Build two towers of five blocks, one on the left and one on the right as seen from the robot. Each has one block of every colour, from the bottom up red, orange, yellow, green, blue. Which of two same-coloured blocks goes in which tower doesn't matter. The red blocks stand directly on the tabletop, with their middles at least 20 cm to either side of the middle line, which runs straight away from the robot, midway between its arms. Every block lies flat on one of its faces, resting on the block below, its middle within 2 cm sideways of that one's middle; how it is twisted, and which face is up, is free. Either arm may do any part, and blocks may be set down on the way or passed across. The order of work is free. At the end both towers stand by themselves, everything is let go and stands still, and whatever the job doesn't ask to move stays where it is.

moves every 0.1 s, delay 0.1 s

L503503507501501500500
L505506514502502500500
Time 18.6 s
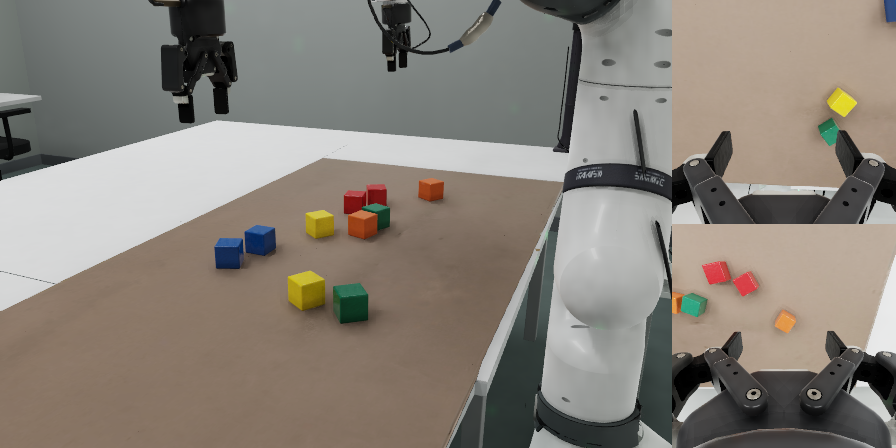C519 R537545665505600500541498591088e639491615 L451542475501600498537502593088e558490428

L512514531503505501500
L518521547503507502500
L526530566504512504500
L533536578505514505500
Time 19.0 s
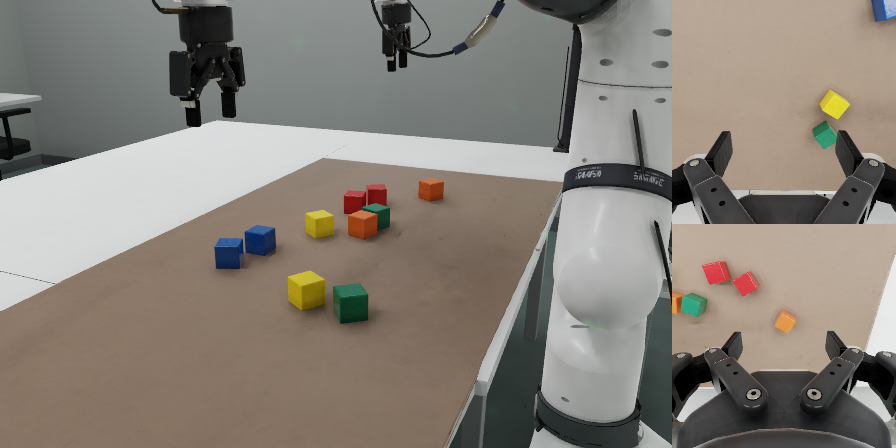C519 R537545665505600500541498591088e639491615 L453546484500600499543501590088e559490429

L537538583506517506500
L539539583507518507500
L538537581508520507500
L538537580508522507500
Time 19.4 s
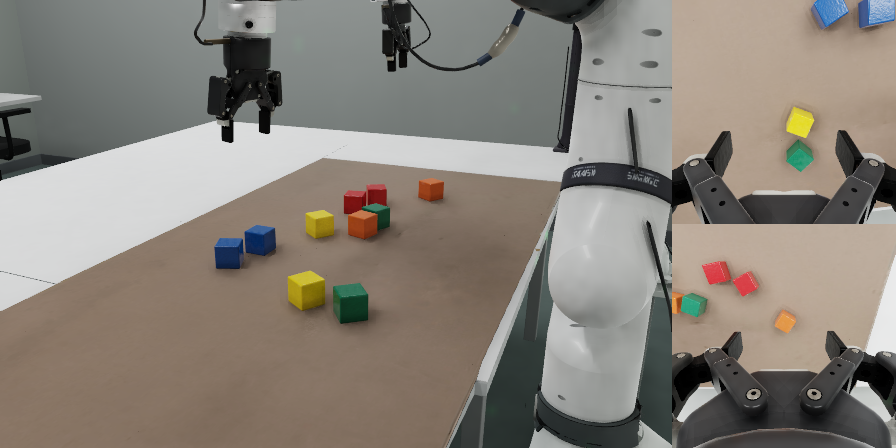C519 R537545665505600500541498591088e639491615 L462557510493600504559501581088e560490432

L536537579509525507500
L534538580509527507500
L533539581510528506500
L533539583511528506500
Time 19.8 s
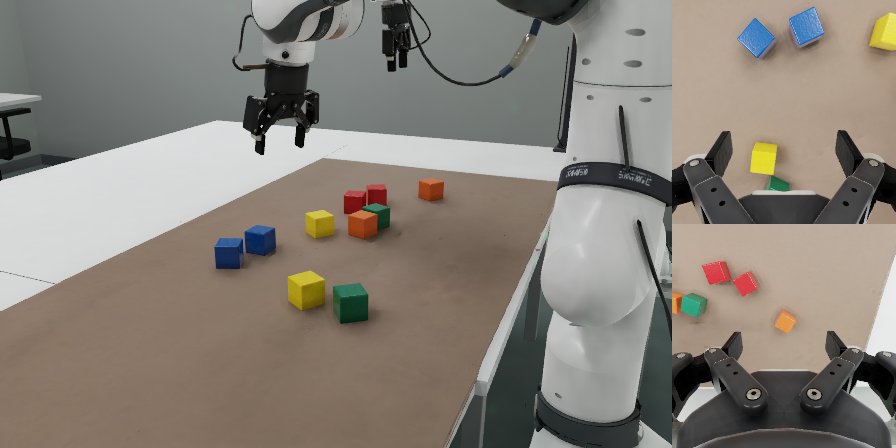C519 R537545665505600500541498591088e639491615 L472568535487598514577501564088e561491436

L532538584511528505500
L532538584512529504500
L532538585512529503500
L531537586512528502500
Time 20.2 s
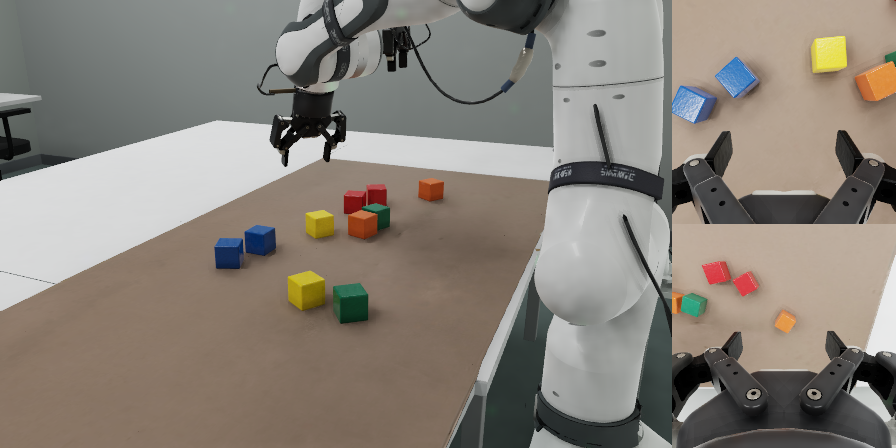C519 R537545665505600500541498591088e639491615 L483580560487595528592501539088e555495444

L530535589512527501500
L529534592512526501500
L528534594512525500500
L528534595512524499500
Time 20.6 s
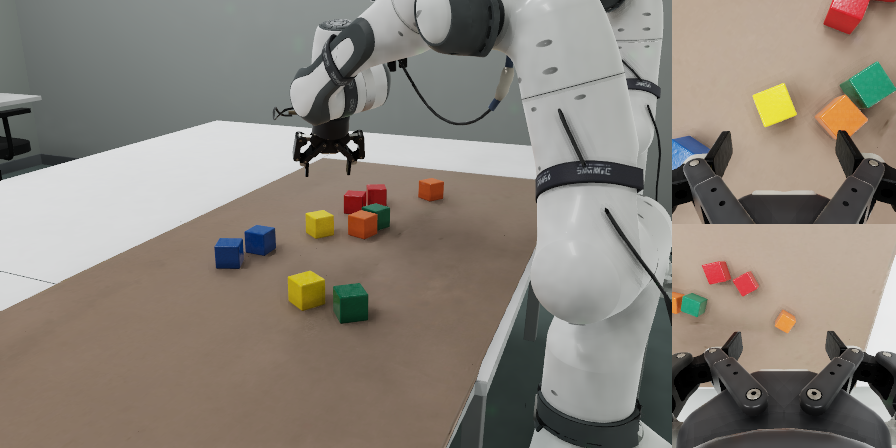C519 R537545665505600500541498591088e639491615 L493592584494591541599501512088e547503455

L527535596512523499500
L527535597511521499500
L523532590510517499500
L519529583508514499500
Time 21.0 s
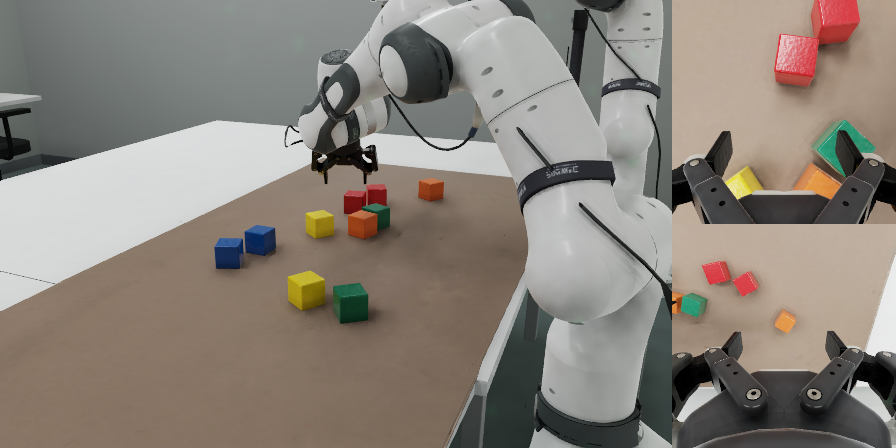C519 R537545665505600500541498591088e639491615 L504603609507587549599499489088e538518469

L511521565506510500500
L505514549504508501500
L499505530503505502500
L496498517502503502500
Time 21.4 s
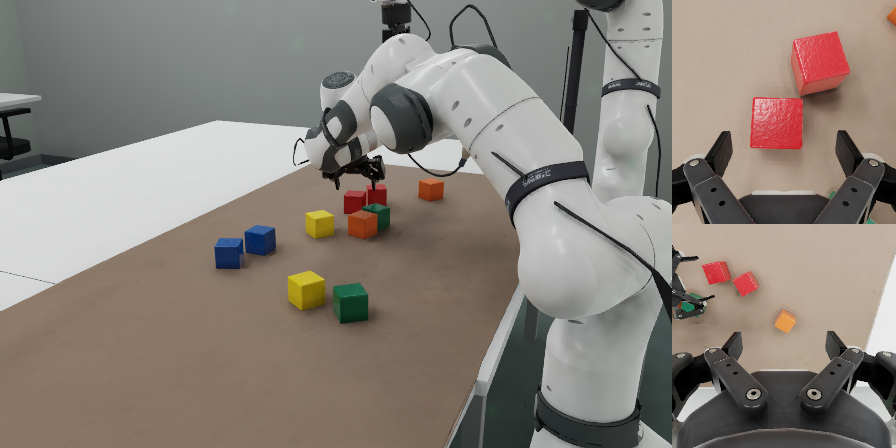C519 R537545665505600500541498591088e639491615 L510611627513583554598497480088e536534481

L496495508501502502500
L497494504500502502500
L498495503500502502500
L499497502499502502500
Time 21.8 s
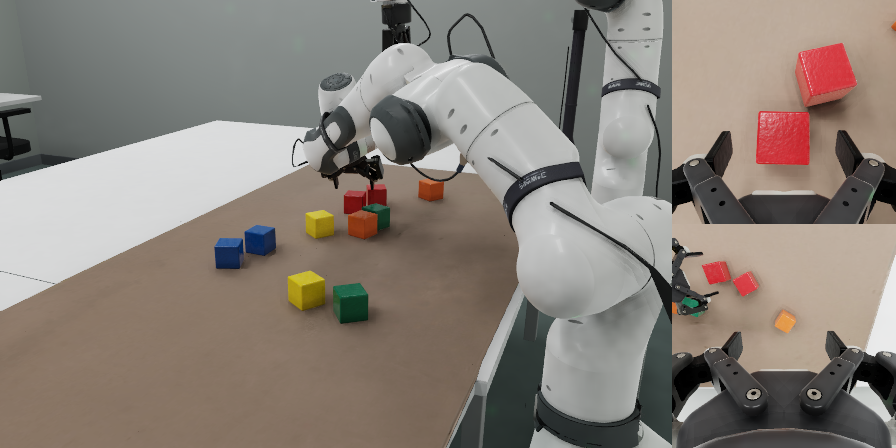C519 R537545665505600500541498591088e639491615 L509611630513583555598498479088e536538483

L500498502
L500500502
L500501502
L500502502
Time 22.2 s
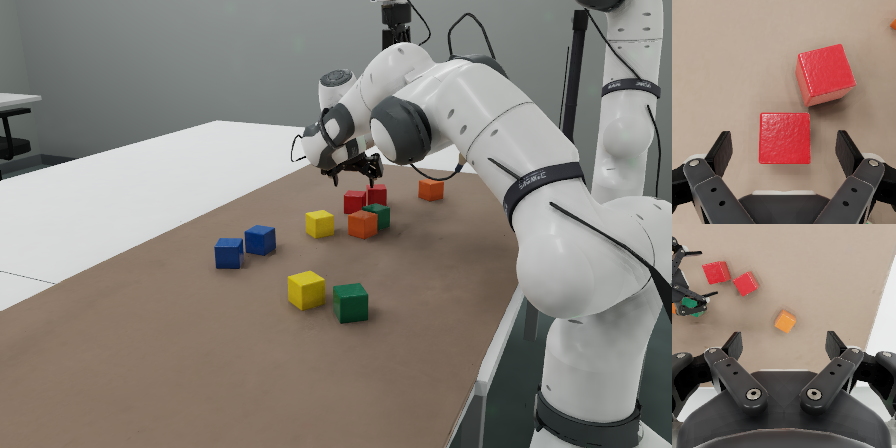C519 R537545665505600500541498591088e639491615 L509610630513583554598499478088e536538483

hold
hold
hold
hold
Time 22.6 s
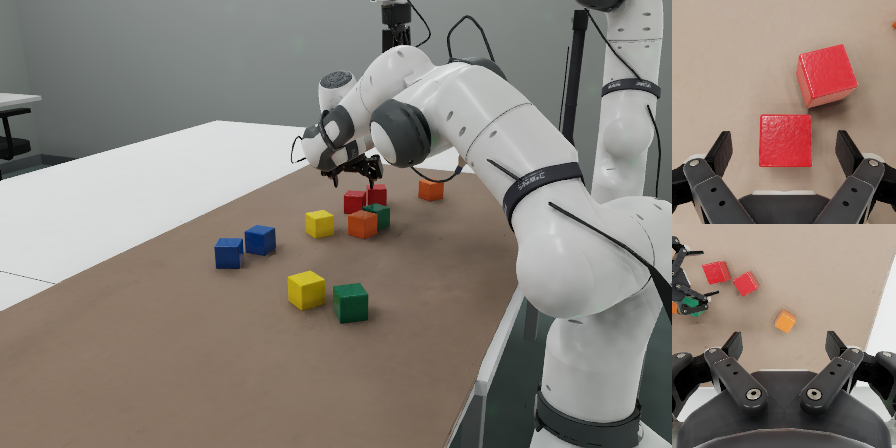C519 R537545665505600500541498591088e639491615 L509611630513583554598499478088e536539484

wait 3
R500500500499500500500 L501509502
R500500500498500501500 L501520504
L500528505
L499534505
L497528505
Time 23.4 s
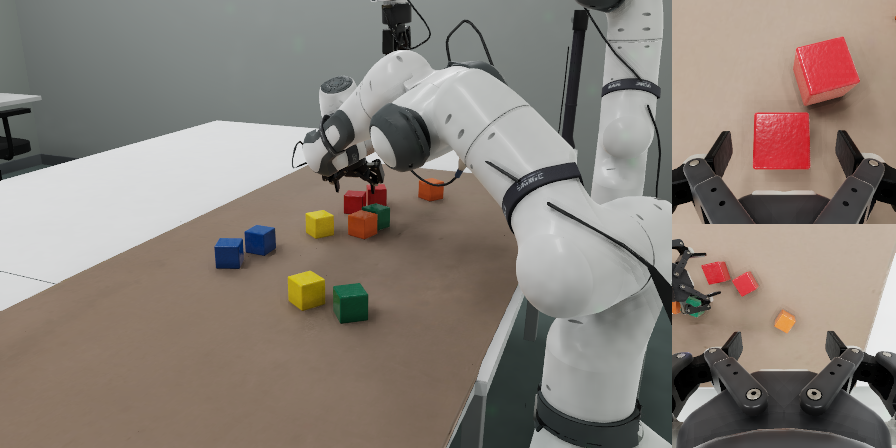C519 R537545665505600500541498591088e639491615 L510616630514584553597498477088e536541485

R499500498 L496521505
L496511505502500502460
L496505504502500502460
L496500504502500502460
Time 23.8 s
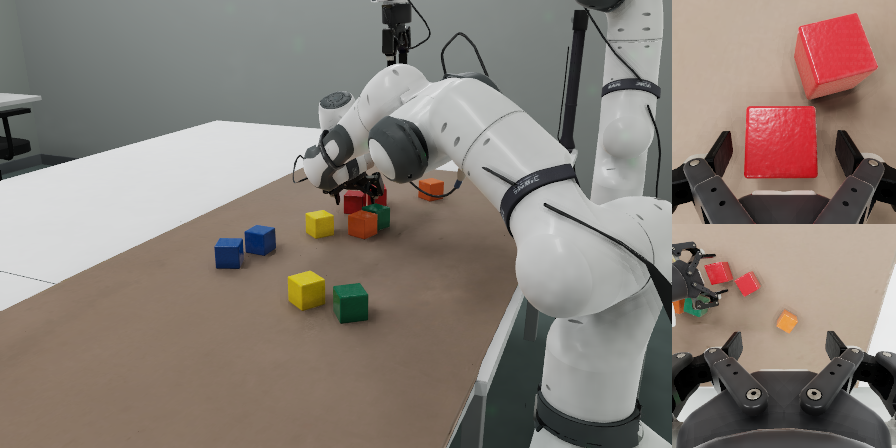C519 R536545665504600498541500591088e639491615 L510623631514584552597498477079e536545486

L496499504502499502460
L496500503502499501460
L497501503502499501460
R499507498500502500500 L497493502502499501460
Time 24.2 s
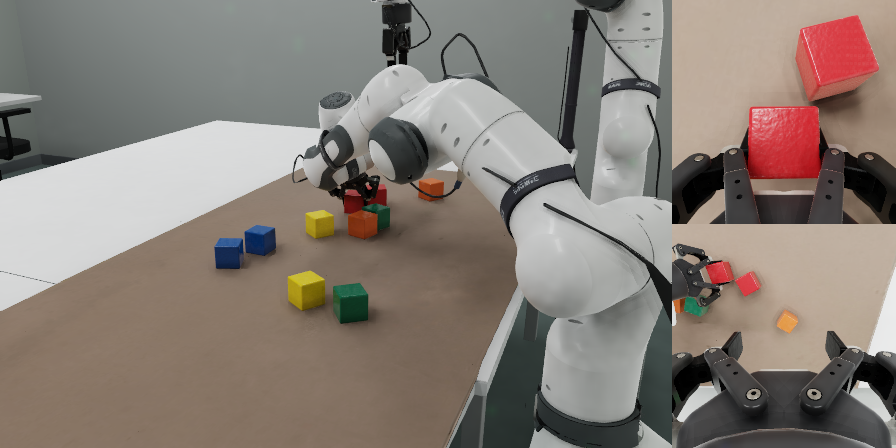C519 R536545665504600498541500591088e639491615 L509622631514584553597498477050e536546486

R497514496500504500500 L498484501501500501460
R493533490500512500500 L495468492500496501490
R489549485501519501500 L491454483500493500490
R486569478502531501500 L482446461499486500490
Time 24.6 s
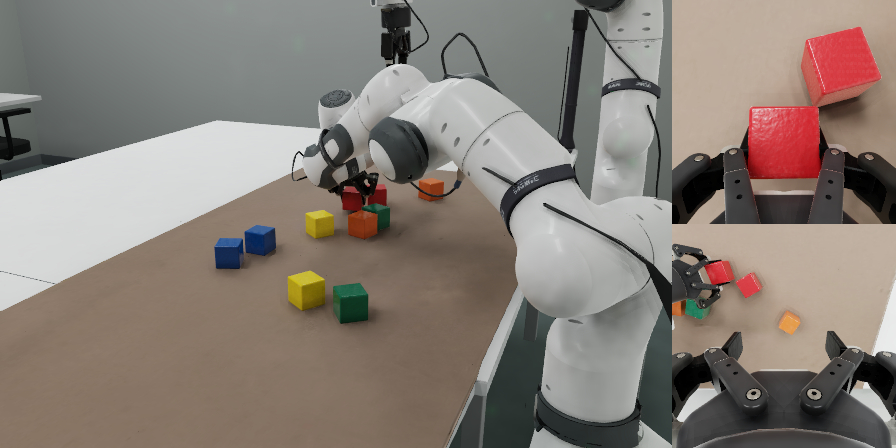C519 R535550664503600497547501588088e639491615 L508617633512582556598501479050e536542485

R485582472502540501500 L474445438498479499490
R485589468502548501500 L466456415496473498490
R486591467502552501500 L463466400495469497490
R486591468503553500500 L463478391496465497490
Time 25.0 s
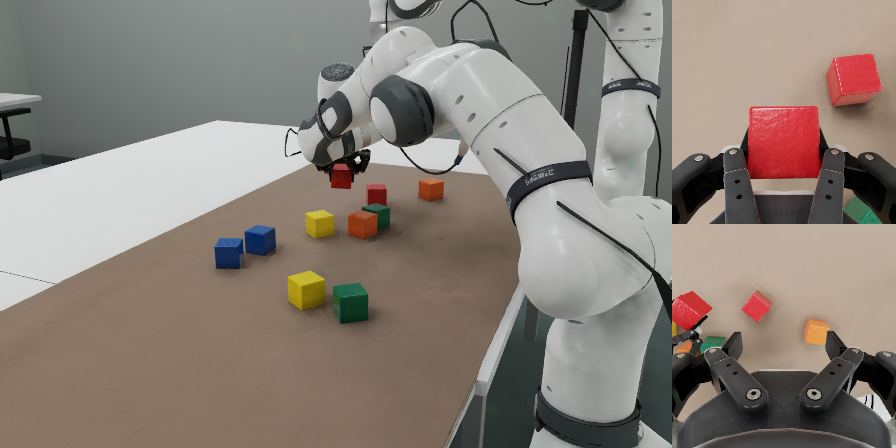C519 R530572658501600497576501565088e638491614 L499603624501581559600502496050e537529478

R485590469503552500500 L465485389497463496490
R485581472502544500500 L467491389498460496490
R485572474502536500500 L468493390498458496490
R488553480501525501500 L468494393499457496490
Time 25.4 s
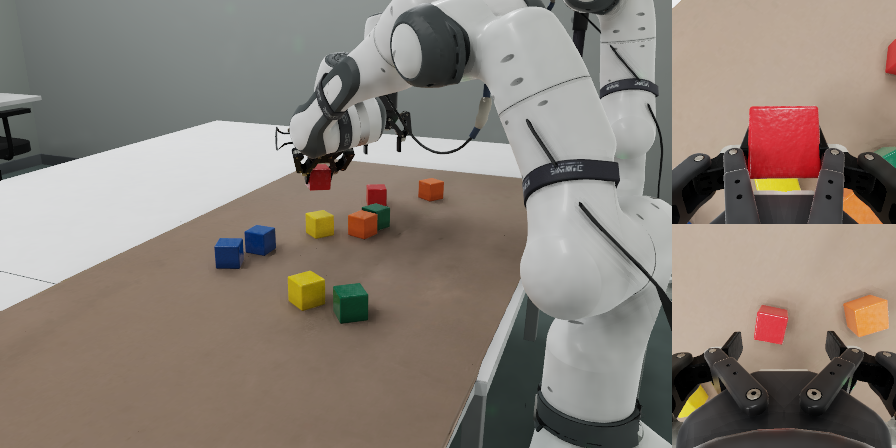C519 R526599650501600499598499520088e632493614 L484598598481582554595502531050e543510465

R490538485501517501500 L469494396500456497490
R494520490501510501500 L470497398501456497490
R496508493501506501500 L469500400502456497490
R497501493501503501500 L470503401502457497490
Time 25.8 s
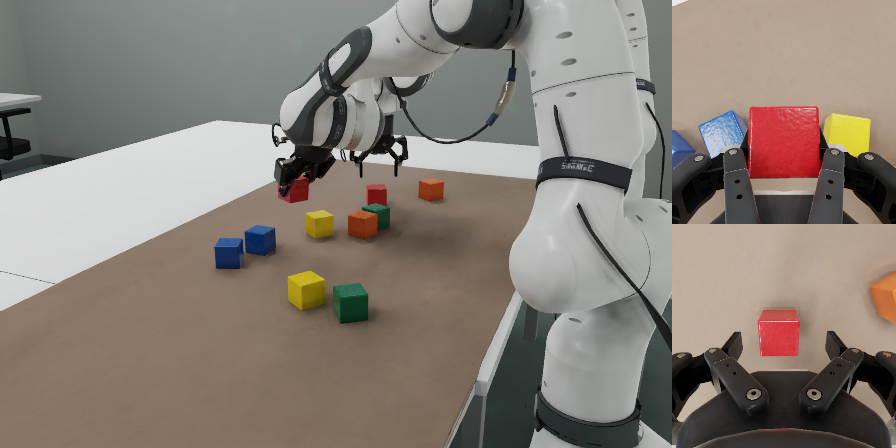C519 R524611647501600499600499504088e627496615 L471597572460582540574503568050e553501457

R497499493 L470506402502457497490
R497499494 L470510402502457496490
R497499494 L470511403502458496490
R498499494 L470515405502460497490
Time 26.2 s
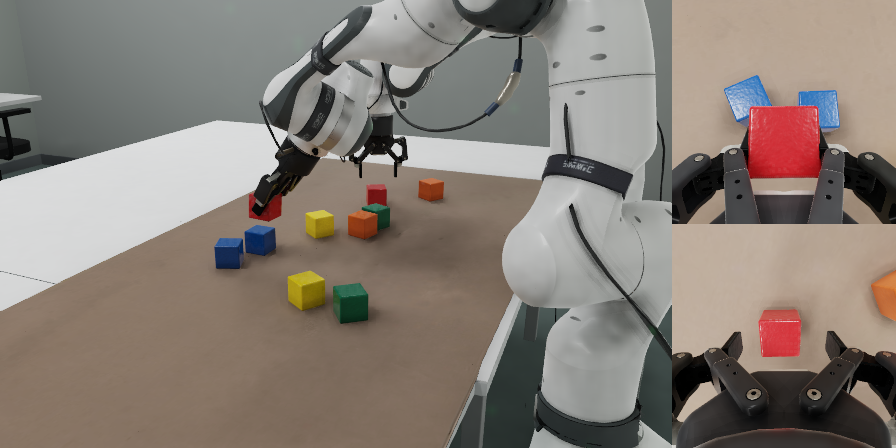C519 R523611646501600499600499503088e627496615 L458599546447582522540502592050e556497451

R500500496 L471517406502462497490
R501500498 L472523408501465497490
R502500500 L473528410501467498490
R503500501 L477534421501472498490
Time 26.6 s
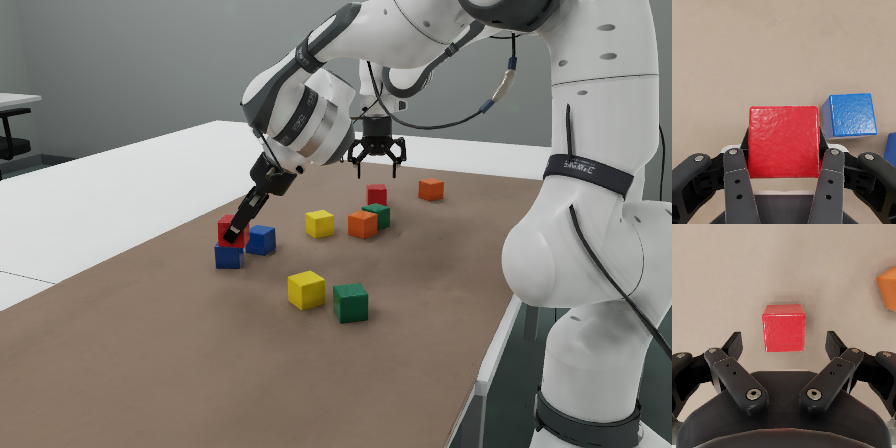C519 R522611645500600499600500502088e627496615 L446604522443582502505501600050e555496449

R503499501 L480541432501476498490
R502499501 L489540452501482499490
R502498502 L495536469501487499490
R502498502 L500525483502491499490
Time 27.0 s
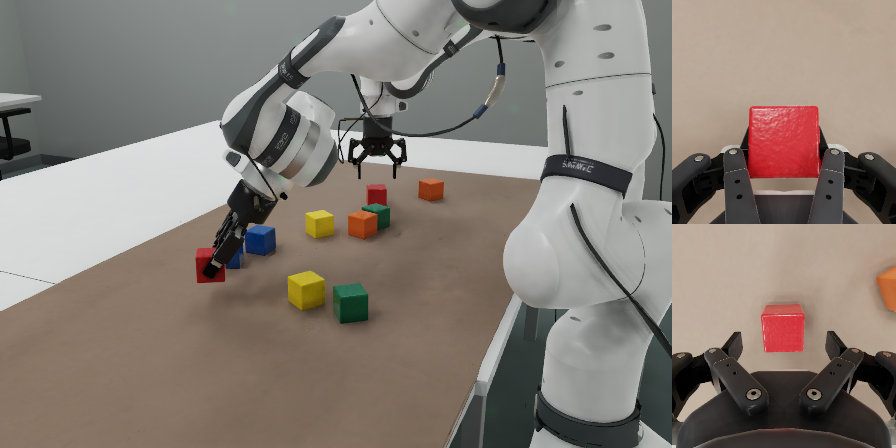C519 R523612645500600499600500502088e627496615 L440615504445583489483501599050e552498450

R502498502 L502514489502494499490
R502498502 L501506490502495500490
R502499502 L500501491502496500490
R502499502 L500500491502496500490
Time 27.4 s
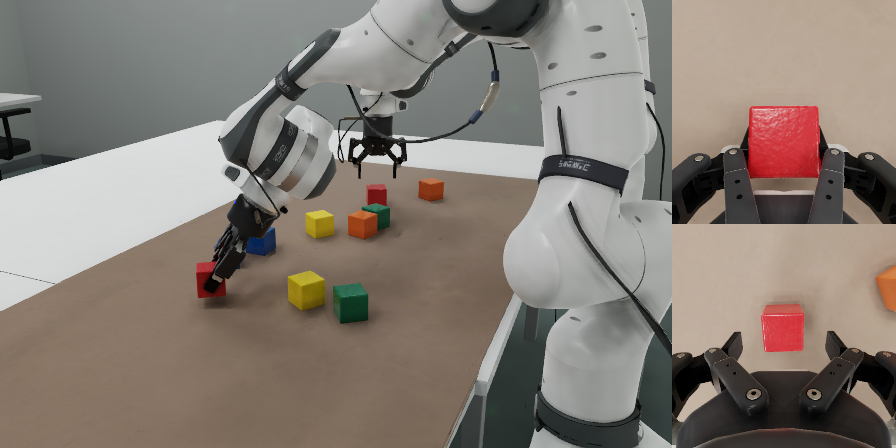C519 R523611645500600499600500502088e627496615 L440618503445583488481501598050e551499453

R501500502 L500500490502496500490
L500501491502497500490
L501501492
L503501495
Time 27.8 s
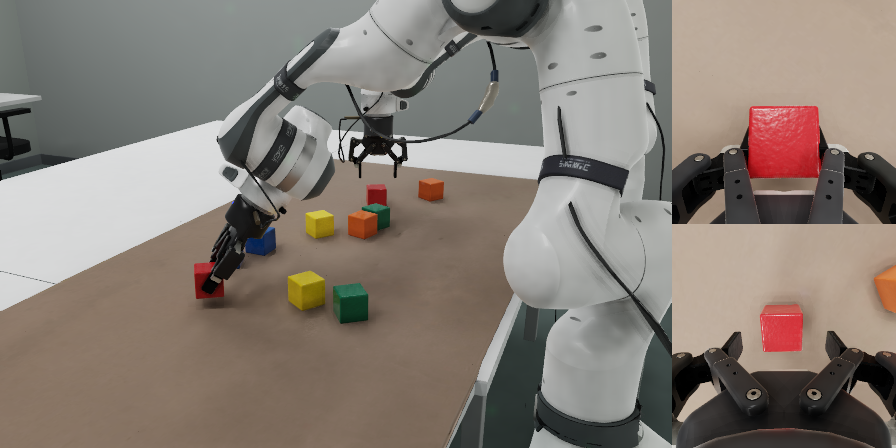C519 R523611645500600500600500502088e627495615 L439618502445583488478500598050e550499452

L505501497
L505500499
L504499499
L503498499
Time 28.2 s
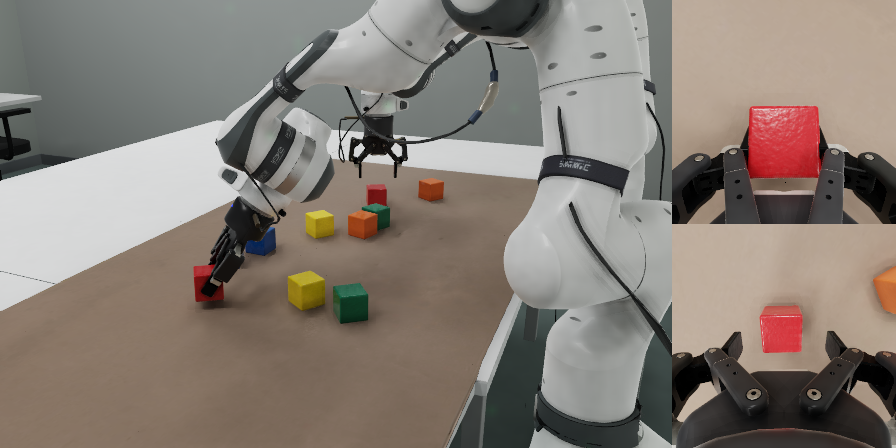C519 R523611645500600500600500502088e627495615 L439619501445583488478500598050e550499452

L502497500
L502498500
hold
hold
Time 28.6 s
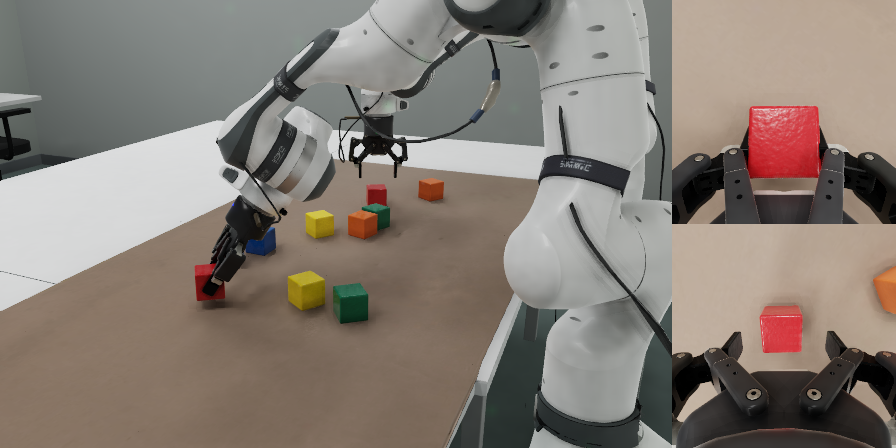C519 R523611645500600500600500502088e627495615 L440618501445583489478499598050e550499451

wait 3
R498510495 L500507500
R496520490 L500515500
R495528491 L499516500
R494534492 L498516501
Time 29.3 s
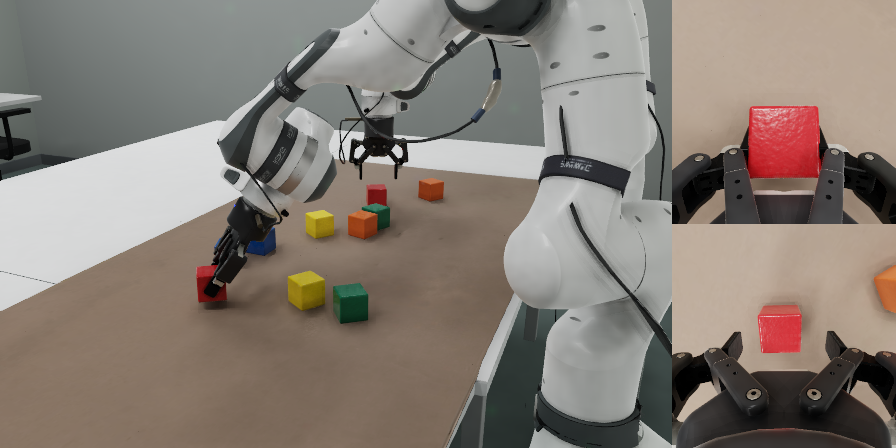C519 R524613644500600500600500502088e627496615 L441620500446583489478499598050e550499451

R494531495 L496512502499499500538
R494526497 L494509502499499501538
R494517498500500500460 L494498503500499501538
R494511498500500500460 L494489503500499501531
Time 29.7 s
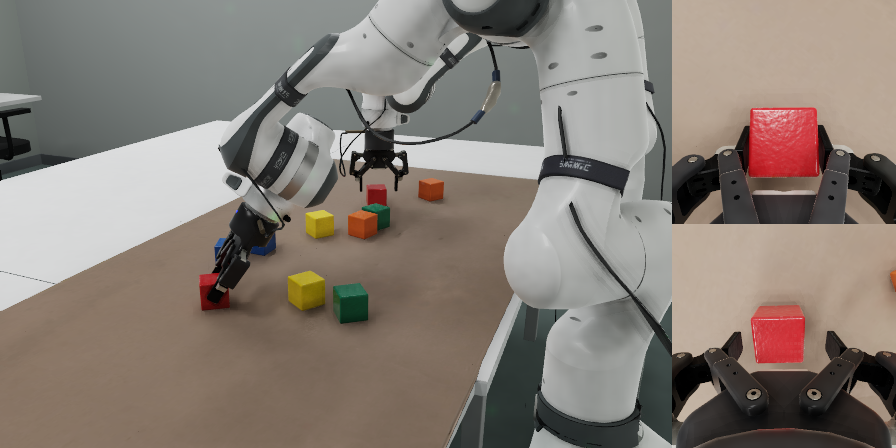C519 R524620643500600500600500502087e624497615 L442621500446583488478500598062e550499452

R494507498500500500460 L496469506500498500519
R494506498500500500460 L500451508500497499505
R494506498500500500460 L515438523500494495500
R494506498500500500460 L531432537501491491500
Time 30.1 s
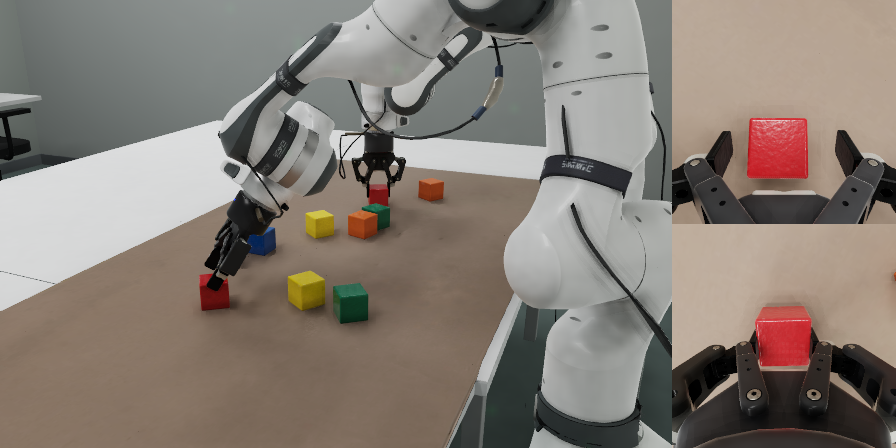C519 R524621643500600500600500502050e624497615 L440614501445583488476499597087e552497449

R497499497500500500460 L548445554503489487500
R499492495500500500460 L558460566503488485500
R518486486500491500490 L562482573504486484500
R536481479500482500490 L562497577504485483500
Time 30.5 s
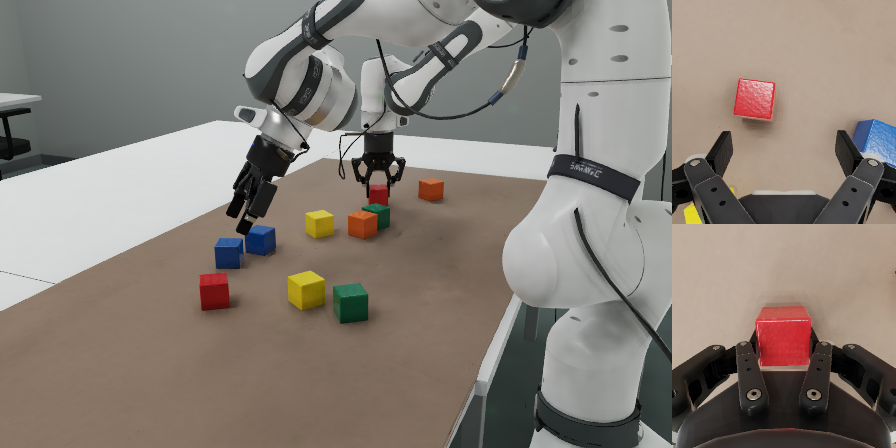C519 R523621642500600500600500502050e624497615 L454595515455588485465498594087e558494444

R559475470500466500490 L560510580506483483500
R577469464500453501490 L558518582506481483500
R584468462500444501490 L557524583507480483500
R586469462500441502490 L558527584507480483500
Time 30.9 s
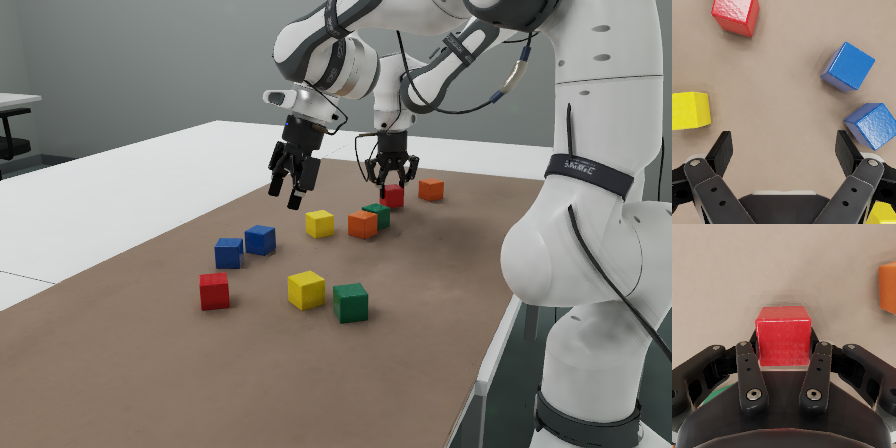C519 R535618634502600499594499534050e634493611 L473593536471595486450497587087e559496451

R586476463500439502490 L559530585508481484500
R586482463500439502490 L560531585508482485500
R580494466500445502490 L561533584508483486500
R575504469500452502490 L563534584508485486500
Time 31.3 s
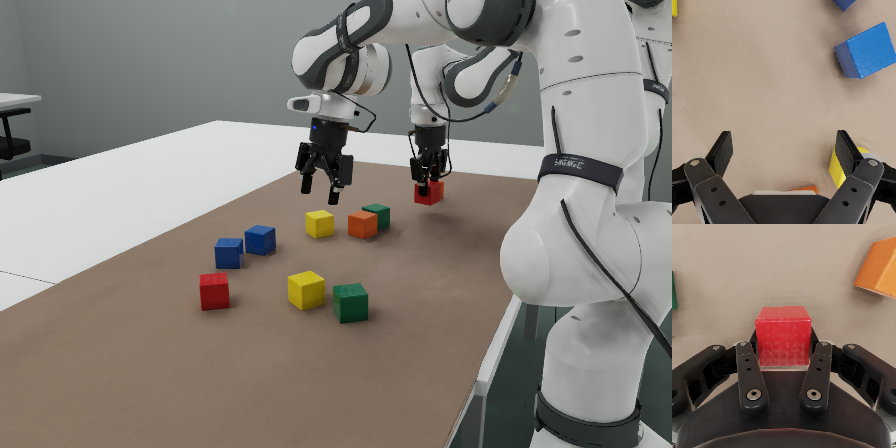C519 R556613623502600500557499582050e655488605 L490598558486599491434497575087e558503463

R555512479500465502490 L558533576507487488500
R537517488499475502490 L553532569506489489500
R520511496499485502490 L541527554504492491500
R510504500499491502490 L531523543503495492500
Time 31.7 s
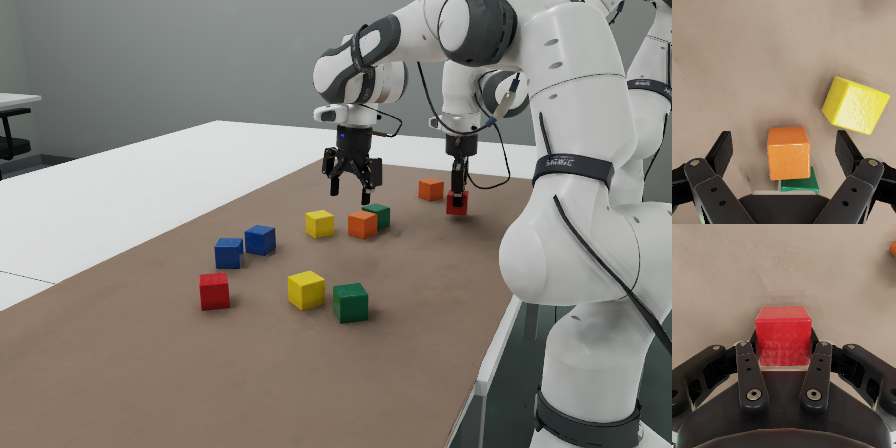C519 R572618616502600501526498596050e669488602 L505605577494600498426497567087e559510473

R504498502499495502490 L520517529502497493500
R503495502498496502490 L514513520502497494500
R503495502498497501490 L512511513501498494500
R503495502498497501490 L512510511501498494500
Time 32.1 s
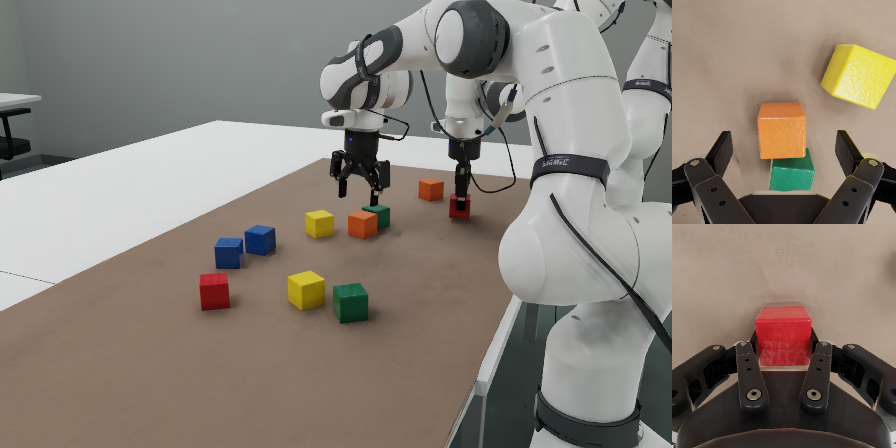C519 R573619616501600501523499597050e669488603 L509608584495600499424496565087e559514477

R503495501 L512510510501499494500
R503495500 L512510510501499494500
R503496498 L510510508500499495500
R504497498 L506508507500500497500
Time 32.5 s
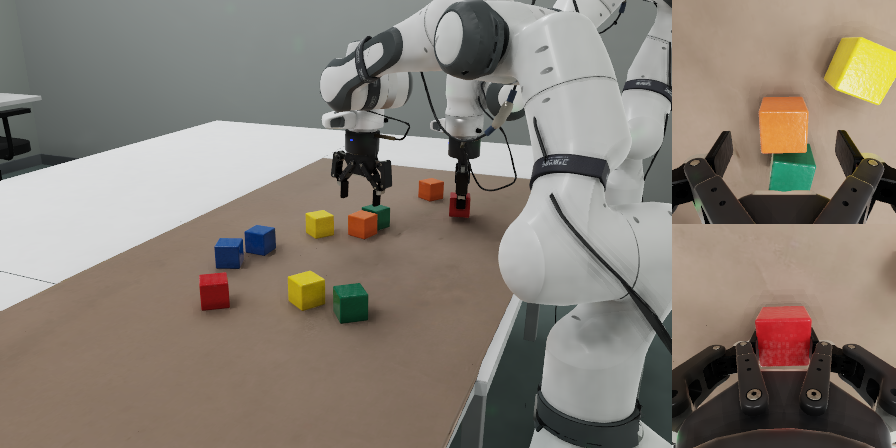C519 R573619617501600500520500598050e670488603 L511608585498600500423498564087e558515477

R503498498 L503505505
R503499498 L501501502
R502500498
L500497498
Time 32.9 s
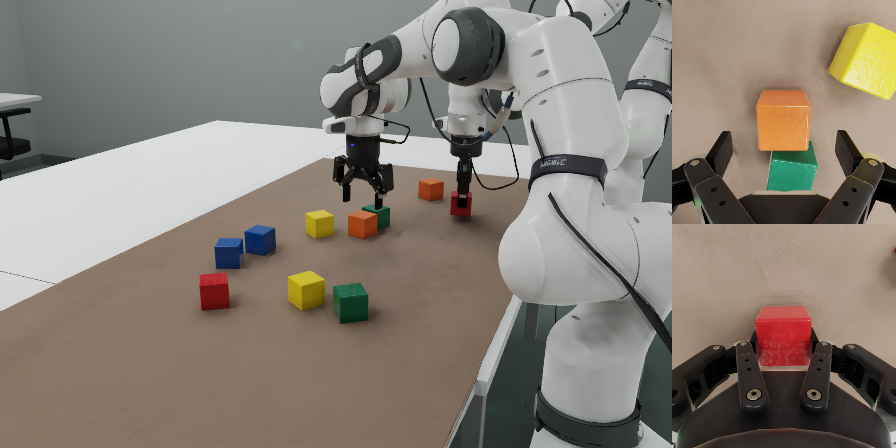C519 R574618616500600500520500598050e672488603 L512611587500600500422500563087e558517479

L500497498
L500498497
L500499497
L500499497
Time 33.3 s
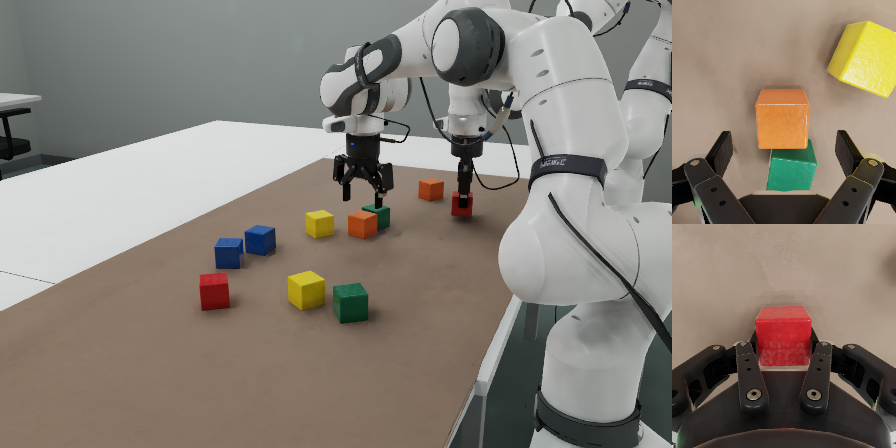C519 R574618616500600500521500598050e672488603 L512610587500600500423500564087e558517479

L500499497
L500499497
L501499497
L501499497
L501499497
L500500497
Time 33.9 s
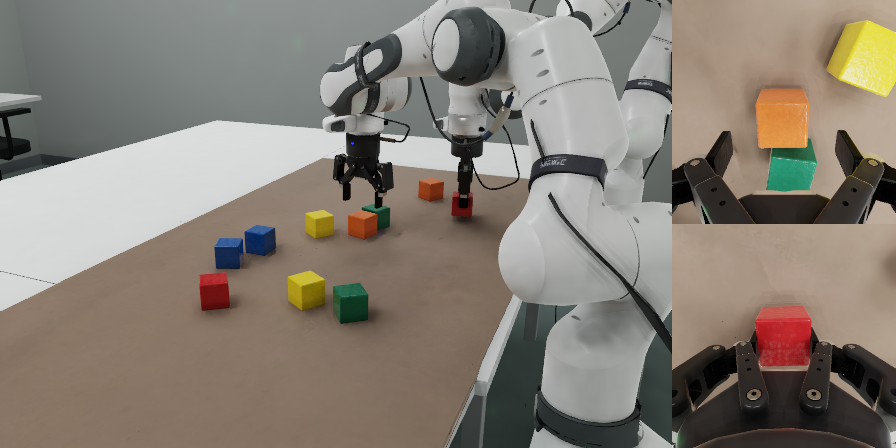C519 R574618616500600499521500598050e672488603 L512610587500600500423499564087e558517479

L500501497
L500501498
hold
hold
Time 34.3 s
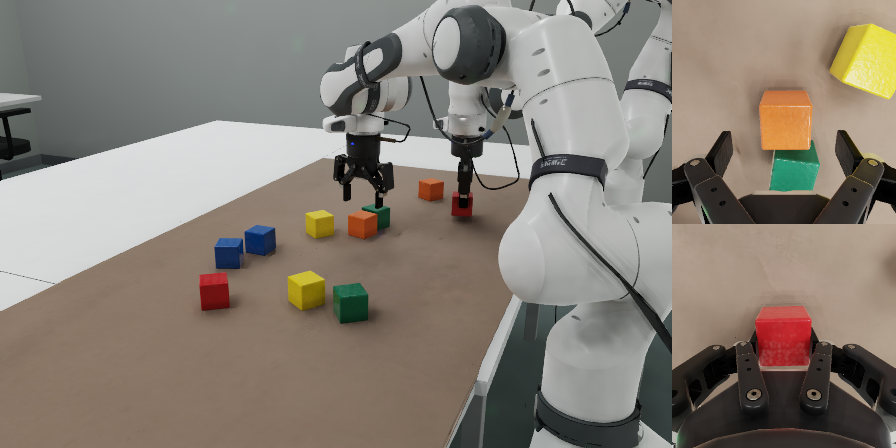C519 R574618616500600499521500598050e672488603 L512610586500600500423500564087e558516479

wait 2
R503505500 L500511505
R507509499 L500521509
R507509499 L500530509
R506508499 L500537510
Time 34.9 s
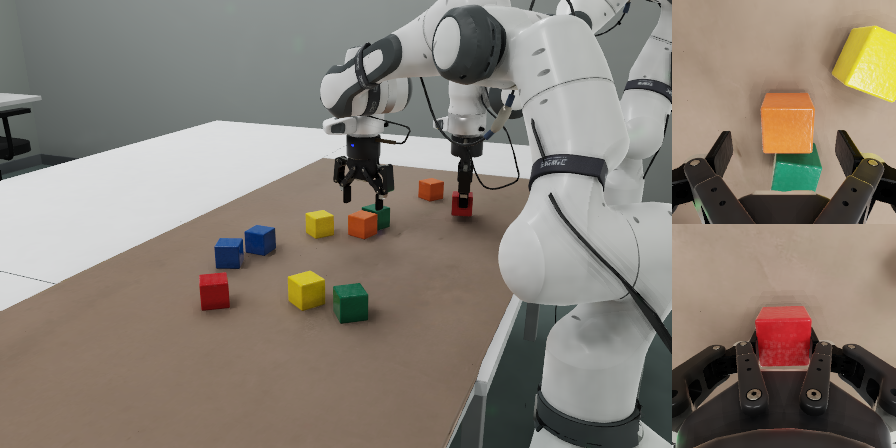C519 R574618616501600499521500598050e672488603 L512612586500600500423500564087e558517479

R503506499 L500534510
R502505500 L501528509
R502505500 L501518509501500500460
R502505500 L501511509501500500460
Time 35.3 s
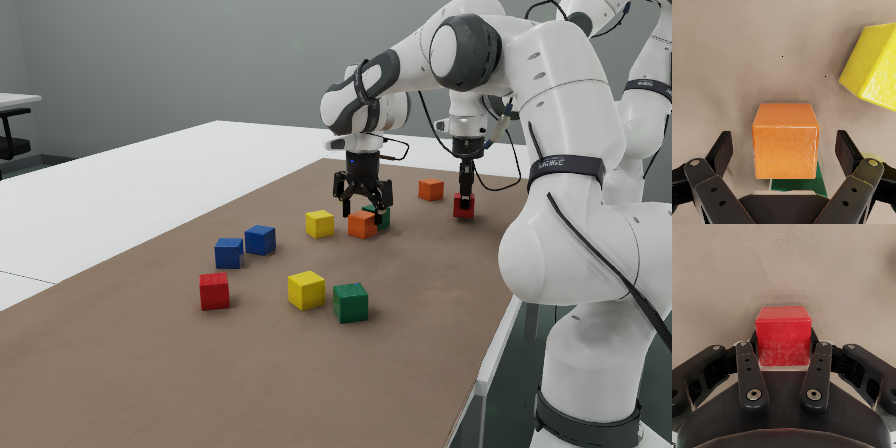C519 R575619616501600499521500598050e672488603 L512620586500600499423500564087e558519481

R501508500 L501507508501500500460
R500510500 L501505508501500500460
R499508500501500501538 L501505508501500500460
R498506500501500501538 L501505508501500500460
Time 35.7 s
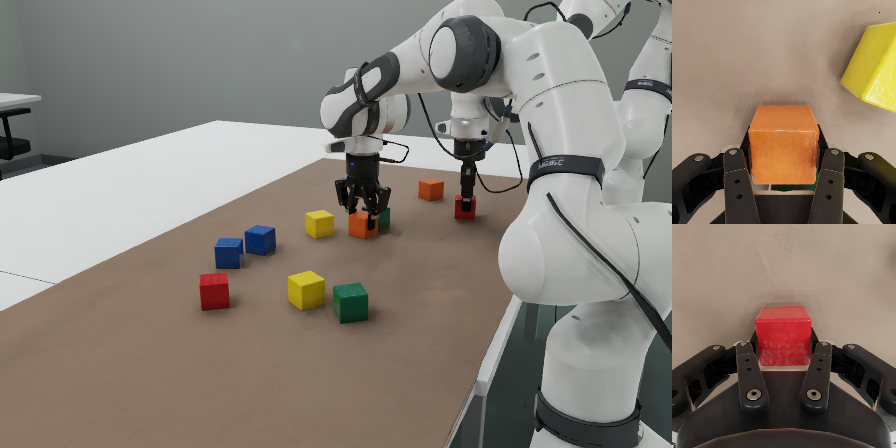C519 R576620616501600499520500598050e672488603 L512621586500600499423500563050e558520481

R497505501501500501538 L501505508501500500460
R497504502501500501531 L501505508501500500460
R498504502500500500518 L501505507
R499504502500500500506 L501505506
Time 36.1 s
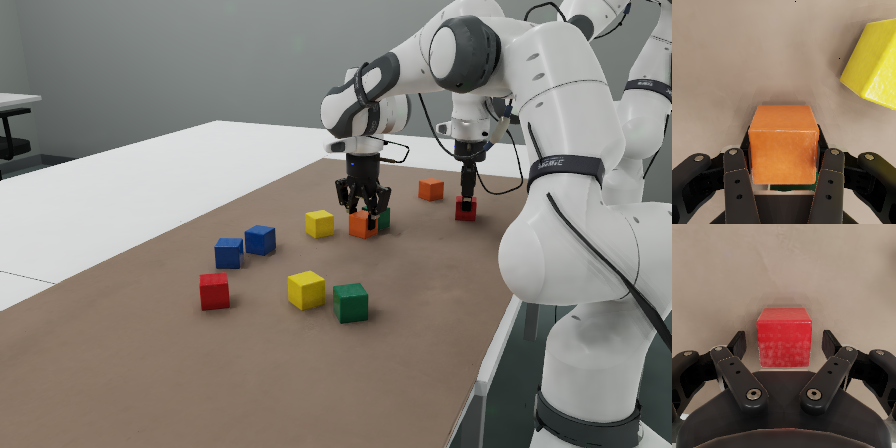C519 R576621615500600500520500598085e672488603 L512621587500600500423500564050e558520481

R499504502 L500505506
R499503502 L500505505
R499502502 L499505503
R499501502 L499505502
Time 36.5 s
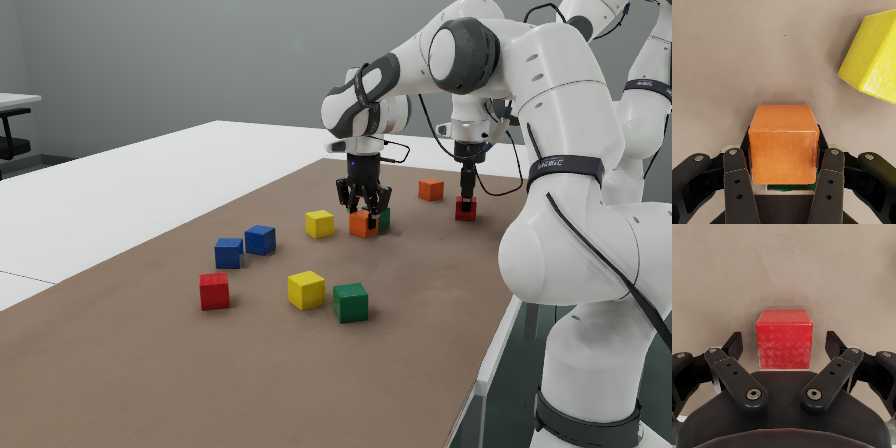C519 R576622615500600500520500598088e671488603 L512621588500600500423500564050e558520482

L499505501
R499499502 L499505500
R499498502 L499505500
R499490502 L499496500
R499481502 L499487500
R497465510500496500500 L498467498499501499490
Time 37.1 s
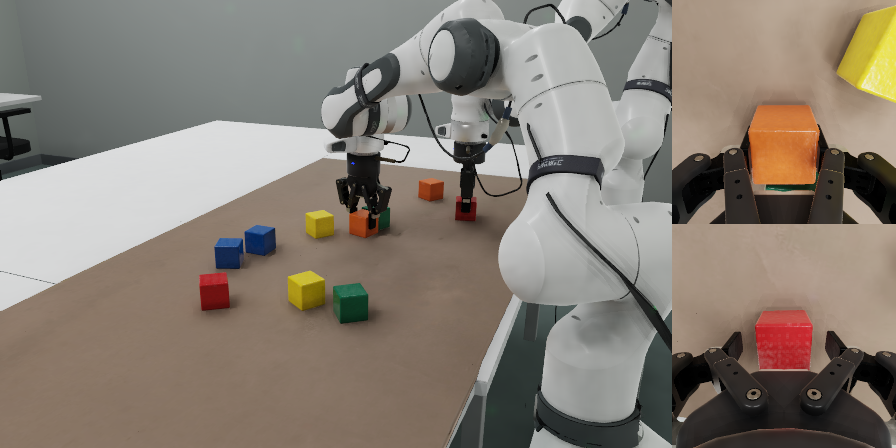C519 R575622615500600500520500598088e671488603 L512621588500600501423499564050e557521482

R496450519500492499500 L497446496499502499490
R489445544501479500500 L490421486499505499490
R484447565501468501500 L484403476499508500490
R480463581501458500500 L472400457499511500490
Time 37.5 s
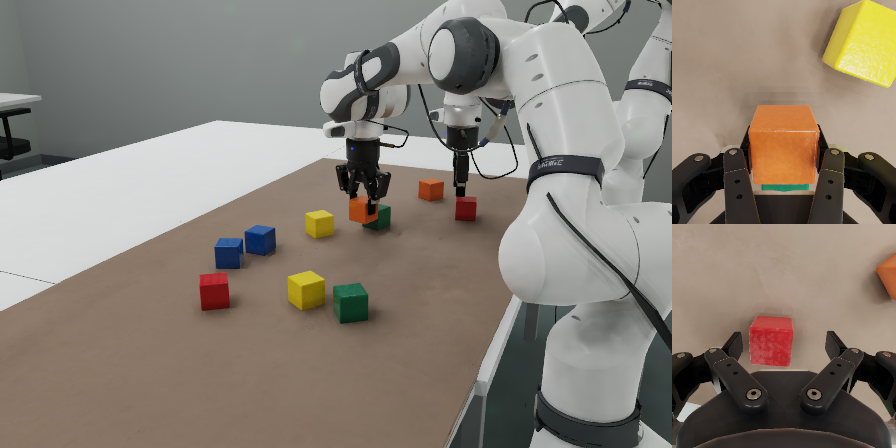C519 R571611622499600499507501600088e672488604 L511610590500600501425499566050e557519481

R478479588502453499500 L463404443498512500490
R478499580502457497500 L452423427498513501490
R477515571503464495500 L446441417497514502490
R480524549503475495500 L442464408497515502490
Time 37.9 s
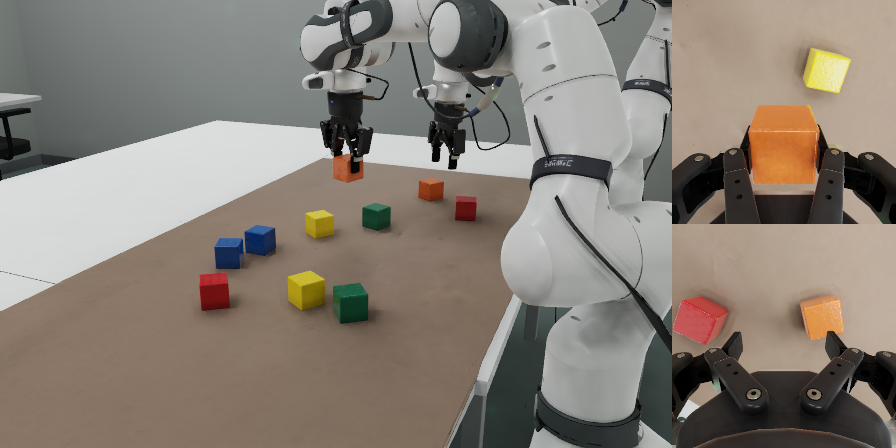C519 R565604647496600498463501593088e668488609 L501585580502600503434499575050e555510471

R483526531503483496500 L443480403496516502490
R489518513502490497500 L444494400496516502490
R493508503502494498500 L445502401497517503490
R495499498501497499500 L446510403497517503490
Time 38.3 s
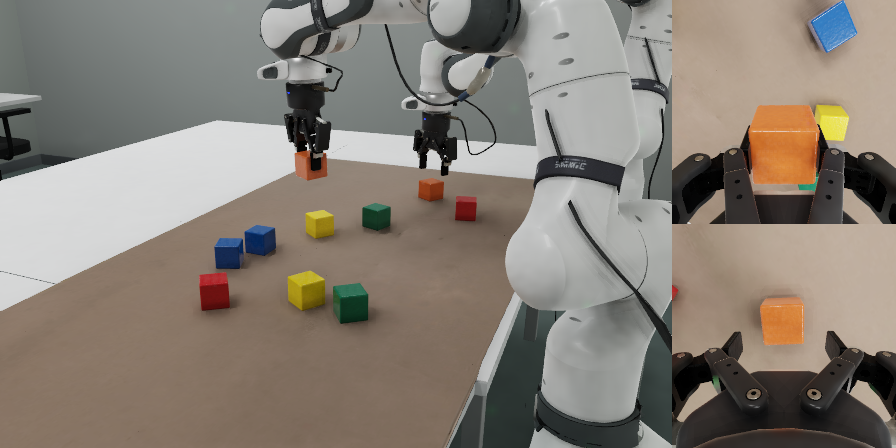C519 R561611658500600499448500585088e655488612 L481580557503600502446500584050e552503460

R497495496 L449515405497517503490
R497494496 L451521407497516503490
R498495496 L452525409498515503490
R499495497 L454530412498514503490
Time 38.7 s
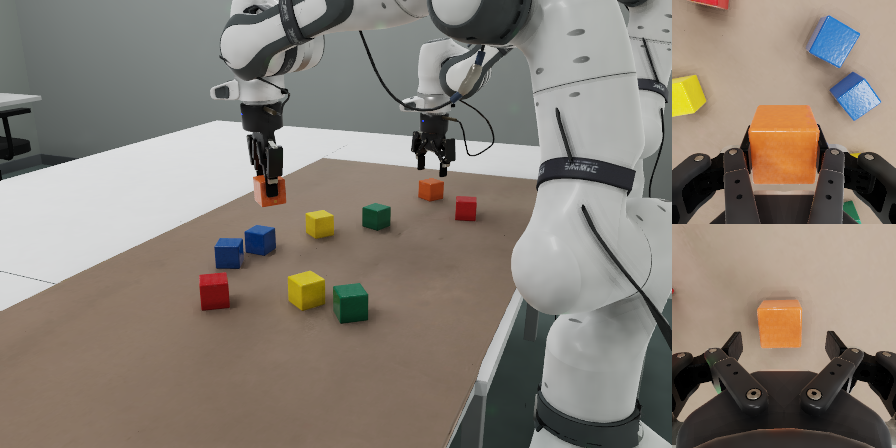C519 R560612658500600500447500585088e653488613 L462587533503600502461499592050e548500452

R501496498 L455533414498513503490
R503497499 L463533424498511502490
R504498500 L469533435498510502490
R504498500 L480527454498507501490
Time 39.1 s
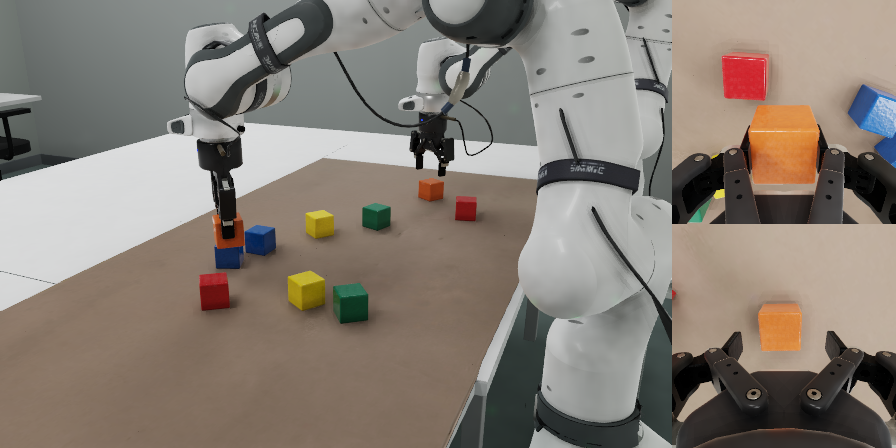C519 R560611658500600500446500584088e653488612 L447599511501600501472499596050e544500448

R503498499 L489522469499505501490
R502498499 L498511483499503500490
R501498498 L502502489
R501498498 L504496492
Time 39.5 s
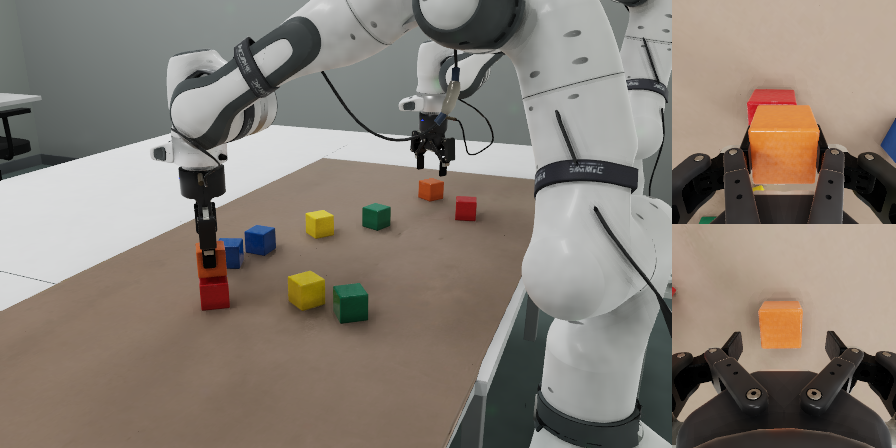C519 R560611658501600500445500584088e654488613 L442608503501600500477500597050e541502448

R501498499 L504492492
L504492492
L504492492
L504492492
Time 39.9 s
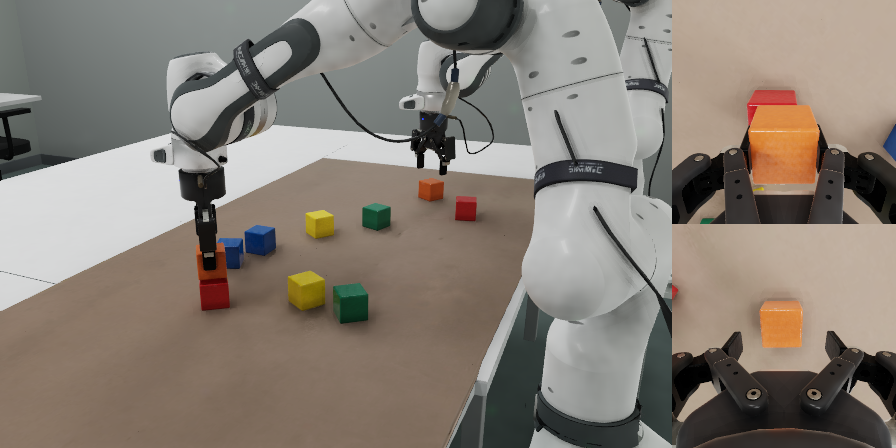C519 R560610658500600500445500584088e654488612 L442608503501600499477501597050e541502448

L505493493
L506494494
R501502499 L506497495
R501502499 L505499497
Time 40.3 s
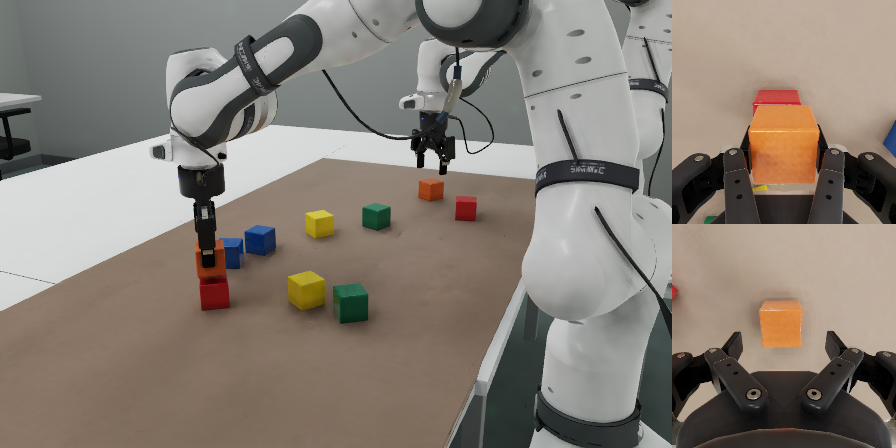C519 R560610658500600500446500584088e654488612 L442606501500600500477500597050e542501447

L502501498
hold
hold
hold
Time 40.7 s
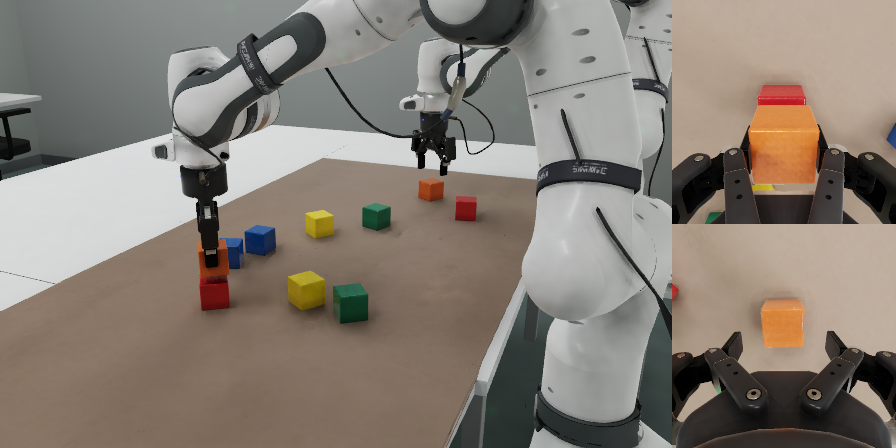C519 R561611658501600500446500584088e654488612 L443606501501600500477500597050e542500446

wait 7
R498510501 L497506501
R497520501500499501500 L495512500
R497529501 L495513500
R497536502 L494511501
R496534503 L494507502501500502538
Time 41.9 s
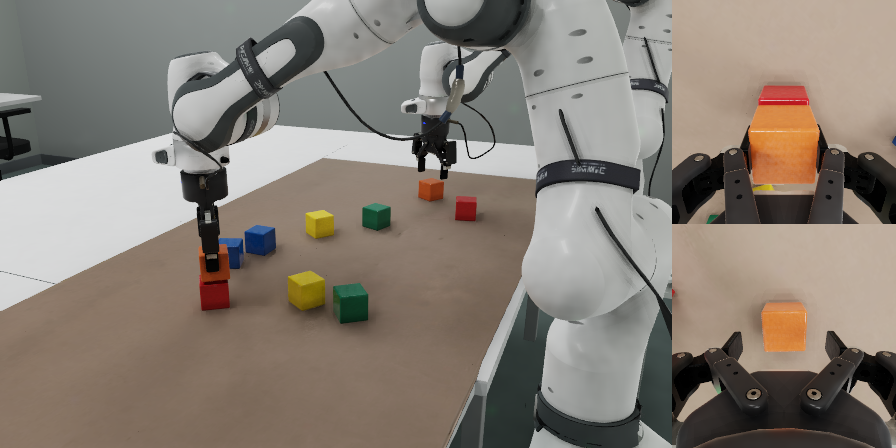C519 R561614657499600501446499584088e654488613 L443608500502600499478501597050e542501447

R495530504 L494503502501500502538
R495522505499500499460 L495495502501500502538
R494516504499500499460 L495486501501500501531
R494512504498500499460 L506471501501498501519
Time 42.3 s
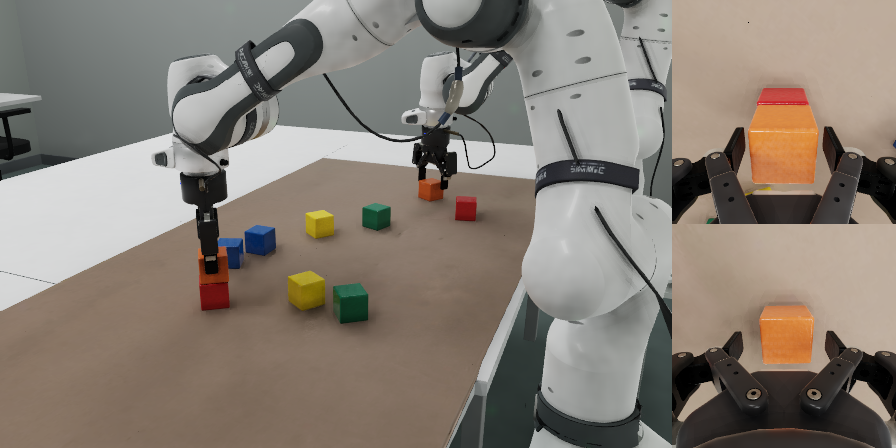C519 R561620657499600502445498584079e650489613 L443609501501600499478501597075e542501447

R495510503498500499460 L518458500500496501505
R494509503498500499460 L547462498500489500500
R495509503498500499460 L573471498500483501500
R495501501498500499460 L592493496500478501500
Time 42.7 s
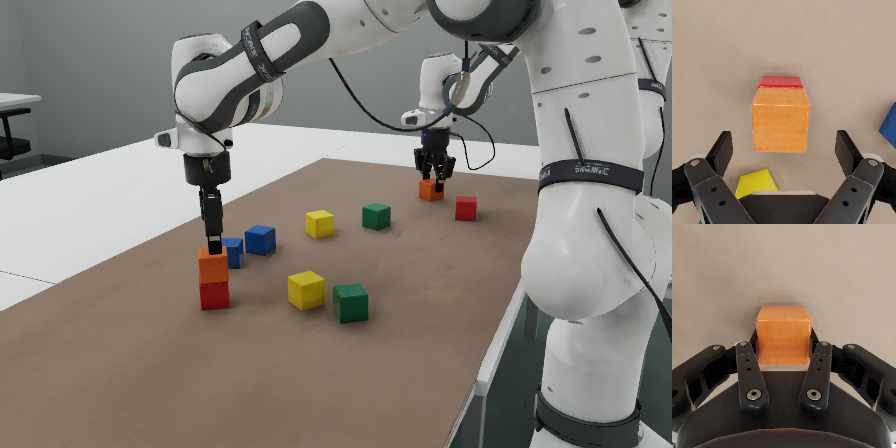C519 R561620657499600502446498584050e649489613 L447600502501600500473500596087e546498444

R496494499498500499460 L603511494500475500500
R502481483499505499490 L592525493501477501500
R507468468499510499490 L578533492502480502500
R516452446499524499490 L553531492502486502500
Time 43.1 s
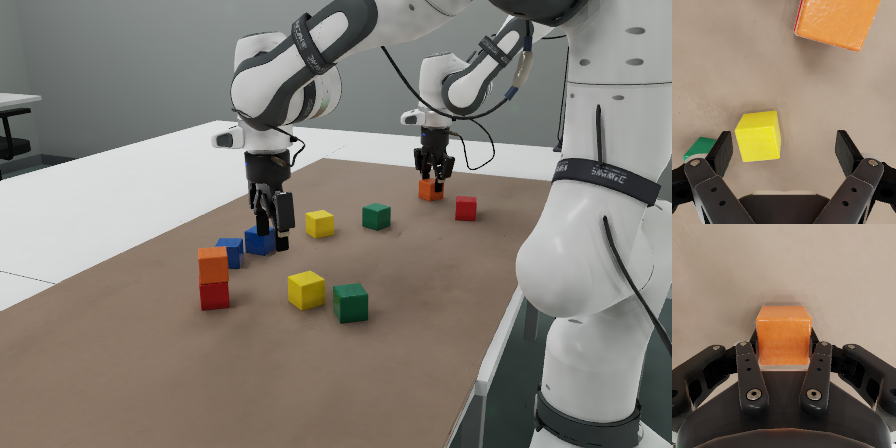C519 R561620656500600501448499585050e651489613 L473602503502600499453502588087e558492435

R524438430499534500490 L533527492501490502500
R533436419501542501490 L517515494501493503500
R540440415501546502490 L508506497501495503500
R540468424501541502490 L505500499501497503500
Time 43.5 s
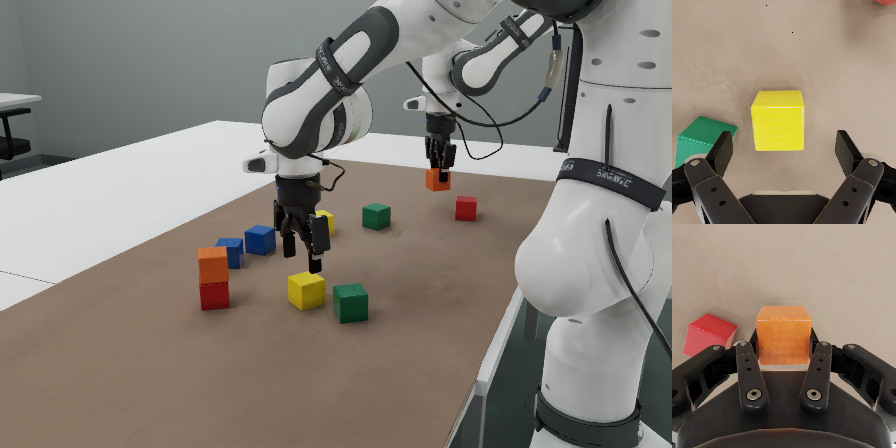C519 R564606636502600499480501598050e664488608 L483611501502600499446502584087e561490432

R537494435501535502490 L504497499501497503500
R528514460500525501490 L504497499501497502500
R519523479500517500490 L504497499501497502500
R509517493499510501490 L504497499
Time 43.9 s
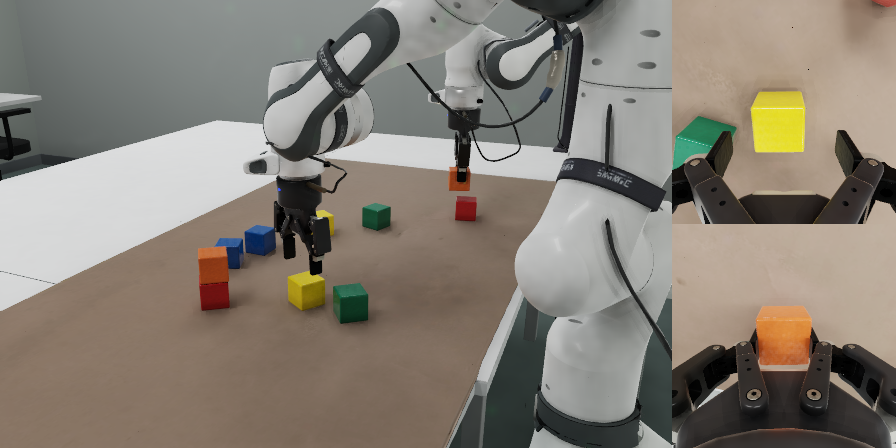C519 R573604616501600501515499599050e680490603 L483611501501600500444501583087e562490431

R503508498499506501490 L504497499
R500501500499504501490 L502498499
R499498500500503501490
R498498501500503501490
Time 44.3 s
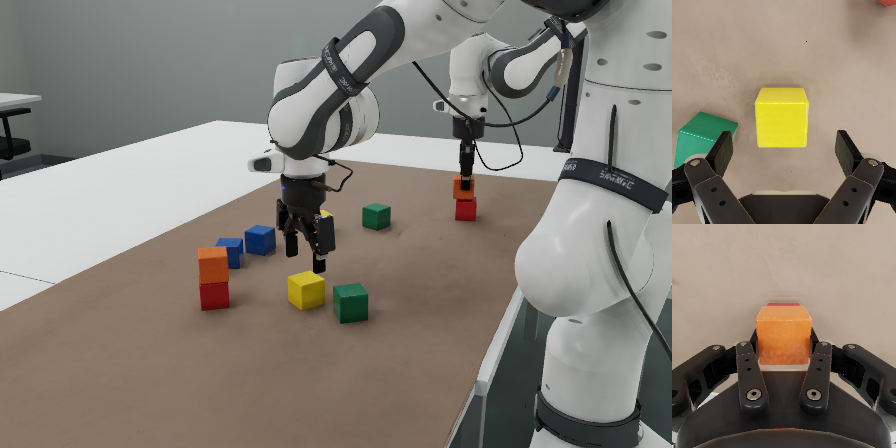C519 R574607616501600500518500598050e680490602 L484610501500600500443500582087e563490430

R499498501500503501490
R499498501 L498502500
L498502500
L498501500
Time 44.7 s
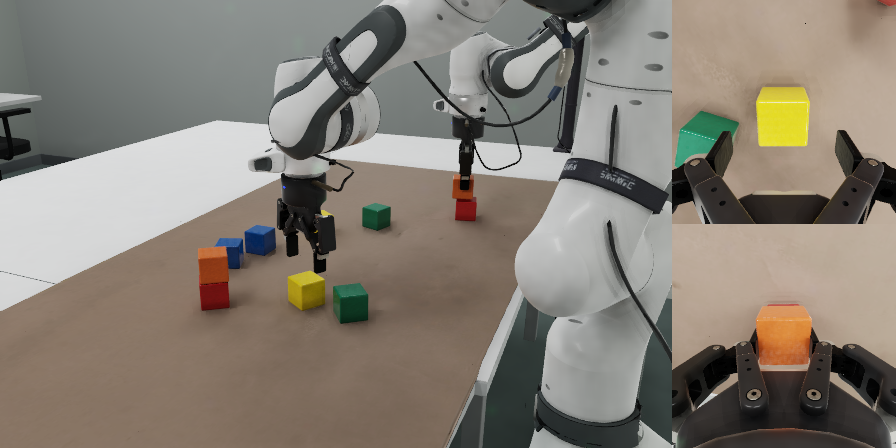C519 R574607616501600500520500598050e680490602 L484610501500600500443500582087e563490430

L498501500
L498501500
L498501500
L498501500
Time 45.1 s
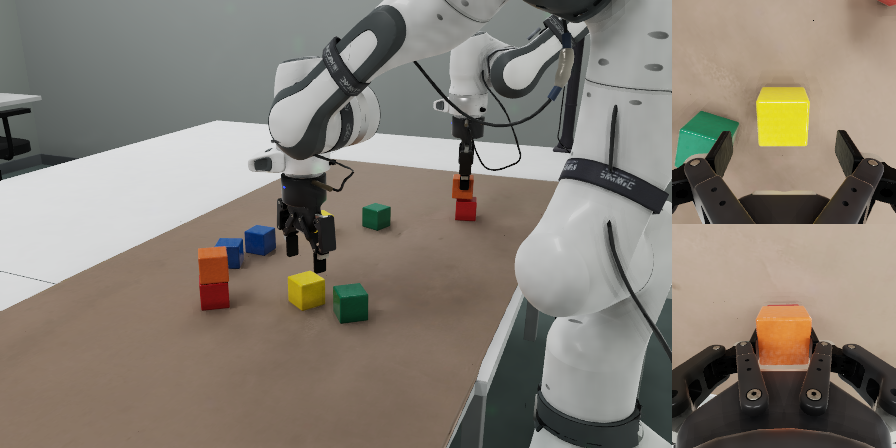C519 R574607616500600500521500598050e680490602 L484610501500600500443500582087e563490430

L498501500
R504500499 L498512501
R509502498 L497522501
R509502498 L497531501
R508502498 L498536500
R507501499 L499531500
R506501499 L499523501
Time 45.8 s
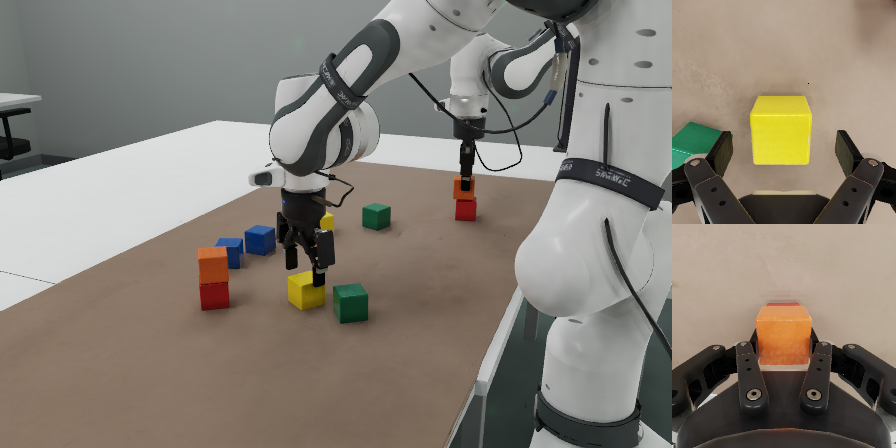C519 R575607616501600500521500598050e680490602 L483618501500600500443500583087e560491433

R505501499 L500513502501500499460
R505501499 L500506502501500499460
R504503499 L501502502501500499460
R503506499 L501501502502500499460
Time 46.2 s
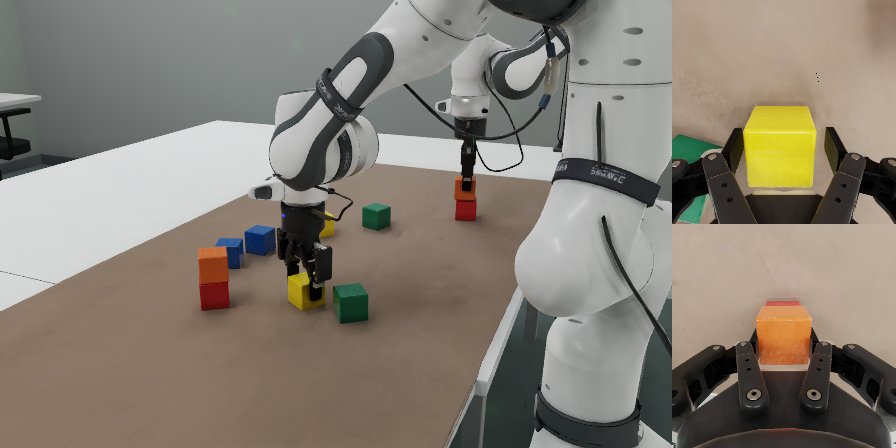C519 R575607616501600500521500598050e681490601 L483622501499600499444501583064e558492436

R502506499500500501538 L501501502502500499460
R501504499500500501538 L501501502502500499460
R500503499500500500538 L501501502501500499460
R500503499500500500531 L502501501501500499460
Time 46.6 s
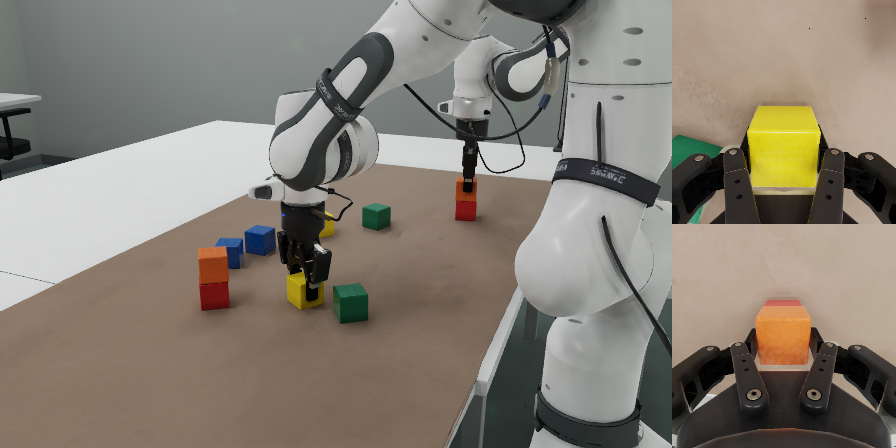C519 R576608616500600500521500598063e682490601 L483622501499600499444500583050e558492436

R500502500500500500518 L502501501
R500502500500500500506 L502501501
L502501501
L502501501
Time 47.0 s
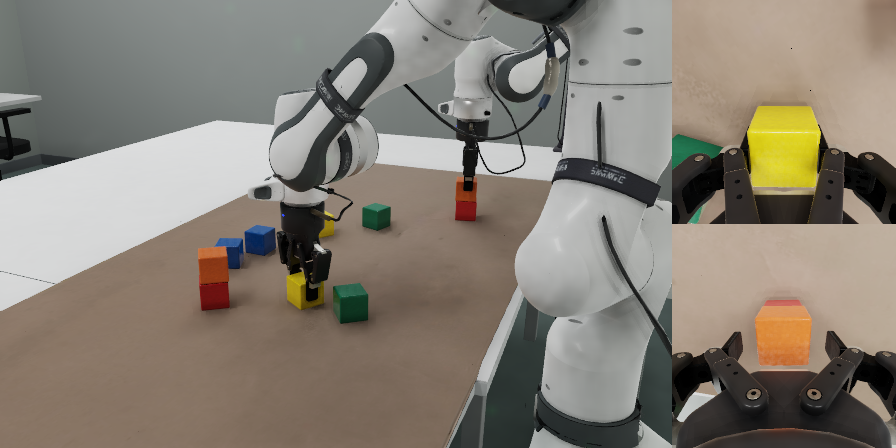C519 R576609616500600500521500598088e682490601 L483622501500600499443500582050e558492436

L502501501
L502501501
L502501501
L502501501
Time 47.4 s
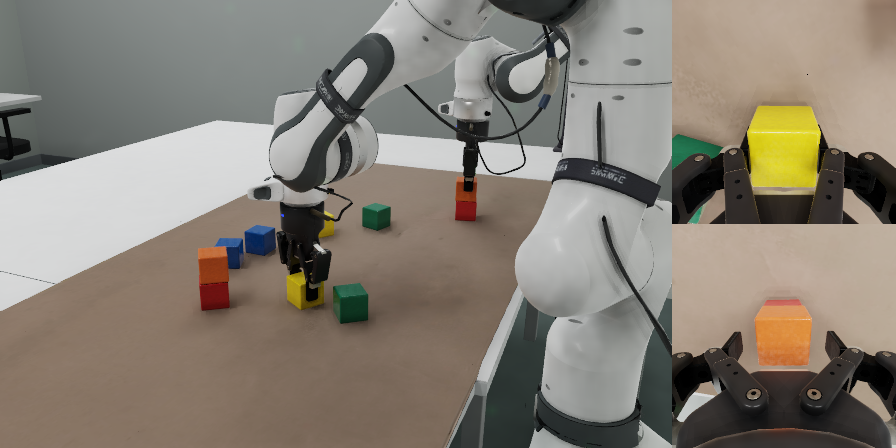C519 R576609616500600500521500598088e682490601 L483622501500600500443500582050e558492436

L502501501
R499492500 L501493501
R499483500 L501485501
R488467496500498499500 L495467500500502500490
R478453493500496499500 L487450499500504500490
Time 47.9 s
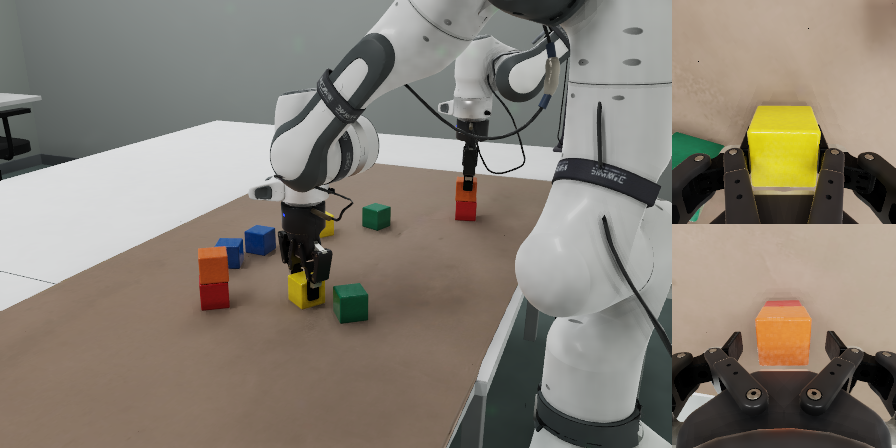C519 R576608616499600500521500598088e682490601 L483622502500600500444500583050e559492436

R452456484499490499500 L471430497500508500490
R430466477499485498500 L458418496500512500490
R414486472499479496500 L444417494499515500490
R403505470499476494500 L435422494499517500490
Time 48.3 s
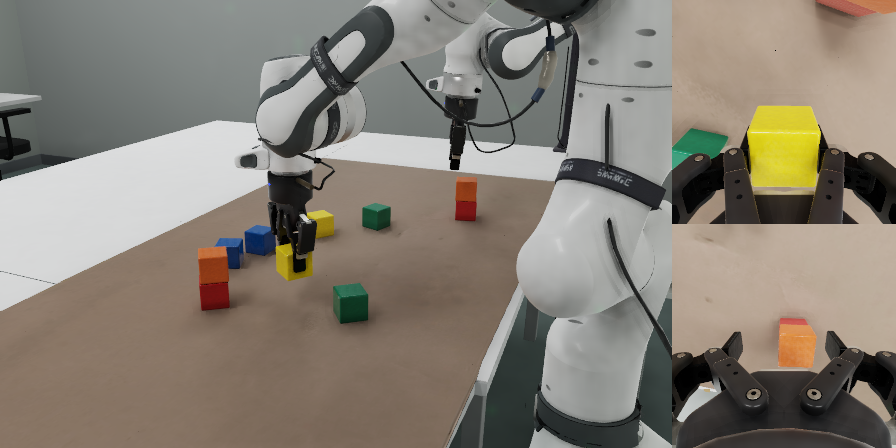C519 R563594612494600502513499599088e679490602 L476606503500600501452499588050e560491433

R396522471499473492500 L426437495498517500490
R392531473499472492500 L418451496498517500490
R390535475500471493500 L424483498497514499490
R390536476501471495500 L432510500496511499490
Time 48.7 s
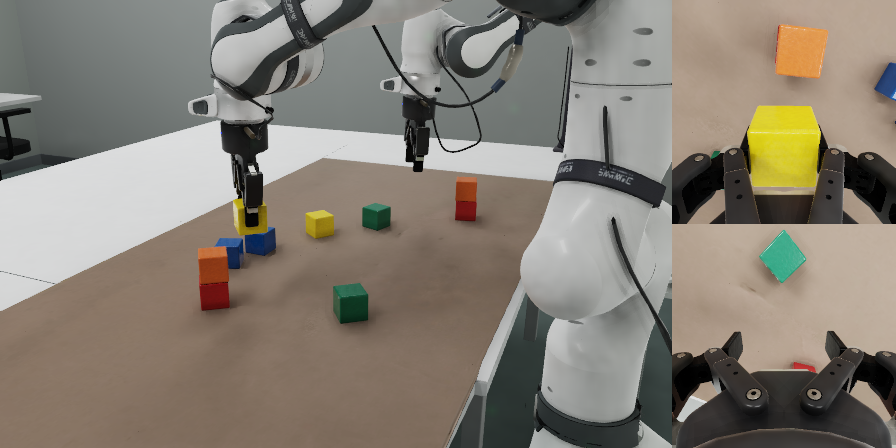C519 R538594602496600500488500599088e653489603 L458587501499600504470496595050e556492434

R391536477501472496500 L453524501496507499490
R393536478502473496500 L470526500496504499490
R403535482503477496500 L482513500497502500490
R414534485504481496500 L488499498
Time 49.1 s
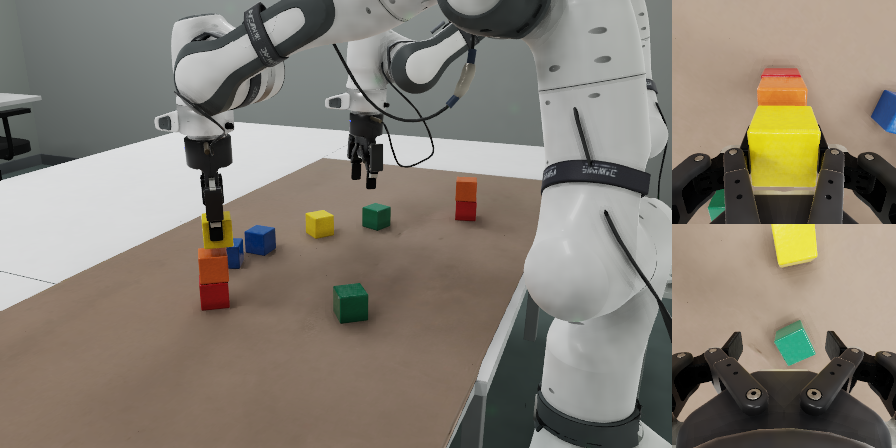C519 R505603592496600497461501592088e621498604 L445596502502600501478499598050e546497443

R433529491504486496500 L491489497
R450524495504489496500 L492486496
R469517500504492496500 L493487495
R483512504504494497500 L495490494
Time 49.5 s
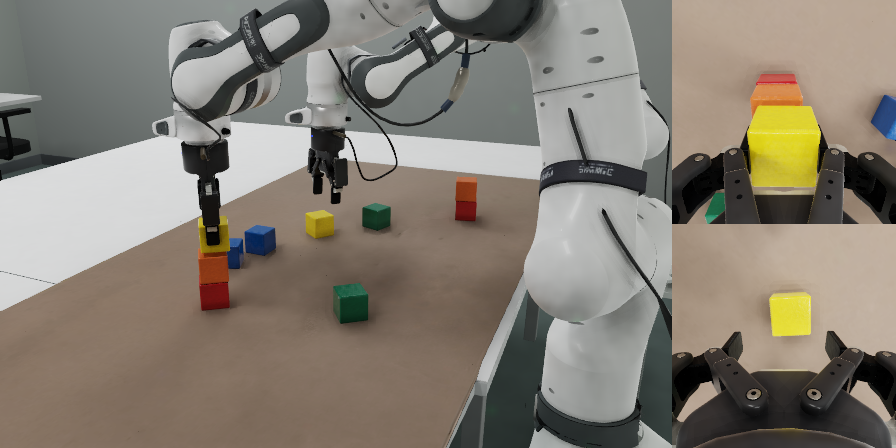C519 R490608588497600497454502589088e606508603 L444596502501600501478499598050e544498444

R492510505504495497500 L498493494
R497509506504495497500 L500496495
R499510506504496496500 L502498497
R499511506504496496500 L502500499
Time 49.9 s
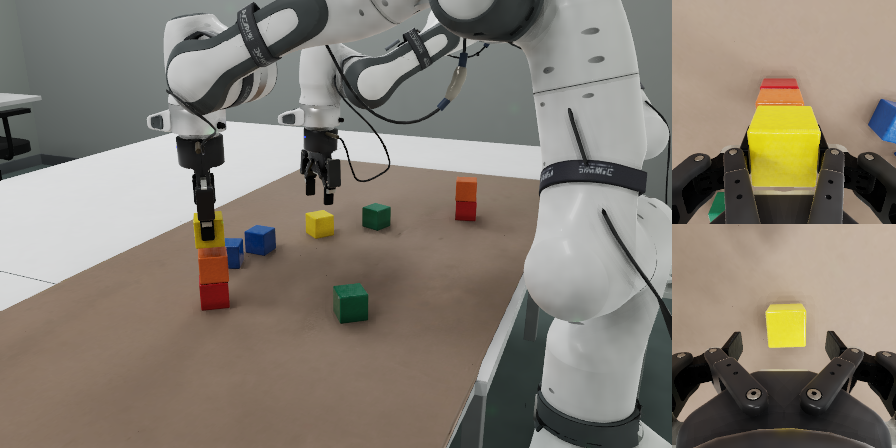C519 R487608588497600497452502588088e603511603 L442594501501600501478499597050e544498444

R497510504503497497500
R496509502502498498500
R497506501
R498502500
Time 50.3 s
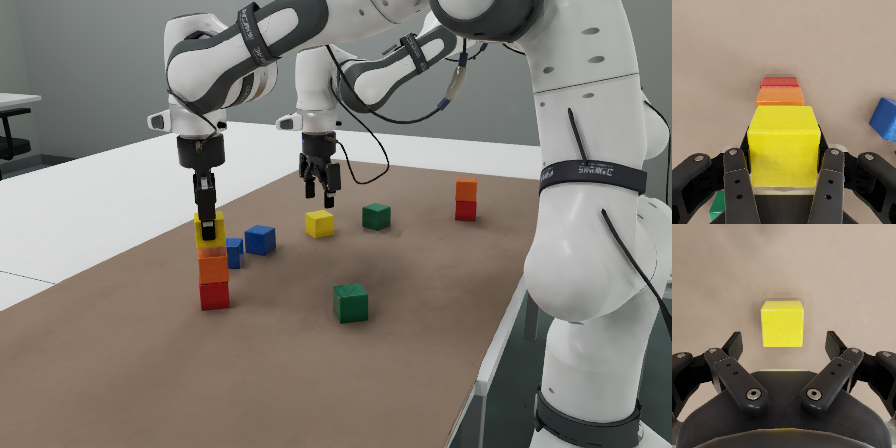C519 R487611589500600500450501587088e601513602 L443594502501600501478499598050e544498444

L500500498
R501497501 L500500497
R502497501 L500500497
R502498501
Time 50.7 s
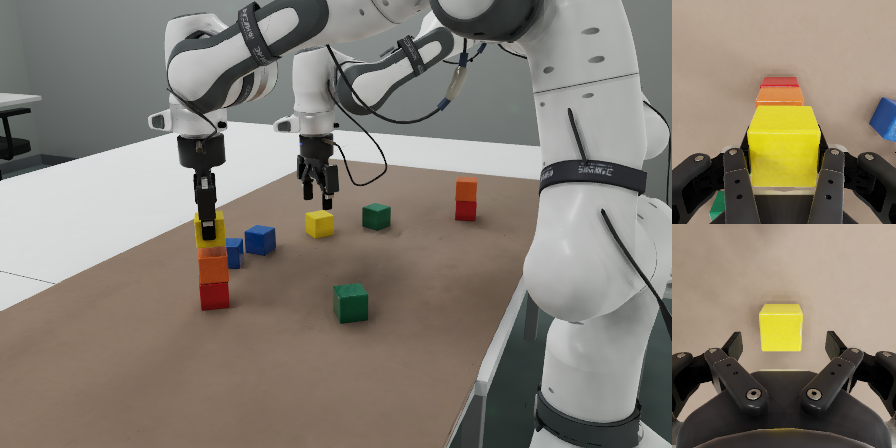C519 R486611589501600500450501586088e600514602 L443594501500600500478500598050e544498444

R503499501
R503499501
R503499501
R503499501
R503499501
R502509501 L500508500
R502519500 L500515500
R501528500 L499516500
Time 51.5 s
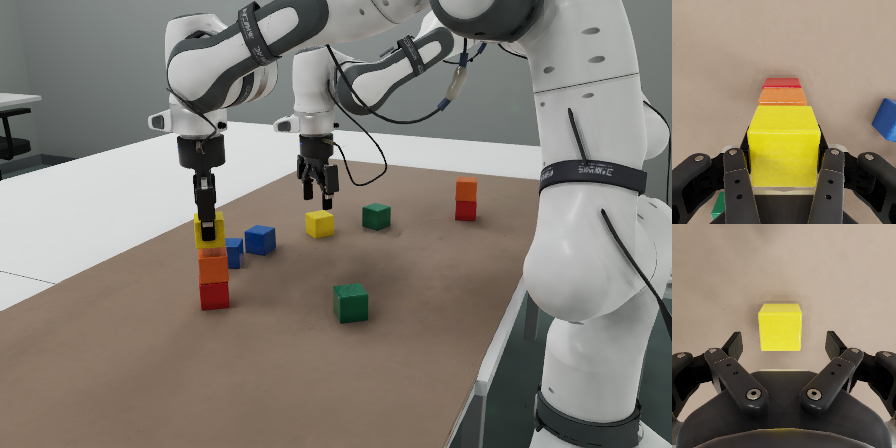C519 R487612589501600500450501587088e600514602 L443594501501600500478500598050e544498444

R499534499 L497514501
R495532499 L495510503501500501538
R494527499 L494507504501500502538
R493519499500500503460 L493497505501500502538
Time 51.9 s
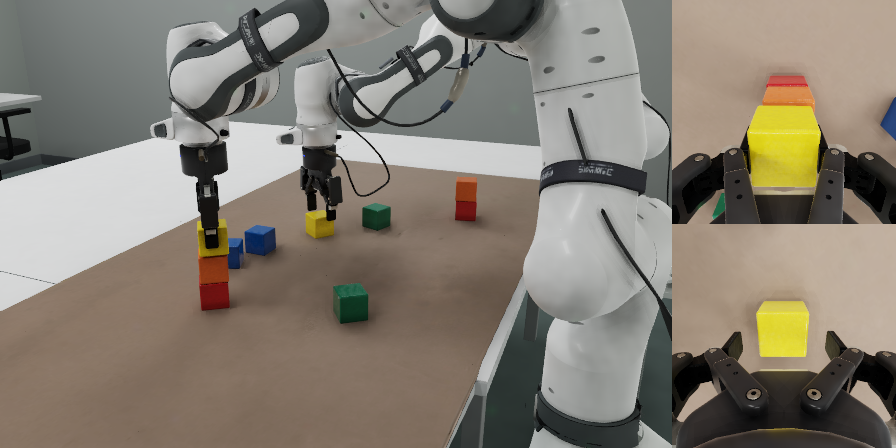C519 R488619589503600500450501586088e600515602 L444597500502600499478501598053e544498444

R493513498500500503460 L493489505501500502531
R493508498500500503460 L498471503501500501519
R493506498500500502460 L504454502501500501506
R493506499500500502460 L529456495
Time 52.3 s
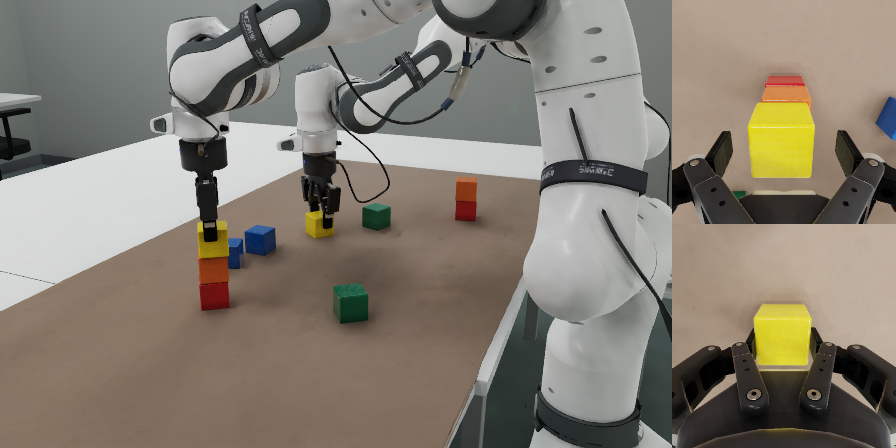C519 R488621589502600500449501586053e599516602 L444593500501600500479500598087e546497442

R493506499500500502460 L552463490500498501500
R494498499500500502460 L572490486
R495489499500500501460 L585513484
R506472502500502501490 L588533482501498500500
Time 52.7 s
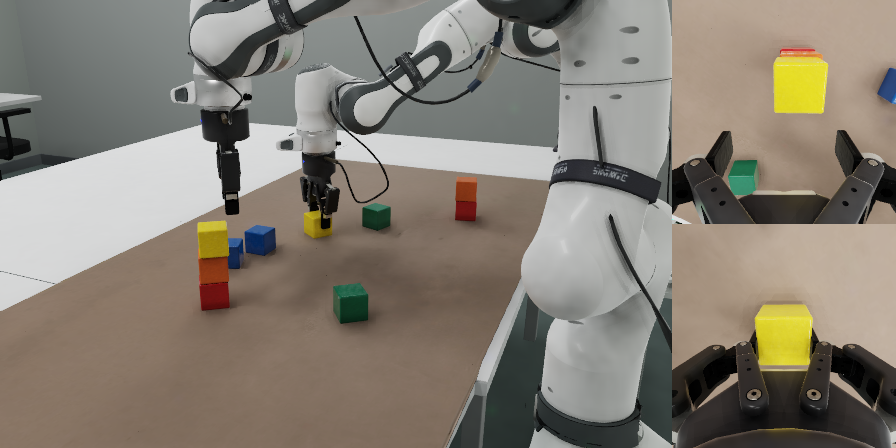C519 R487621589501600500449500586050e599516602 L457583497501600499478502598087e555492435

R514455505500504501490 L585544482502497501500
R537440511500509500490 L581550483502497502500
R560431517500514499490 L577551483502497503500
R582433521499519498490 L567546485502498503500
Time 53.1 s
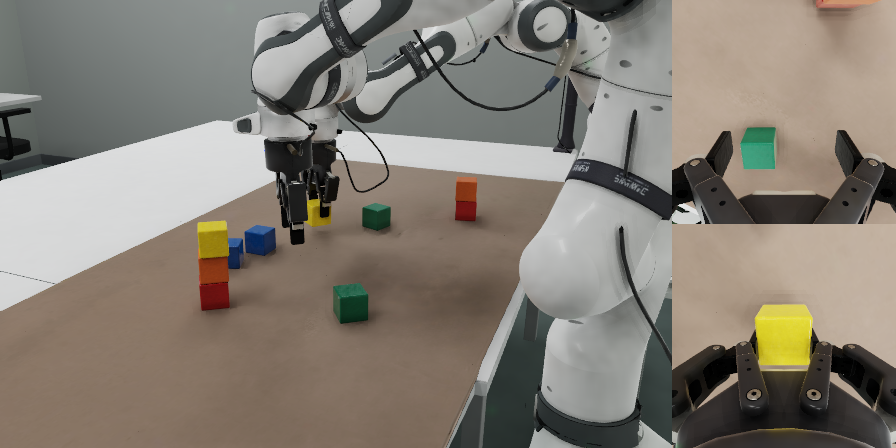C519 R489610591498600501453498588050e606510603 L485598492503600498476503597087e569488422

R596438522498521498490 L558540487502498503500
R605448522497523498490 L541528491502498503500
R608456522497525498490 L528519495502498503500
R610464522497526499490 L513508499502498503500
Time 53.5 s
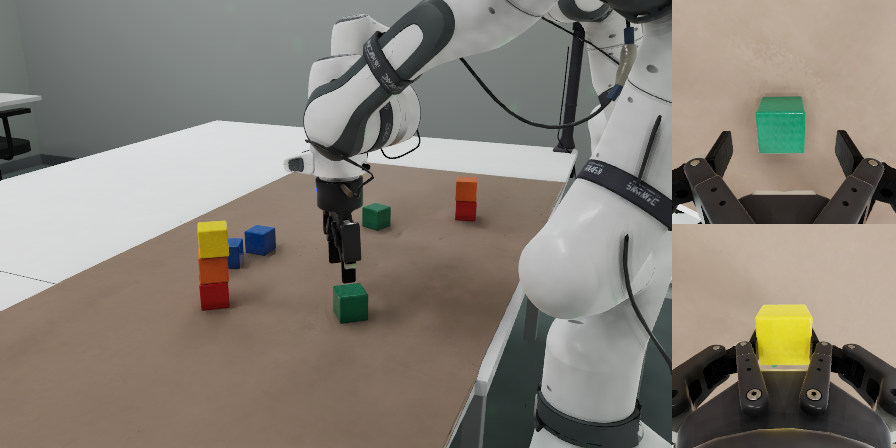C519 R509595598499600503468497595050e624497604 L501609488503600498476503597087e576488416

R609469521497526499490 L503501502502498503500
R609475521497526500490 L497497504502498503500
R608479521496525500490 L495495505502498503500
R607487521496524501490 L496496504501498502500
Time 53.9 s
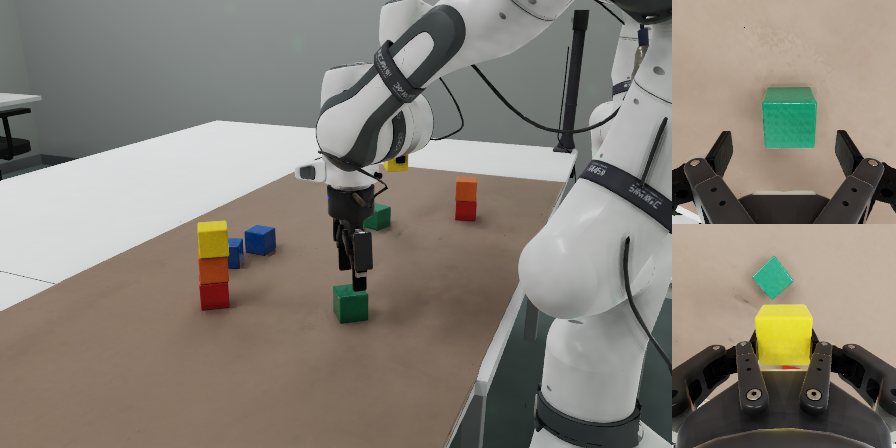C519 R539586608501600503494497600050e654489604 L504611487501600499476501597087e577488414

R607494520496523501490 L497497502
R594508516497520501490 L498499501
R581520512497517501490 L498500500
R556524504497513502490 L498500499
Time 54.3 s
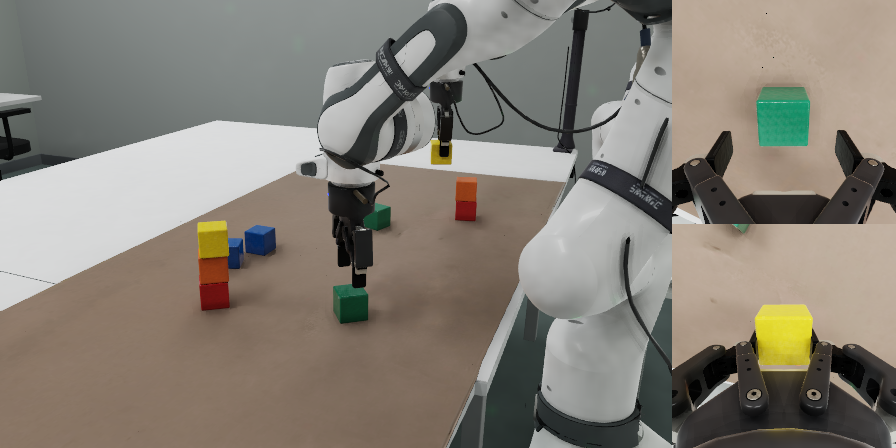C519 R563587615502600503510497599050e675489603 L503610488500600500475500597087e578488414

R534525500497510502490 L498500499
R516516497497507503490 L498500499
R507507497497505502490
R503499497497505502490
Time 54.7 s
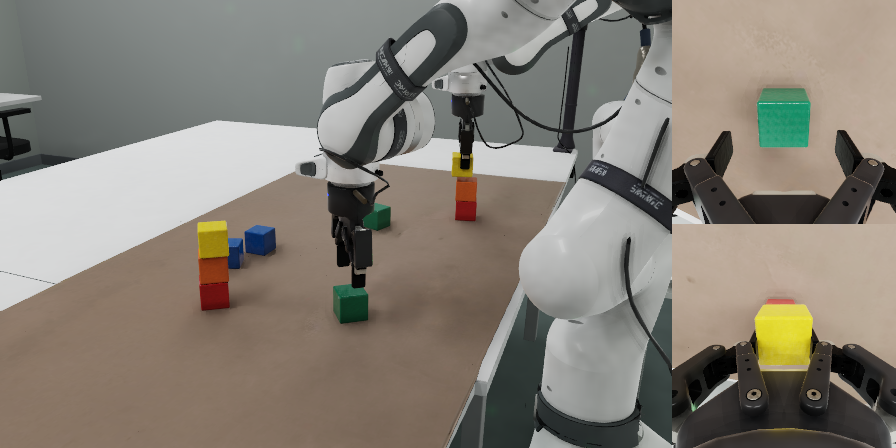C519 R574595617502600502516497599050e685491601 L503610488500600500474500597087e578488414

R502495497497505502490
R502495497497505502490
R502495497497504502490
R502495498498503502490
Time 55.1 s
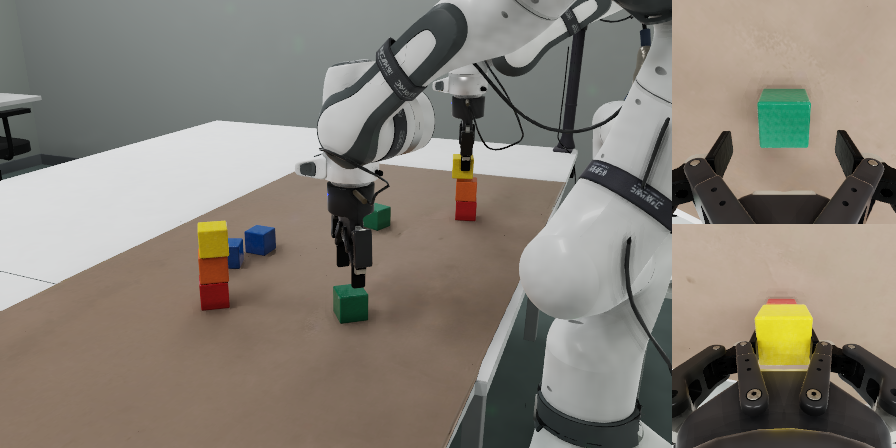C519 R574595616502600501518499598050e685491601 L503610488500600500474500597087e578488414

R502495499
R502496498
R503499498
R503501498
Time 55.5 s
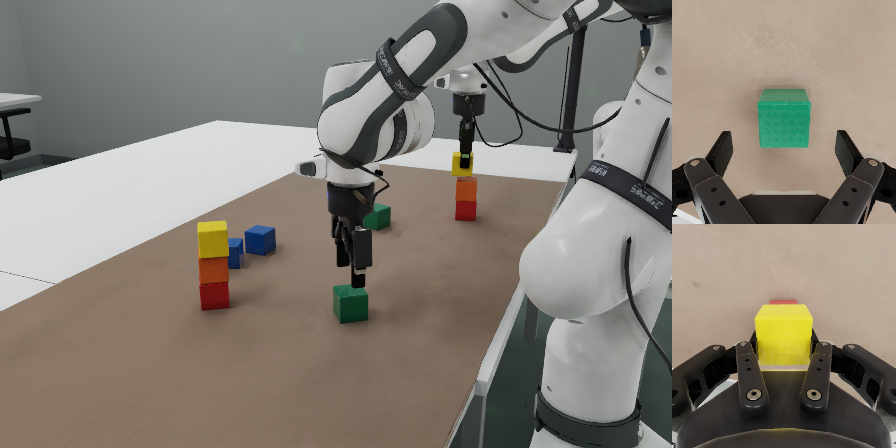C519 R573594616500600499520501598050e686492601 L503610488500600500474500597087e578488414

R503502499
hold
hold
hold
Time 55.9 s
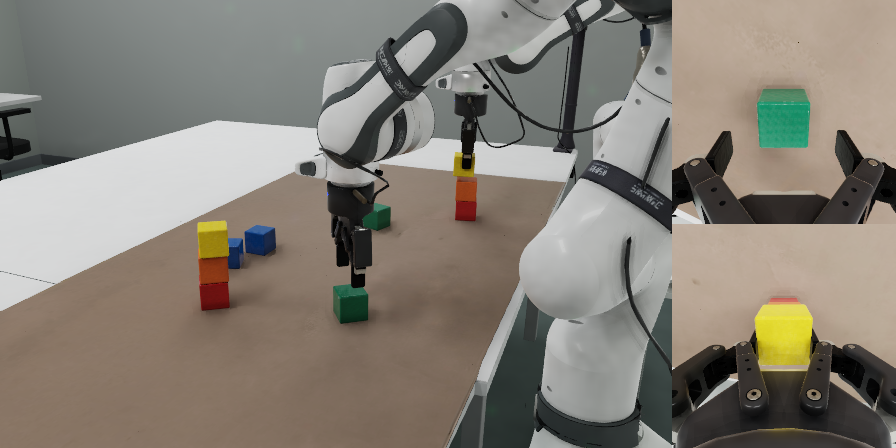C519 R574594616500600500520500598050e687492600 L503610488500600500474500597087e578488414

hold
R502505500 L499511500
R504510499 L498522501
R504511500 L498531501
R501510500 L499538501
R499506500500500501538 L500534500
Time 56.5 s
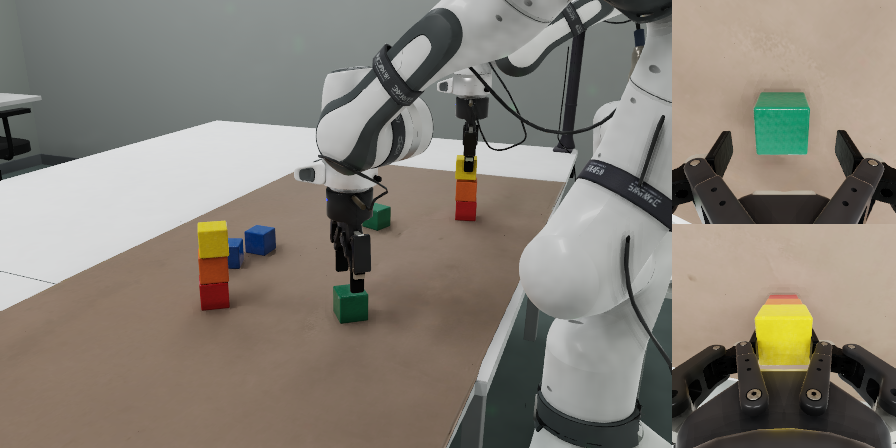C519 R576596616501600500520500598050e687492600 L503614488500600500474500597087e576488417

R498503500500500501538 L500527499
R497494500500500501538 L500517500501500500460
R497486500500500501530 L501511500502500500460
R493469499500502501518 L501506499502500500460
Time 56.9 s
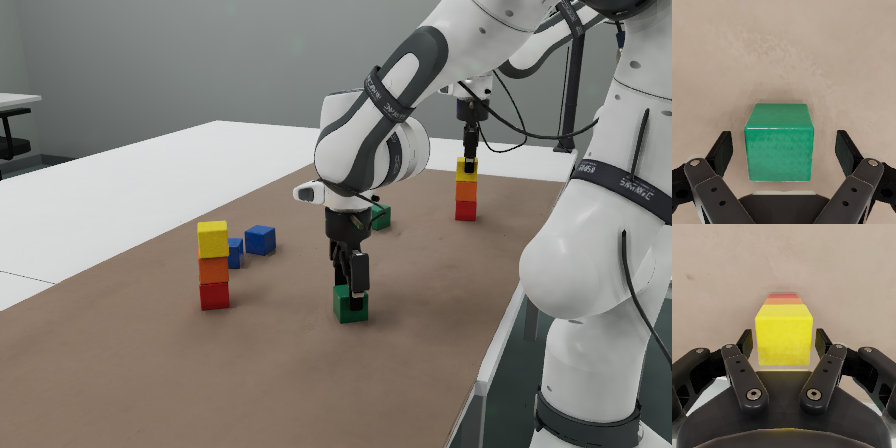C519 R576596616500600500520500598082e688492600 L502621489500600498474502597071e572488421

R491453498500503500506 L502504499502500500460
R469454492500508500500 L502504499502500500460
R448461487500512499500 L502504499502500500460
R431490483500517498500 L502495499502500500460
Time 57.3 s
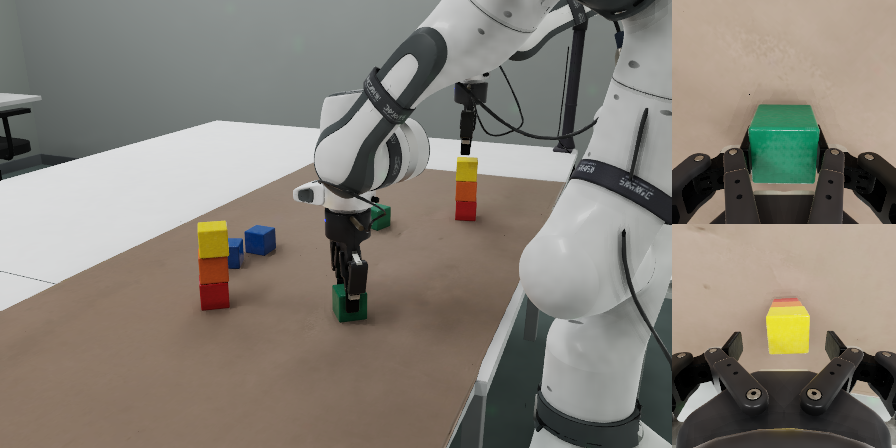C519 R570583614496600500526501596088e686492599 L502621489500600499474501597050e572488421

R420517482499520495500 L502486498502500500460
R413543483498522494500 L496467500
R409557484498522494500 L490447501
R410565485497522495500 L473427505
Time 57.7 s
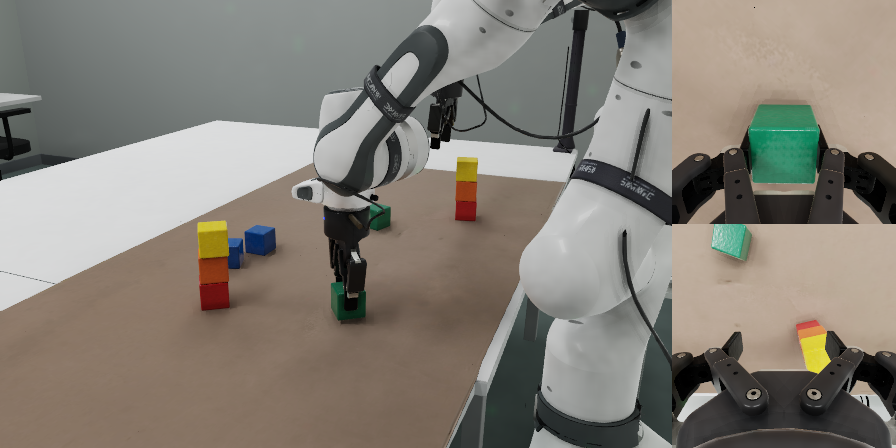C519 R554584608496600502544500590088e672489600 L501619489500600499474501597050e572488421

R413566485498522496500 L459414509501501500490
R422560487499518496500 L445414512
R430555490500514497500 L436420514500502499490
R445543494501509497500 L427432517500502498490
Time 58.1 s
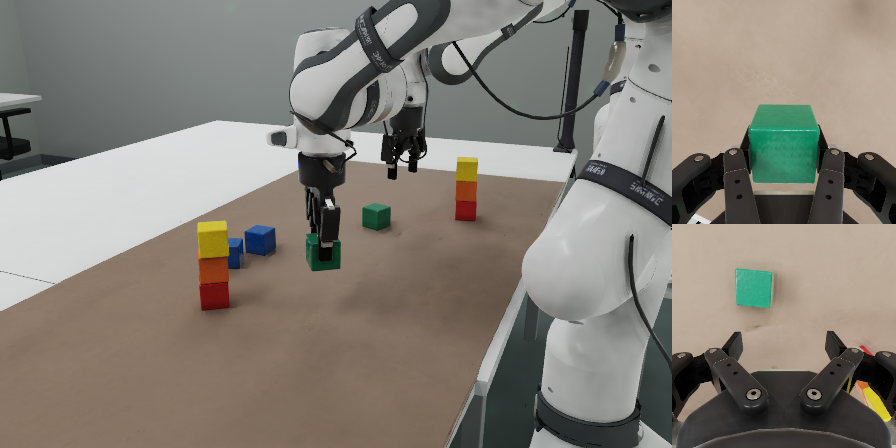C519 R531602602499600498564502577088e643490604 L487592491497600501475499597050e574488418

R456535497502505498500 L420443520499502497490
R471524500502502499500 L413457525499502496490
R480517501503501499500 L408468530499502495490
R487512502503500499500 L416491531499501495490
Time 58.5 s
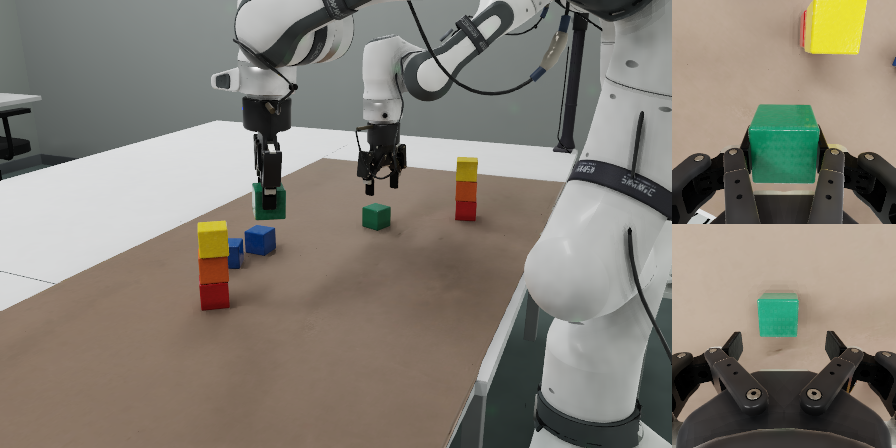C519 R523608601499600497568503573088e632493606 L466576493496600501477498597050e566489425

R490511502503499499500 L425511529499501495490
R491512502503499499500 L451523524500501496490
R492513502503499499500 L472526518501501496490
R492512501503499499500 L489515513502501496490
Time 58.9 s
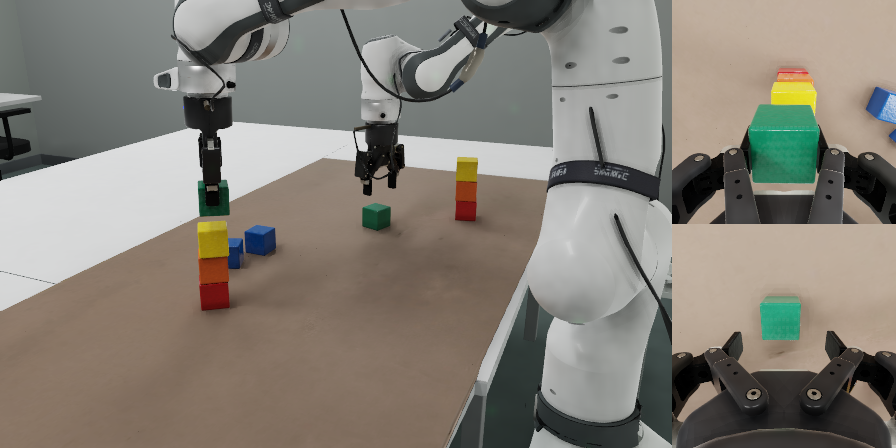C519 R522608601499600498568502573088e631493606 L445579498498600498477501597050e550494438

R492510500 L498502511503501498490
R494507500 L501494509503501499490
R496503501 L502492508503500499490
R499499502 L502493508503500499490
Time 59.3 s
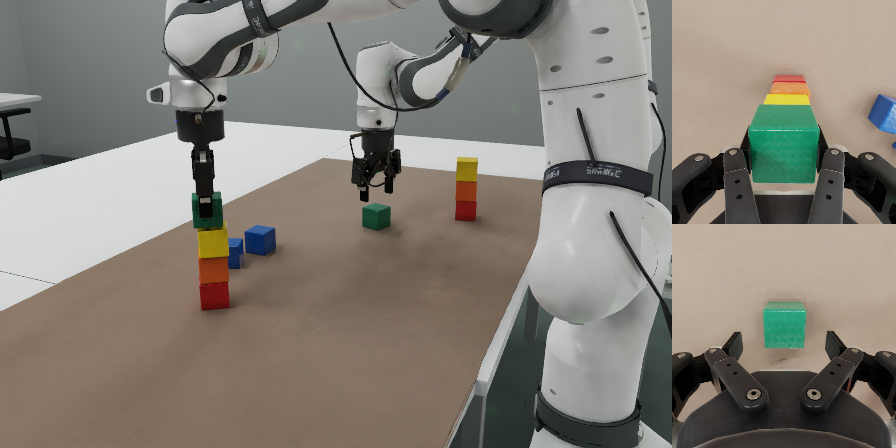C519 R520611601500600500568500573088e627495606 L443583499499600497478503597050e546497441

R501497503 L503494507503500498490
R502497502 L503495506503500498490
R503497501 L503497504
R503498500 L503498501
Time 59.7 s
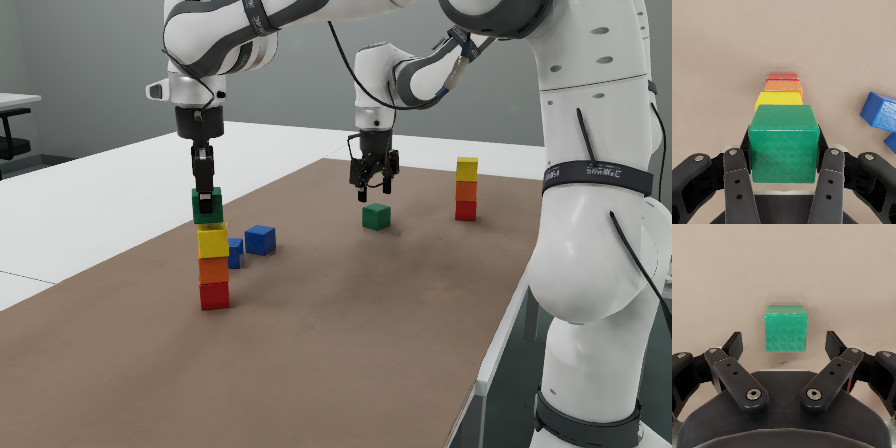C519 R519611601500600500568500573088e627495606 L443582501499600500478500597050e546497441

R503498500 L503499500
R503498500 L502500500
R503498501
R503498501
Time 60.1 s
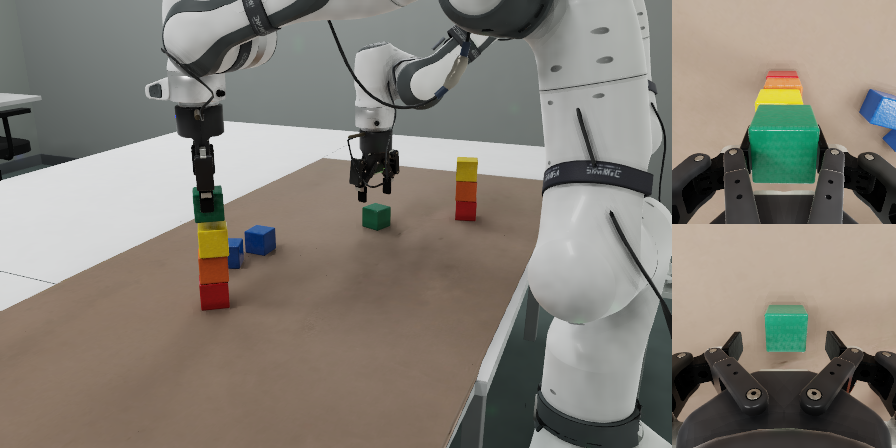C519 R519611601500600500568500573088e627495606 L443581501501600500478500597050e546497441

R503498501
R503498501
R503498500
R504499500
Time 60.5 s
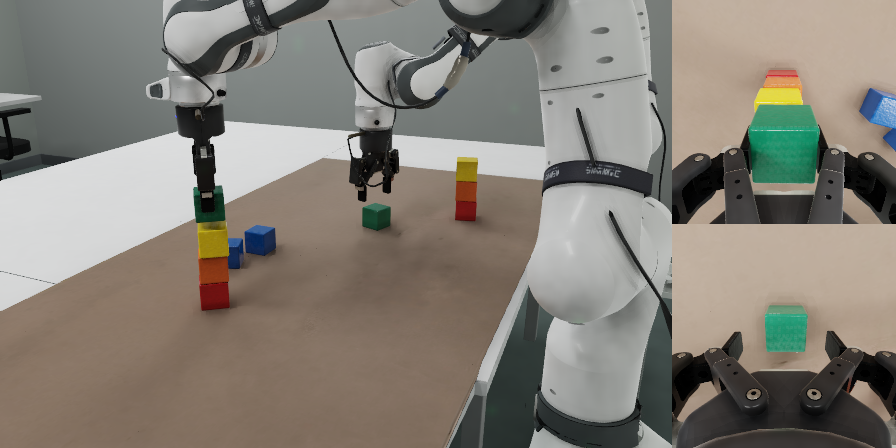C519 R519611601500600500568500573088e627495606 L443581501501600500478500598050e546497441

R504500500
R503501500
hold
hold
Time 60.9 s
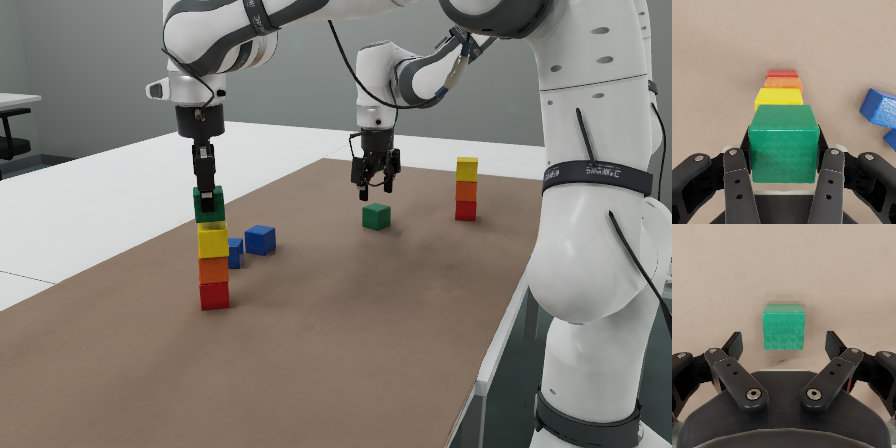C519 R520611601500600500568500573088e628495606 L443581501501600500478500598050e546497441

R499510500 L499506500
R498520500500499500500 L498512500
R497529500 L498514500
R496535500 L498514500
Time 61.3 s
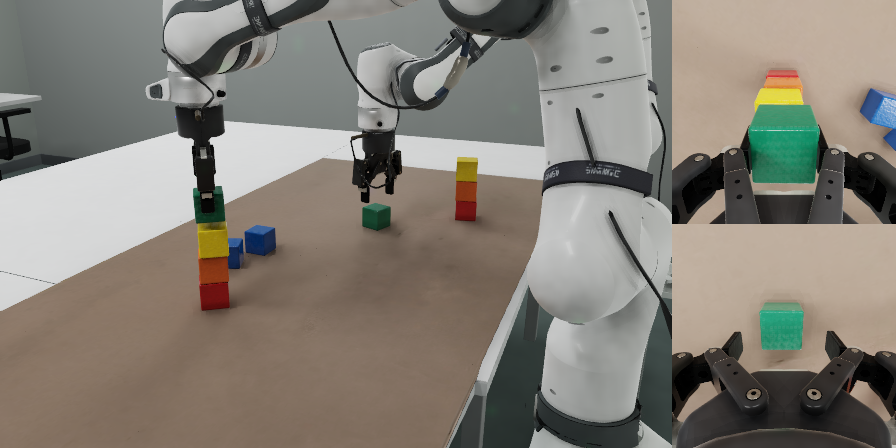C519 R521613601500600501568500574088e627495606 L443582501501600500478500597050e546497441

R493533500 L498511501500500501538
R492529499 L497508501500500501538
R490522499499500500460 L497497501501500502538
R490516499499500500460 L497488501501500502531
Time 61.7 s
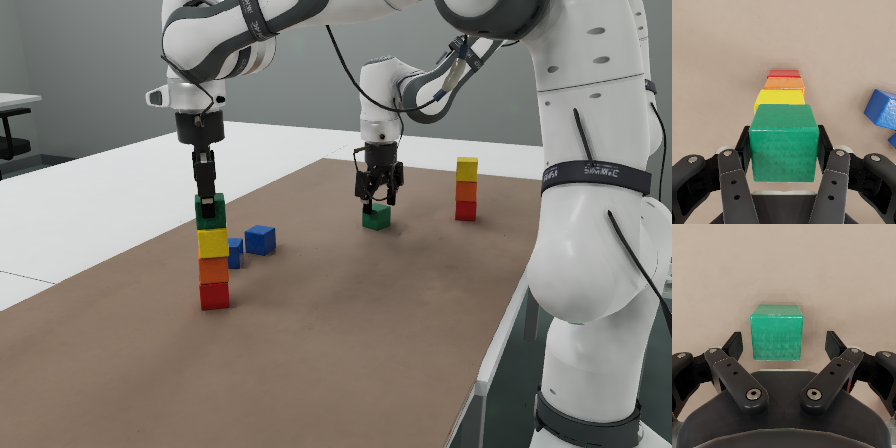C519 R522619602500600501567500574087e625496607 L443584501502600499478501597062e545497442

R491511499499500500460 L497469507501501502518
R491509499499500500460 L499453512501502501506
R491509499499500500460 L501450536500504501500
R491509499499500500460 L501455559500506501500
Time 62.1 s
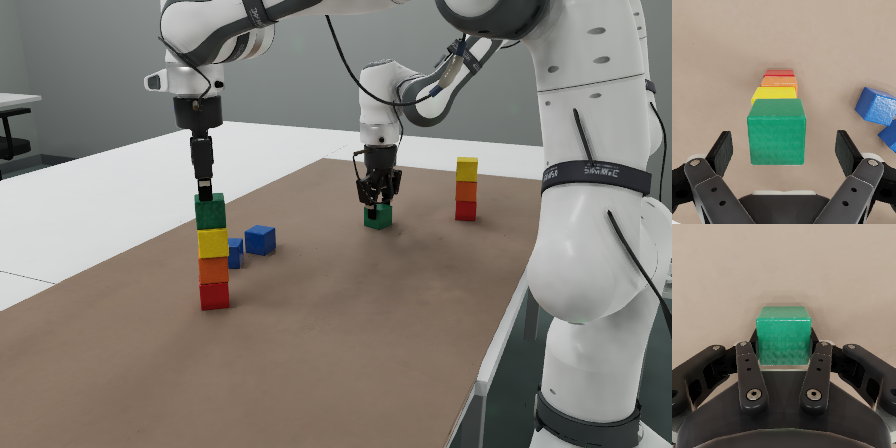C519 R522620602500600500567500574050e625496607 L443576503501600500479500598087e545498442

R492500499499500500460 L499485578500509500500
R492491499499500500460 L495516588499509500500
R498472501500498500490 L490550583498509500500
R506453502500495499490 L487571576498508499500
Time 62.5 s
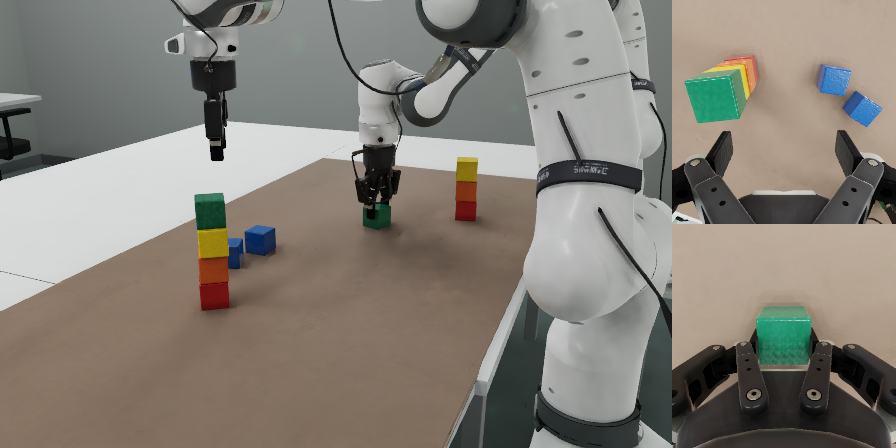C519 R520620602499600500567500574050e625496607 L446568523500600501490499599087e542502450

R526432506500490499490 L486584560499507500500
R544415510499486499490 L485587548500507501500
R563410513499482499490 L487581532501507501500
R577412515498480500490 L490571520501506501500
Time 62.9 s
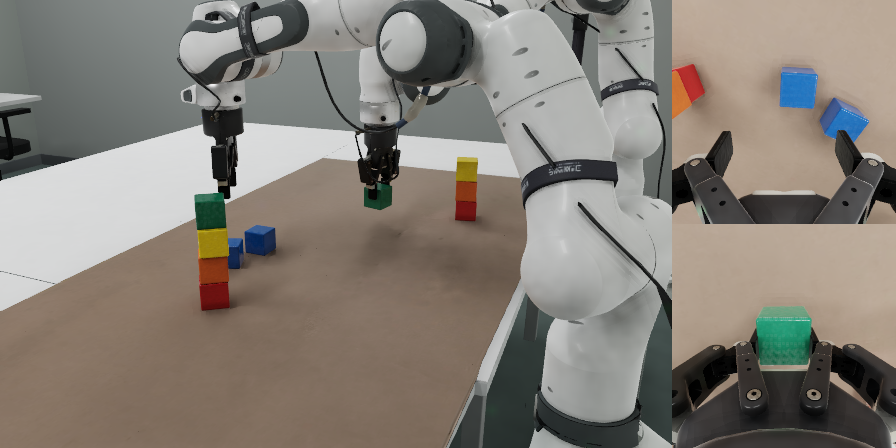C519 R523605604500600502560499580050e633493606 L445593541501600499499501600087e534514462

R589422515498478500490 L492552510502504501500
R595432515497478500490 L494537505502503501500
R600446515497478500490 L496520502
R603456515497479500490 L498509500
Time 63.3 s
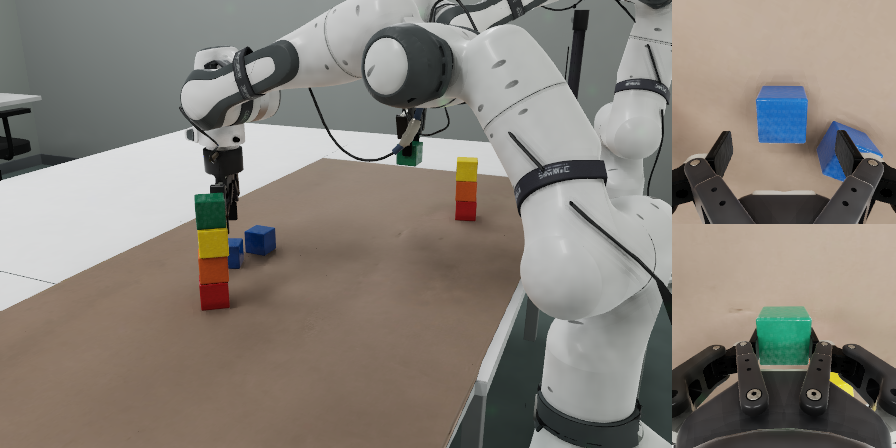C519 R543582611501600503541497591050e658488602 L443609545501600498503502600087e530521466

R594481512496483501490 L499503500
R584503508496486501490 L499502499
R560518502497489501490 L499502499
R540525497497492501490 L499502499
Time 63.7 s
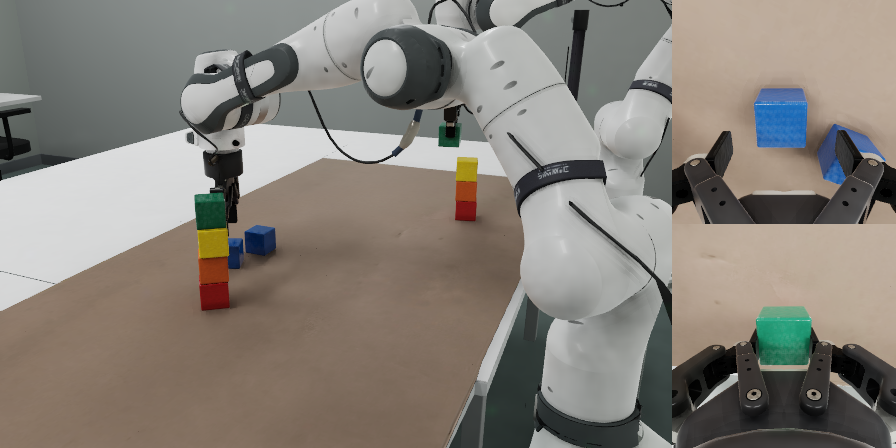C519 R567576617501600502526498597050e682490599 L443610545501600499504501600087e530521467

R521518495498495501490 L500503498
R511509495498496502490 L500502497
R507501496498497502490 L501500497
R506497496498498502490 L501498497
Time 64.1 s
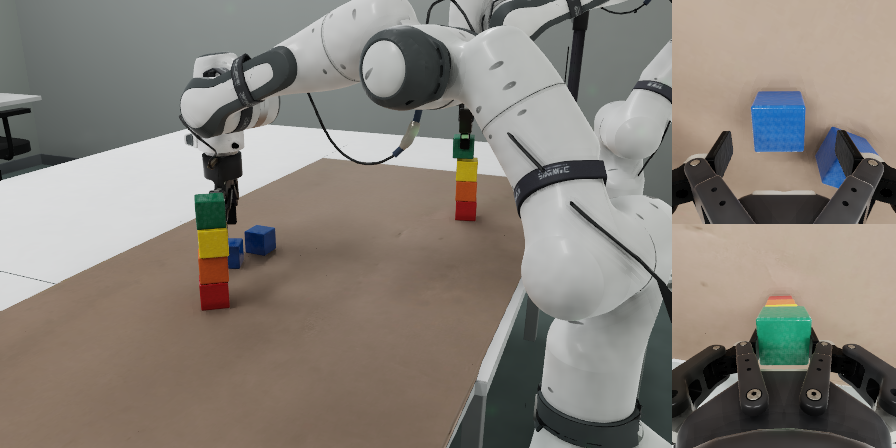C519 R573582617502600502522498598050e688492599 L442611546501600500504500600087e530521466

R506496496498498502490 L501498498
R506496496498498502490
R506496496
R506497496
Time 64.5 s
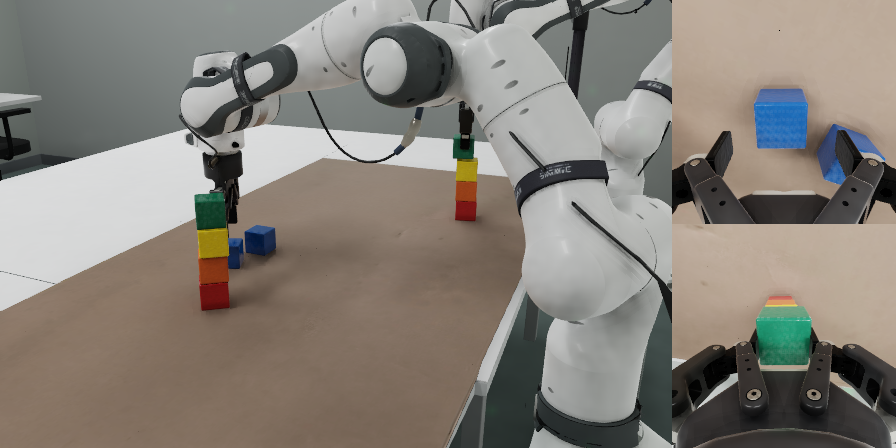C519 R573582617501600501520498598050e688492599 L443610545501600501504499600087e530520465

R505498496
R503499498
hold
hold
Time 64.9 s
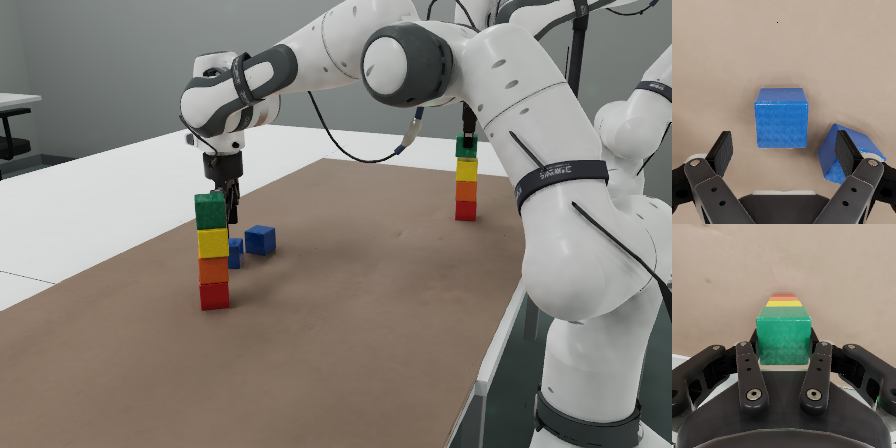C519 R575581616499600500520500598050e691494598 L443611545501600501504499600087e530520465

hold
hold
hold
hold
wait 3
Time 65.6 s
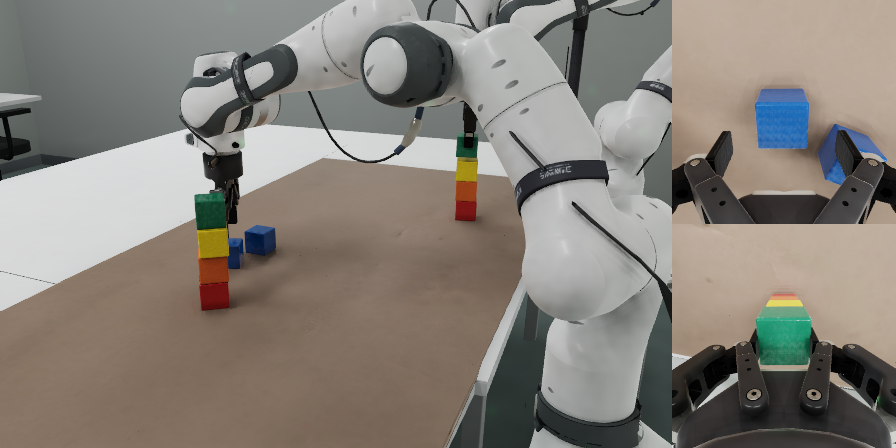C519 R575581616499600500520500598050e691494598 L443611545501600500504500600087e530520465

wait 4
R499505499 L499511502
R500508499 L498521503
R500508499 L498529503
R500508499 L499533502
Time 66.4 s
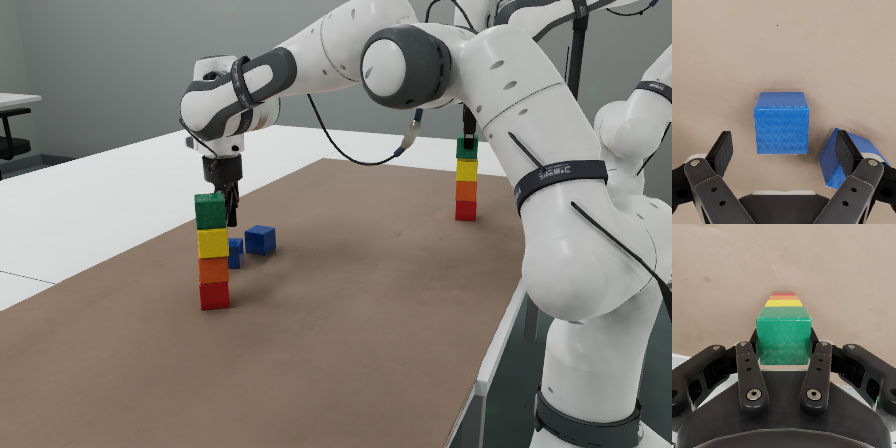C519 R575582616500600500520500598050e691493598 L442613545500600500504500600087e529521466

R499506499500500500538 L501528501
R499504500501500501538 L502520501
R498494500501500501538 L503510500500500500460
R498485500501500501531 L503503500500500500460
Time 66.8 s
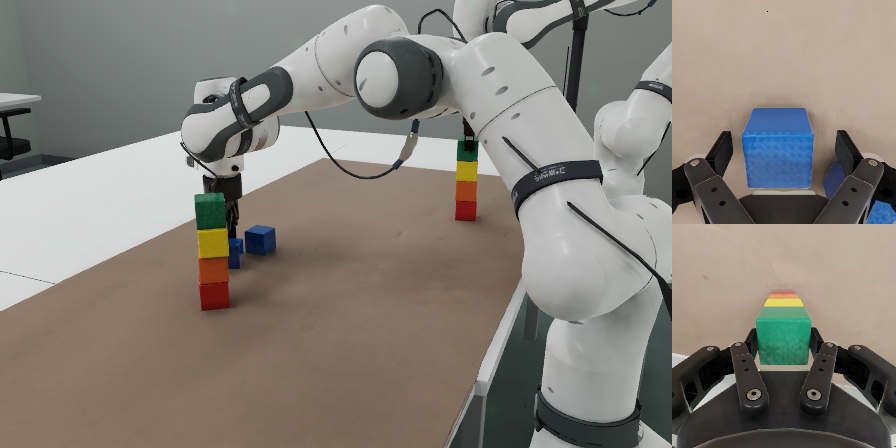C519 R575583616501600499520500598063e690493598 L442622546500600500504500600087e528525467

R489469496501500502518 L503500499500499500460
R482455492501501502506 L503499499500499500460
R458458480501501503500 L503499499500499500460
R437468469501502503500 L503499499500499500460
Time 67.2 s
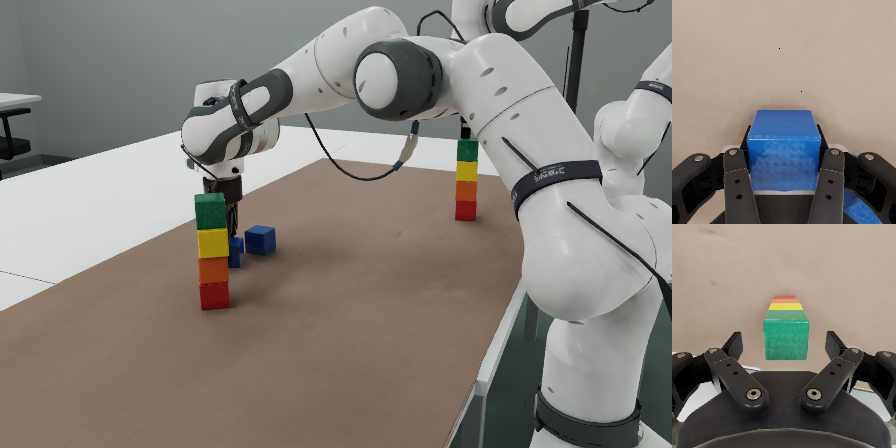C519 R571575615498600499520501598088e688493598 L442623546500600500504500600050e528525468

R420489462502504502487 L503491499500499500460
R409507458502506502487 L503483499500499500460
R402521458502506503488 L503465498
R401528458501506504500 L503448496500498500490
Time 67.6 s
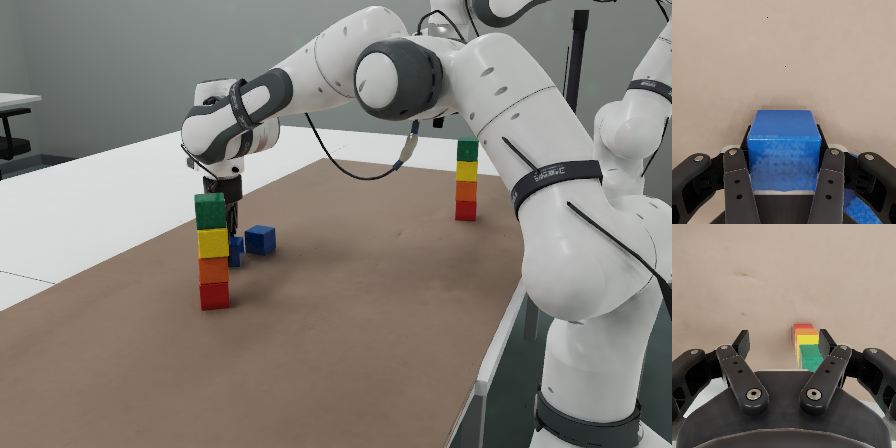C519 R551570606493600501521500598075e674489599 L441622546500600500504500600050e528524467

R403529459502506505500 L504428489499496499490
R405528461503507506500 L504414483499494499490
R407528462505507507500 L503409473499491499490
R407528461505507508500 L503410465499490499490
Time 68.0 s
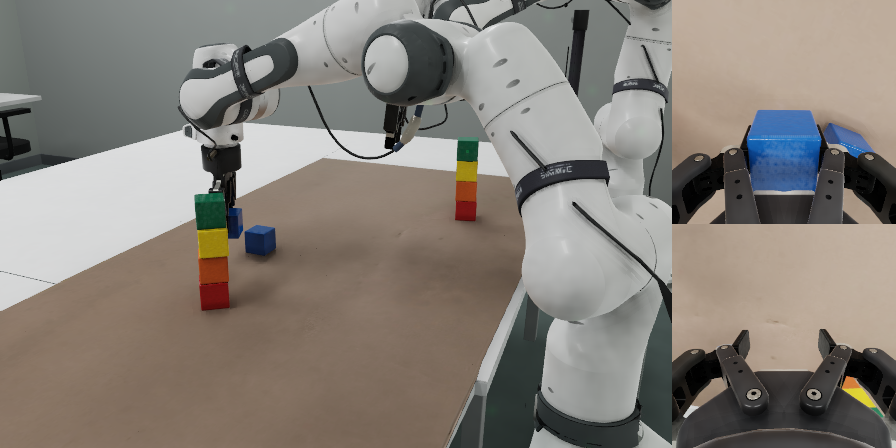C519 R521581593488599501527502596075e645490602 L442600544499600501501499600050e531517463

R407530460505506508500 L503416456499489499490
R407531458505506509500 L503421451499489499490
R406533457504506509500 L504428444499489498490
R406534456504506509500 L506434438499489498490
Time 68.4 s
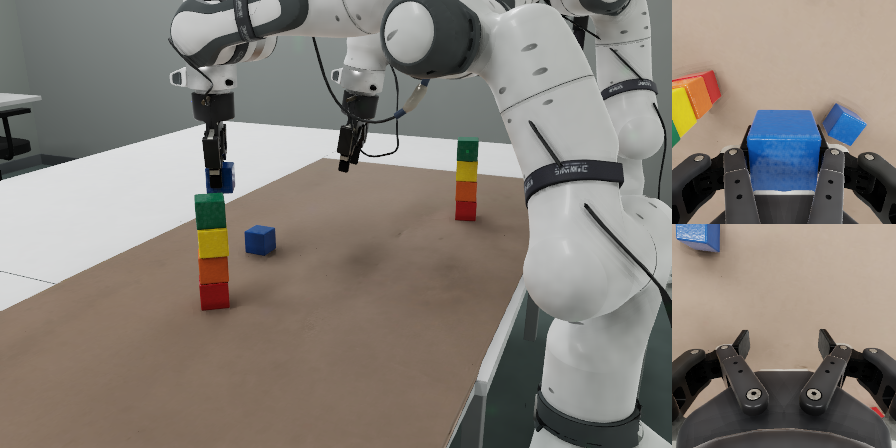C519 R500590584482598505531501595075e625496603 L441578533499600501493499600050e535509456

R405535456504505508500 L507447429499489498490
R404535457504505508500 L509458422499490498490
R411532460504505508500 L512487429499491498490
R420529464505504507500 L514512439500493498490
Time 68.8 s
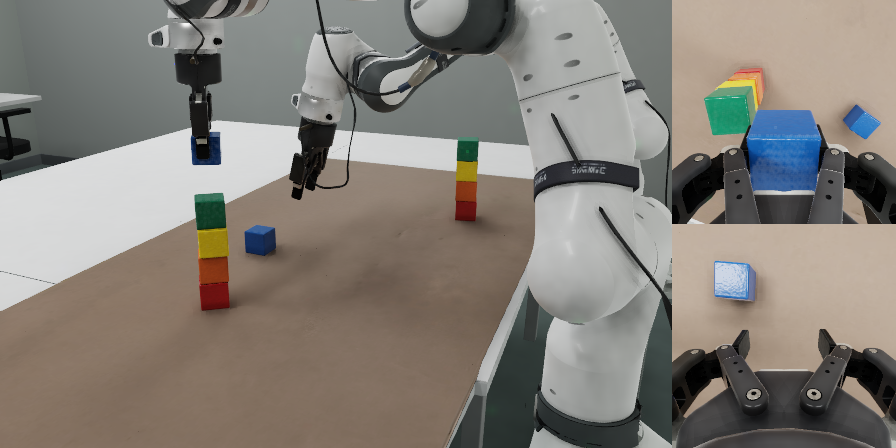C519 R475601574477597507534502594075e603512600 L440562514499600500483500599050e540502448

R438520471505504505500 L514525461500496498490
R452511476504503504500 L512530478
R469500482504503504500 L510520490
R481493487504503504500 L507508495
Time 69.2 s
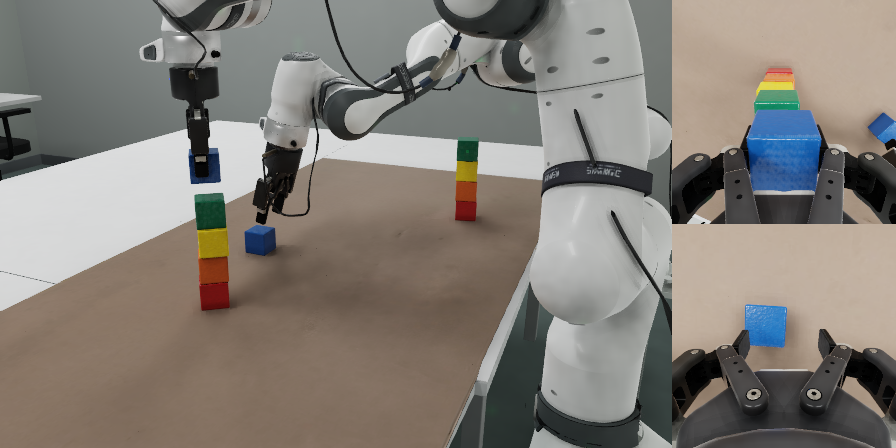C519 R459611567475596508536502593075e590531595 L442568502500600500478501598050e545497441

R489489490504502504500 L506499496
R495488490504502503500 L505494497
R497489490504501503500 L505493497
R498491490504501503500 L505493497
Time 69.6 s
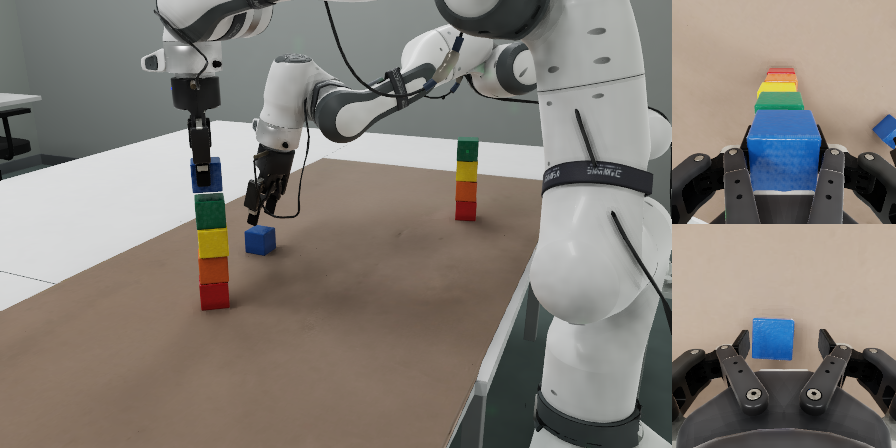C519 R456611567474596509536502593075e587536593 L442570502501600499478501598050e546497441

R499493490503501502500 L505495497
R500496493 L504497498
R500498498 L502499499
R499500502
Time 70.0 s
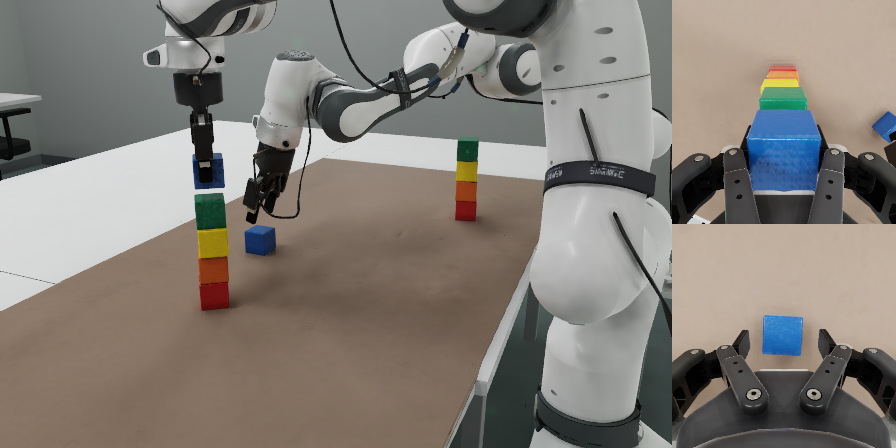C519 R456609564472595511537500593075e588536591 L444569501500600500478500598050e547496440

R499501503 L499502501
R499502502 L499502502
L499501502
L498500502
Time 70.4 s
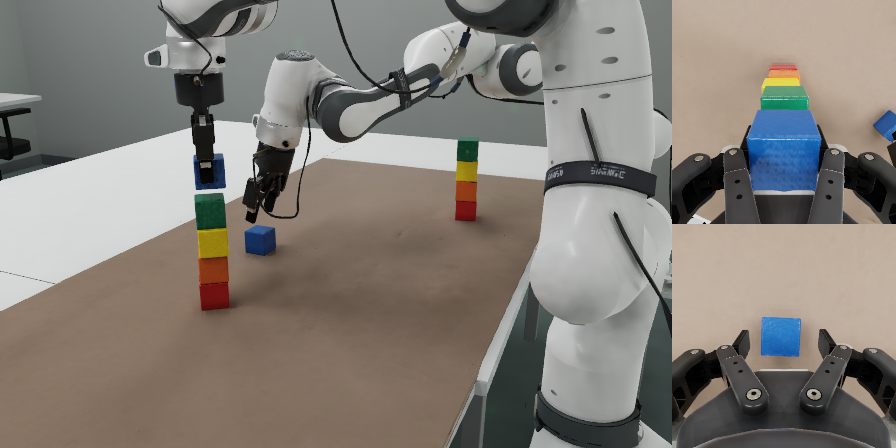C519 R455609564472595512537499593075e588536591 L444569501500600500478500598050e547496439

L498500501
L498500501
L498500501
L498500501
R499510499 L496509500
R498520498 L493517500
R498529498 L494519500
R497533498 L495518499
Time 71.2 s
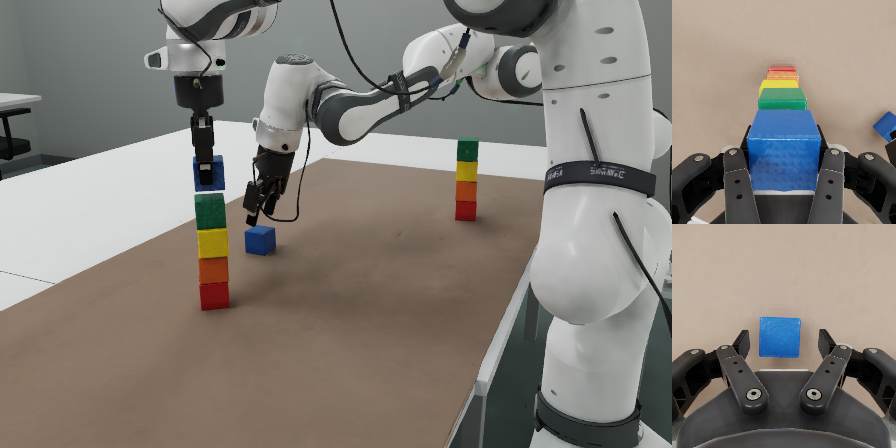C519 R456612565473596512537499593075e587537591 L443571501500600500479500598050e547496440

R497528499 L497512498500499500538
R498520500 L498506497500499500538
R498510500500501502460 L499494497500499500538
R499504500501501502460 L499485497500499500531
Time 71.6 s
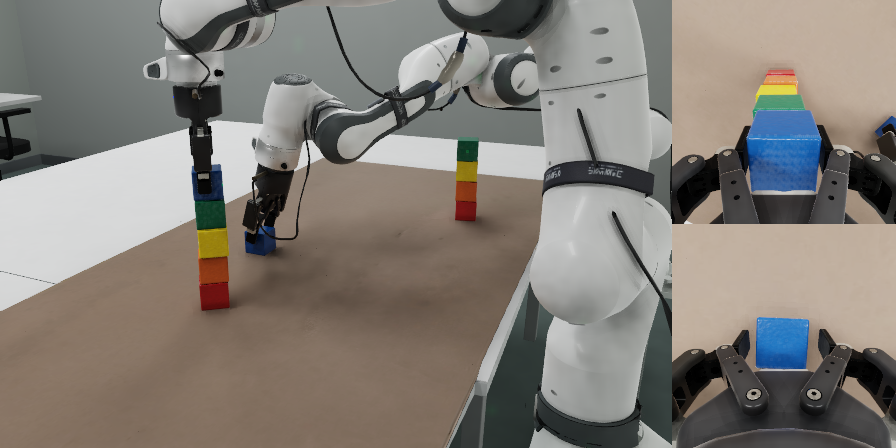C519 R455621564473596511537500593075e586541591 L442574502500600500479500598062e546497440

R499500500501500502460 L501465493500499500519
R500499500501500502460 L503448489500499499505
R500500500501500501460 L513440466
R500500500501500501460 L520439445
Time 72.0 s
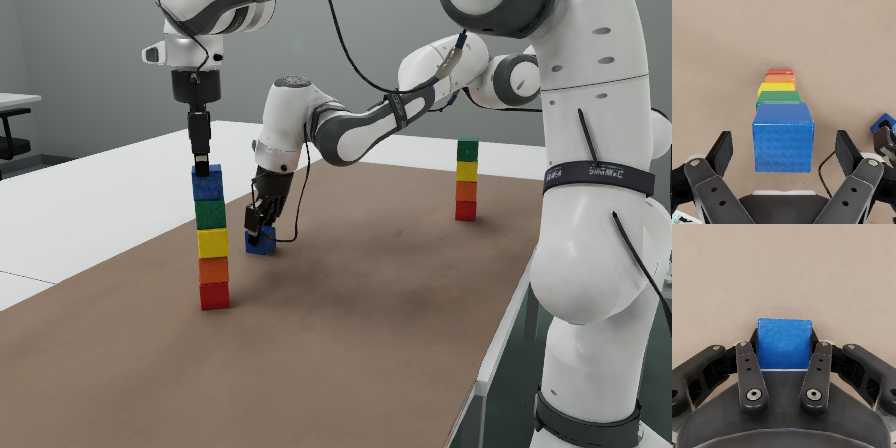C519 R455621564473596511538500593050e585541591 L442566501499600500479500598087e547496439

R502493501501500501460 L525459432
R504485501 L530478427
R519475508 L529497441
R535466515501499501490 L527509455
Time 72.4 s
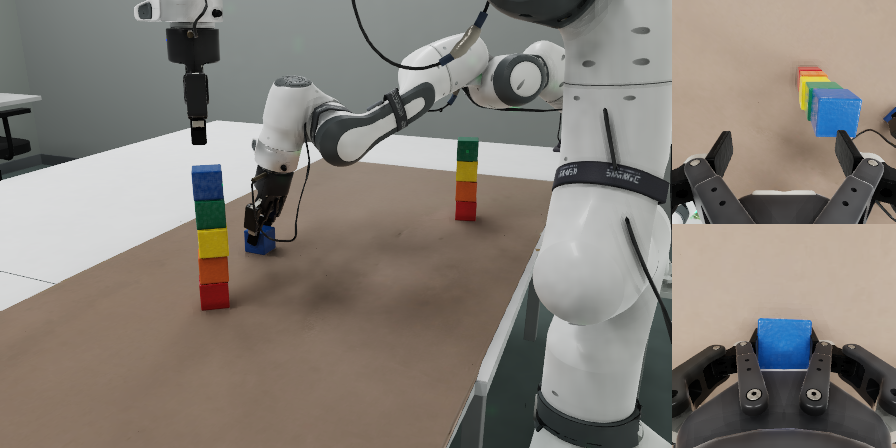C519 R454620564472595511538500593050e586540592 L446552484498600500478500598087e554492431

R557455524 L520510475
R577447533501498499490 L512509488
R592443539501498498490 L507506494
R601444539501497497490 L504504496
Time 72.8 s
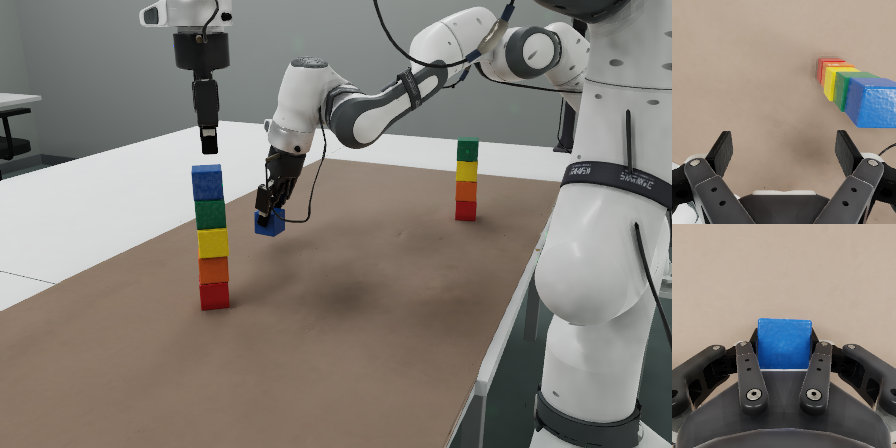C519 R462609569469595511536501593050e594525595 L451553476500600500478500597087e560490426

R605448538500496497490 L503502496
R606452536499495497490 L503501496
R604454535498495498490 L503500497
R601455536498495499490 L503499497
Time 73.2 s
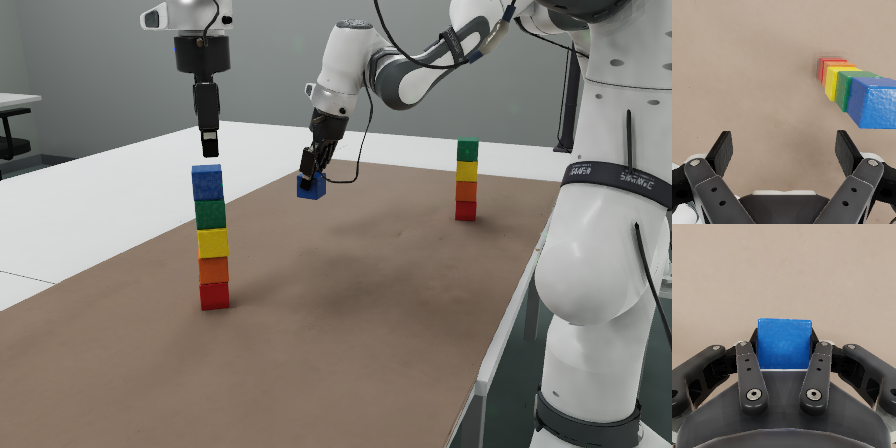C519 R485593579470595512534499594050e615502601 L451554476500600500478500598087e560490426

R599456536499495499490 L502499497
R598457536499495499490 L501499498
R597458536499495500490
R597459536499495500490
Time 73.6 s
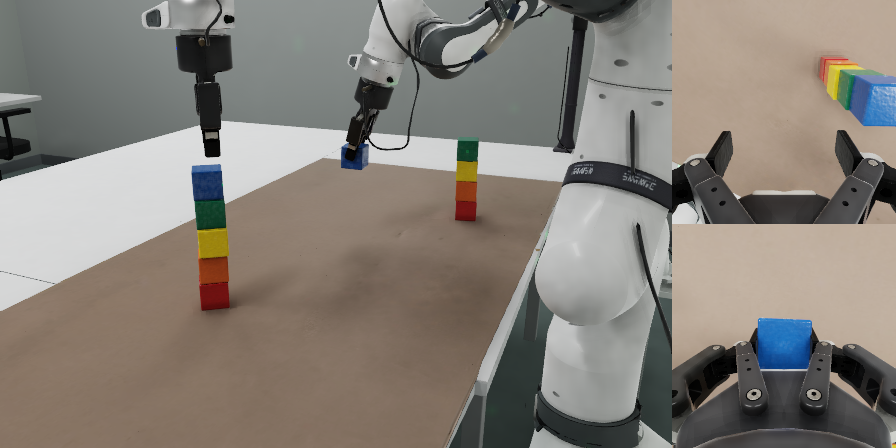C519 R508580589470595511530499595050e641490602 L452554475500600500478500598087e561489425

R599460537498495499490
R599461537498495499490
R600464536498495499490
R599468533497495500490
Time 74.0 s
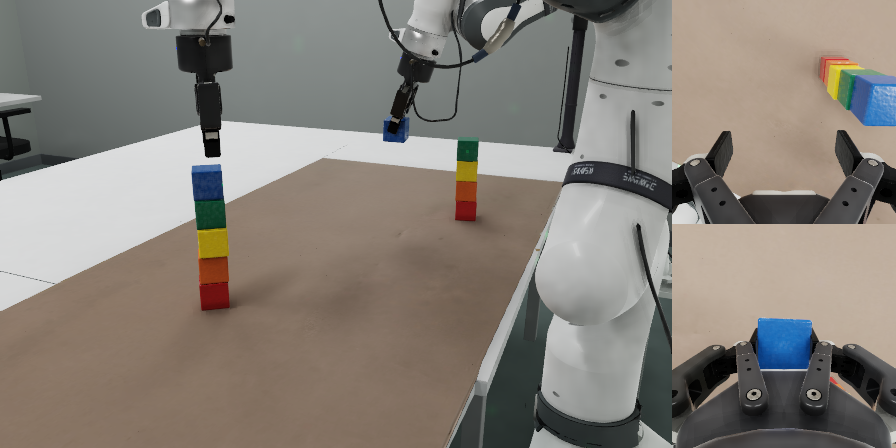C519 R535566602471595511526497597050e672489600 L452554475500600500478500598087e562489425

R600476531496495500490
R601483529496495501490
R590501523496495501490
R578517517495495502490
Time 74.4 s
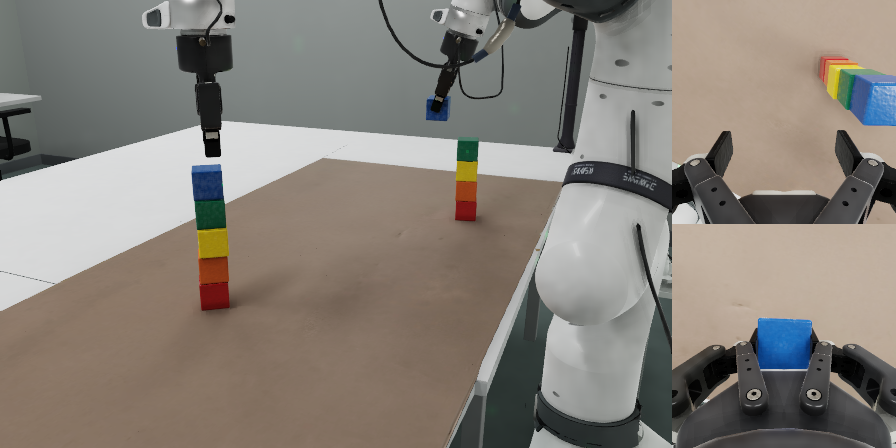C519 R557559613472595511524496597050e694495600 L452554475500600500478500598087e562489425

R555528508496496502490
R536532502496496501490
R521523499497497501490
R511513498498497502490
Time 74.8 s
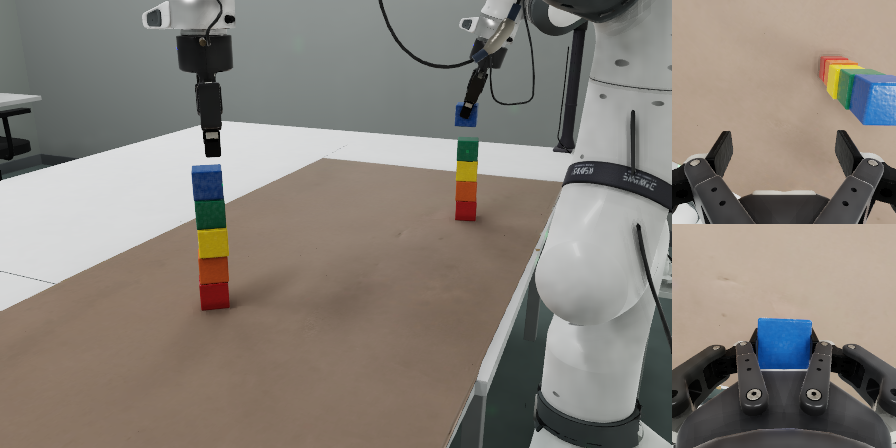C519 R572565617471595509523497597050e709503600 L452554475500600500478500598087e562489425

R506505498498497502490
R506501499498497502490
R506500499498497502490
R506500499498497502490
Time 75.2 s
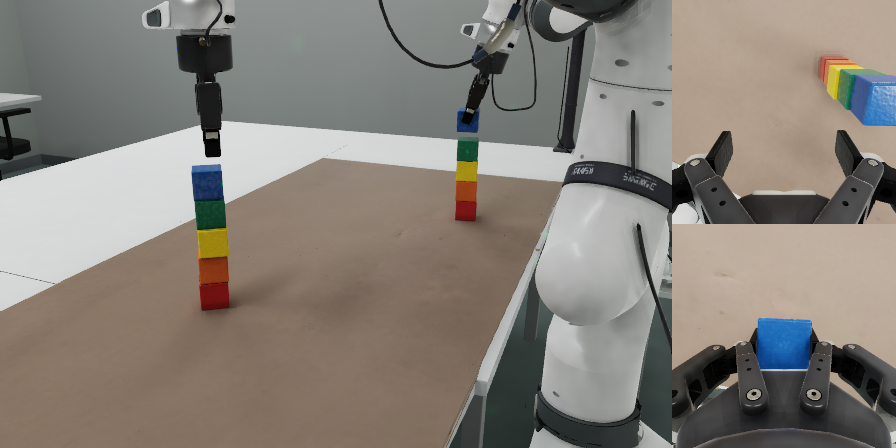C519 R572567616472595509522497598050e710504599 L452554475500600500478500598087e562489425

R506500499497498502490
R505500498497499502490
R504500498
R502500499
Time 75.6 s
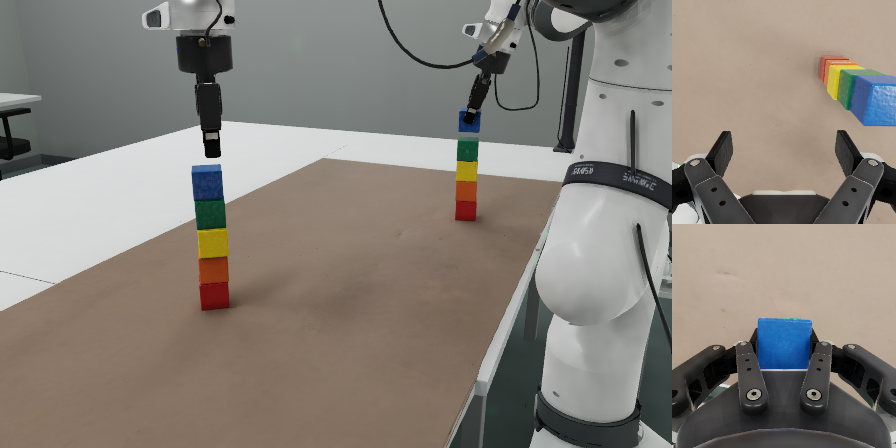C519 R573567616470595507520499598050e711505599 L452554475500600500478500598087e562489425

hold
hold
hold
hold
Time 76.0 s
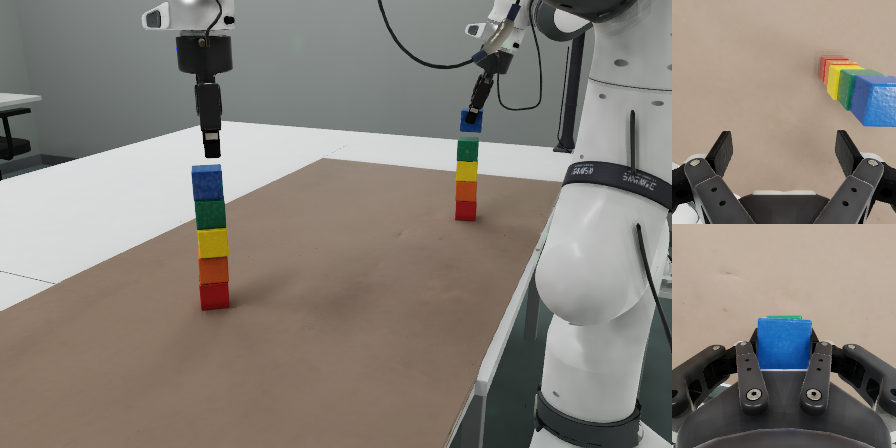C519 R574567616469595506520500598050e713506599 L452554475500600500478500598087e561489425

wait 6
R497509500
R495517501
R496519501
R497518500
R498511500500500499538
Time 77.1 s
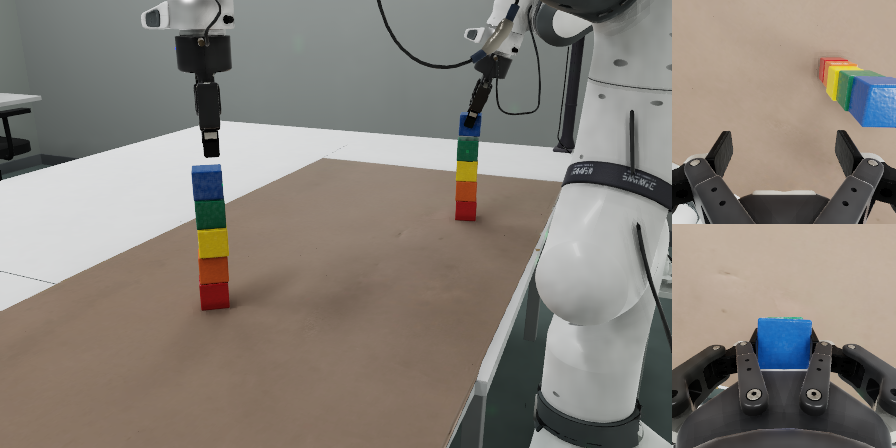C519 R573570616469595506520500598050e712506599 L452554475500600500478500598087e561489425

R498506500500500499538
R498495500500500499538
R498486500500500499531
R503469505500500498518
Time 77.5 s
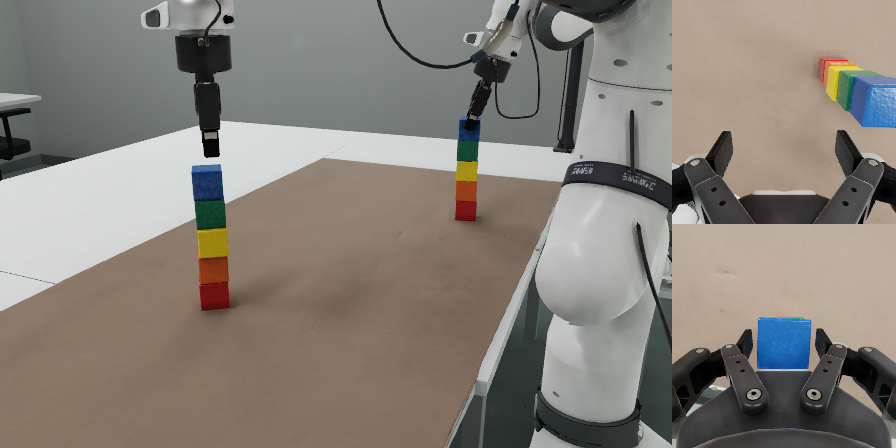C519 R573571616469595506520500598075e712506599 L452554475500600500478500598087e561489425

R508454509500500496506
R526449527499500492500
R541449542498500488500
R549463551497500487500
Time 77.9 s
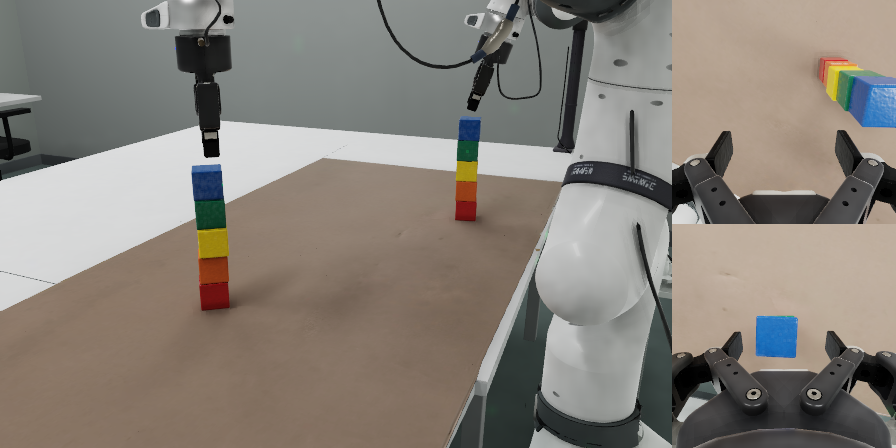C519 R577558621473596505520501598088e712506598 L452554475500600500478500598087e561489425

R550475554499500488500
R541488544500500491500
R533495533502500493500
R523499520503500495500
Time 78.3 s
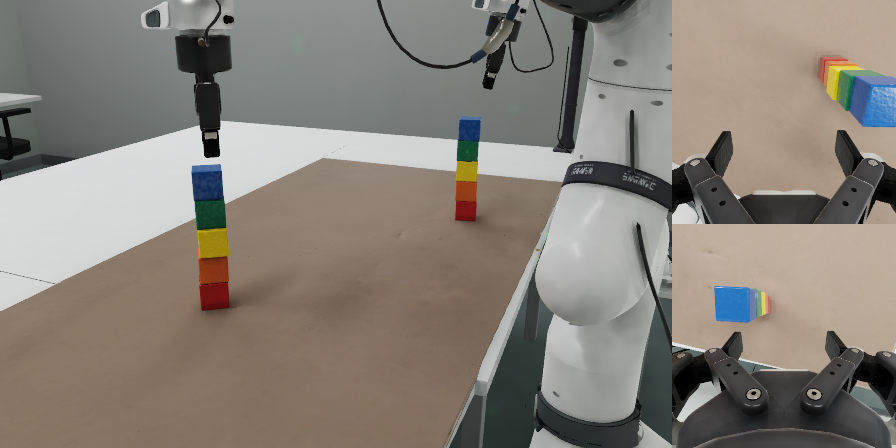C519 R587552634481598501520503598088e712506598 L452554475500600500478500598087e561489425

R517499511503501496500
R513499507503501496500
R512499506503501497500
R512498506503501497500
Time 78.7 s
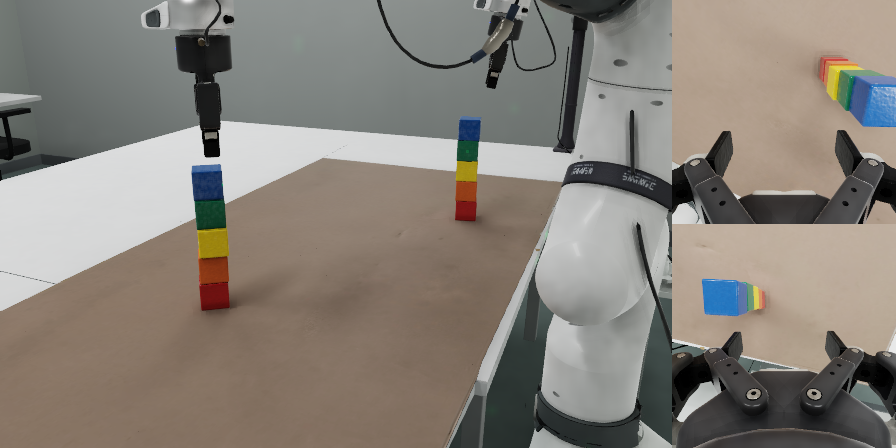C519 R589552636482598500520503598088e712506597 L452554475500600500478500598087e561489425

R512498506503501497500
R510498505503501498500
R506498503
R503499501
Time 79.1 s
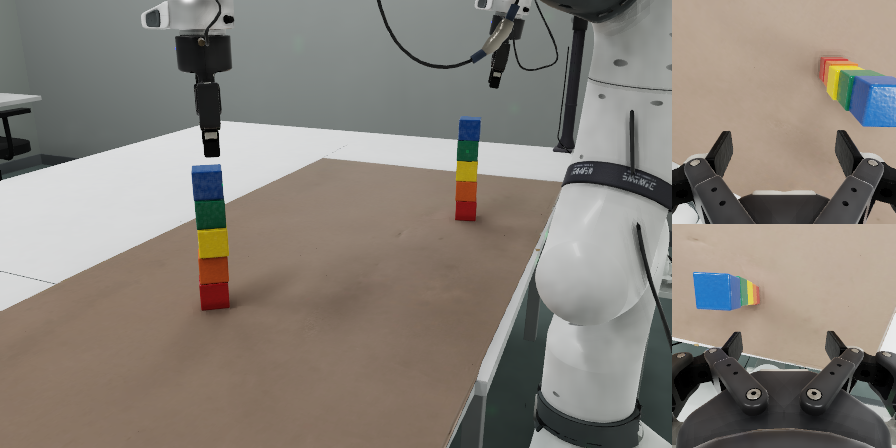C519 R592552638485599503520500598088e712506597 L452554475500600500478500598087e561489425

hold
hold
R500502498
R499502498
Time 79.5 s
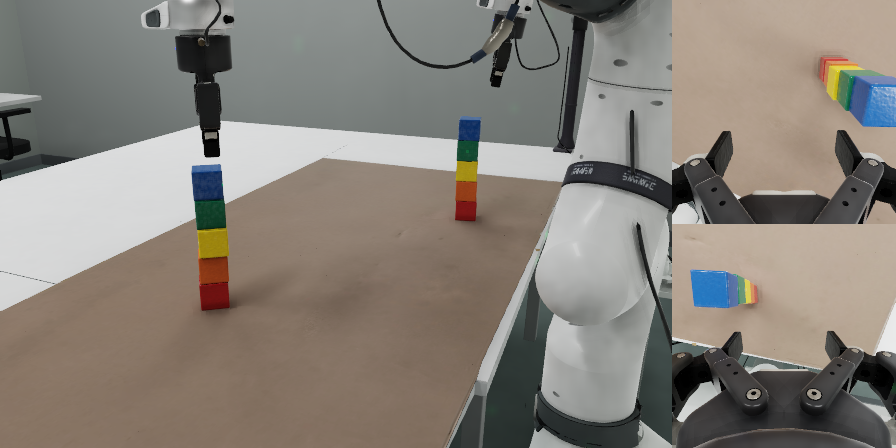C519 R592551638485599504520499598088e713507597 L452554475500600500478500598087e561489425

R499502498
R499502498
R499502498
R500502499
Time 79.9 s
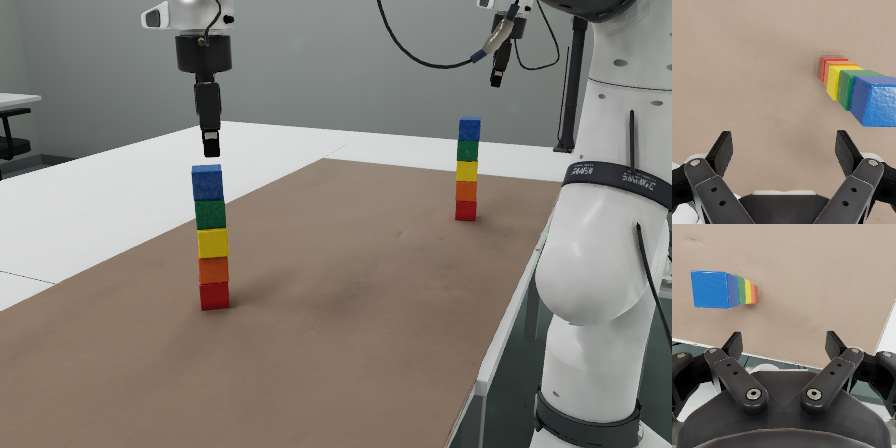C519 R592551638485599504521500598088e713507597 L452554475500600500478500598087e561489425

hold
hold
hold
hold
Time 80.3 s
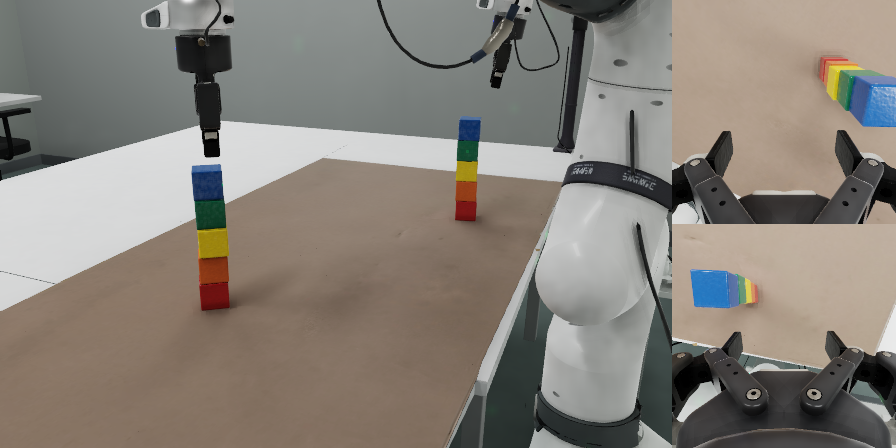C519 R592552637485599504521499598088e713507598 L452554475500600500478500598087e561489425

hold
hold
hold
hold
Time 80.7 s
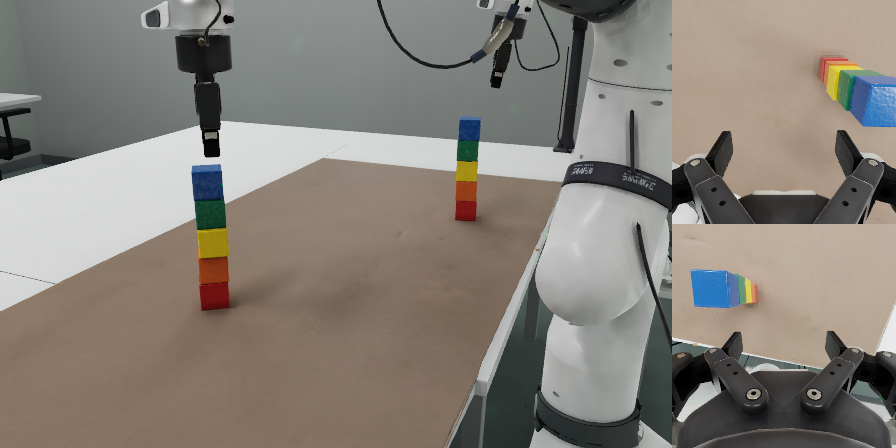C519 R592552637485599504521499598088e713507598 L452554475500600500478500598087e561489425

hold
hold
hold
hold
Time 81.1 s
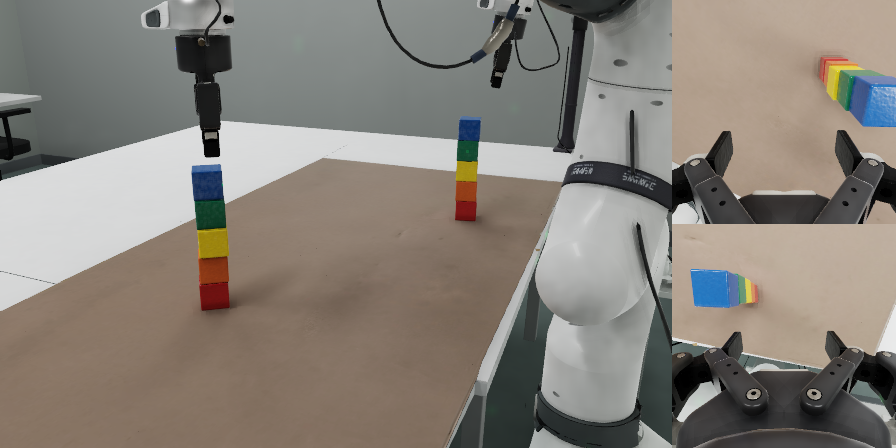C519 R592552638485599504521500598088e713507598 L452554475500600500478500598087e561489425

hold
hold
hold
hold
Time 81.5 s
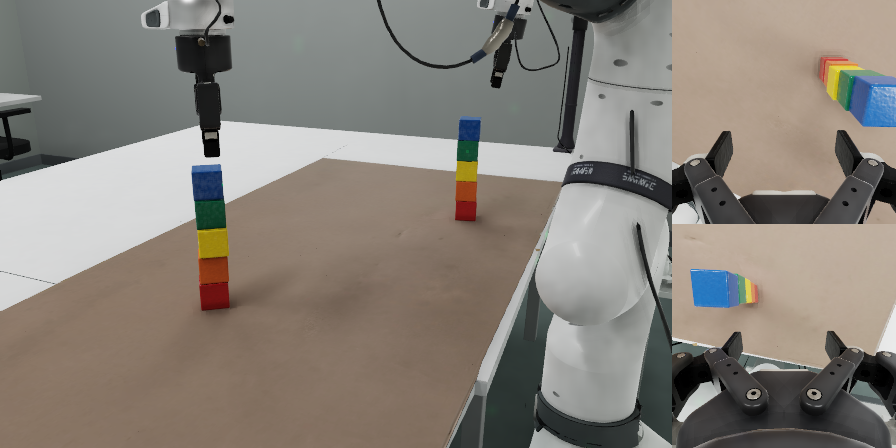C519 R592552638485599504521500598088e713507598 L452554475500600500478500598087e561489425

done
